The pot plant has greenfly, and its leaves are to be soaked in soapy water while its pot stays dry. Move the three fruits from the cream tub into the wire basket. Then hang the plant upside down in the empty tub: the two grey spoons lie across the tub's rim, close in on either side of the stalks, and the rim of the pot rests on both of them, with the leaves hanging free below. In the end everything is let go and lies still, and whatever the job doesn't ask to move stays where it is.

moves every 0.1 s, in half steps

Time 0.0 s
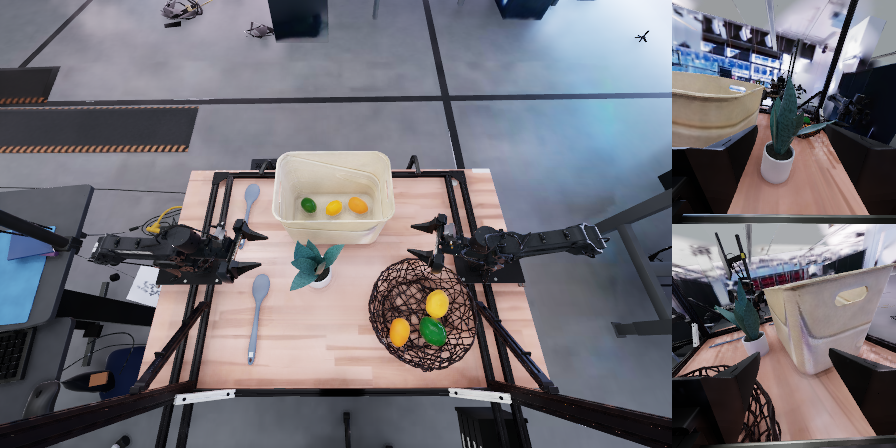C566 R554688321405518524527515595080 L450675306600495494494479402080

R496478505505500492500
R493454512510502486500
R484426520517502475500
R476414522520502468500
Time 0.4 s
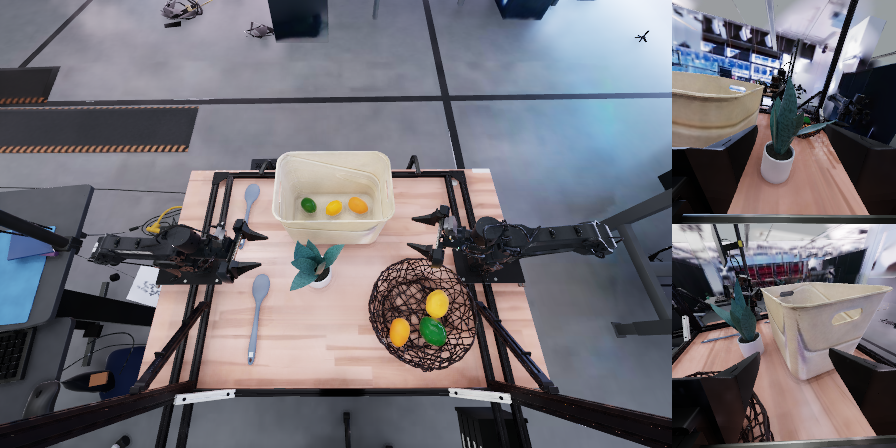C566 R552677324408528527529504596080 L450675306600495494494479402080

R464408530518500462500
R457412532518498458500
R448426538513496454500
R444438538509494454500
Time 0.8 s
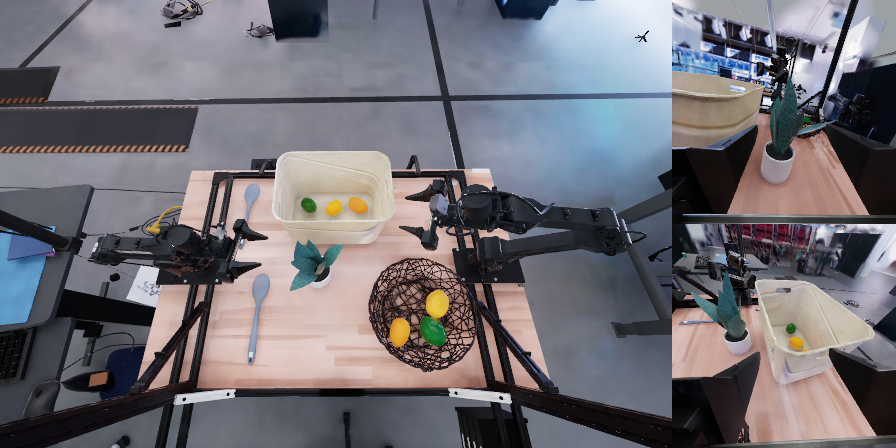C566 R542662330420551530526485595080 L450675306600495494494479402080

R435458544501492454500
R431472544499490453500
R421492548501486454500
R415504549504480457500
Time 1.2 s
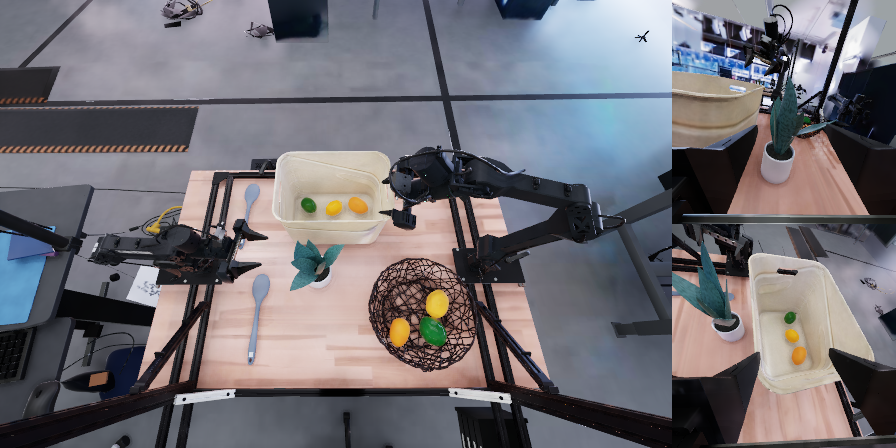C566 R527658340438575524511478597080 L450675306600495494494479402080

R405520556509474461500
R402530558513468465500
R398544560518462469500
R398550560519458474500
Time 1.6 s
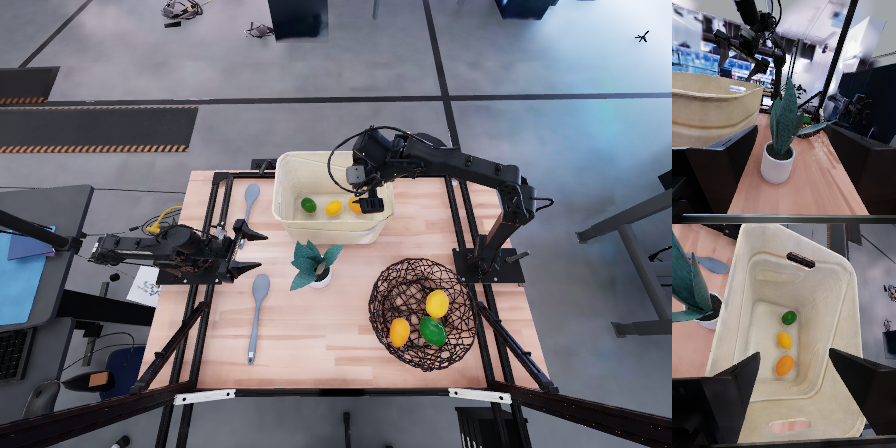C566 R507666351452586519482470594080 L450675306600495494494479402080

R414552550516462480500
R433548543515468486500
R465528523509482492500
R488508508503494498500
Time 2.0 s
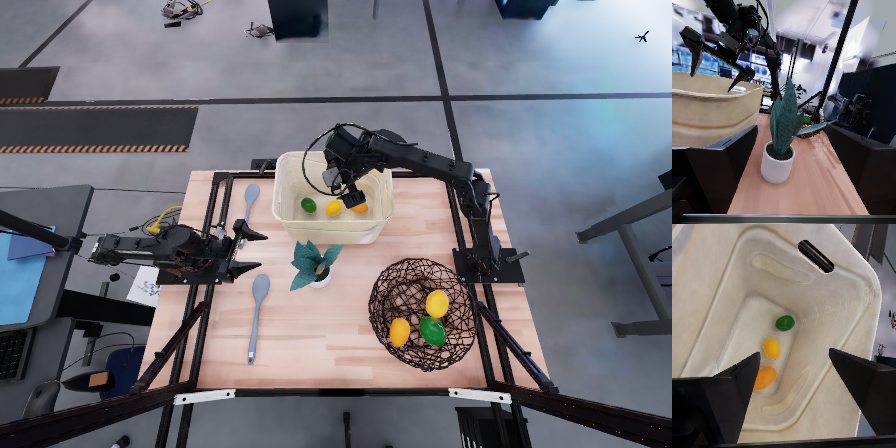C566 R496674358457589517462465586080 L450675306600495494494479402080

hold
hold
hold
hold
R493510507498512501500
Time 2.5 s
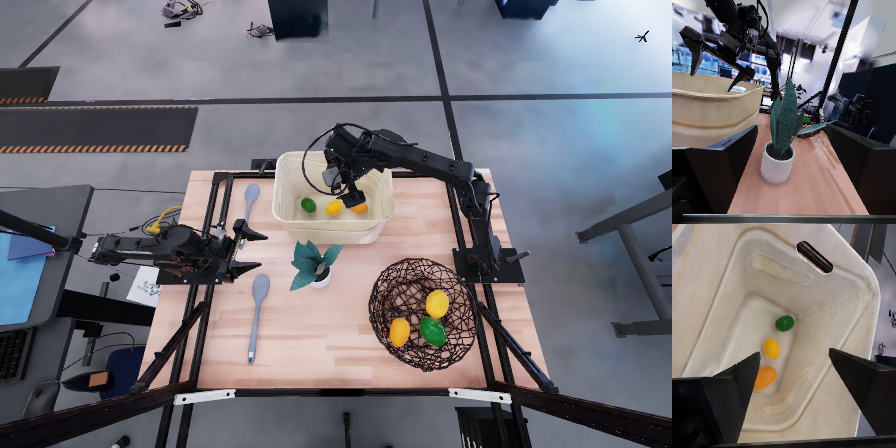C566 R496674358456588517464465587080 L450675306600495494494479402080

R485522514495524503500
R475540521493540507500
R468550525490550511500
R462564522489558516500
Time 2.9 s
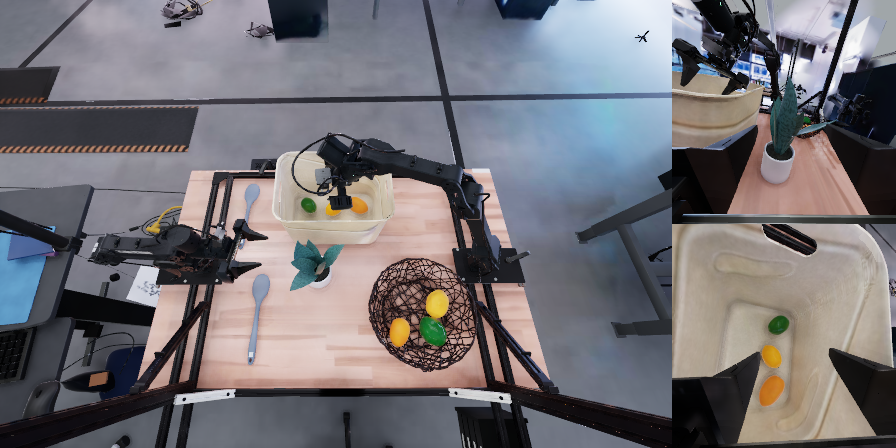C566 R491683362458587525492469595080 L450675306600495494494479402080

R459572521490564521500
R455578522489566524500
R455582519487564527500
R455584512486556530500
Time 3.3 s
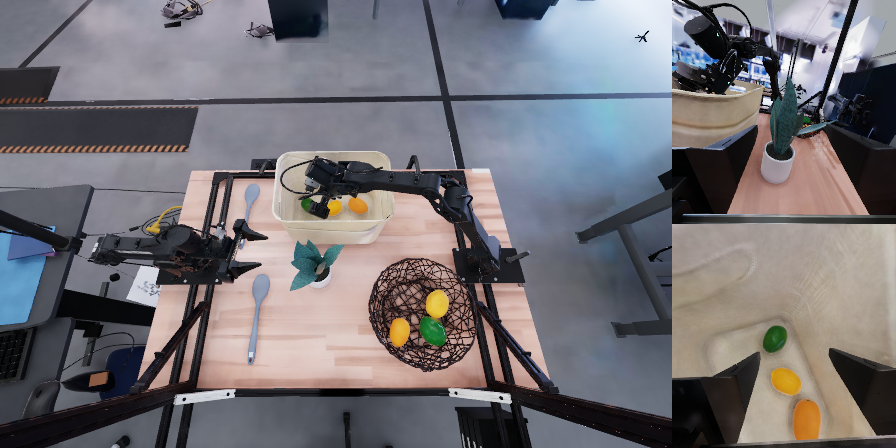C566 R482698366458582538539479590080 L450675306600495494494479402080

R454586503486548530500
R462574496489536524500
R470560491491526520500
R485530495495512510500
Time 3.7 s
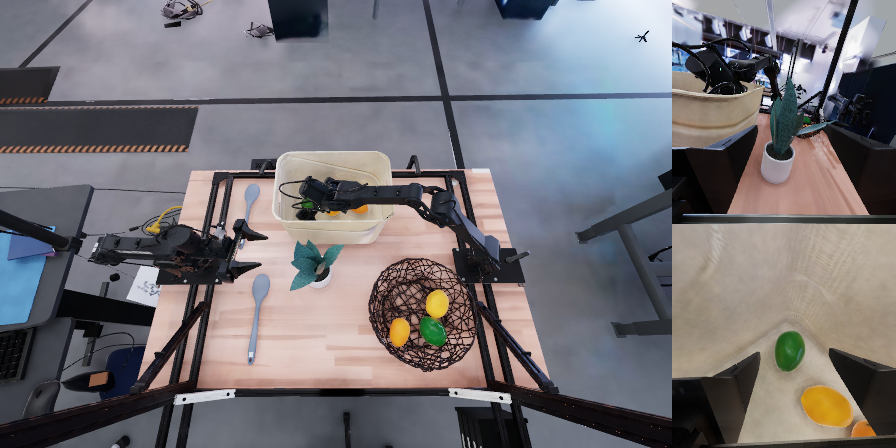C566 R476712365455578543561492579080 L450675306600495494494479402080

R496512500
hold
hold
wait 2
R494514506500504500500
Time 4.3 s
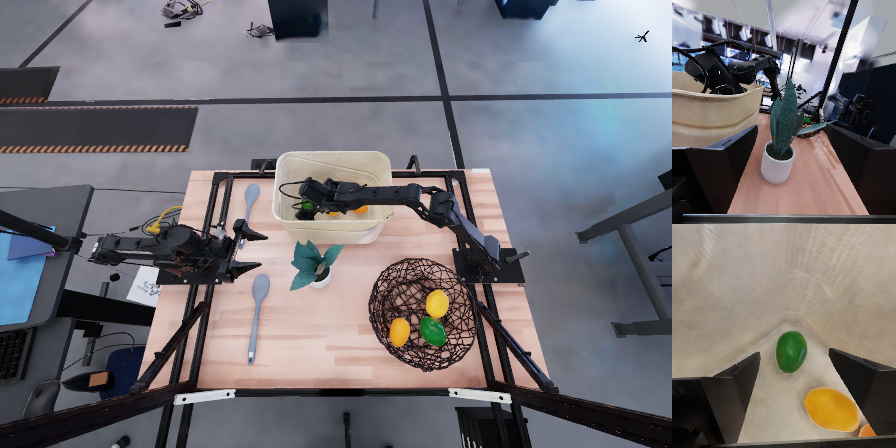C566 R475713366455578543562492578080 L450675306600495494494479402080

R490532514
R487550518499506498500
R486552519498506497500
R486546516
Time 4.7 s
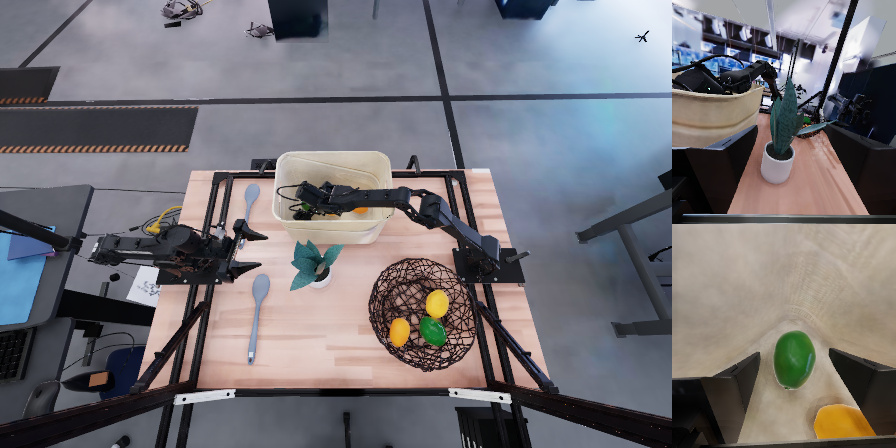C566 R473722369458579544564492576080 L450675306600495494494479402080

R490538511
R495522508500500500460
R498506501500500500460
R500500500500500500460
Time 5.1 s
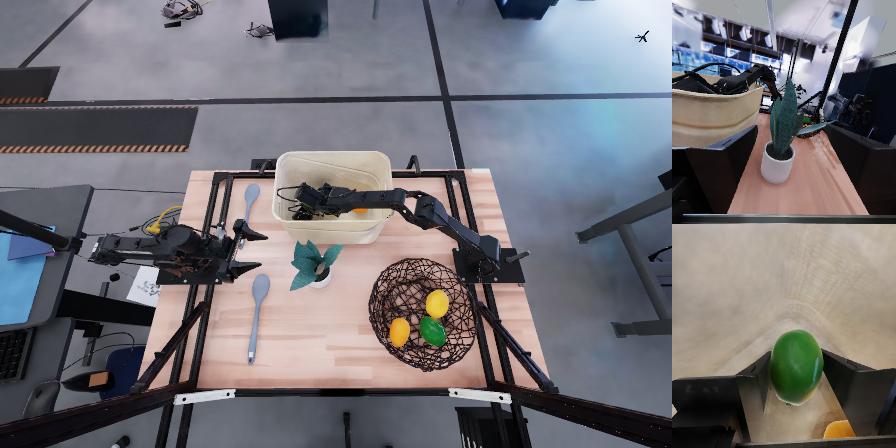C566 R472726370458579544565492576053 L450675306600495494494479402080

R500500500500500500460
R500502500502500499460
R500502500500500500460
hold
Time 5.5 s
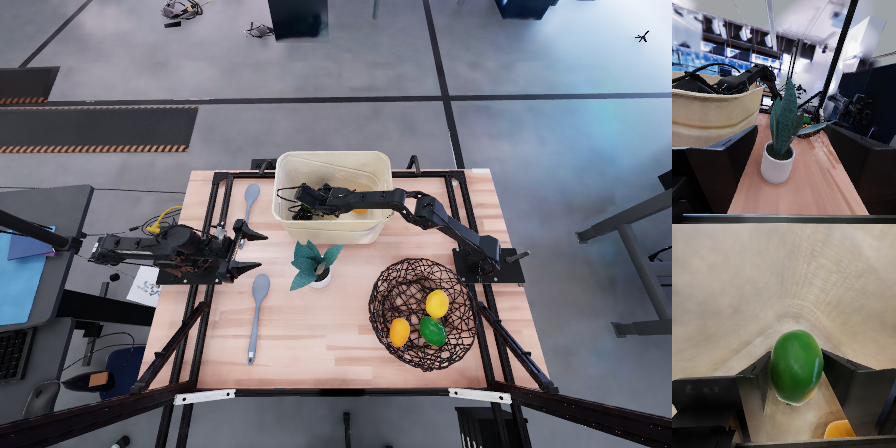C566 R472726370458579544565492576053 L450675306600495494494479402080

hold
hold
hold
R507474493 L501512516499494510494
R513448487 L502524529497486521494
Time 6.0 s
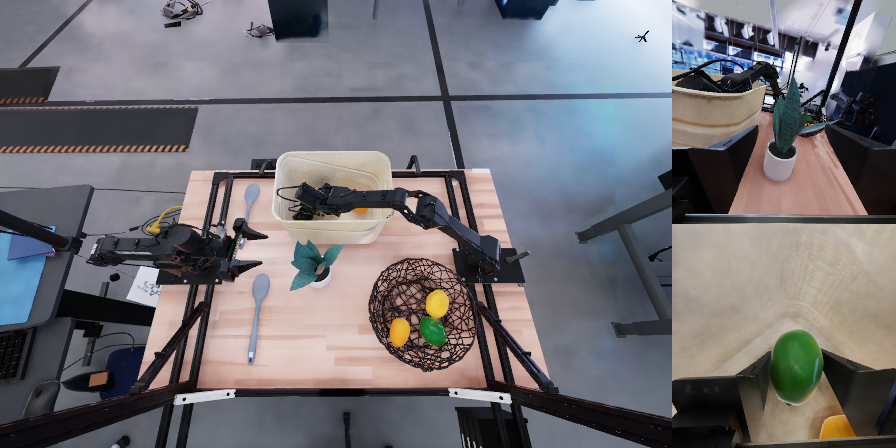C566 R473723369458579544564492576053 L450676308600500497497478402077

R532416480486516511490 L500538548492478536490
R547398477473530522490 L494544561490472544493
R559384467463542531460 L484552575485466550489
R565378461459544533460 L476556577480464551492
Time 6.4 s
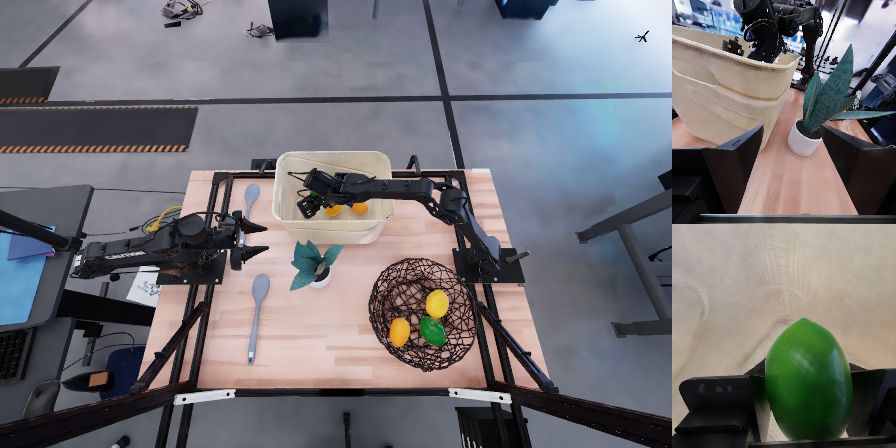C566 R482701364455580539579515559042 L449686321594531516525474407065

R564376452468536532460 L468556580476458548489
R560376445479528527460 L461556577475458547493
R557382433493514523490 L455554574470456543489
R558384427501508521490 L449552573469454541493
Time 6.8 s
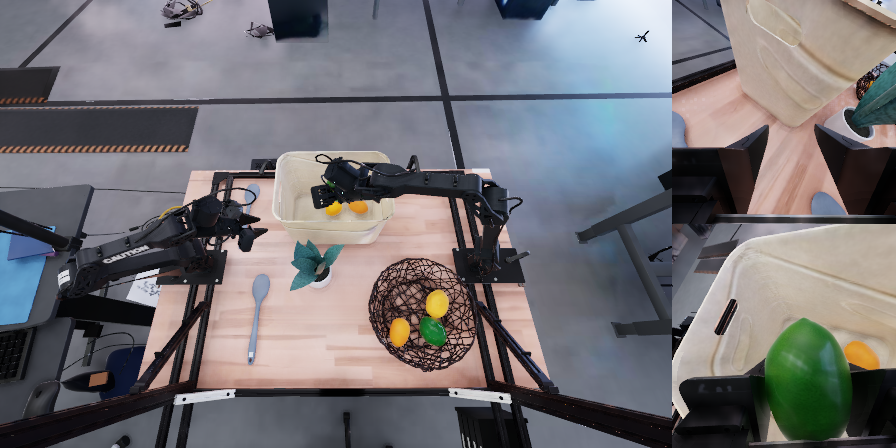C566 R494676353447576538583536542042 L441696337571563533560472425052

R559400415506498517490 L444550569465452539489
R562410404510492515490 L442546568465450534493
R565444394508486509490 L439546568463450531493
R565468387508482505490 L435546565462450529500
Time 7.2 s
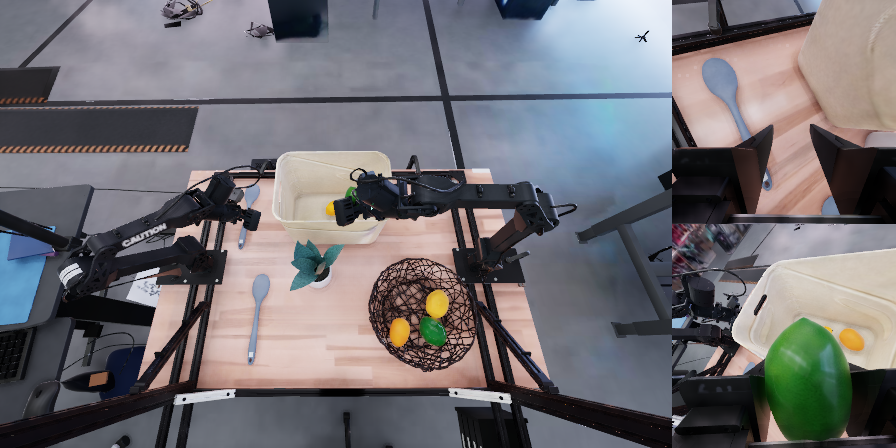C566 R506660333438568539576541551042 L429707351539586532588475458042

R566506380502476499490 L435544558463452524500
R567532379497474492490 L439540553466454517500
R568560383496474486490 L450532541473464513500
R568570388495474484490 L461526532478472510500
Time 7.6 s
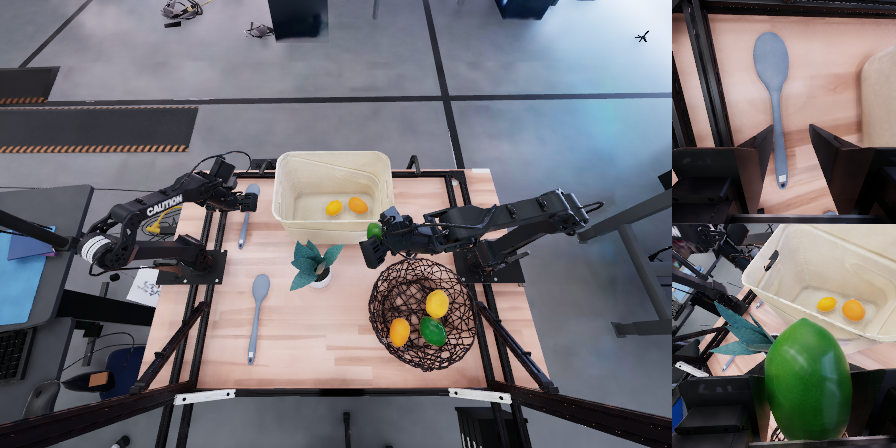C566 R520668308436572526568537563042 L418714361520596521598481490041

R569584399494474483490 L481514515489486505500
R569590404494474483490 L493504504497496502500
R568600409497474481490
R565604416498476482490
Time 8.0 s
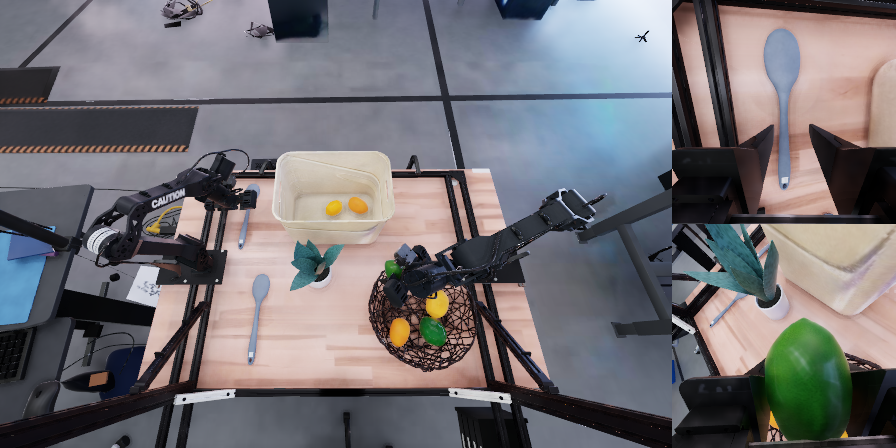C566 R534686290443581513560530574042 L417715362518597519598482495041

R551614424500480486490
R540620429501482490490
R520620454501488494490
R505614475
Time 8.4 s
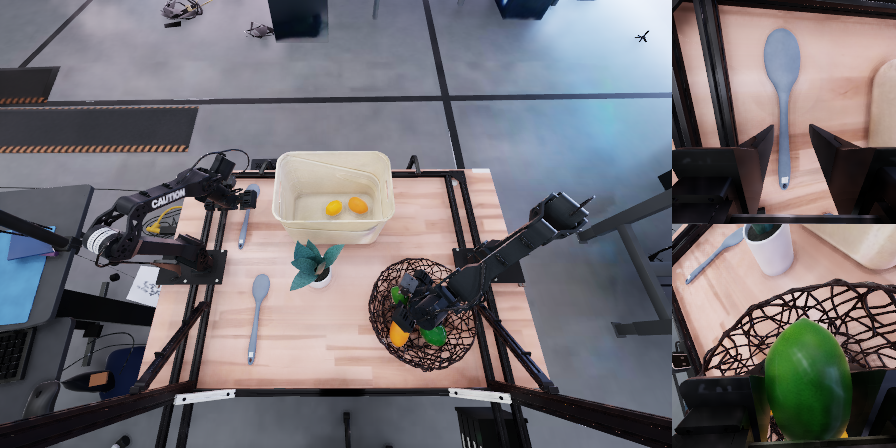C566 R541710278447584508554526580042 L417715362518597519598482495041

R497588492
R498564497
R500532500
R500512500
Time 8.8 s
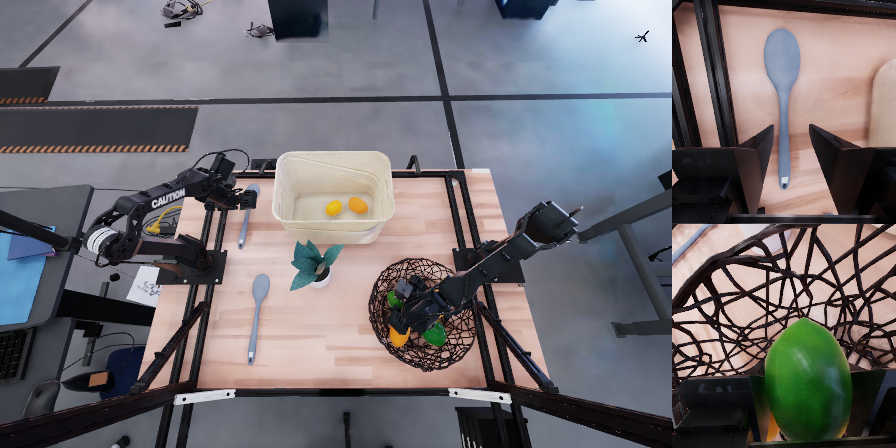C566 R541721278447584508554526580042 L417715362518597519598482495041

hold
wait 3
R502508503501498487490 L498518501
R504518510503498475490 L499538498
R504522510501498468490 L499552498498500501500
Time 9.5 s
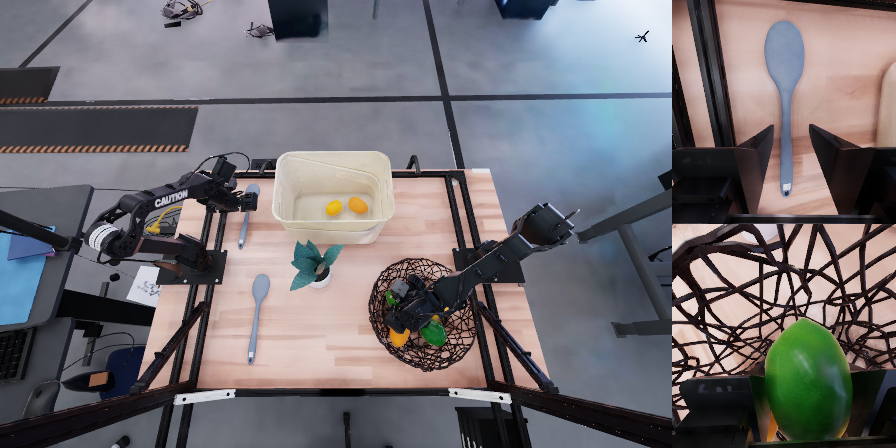C566 R541723279456590509556519581042 L416720362518597518598483495041

R508524509503496467490 L501554502
R502510503501498483514 L501546502
R501504502501500494508 L501536502
R500502500500500500520 L501520502498500501460
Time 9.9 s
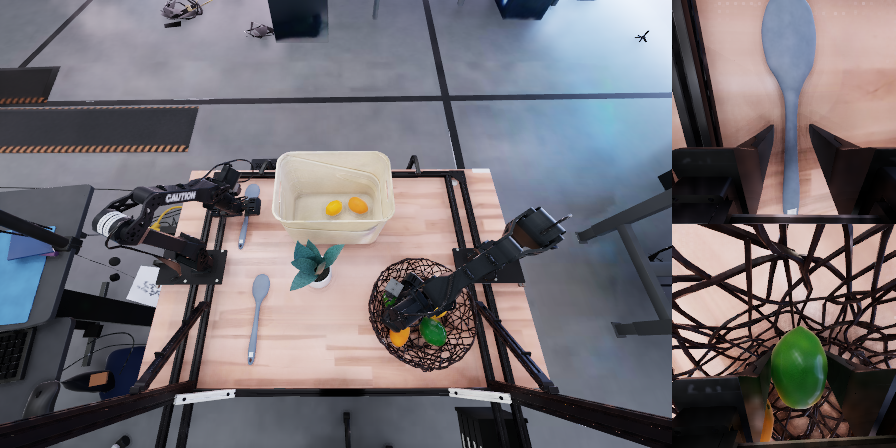C566 R542725280466594509557512581053 L417728362518597518598483495034

R500500500500500500512 L500506500498500501460
R503500501499500498508 L498504497498500501473
R500500500 L499502498500498500487
L499500498500498500487
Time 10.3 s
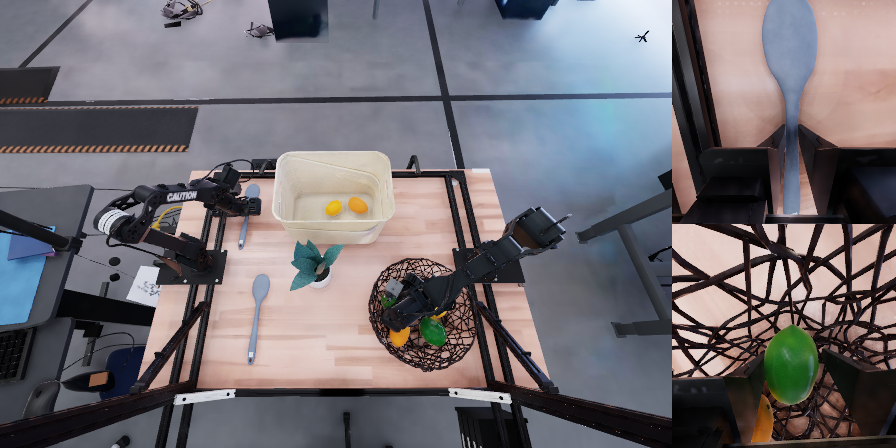C566 R542725280467594509557513581063 L417728362518597518598483495014

L499500498498500501487
hold
hold
hold
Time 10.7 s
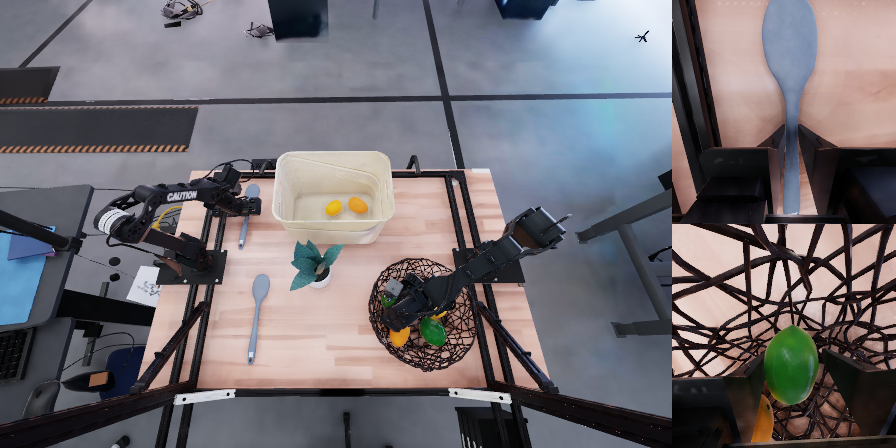C566 R542725280467594509557513581063 L417728362517597518598483495014

hold
R506474498
R510446496
R501418502501496502500
R493406507501494502500
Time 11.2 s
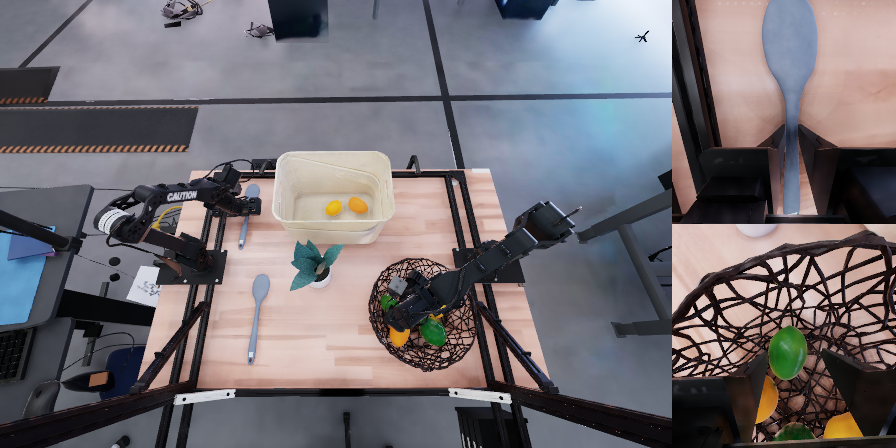C566 R542714279466594508556513582063 L417728362517597518598483495014

R467390526502490503500
R450382541505484504500
R442380558506480506505
R448382567509480506505
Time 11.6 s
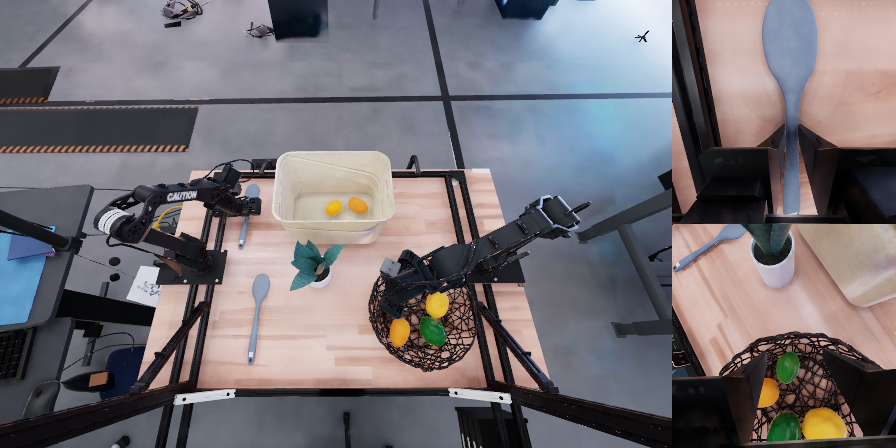C566 R532691288462592507546512588066 L417728362517597518598483495014

R454388580512480507500
R459392585512480507500
R464402596514478507500
R464408604516478506500
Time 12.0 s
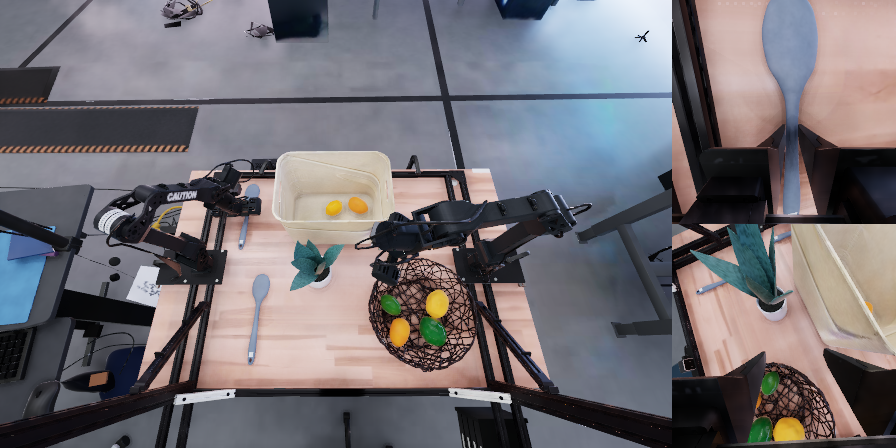C566 R523670306457590508533507594067 L417728362517597518598483495014

R463426616521476503500
R461444625522476500500
R457476630523474495505
R455500633523472492505
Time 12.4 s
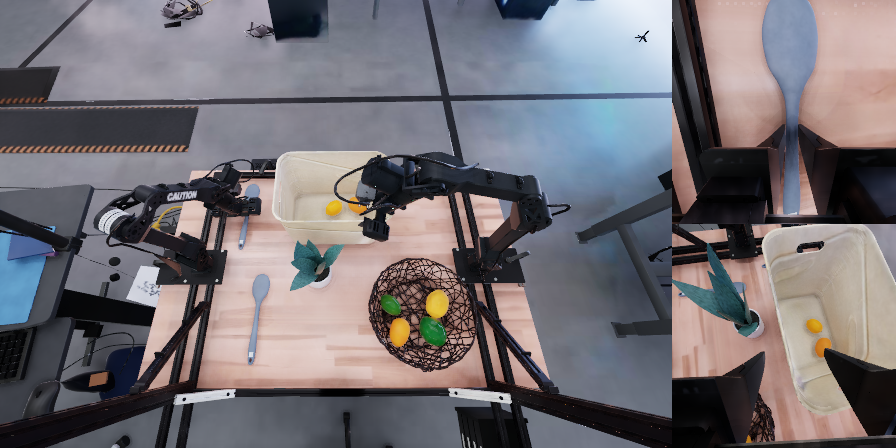C566 R515661331455588513516493598070 L417728362517597518598483495014

R456534628522466486505
R456556621520460483500
R460586601520452475500
R464604585519444471500
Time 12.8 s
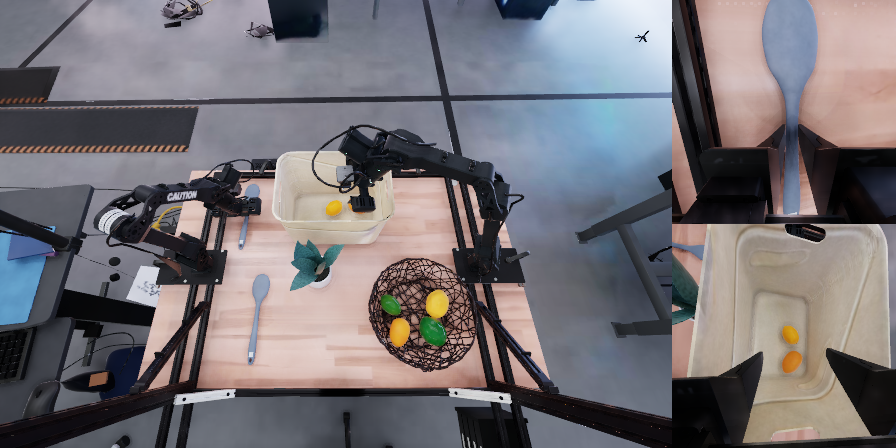C566 R507675354464592513484480597073 L417728362517597518598483495014

R467620559522438467500
R466628543525436465500
R465626527528442466500
R468618520531450466500
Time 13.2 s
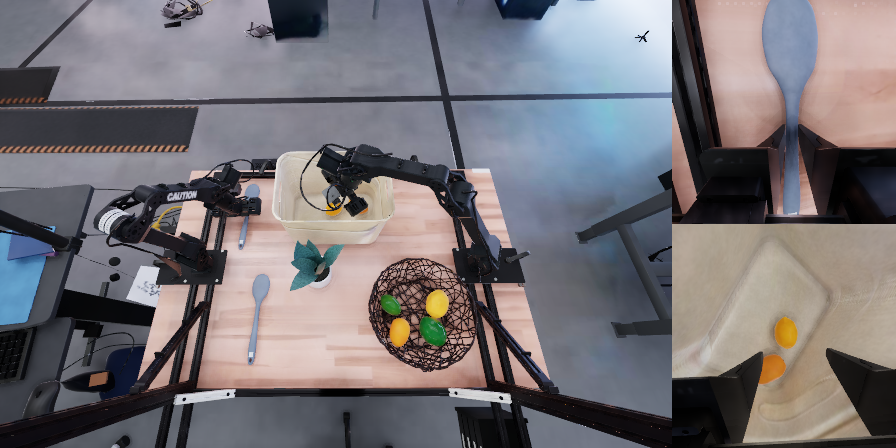C566 R501701361480597516441475577073 L417728362517597518598483495014

R474590514526462474500
R480568510520470480500
R489532505511486491500
R496510500505496497500
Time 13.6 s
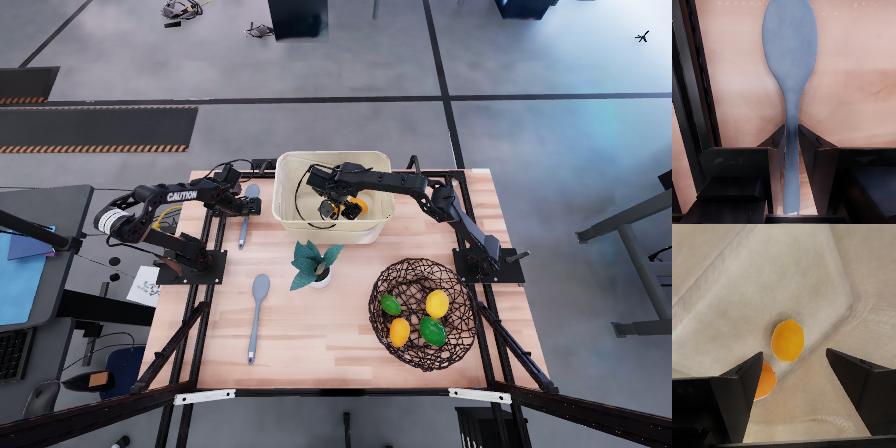C566 R498713363488596524426475562073 L417728362517597518598483495014

hold
hold
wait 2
R500516504
R500532507
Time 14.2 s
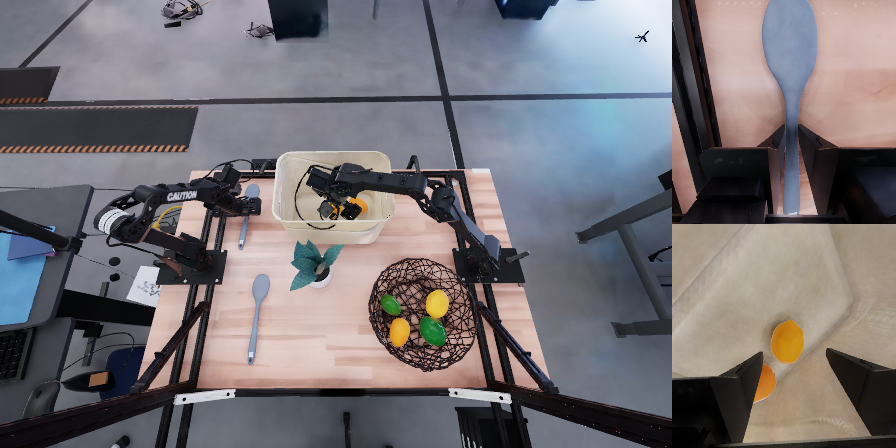C566 R497714363488596525426474562073 L417728362517597518598483495014

R498548508
R496552509
R497546507
R498536504
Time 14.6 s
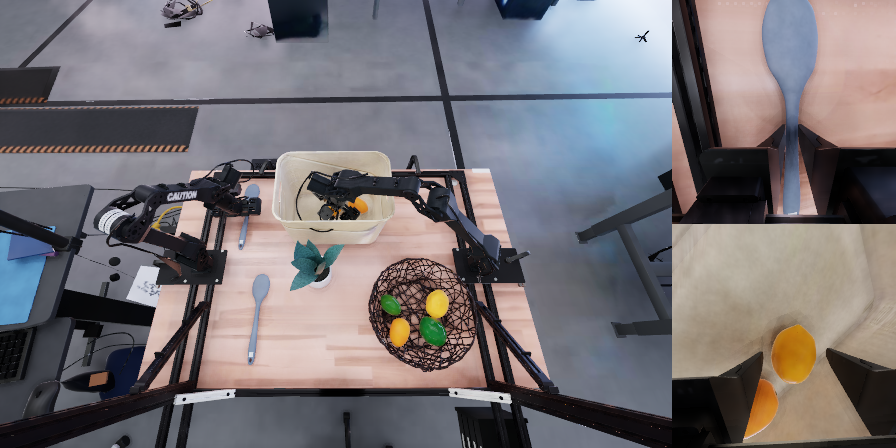C566 R497723365488596525426474563073 L417728362517597518598483495014

R499518503500500500460
R498506501500498500460
R499502498499498498460
R500500500500500500460
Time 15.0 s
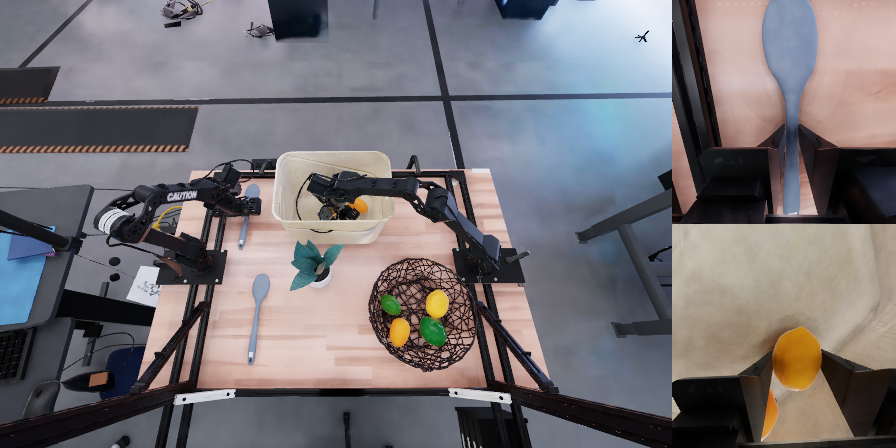C566 R497725365488596525426475562050 L417728362517597518598483495014

R500500500500500500460
R502500499500500500460
hold
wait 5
R502474496 L502492480
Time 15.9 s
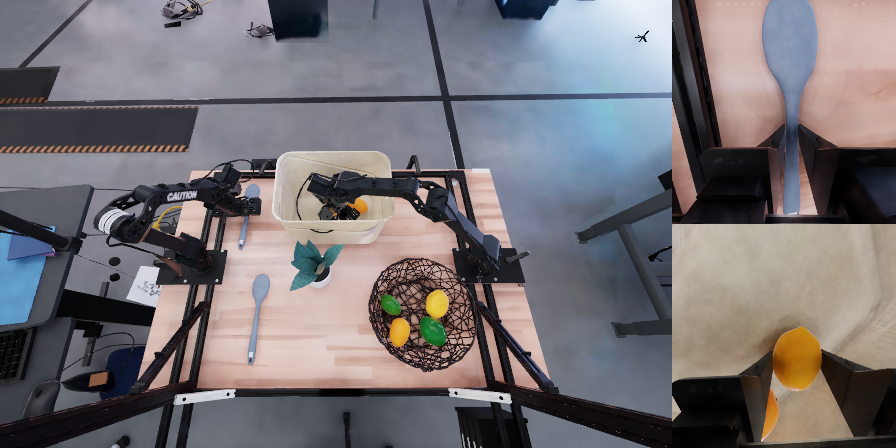C566 R497725365488596525426475562050 L417728362517597518598483495014

R503446493 L500482460
R514408484493500504490 L508462457499498498490
R524388478488498508490 L517444468498496497490
R532374465484494515490 L536414493497496492490
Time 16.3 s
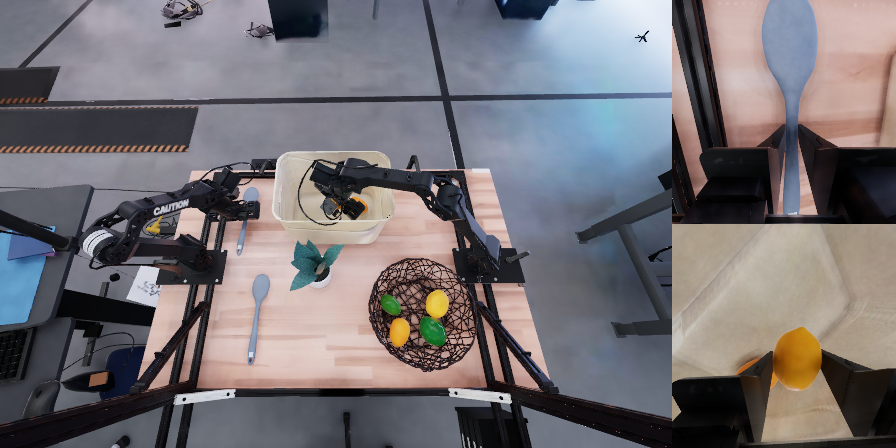C566 R500706361485597520426476563050 L419719354518597516598482497014

R538370459483488518490 L545394511496494490490
R536370449490478518490 L554374522498492489490
R533368443500472519490 L556368521495490489490
R532378427514460517490 L556364517498490489490
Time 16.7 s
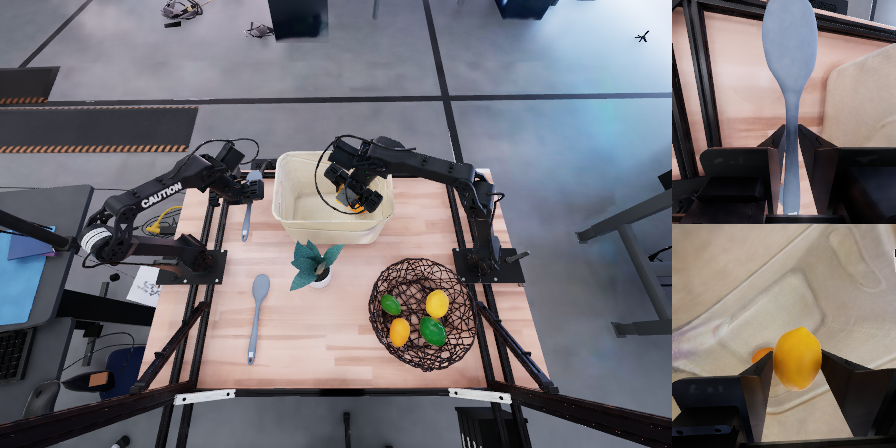C566 R507679351470595512421468552050 L430695358524596515597476503014

R535386418521452518490 L554364513498492489490
R548410405527446513490 L556366507502492492490
R559428399530444509490 L560366505505492492490
R562466389528438503490 L572390501507498493490
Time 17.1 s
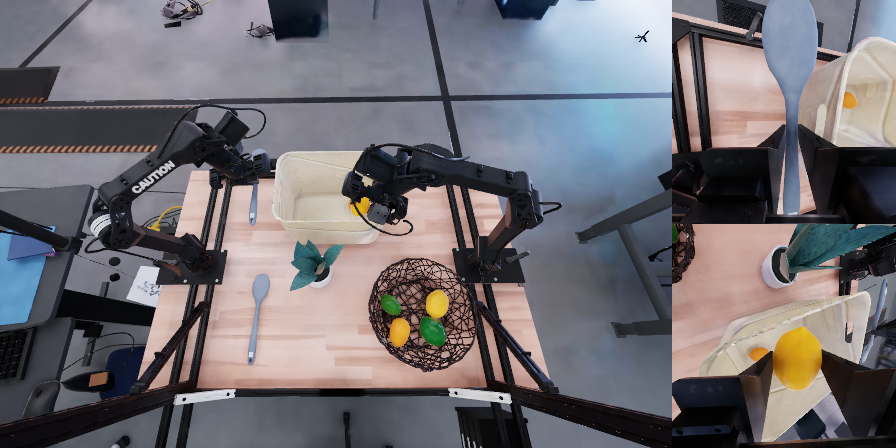C566 R517662331457589513411455512050 L442669360528594517595471507014

R562492385526436500490 L579412502508502495490
R557530381521434496490 L598446494504510500490
R552554381518434491490 L615466491499516503490
R550574385515438486490 L610482489500510500490
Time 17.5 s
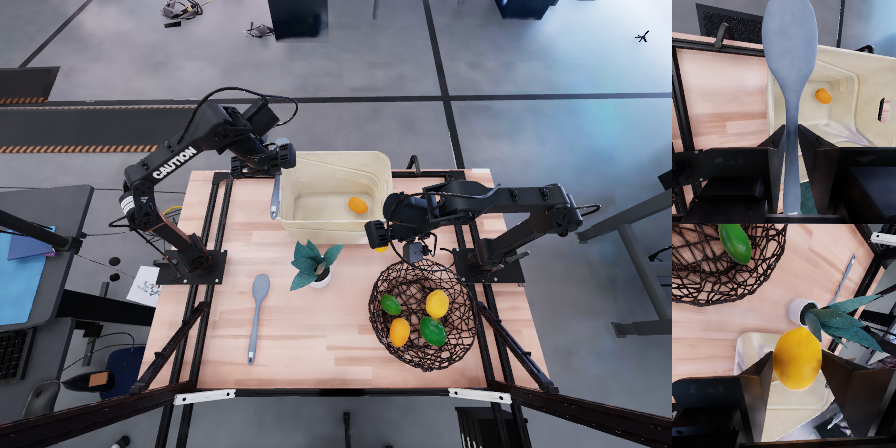C566 R529669308456590505415460465050 L462659358529594517596471499014

R549584391511442484490 L595486489
R554592399510446482490 L561516495
R558594406510446482490 L534542497
R566598413509448480490 L512550500
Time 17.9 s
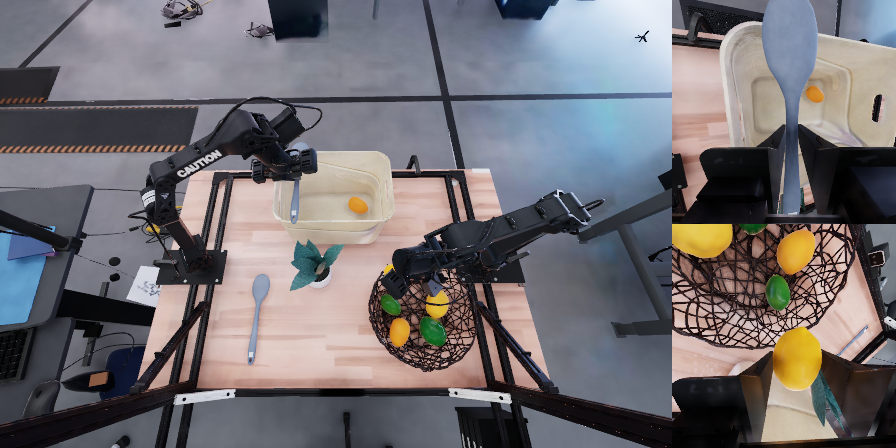C566 R541687288467594496431473433050 L473664357529594517596471499014

R570600420509450480490 L506540501
R573604432509454480490 L501520502
R577606442507456481490 L500506500
R555600463503470486490
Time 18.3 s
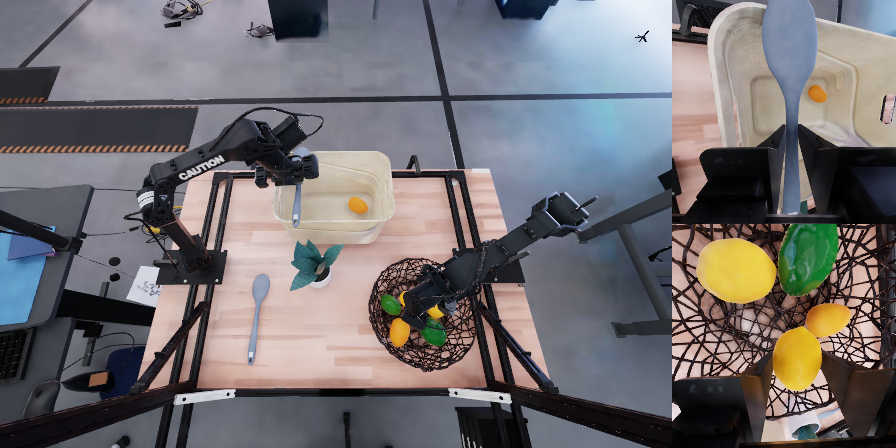C566 R556707276482598493452485413049 L473668357529594517596471499014

R533596481502482492490
R510578494501494497490
R503562498
R499532498
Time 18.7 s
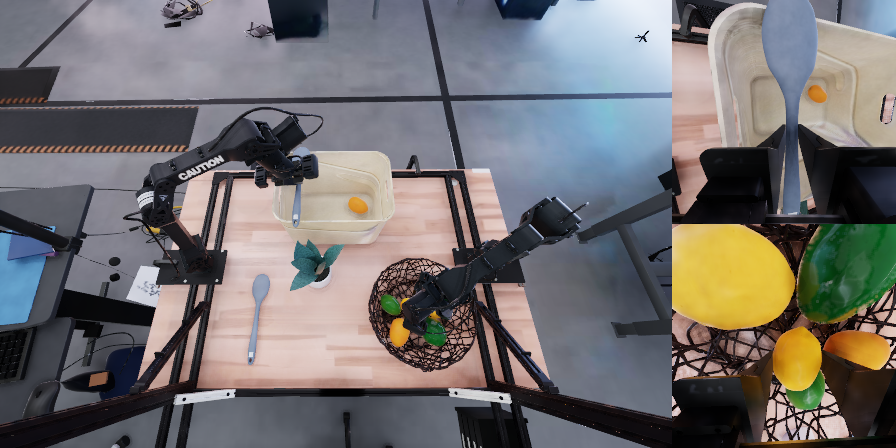C566 R558722274484598492456486411049 L473668357529594518596470499014

R500510500
hold
hold
hold
hold
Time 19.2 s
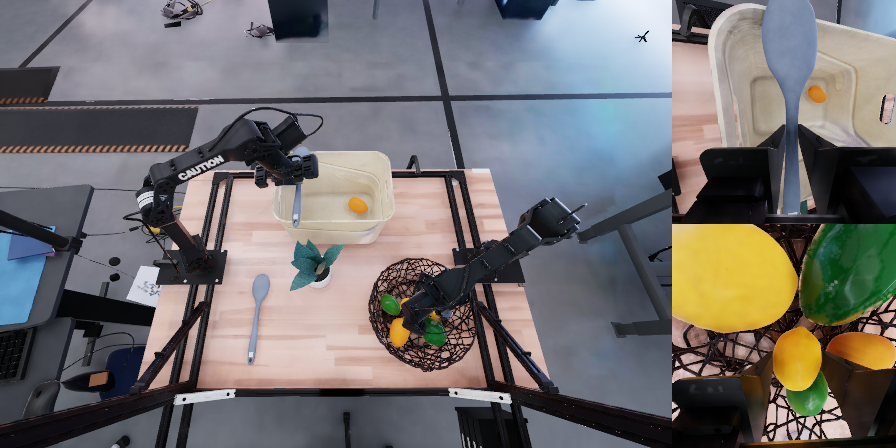C566 R559722274485599492456486411049 L473668357529594518595470499014

R500500500500500500514 L501498502501500497516
R500500500500500500513 L500500500499500498516
R500500500500500500511 L500502500500500500514
hold
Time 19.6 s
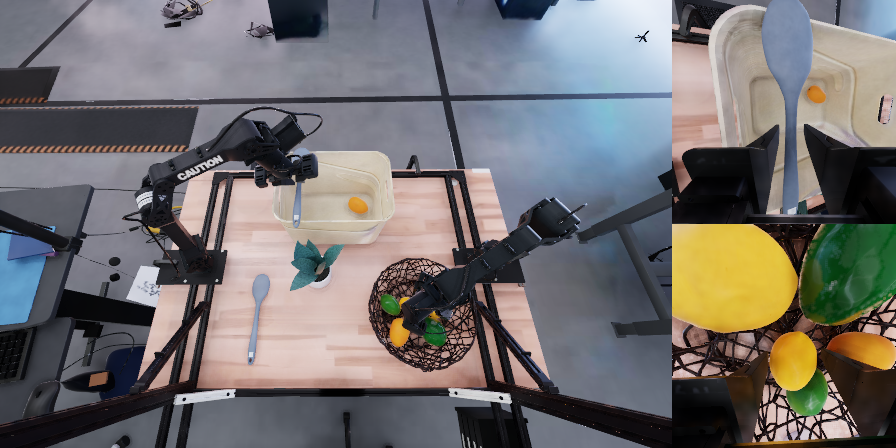C566 R559722274485599492456486411061 L474668357530594518595470499029

hold
hold
hold
R503472501 L490476495
R506446501 L484450489
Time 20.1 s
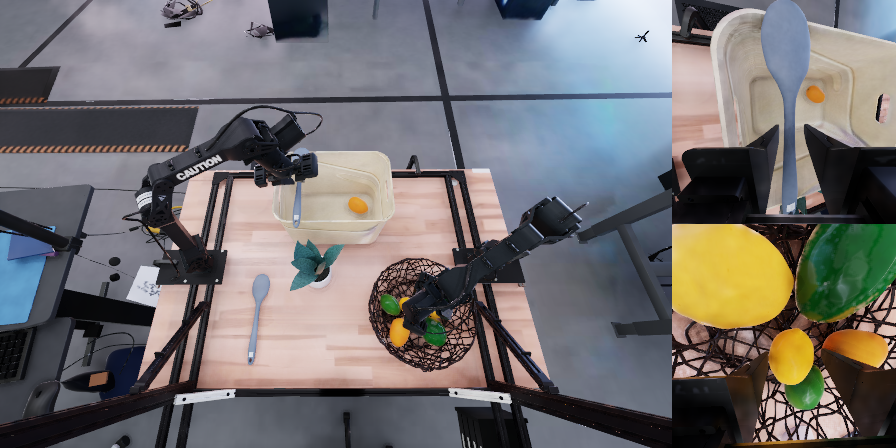C566 R559719274484598492456486411061 L473665356530594518595470499029

R493422512498512501500 L485444481504518502500
R482412521496524500500 L488454474508534505500
R458408534492548503500 L498472471514554507500
R444414545488564503500 L505486466520564509500
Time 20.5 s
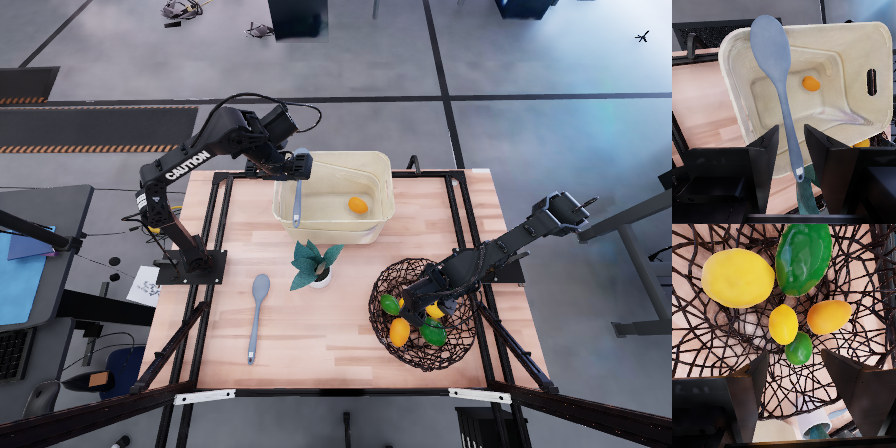C566 R553702279482598493438483424061 L471657351532594516592474472029

R438418559485574502500 L507496467523572509500
R444424564483574504500 L509500466521574510500
R449428568483576504500 L509502466521574510500
R450430570483576504500 L508504464523574509500
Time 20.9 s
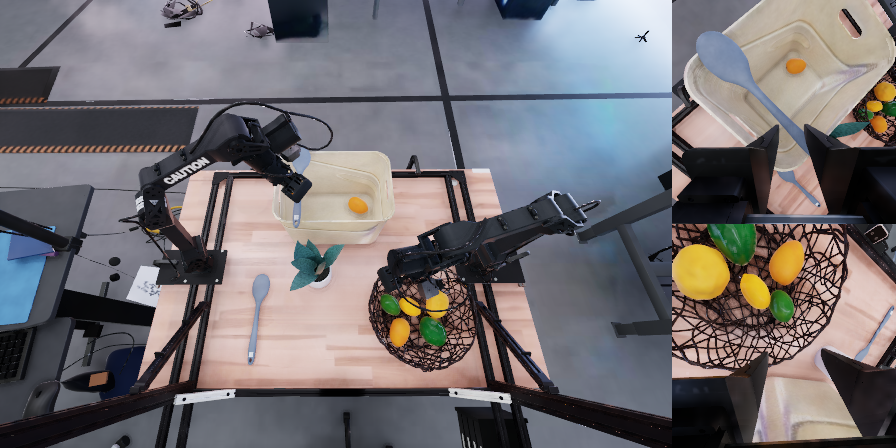C566 R541687291476597494409475468061 L472657344533594512567486427029

R455432574482574505500 L505504466523574509506
R460434575483574506500 L503504467523574509506
R466438576483574506500 L501502468523574509507
R469440577481574507500 L502502466521574508500
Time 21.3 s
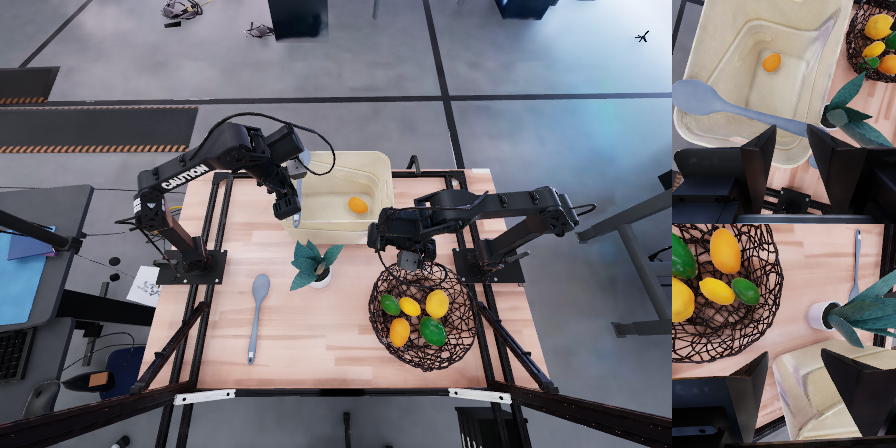C566 R533674306469595497407471521061 L473658337533594509521502402037

R470448579478574507506 L502500466520574506506
R469450577478574507506 L501500464522574505500
R470456576478574507505 L503498465522574505506
R471462578477574508500 L505498466521574503500
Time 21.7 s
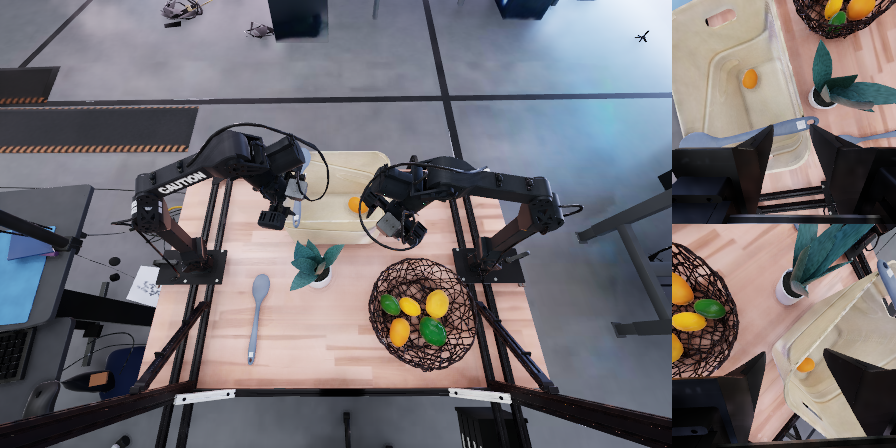C566 R526665322464593501432473568067 L473658330534594504469515406043

R470472576477572508500 L509498466520576502506
R469480577477572508500 L510498463519576500500
R466492576475572506505 L512498464518572498505
R464502578474574504505 L512502466518570498500
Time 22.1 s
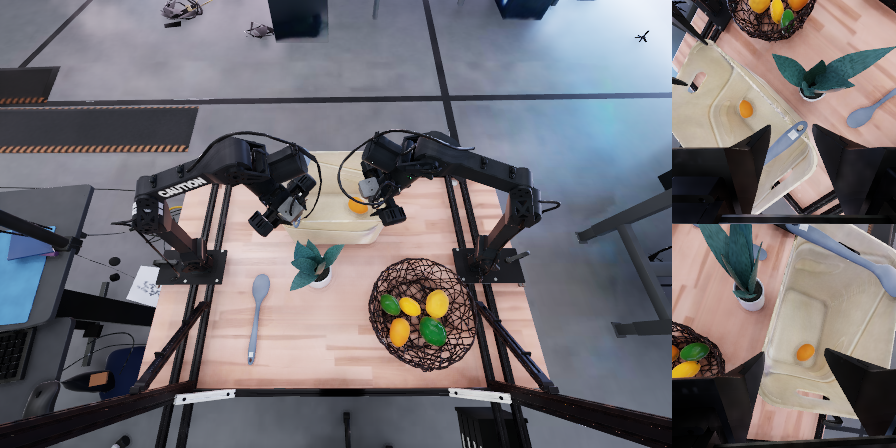C566 R519662338462592505476485596071 L474658323535594497428525436049

R467524578477574501505 L509506473516558499500
R470540579477574498500 L508506479512546500500
R479572578482572487500 L504502488506522498500
R486594578487570480500 L502500496502506499500
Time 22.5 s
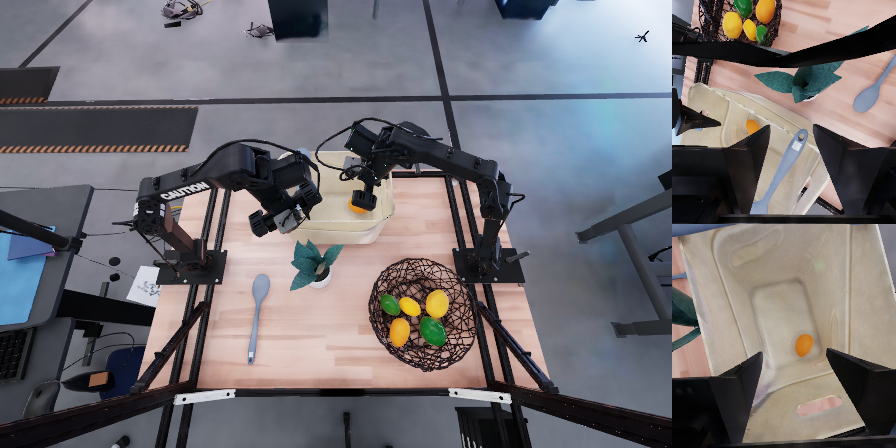C566 R514673353471595510526498597074 L476659320534594494414529459050

R500620567498560468505
R507630555509550461505
R513630539521536455500
R516622525528524454500
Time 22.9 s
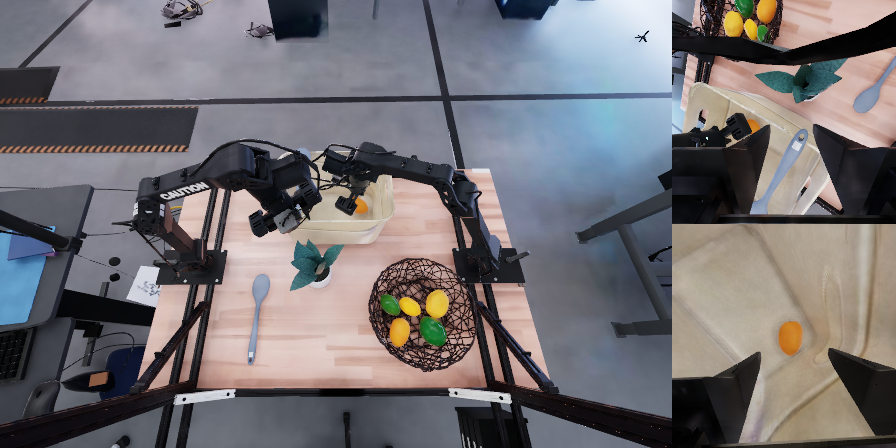C566 R516699363504597523552478583079 L476658320535594494414529458050

R516592514527512461500
R514570510523506469500
R506534506513502482500
R501512502504500495500
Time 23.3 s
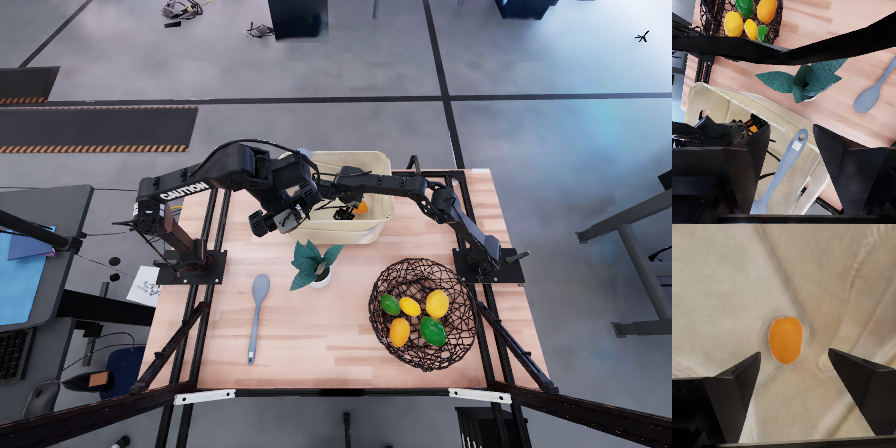C566 R518711365522591535548458577079 L476658320535594494414529458050

hold
hold
hold
hold
R503516508503506501500
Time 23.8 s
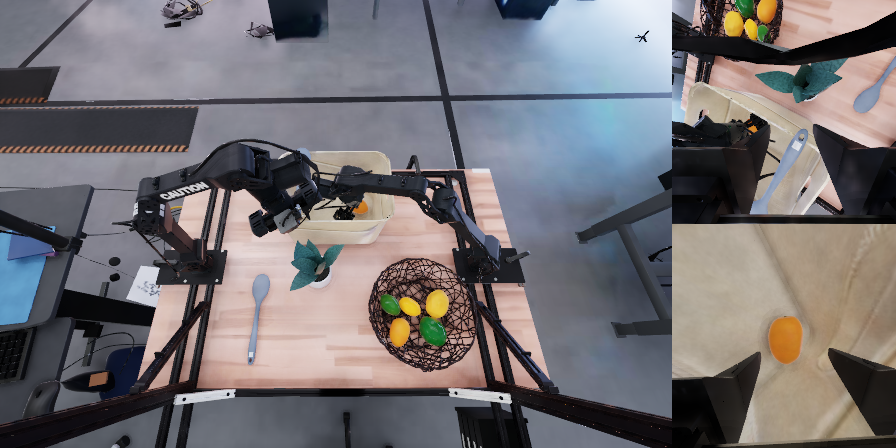C566 R518711365522591535549459577079 L476658320535594494414529458050

R506532513506510498500
R508546516506510498500
R506552517506508501500
R506546513503506501500
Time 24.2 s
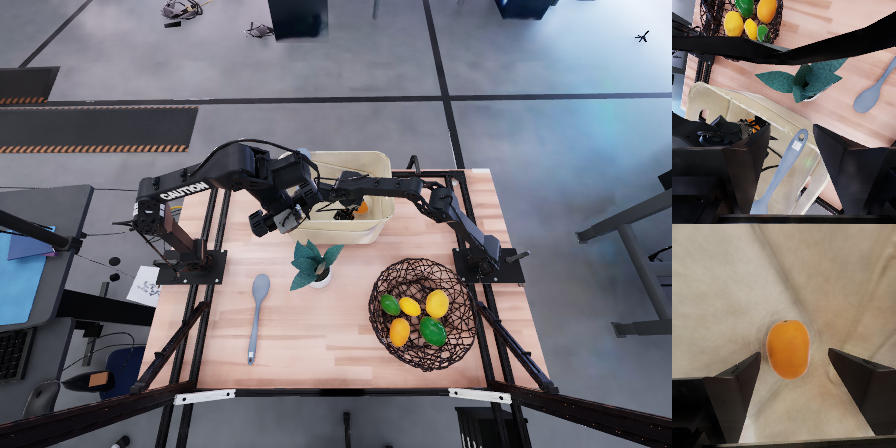C566 R519720368524590537553456572079 L476658320535594494414529458050

R504538510
R502520506500502500460
R501506502502500499460
R500500500500500500460
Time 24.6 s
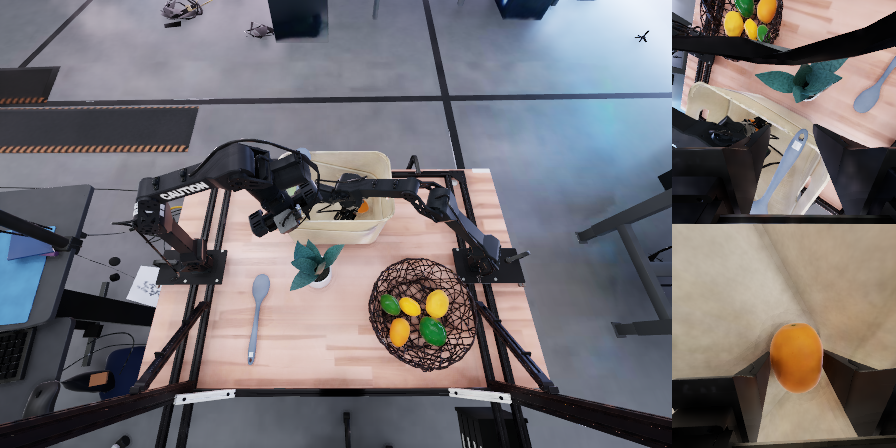C566 R520724369525589537554455571055 L476658320535594494414529458050

R500500500500500500460
R500500500501500502460
R499498498501500502460
hold
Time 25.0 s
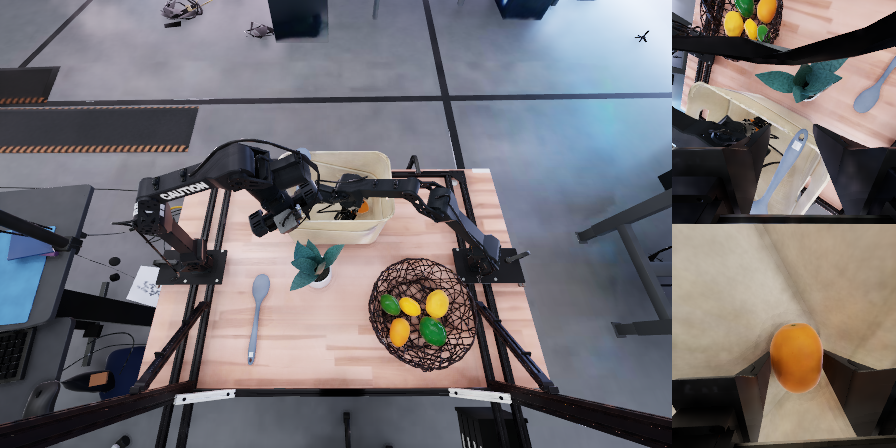C566 R520724369524589538554455571054 L476658320535594494414529458050

hold
hold
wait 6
R497474495 L499506491509526504500
R494446487 L501512483518548505500
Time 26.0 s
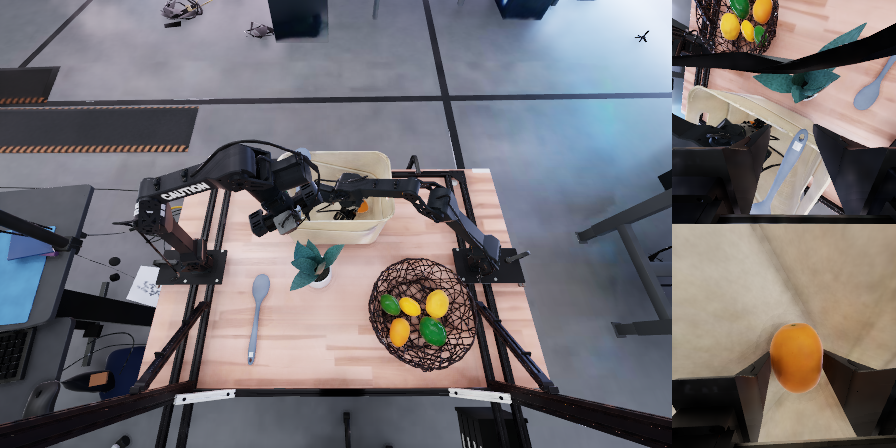C566 R519721368524589538554455571054 L475659319533594494410529468050

R486410485488496515490 L504516476524568504500
R476388485476492532490 L507518477525572503500
R472368478471480547490 L509526473525576505500
R474360471473470551490 L512530471523576507500
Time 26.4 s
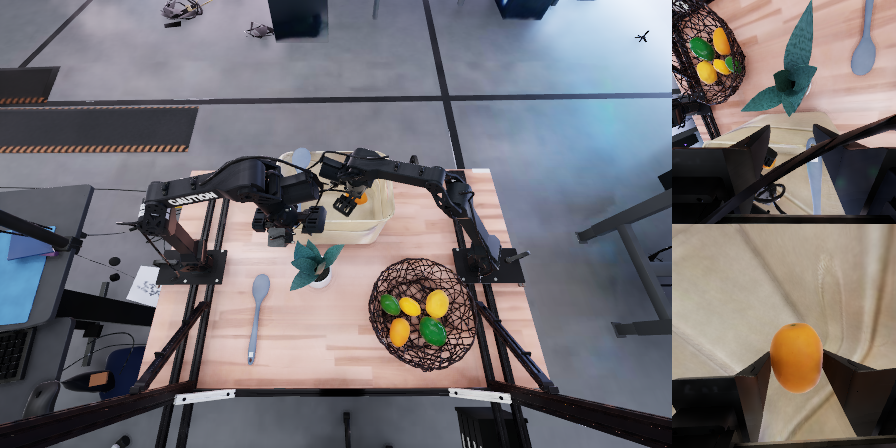C566 R515697364500597524555480581054 L477663314527596493406528521050

R483364451487452539490 L503544465516576511500
R496370434502442529490 L493556464512576516500
R511384413515432519490 L488554470507564515500
R517394404519428514490 L485546476505552511500
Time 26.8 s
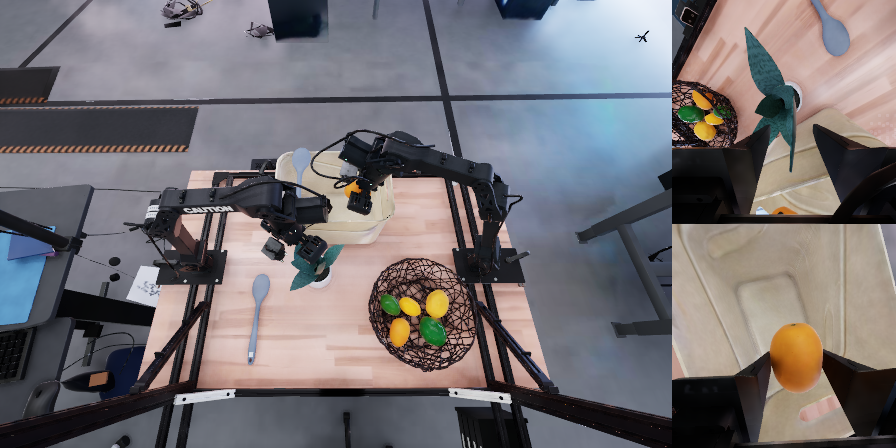C566 R514671350472594518521487597054 L475673308514599490425517564050

R526412396519424511490 L491526487502528506460
R533424391518424513490 L497508495501510502460
R539458390515422505490 L500498500500500500463
R542480390514422500490 L500498500500500500482
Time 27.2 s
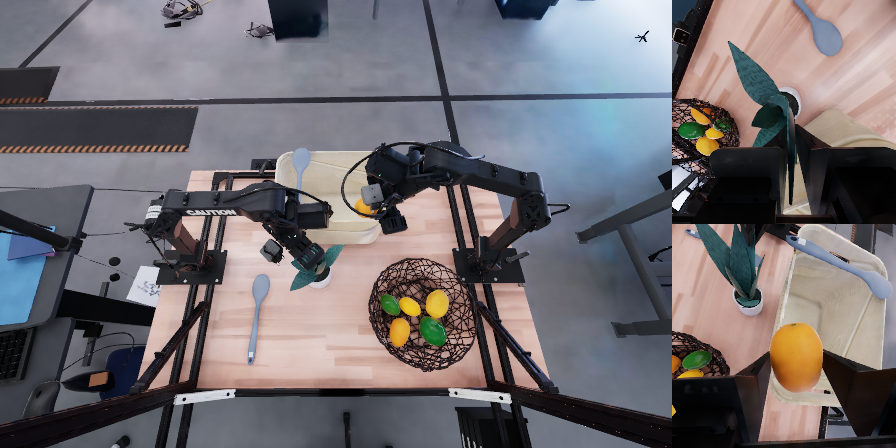C566 R521659328459591510470476592054 L474676307511599489431515571006

R544516394516424492490 L500500500500500500495
R546538397515424486490 L502500499499500498495
R550568404514426477490 L500500500500500500496
R554584411515430471490
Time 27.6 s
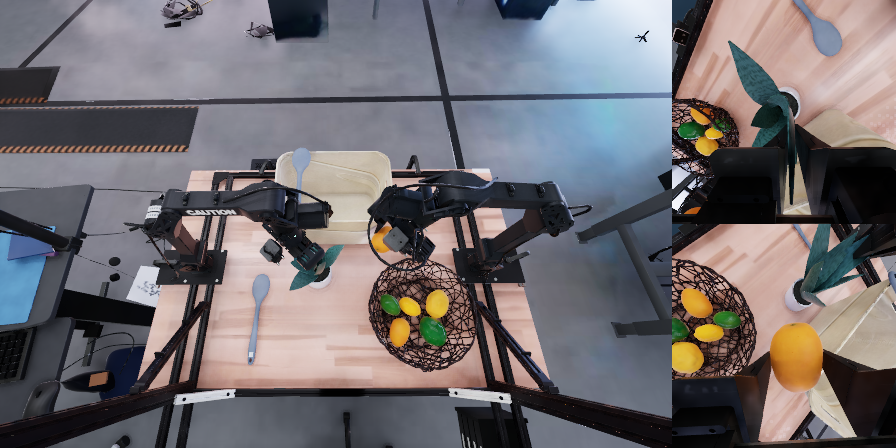C566 R532668307468595498425476561054 L474676307511599489431515571006

R564598419516432466490
R570604427515432464490
R580608439515432460490
R585610448516434459490
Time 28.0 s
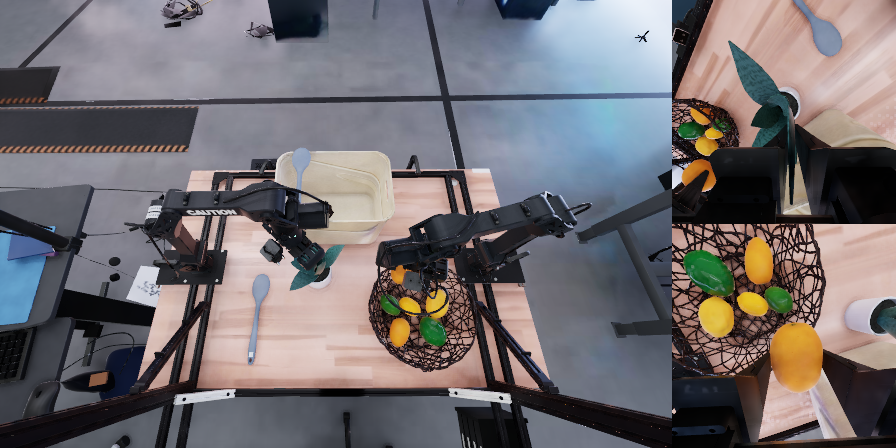C566 R548688293495600498402495518054 L474676307511599489431515571006

R593608464516438459490
R597604474515442457490
R570598486511462469490
R539594494505478482490
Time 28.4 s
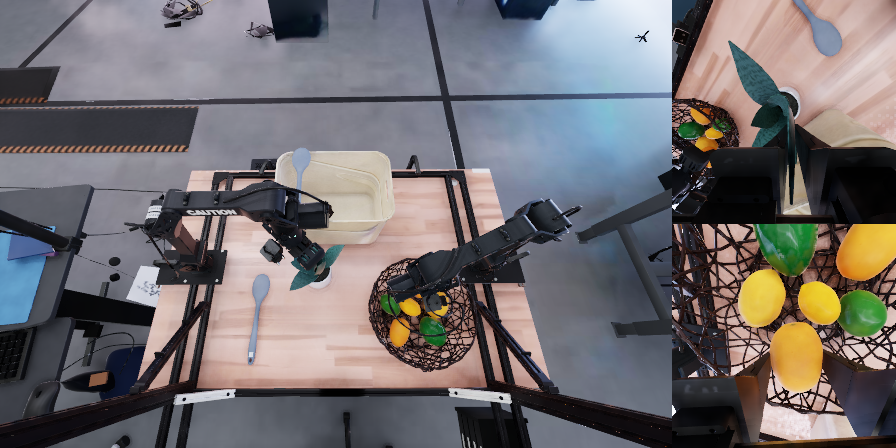C566 R564709289518598509403520485054 L474676307511599489431515571006

R513578499501492494490
R504562500
R499532498
R499512498
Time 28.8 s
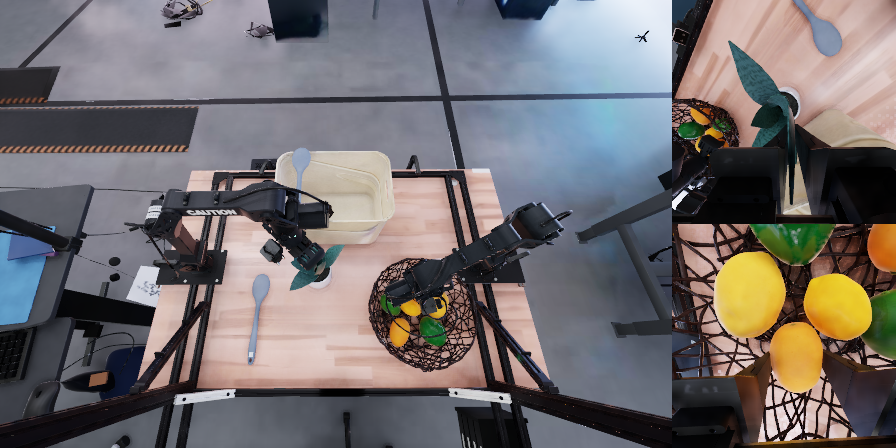C566 R565719289519598510404521482054 L474676307511599489431515571006

hold
hold
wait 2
R501500502500500500514 L500482500500500496496
R500500500500500500513 L500464500500500488496
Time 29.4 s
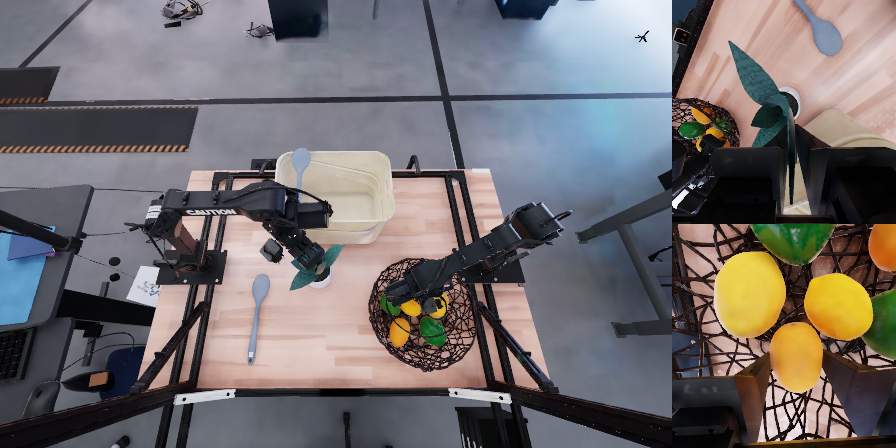C566 R565719289519598510404521482059 L475674307512599489431516571006

R497474499500500500511 L491450489498484485496
R496446498 L480446480493470485496
R481420496496506509500 L466460469488454493496
R468412494494514516500 L456476464486444500496
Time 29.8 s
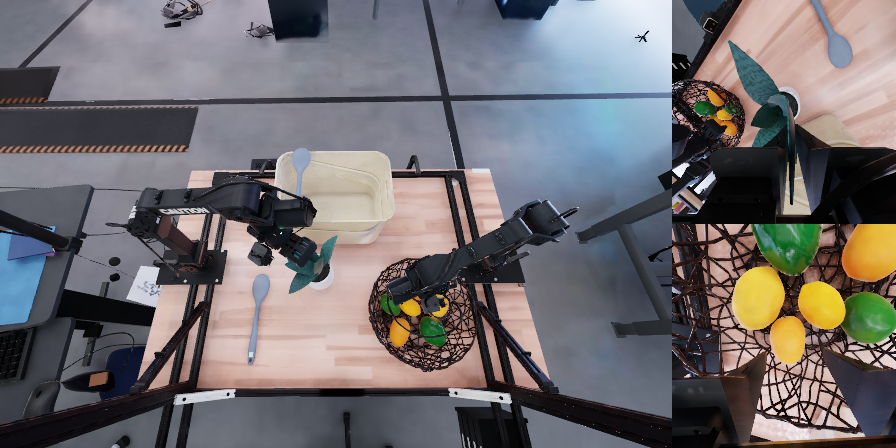C566 R563708288516598508403517484065 L470666303522597489418524552006

R438422497484530531500 L447476458486440497496
R417434496477542546500 L440468455488438489496
R404444502474548552500 L440464458486440485496
R401444504473548555500 L440468462482442487496
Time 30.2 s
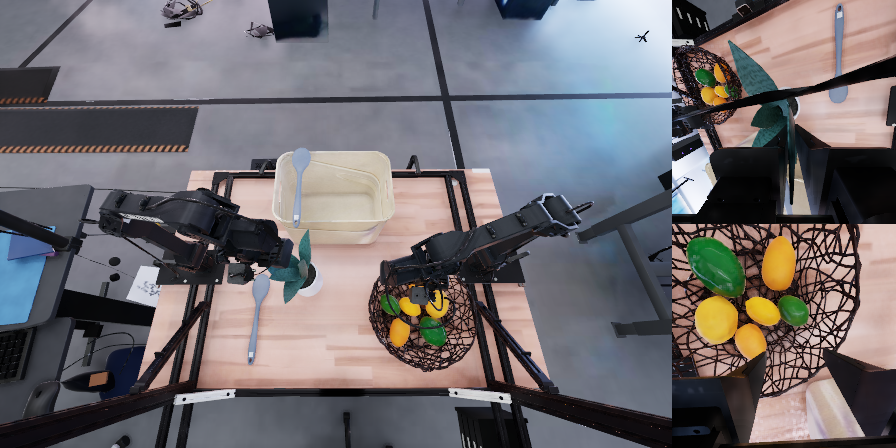C566 R546695288486599493402487513065 L458660293531595492406532511006

R397450509474546557500 L446478475479442492496
R392456510476544558500 L452488484477442493496
R387464513478542562500 L464498499481440496496
R385470517480542562500 L471502511485440495496
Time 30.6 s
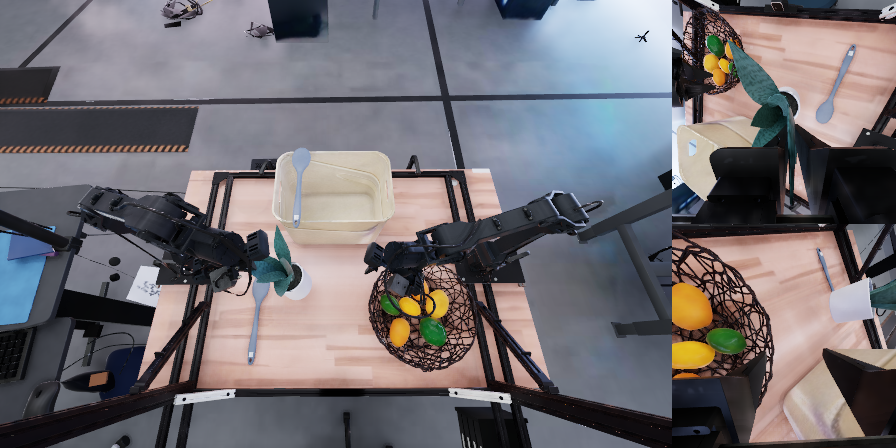C566 R523687290445583489423455545065 L449658291537593494411534468006

R386478518482544561506 L480510525490438495496
R389480519482544561506 L487514532491438494496
R392476517482544561506 L494516535496446493496
R395468517479544561500 L497514535498454494496
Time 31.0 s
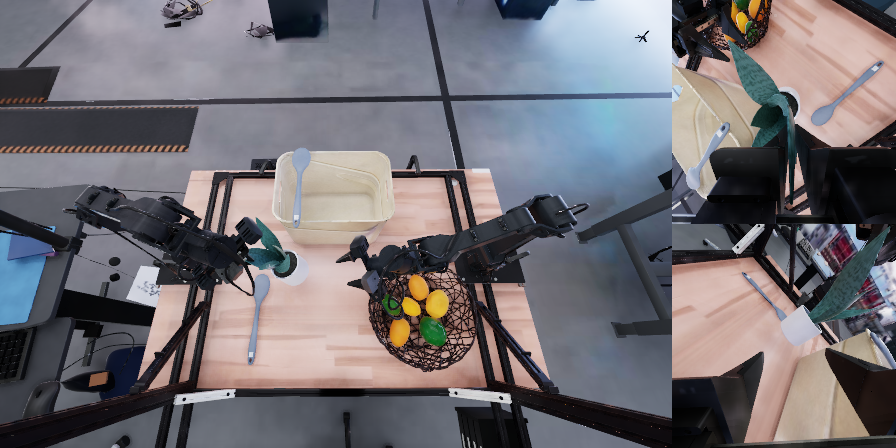C566 R500683294414551503465437569072 L446661296541591507432535435006

R403464515475542561500 L498512530501466494496
R408462512473540562500 L502508525502474496496
R421466510469536560505 L501504513501486497496
R433468510466534562505 L500500504
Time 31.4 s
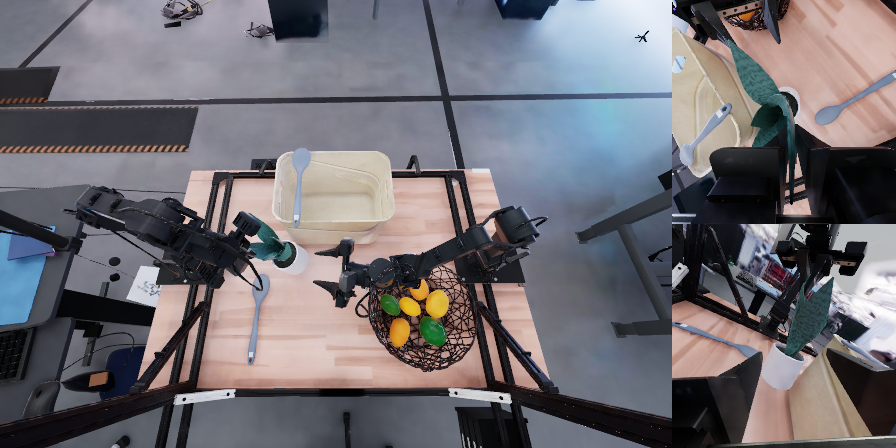C566 R482677296404514523512447584076 L446663300541590514443537426006

R452482510466528558505
R464490511466526555500
R479498508472518542500
R490502506477514534500
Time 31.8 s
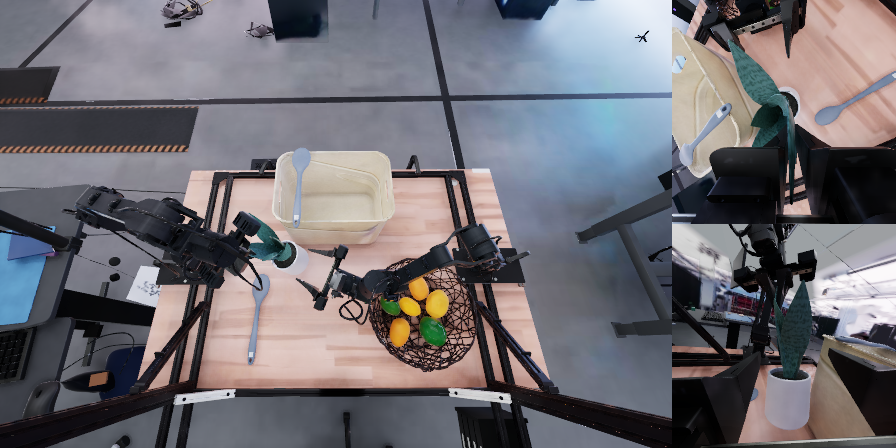C566 R476675298408488538540474588079 L446663300541590513444537426006

R496502505487508518500
R498500501496502505500
hold
hold
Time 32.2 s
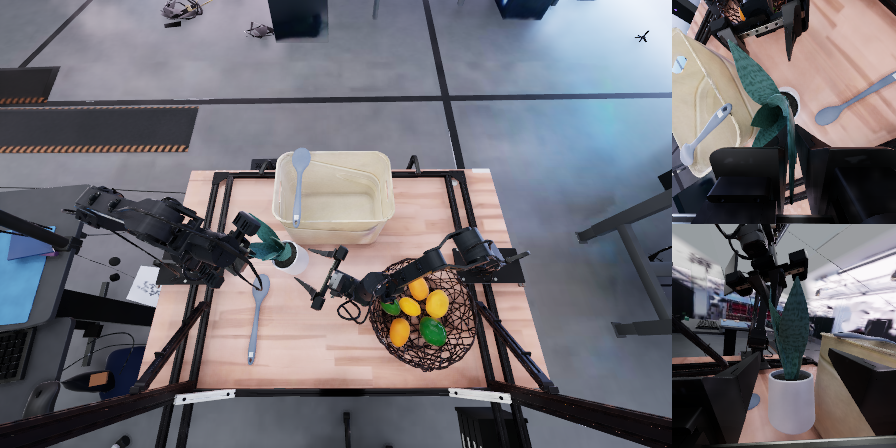C566 R475676298410486541543479588079 L446663300541590514444537426006

hold
hold
R477494508499500503500
R454490517498500504500
R436484529
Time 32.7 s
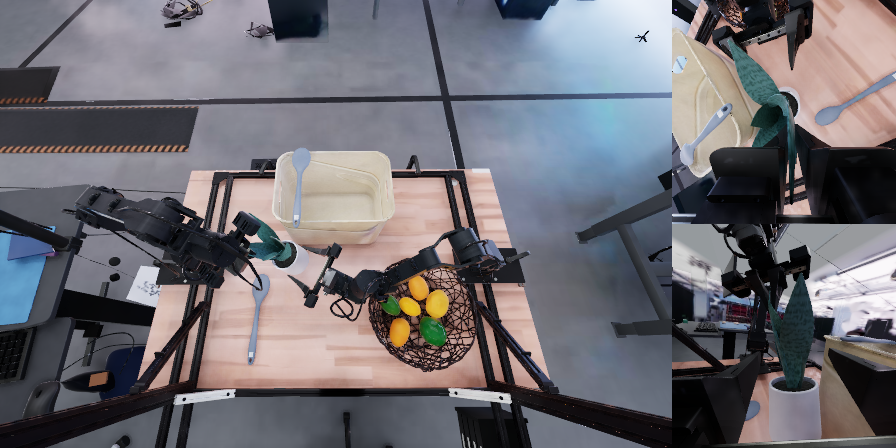C566 R469674300410485541544481588079 L446663300541590514444537426006

R429484531497500502500
R428484532
R431486532
R440488529
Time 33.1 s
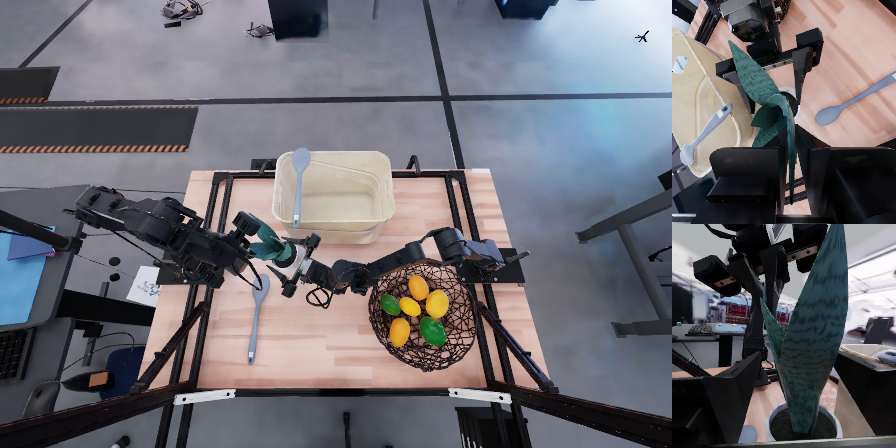C566 R455672307410485541544482588079 L446663300541590514444537426006

R450488525
R474494514500500500460
R492500505500500500460
R500500500500500500460
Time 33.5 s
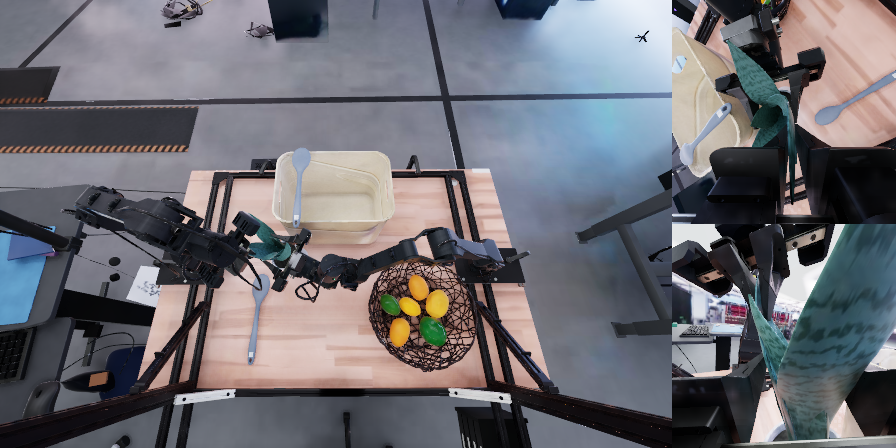C566 R450671309410485541544482588064 L446663300541590513444537426006

R500500500500500500460
R500500500500500500460
R500500500500500500460
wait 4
L500500500500500500539
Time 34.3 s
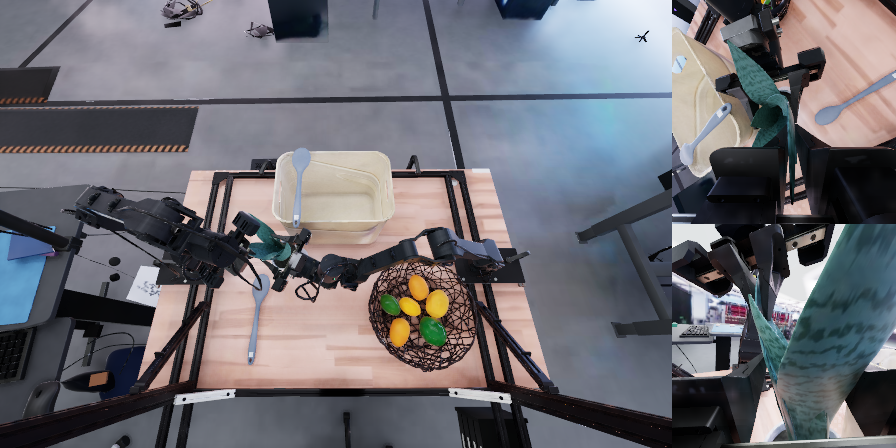C566 R450671309410485541544482588064 L446663300541590514444537426010

L500500500500500500539
L500500500500500500531
R500494500 L498502501501500502511
R500494500
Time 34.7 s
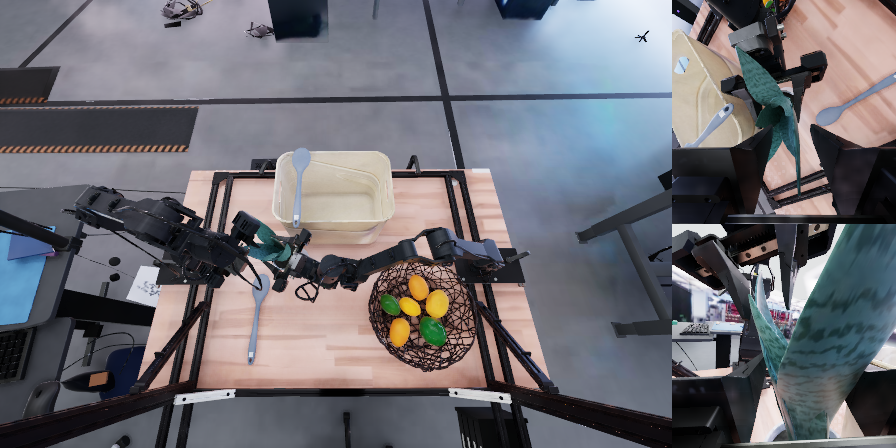C566 R450672309410486541543482588064 L447663300542590514444537426044

R500494500
hold
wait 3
L478502514
L456504531
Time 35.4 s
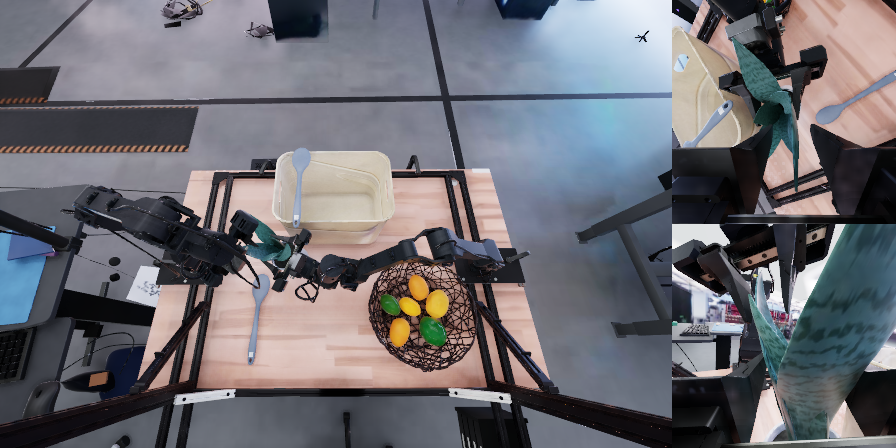C566 R450672309410485541544482588064 L444663302542590514444537426044

L433506548499500498500
L423508554501502497500
R510484494497496502490 L437488535500506488500
R520468487495492503490 L456468514498510482500
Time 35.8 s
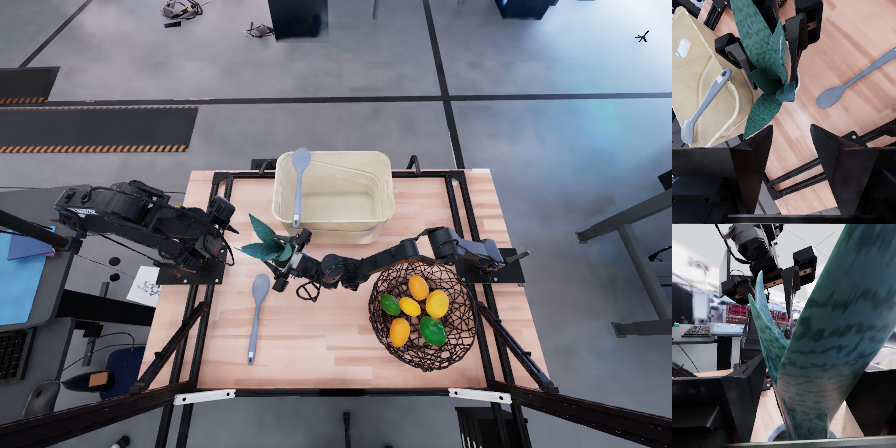C566 R452670309410485540542484589064 L431662310547588512444540427044

R538446481489484505490 L477434482494520473500
R553434478485478507490 L487410461490530466500
R571422481478472507490 L489406438486540466500
R583418485471468507490 L485414429484546472500
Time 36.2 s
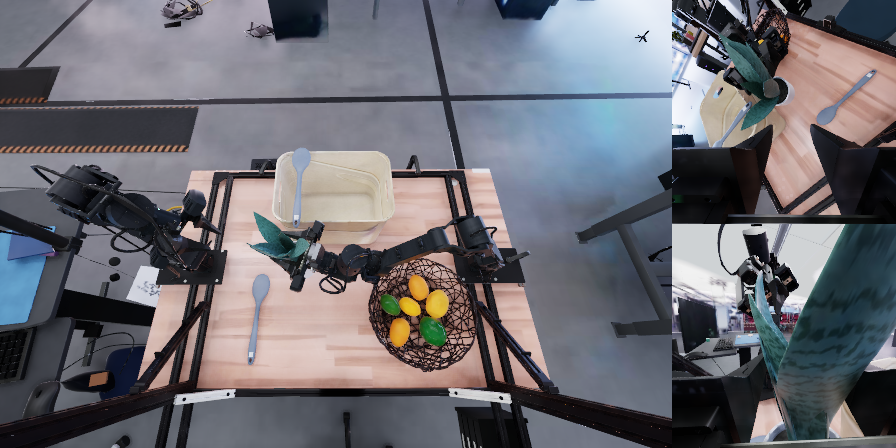C566 R463655304405485527528497596064 L427645302566575492438548438044

R588428501459464503490 L485452421490548488500
R585440514450462499490 L488486422497546502500
R568462535442466492490 L494534413508546521500
R549474547438470488490 L496564408519546530500
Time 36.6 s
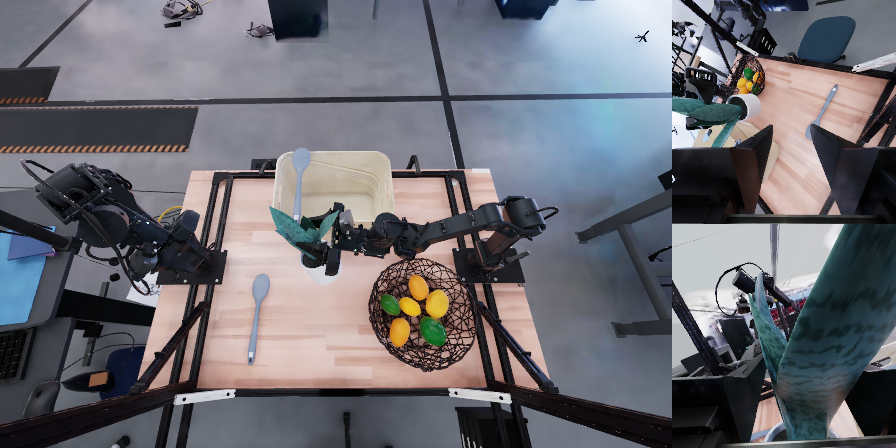C566 R478643309401493509506534594064 L425644286556578472419544461044

R530488562434478483490 L503596408533540541500
R519490564433484481490 L508610412541530545500
R514490567433490481490 L513622420549518543500
R515490564432492482490 L515626426551512539500
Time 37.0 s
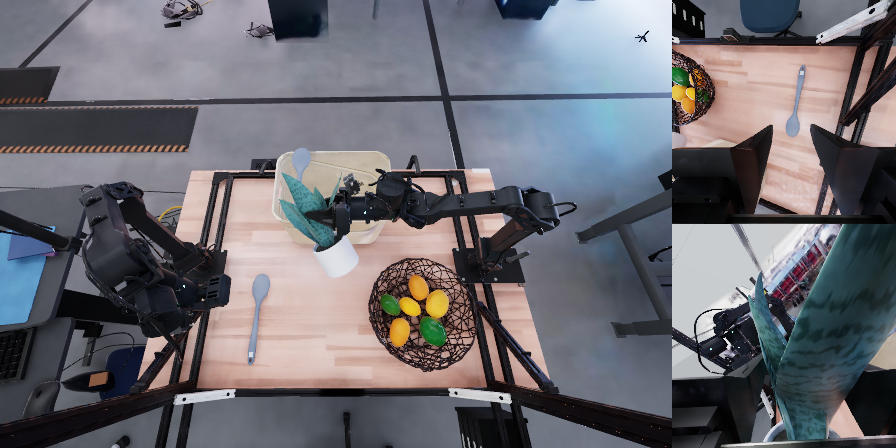C566 R482640323400508500506573569064 L427668268524597492403523489044

R517490556430494480490 L517624434549506528505
R521490551429496481490 L521624437547504522505
R521490541430500483490 L518624436542504514500
R520492535430502483490 L517624437537506510500
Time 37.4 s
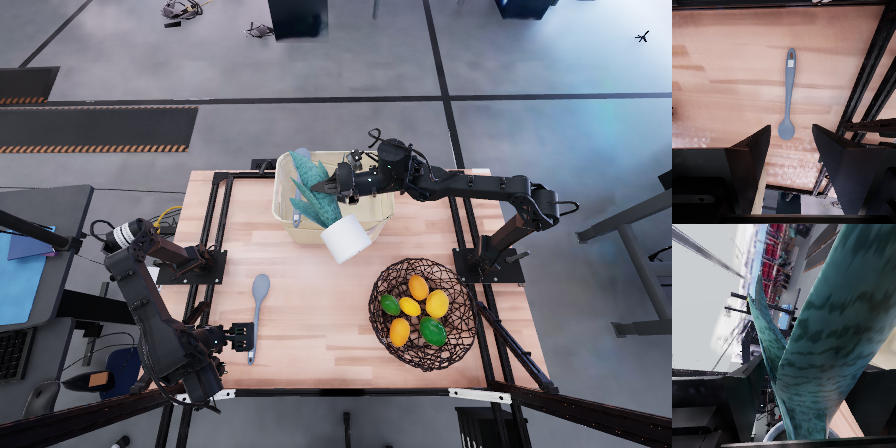C566 R486638333402519493516595526064 L430693255511597522401512499048

R518494529430506480490 L512616438527506502500
R516500525431508478490 L512608440519506500500
R513508525432514475490 L509586451511504498500
R511512529433518474490 L506568461506504498500
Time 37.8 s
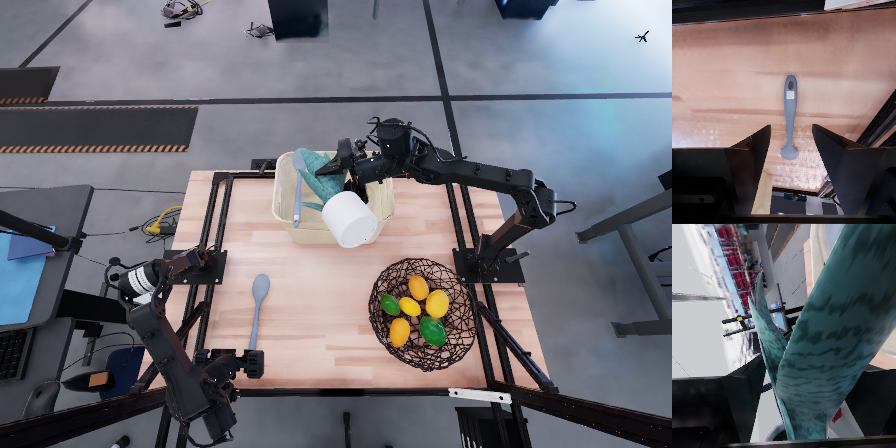C566 R490638338405530490531593478064 L432713245512593533401511504048

R512518530435522473490 L502534480
R513522532438524473490 L500510493
R513530535438530473490
R512534533439532475490
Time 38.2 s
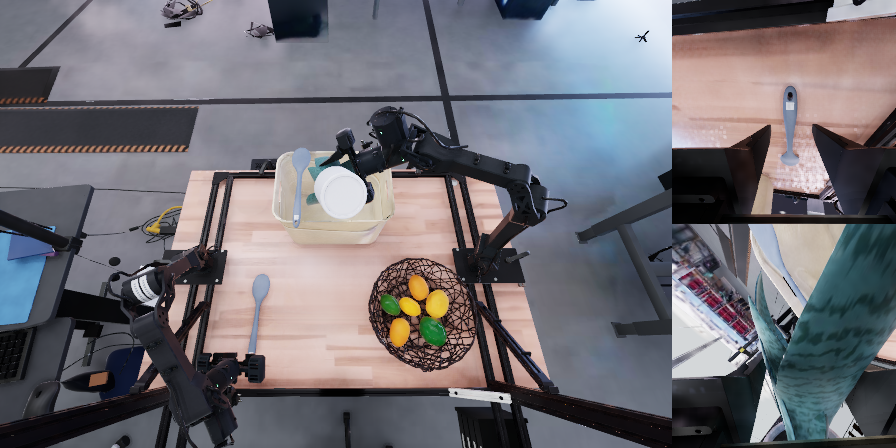C566 R493642345410543493537567436064 L432716243513593534401511505048

R511540536442536476490
R510546538443538477490
R509552540444540479490
R509554540445542481490
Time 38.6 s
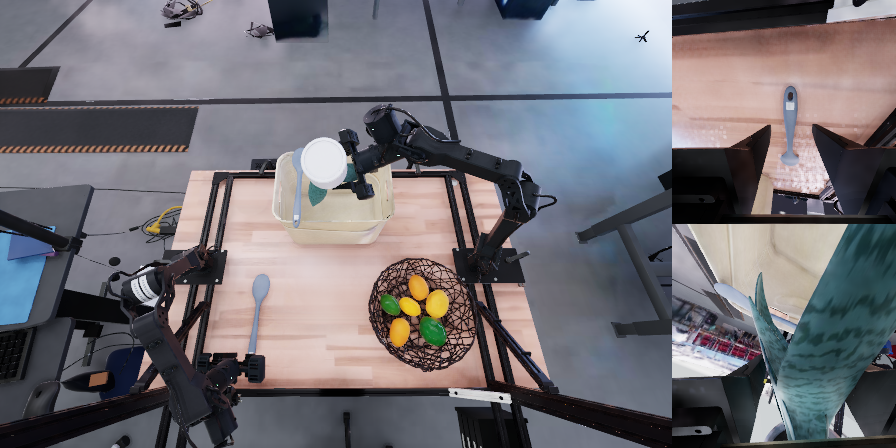C566 R495652352417555498523531408064 L432716243513593534401512505048

R509554540450542482490
R508552538457540485490
R505542530467532490490
R504536521474526493490
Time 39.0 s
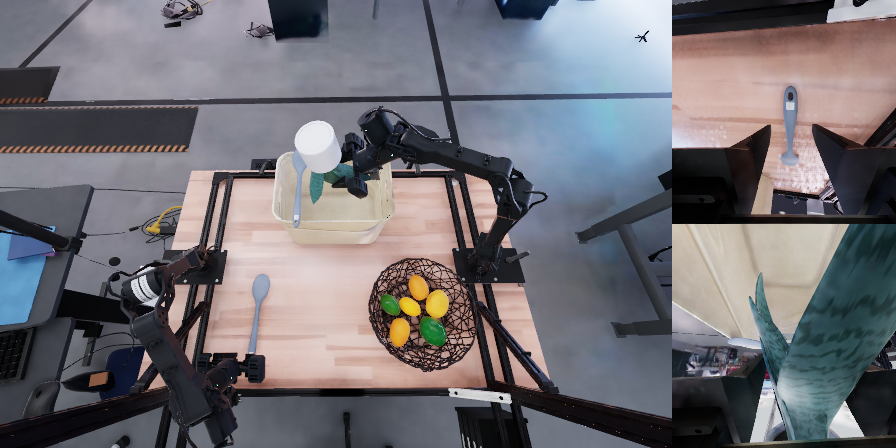C566 R497661358422563503499504400064 L432716243513593534401512505048

R504522510485514495490
R502508503496504498490
R500502500
hold
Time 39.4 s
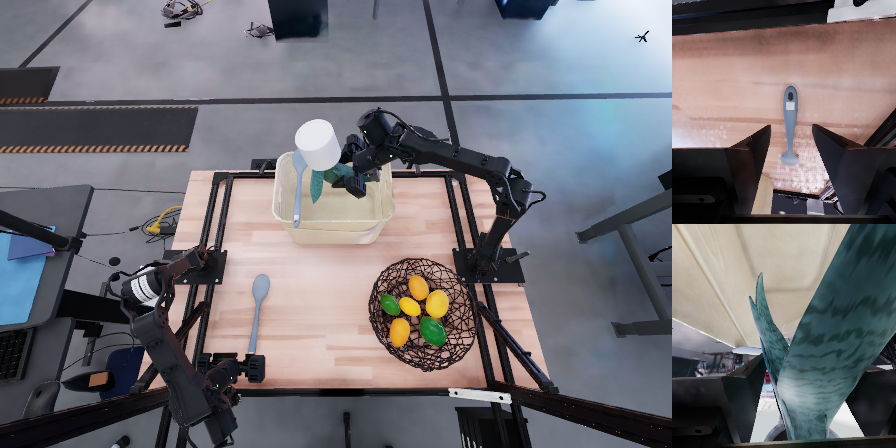C566 R497663359423564504495500400064 L432716243513593534401512505048

hold
hold
R493518500 L504518502
R486534500 L507536507499498498500
R480552498 L506548510
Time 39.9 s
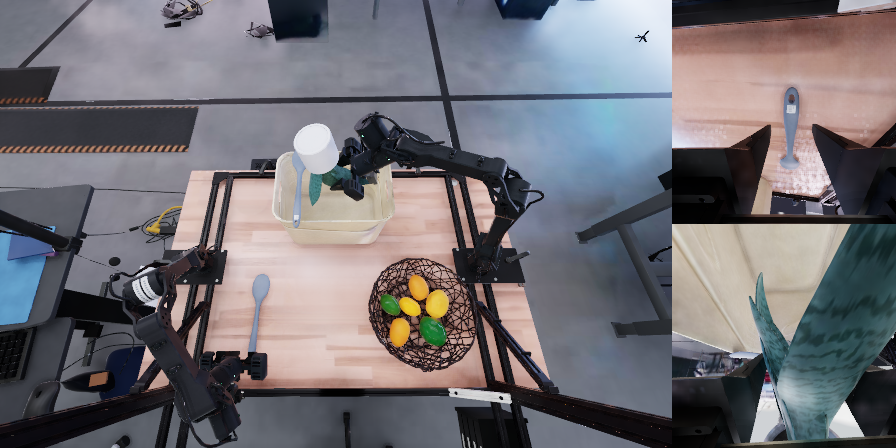C566 R496667359423564504496501400064 L433721244513593534401512504048

R479558501497502499490 L506552510
R477562501498502501490 L505544508
R475562502 L503534505
R472560501500500504490 L501518502498500501460
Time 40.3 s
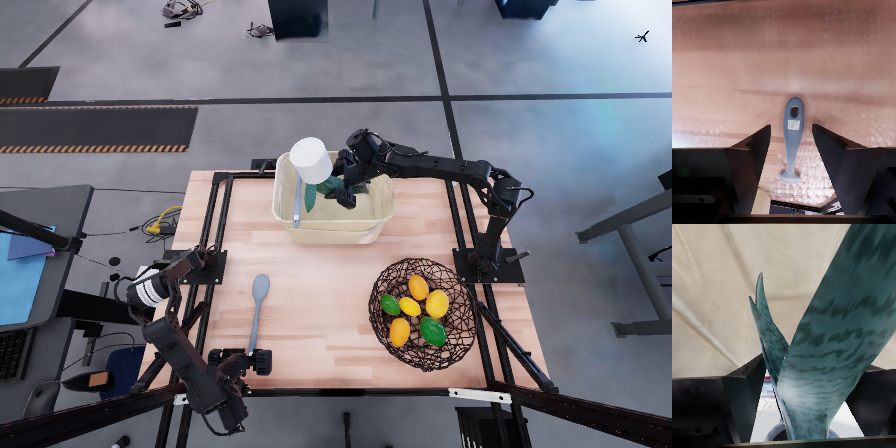C566 R491679359423564504495500400064 L434728246513593534401512503043

R472556501500500507490 L501506502500500500460
R475544502500500507490 L500502500500500500464
R478536502500500507490 L501500497500500500479
R481526500 L500502500500500500478
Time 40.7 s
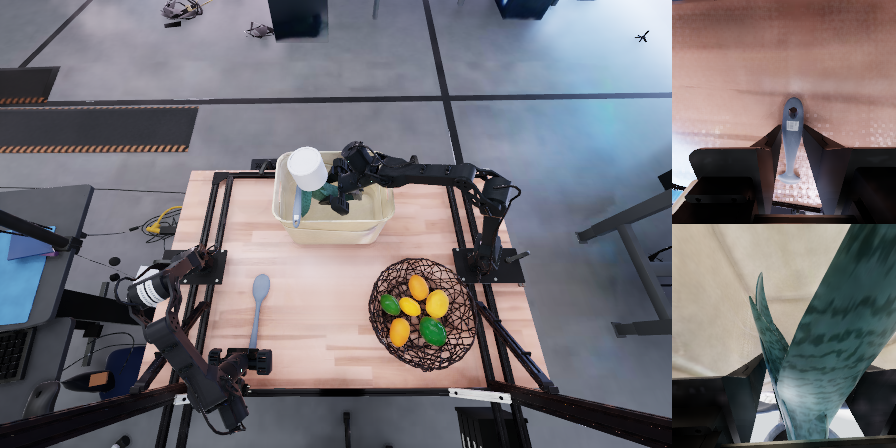C566 R486688359420560504495500400064 L434729246513593534401512503023

R486520500500500504490 L500500500500500500478
R493510500
R497504499
R500500500
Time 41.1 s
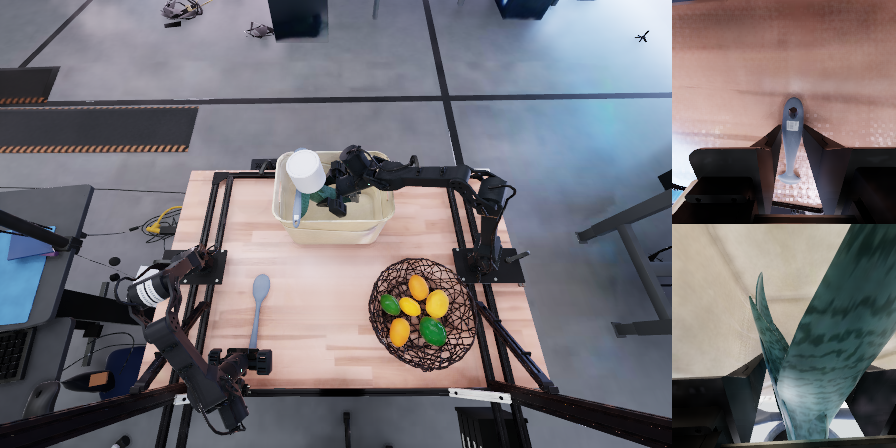C566 R485690359419559504495500400064 L434729246513593534401512503023

hold
L500474500
L500446500
L521410503496512498490
L541394509493522497490
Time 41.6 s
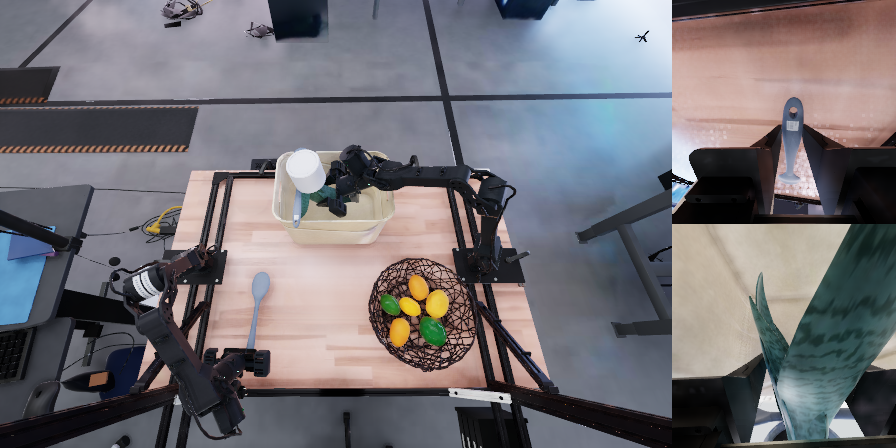C566 R485690359419559504495500400064 L436717246514594532401513508023

L560380519494534494490
L568376528495538492490
L568374540497540488490
L565374546499538487490
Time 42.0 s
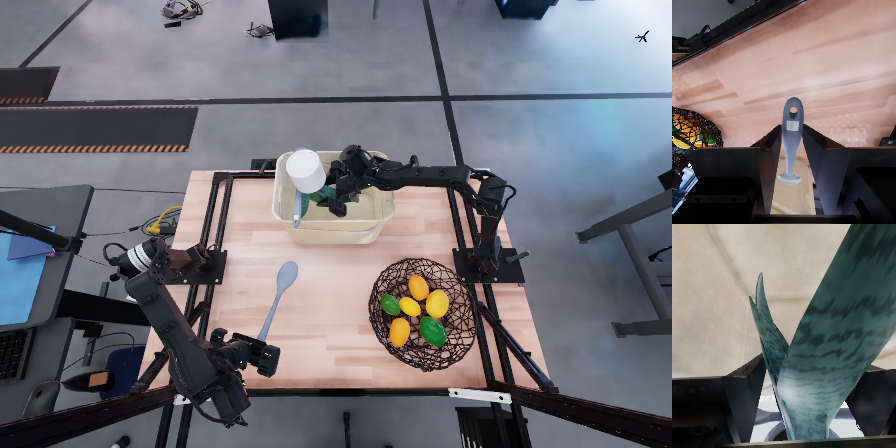C566 R485690359419559504495500400064 L449692252527594523407519532023

L560376557499534484490
L556378562499528484490
L557382570496512479490
L560386576497500476490
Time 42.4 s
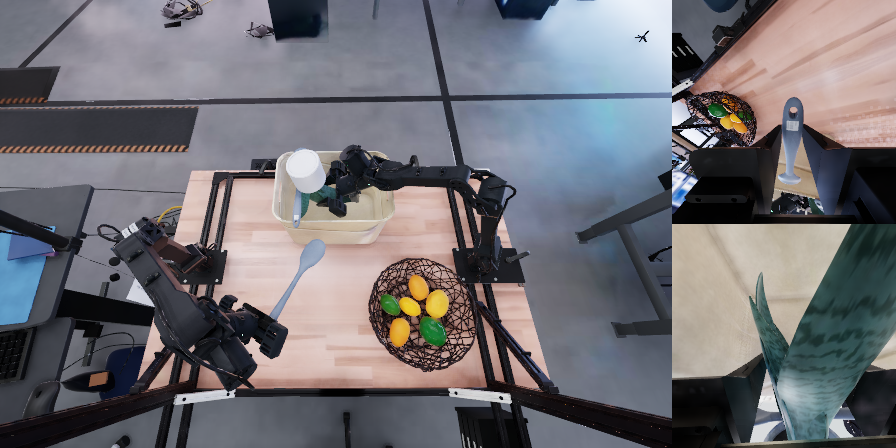C566 R485690359419559504495500400064 L462669264541590516416530545023

L560400590506488472490
L556408602517484470490
L553420613523482473490
L554424618524482478490
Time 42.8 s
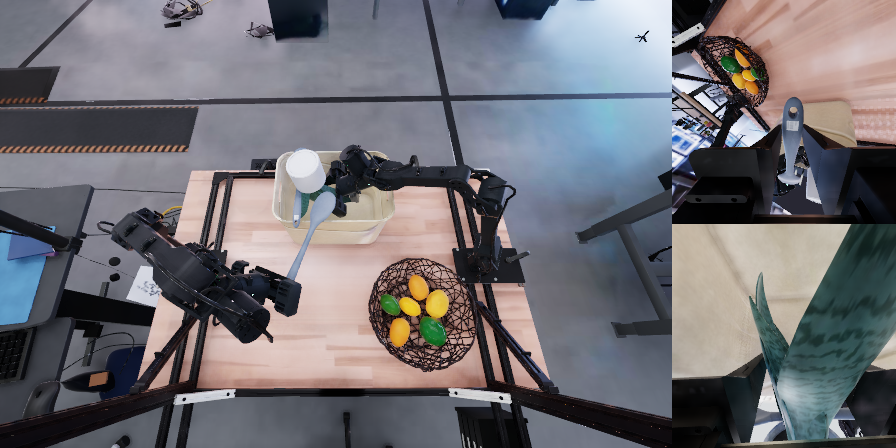C566 R485690359419559504495500400064 L474652285554579530418541541023

L554434622521482484490
L555440626516482488490
L552460630501480490490
L551474631488476489490
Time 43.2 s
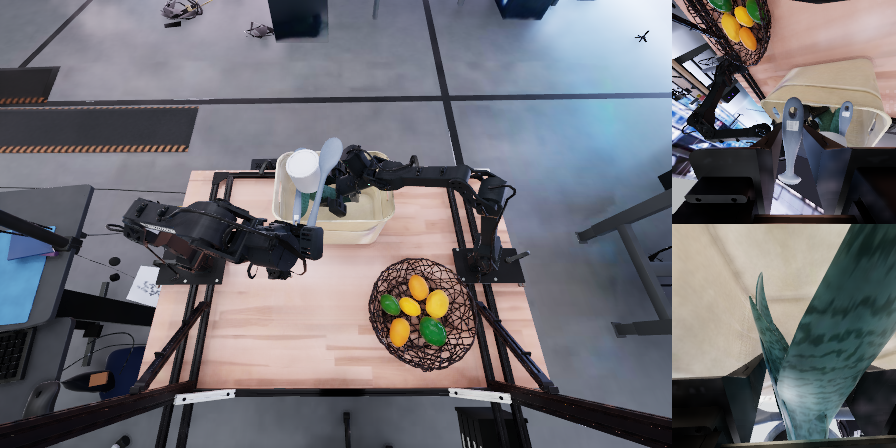C566 R485690359419559504495500400064 L485642311555572542417545532023

L546492620473474487490
L544504610461474484490
L532508579465480487490
L521504555471484488490
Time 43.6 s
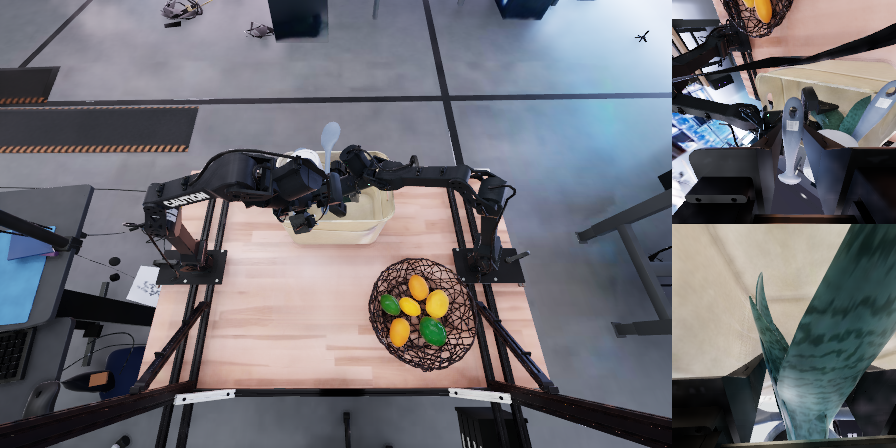C566 R485690359419559504495500400064 L493643330555576535418557506023

L509502525484492494490
L503498508495496496490
hold
hold
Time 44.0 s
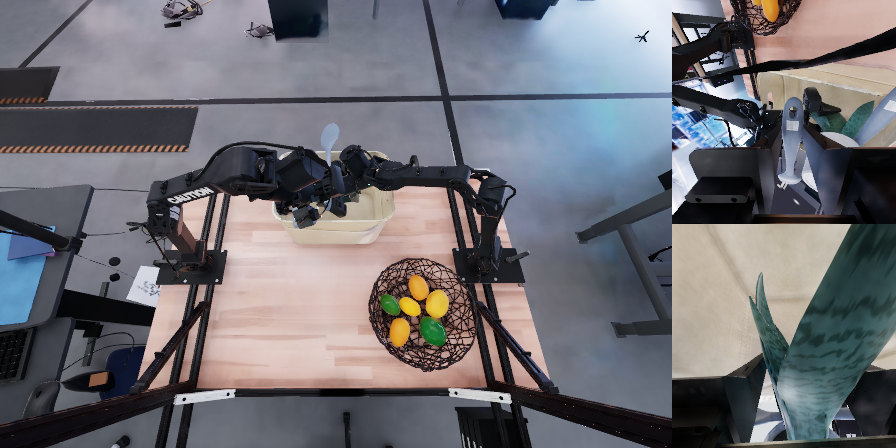C566 R485690359419559504495500400064 L494644332556577532419558501023

hold
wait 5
L504520502501500509490
L507540503501500516490
L510554505500500522490
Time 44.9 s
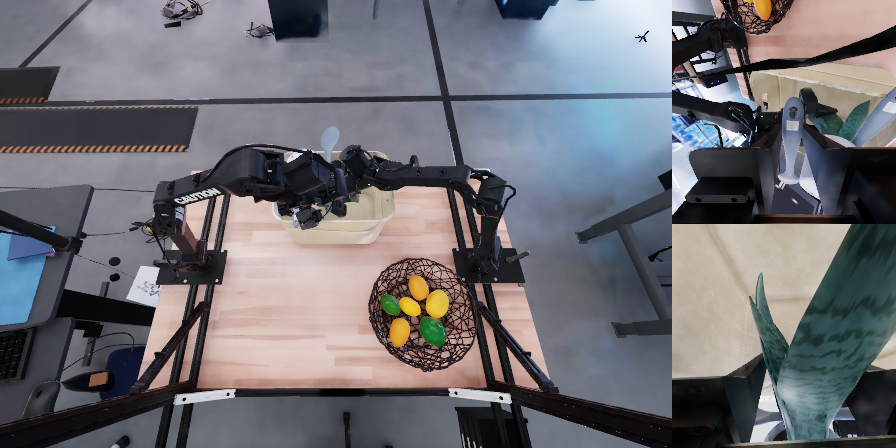C566 R485690359419559504495500400064 L495648333550580533415553501023

L510558505501500523490
L508560505502500525490
L508558505502500525490
L508554502501500523490
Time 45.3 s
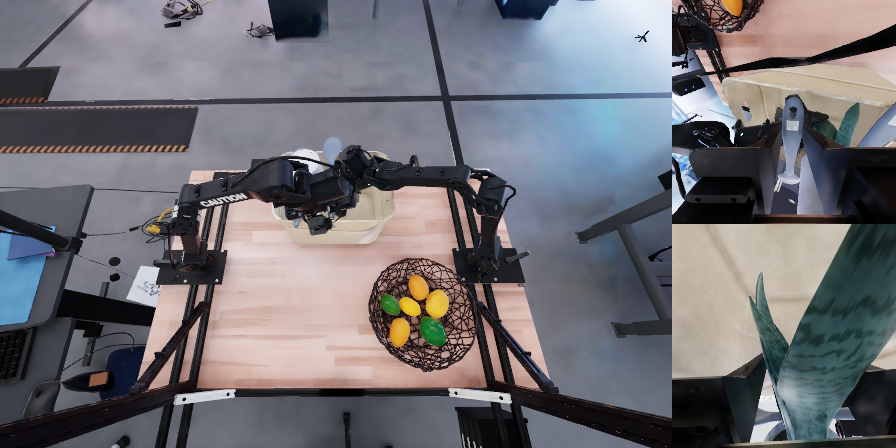C566 R485690359419559504495500400064 L496660333536587533408538501023

L507550500500500522490
L493534500500500514490
L479518501500500507490
L474512500500500504490
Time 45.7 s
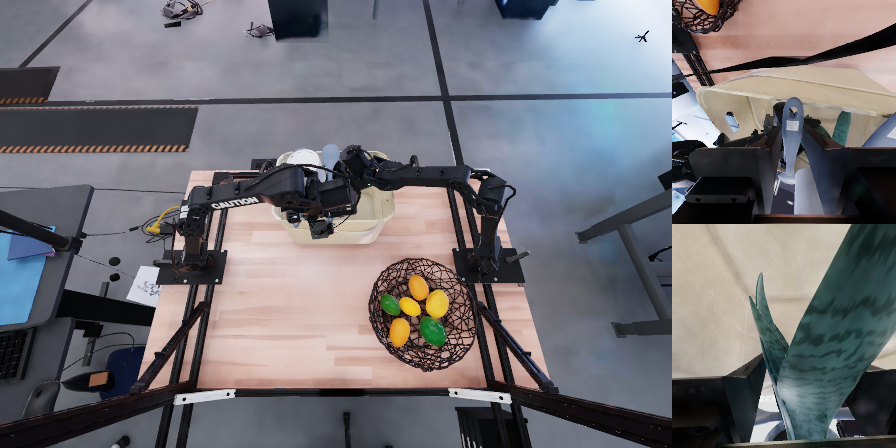C566 R485690359419559504495500400064 L494666333528590533405530501023

L474510500
L474512500500500504490
L474512500
L484508501
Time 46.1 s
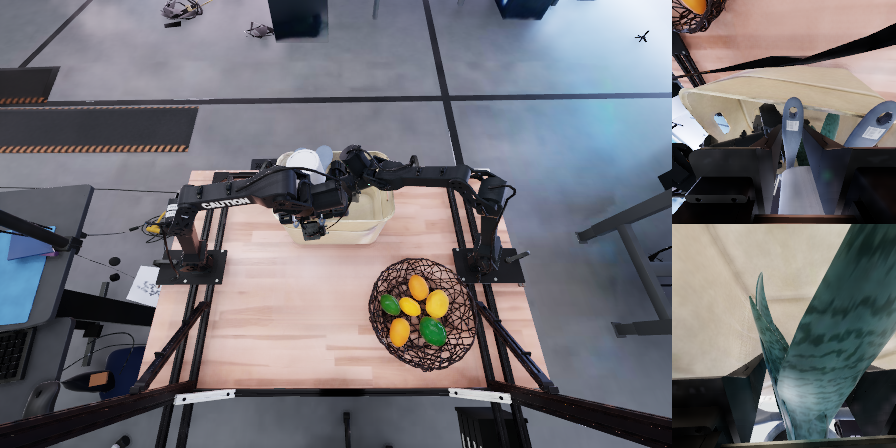C566 R485690359419559504495500400064 L489667333527590534404528501023

L496504500
hold
hold
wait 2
L500502500499500503516
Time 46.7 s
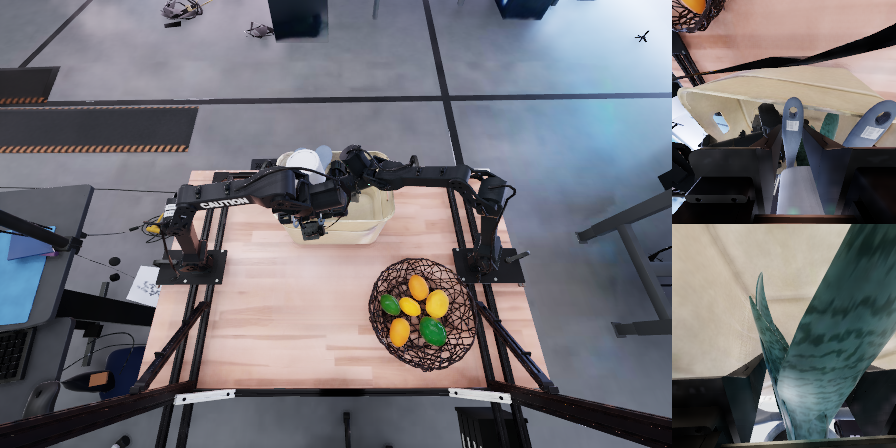C566 R485690359419559504495500400064 L489668334526590534404528501024

L500502500499500503516
L500500500500500500514
hold
hold
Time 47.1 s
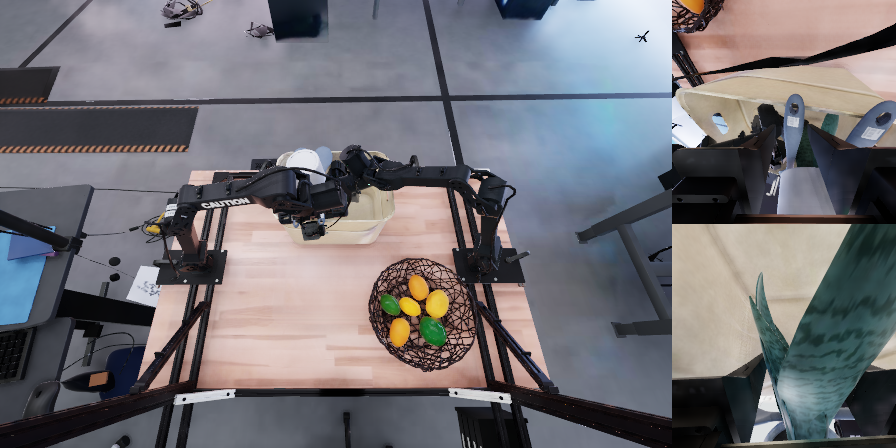C566 R485690359419559504495500400064 L489668334526591534404527501038

hold
hold
L492476491
L486454483501500497500
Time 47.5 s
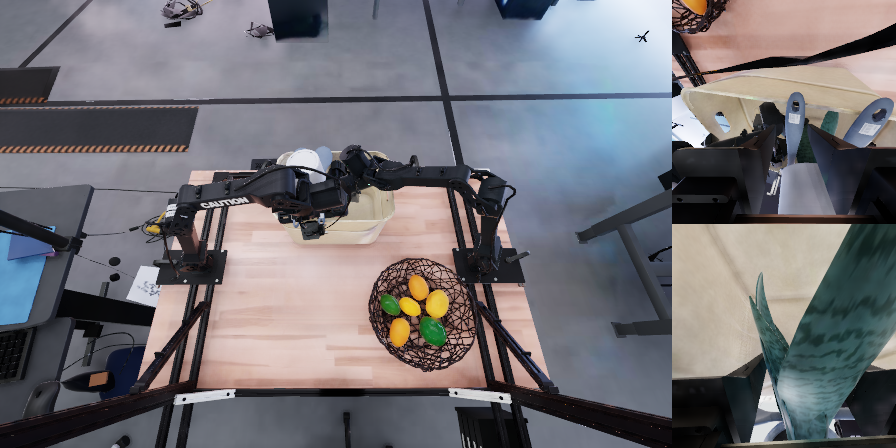C566 R485690359419559504495500400064 L488665333526590534404528501038

L491440470501502490508
L502436466500500481508
L485454450497500481517
L463474438498500485513
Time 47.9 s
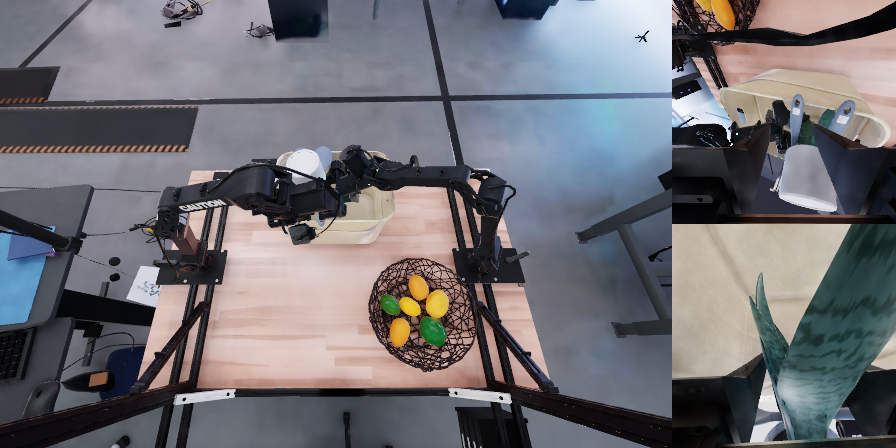C566 R485690359419559504495500400064 L485654324536587533407538501053

L461484439496500486515
L468480447495500484508
L482490471496500490505
L495498492
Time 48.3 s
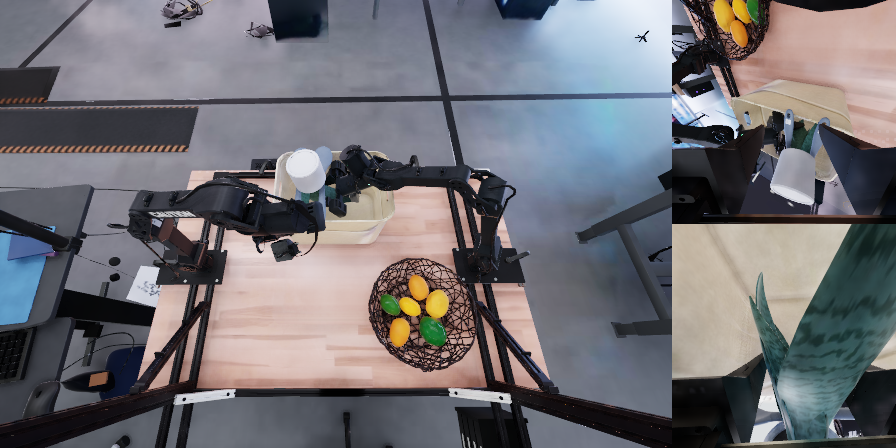C566 R485690359419559504495500400064 L480651315543585531411545500064

hold
hold
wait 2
R494506502503500508490
R487510501504498517490
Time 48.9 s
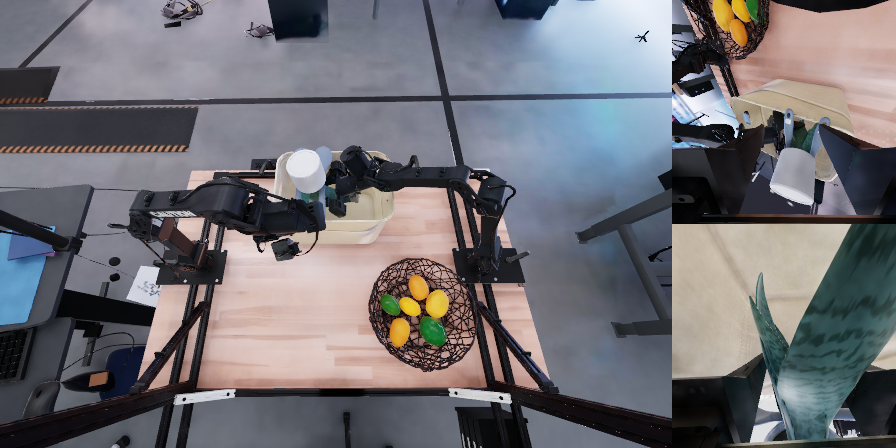C566 R484690359417556504495501400064 L480652316543585531411545500064

R485512502503498519490
R485512502502498518490
R491508501502500511517
R498504501500500504517
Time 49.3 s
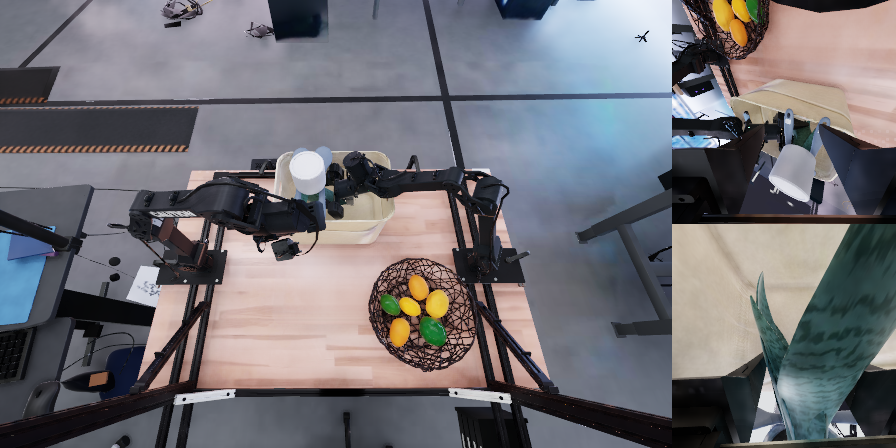C566 R481691360411546505496502400071 L480652316543585531411545500064

R502504499500500500515
R503508501
R502508499
R502506499
R502506499
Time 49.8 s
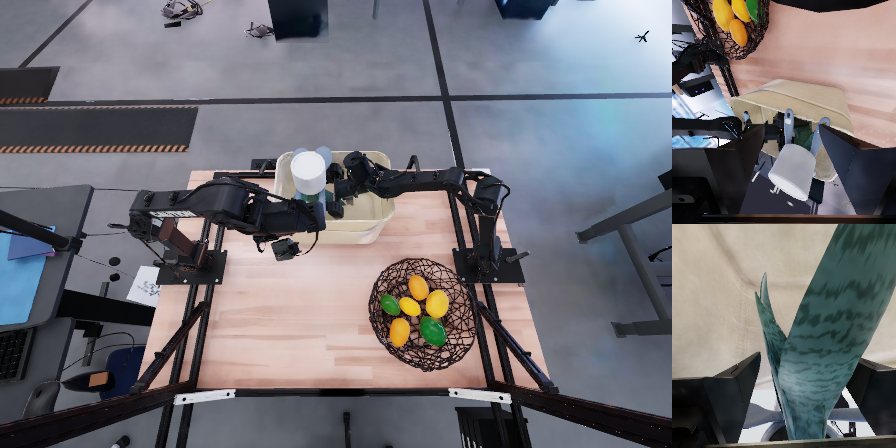C566 R481691359411546505496502400079 L480652316543585531411545500064

R519490500499500491500
R539474501499500487500
R550452501500500481500
R554440499500500478500
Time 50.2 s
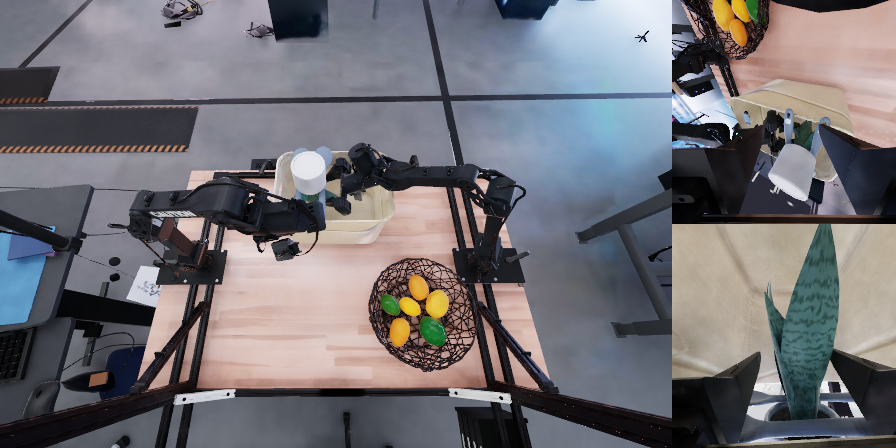C566 R489685360416555504496501400079 L480652316543585531411545500064

R553436497501500471500
R552436500501502468500
R540428500502500480500
R531422499500500493500
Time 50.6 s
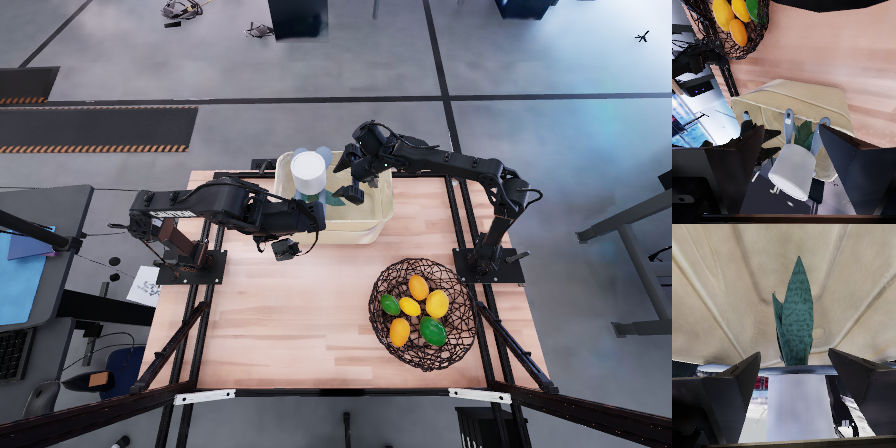C566 R498671360427568505496503400079 L480652316543585531411545500064

R525418498
R524416497499500503500
R521426499
R519432500500500504500
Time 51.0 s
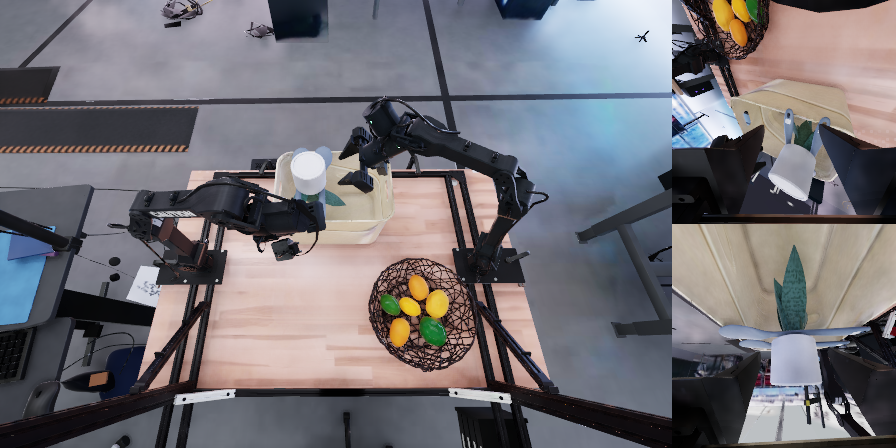C566 R502655360426567505496502400079 L480652316543585531411545500064

R511462498
R503486498
hold
hold
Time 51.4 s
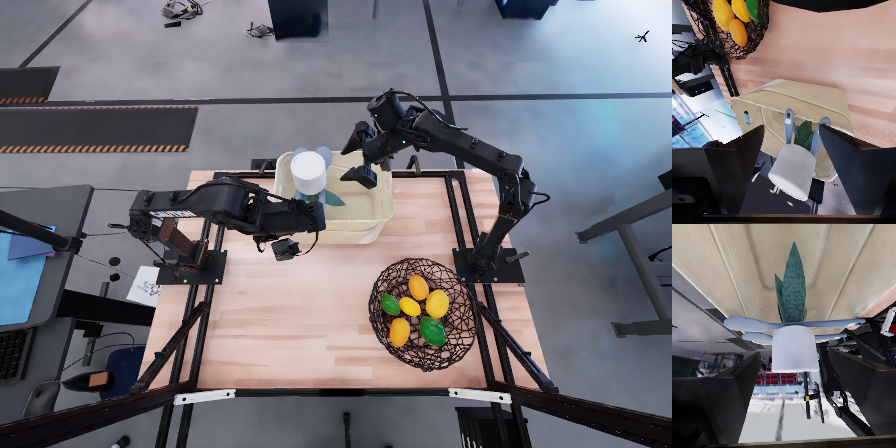C566 R503652360425566505495502400079 L480652316543585531411545500064

hold
hold
hold
hold
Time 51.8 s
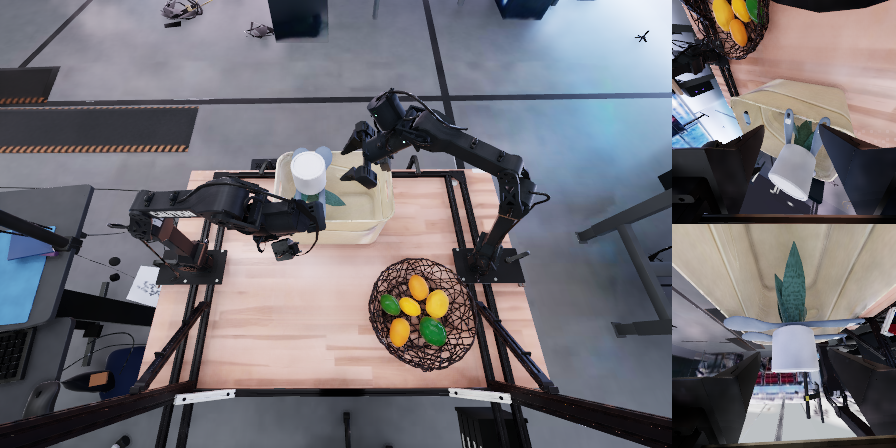C566 R503652360425566505495502400079 L480652316543585531411545500064

hold
hold
hold
hold
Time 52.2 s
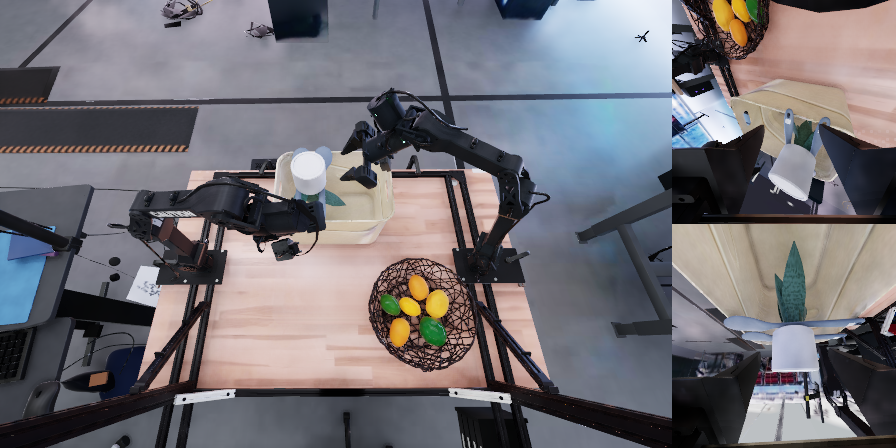C566 R503652360425566505495502400079 L480652316543585531411545500064

hold
hold
hold
hold
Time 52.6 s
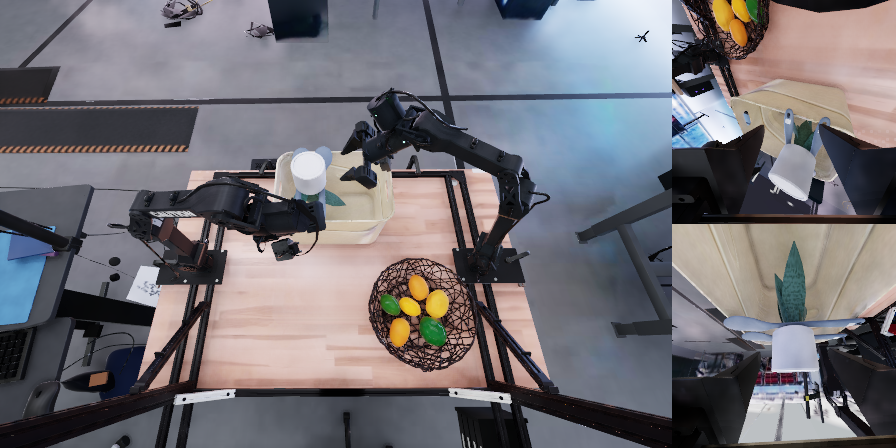C566 R503652360425566505495502400079 L480652316543585531411545500064

done
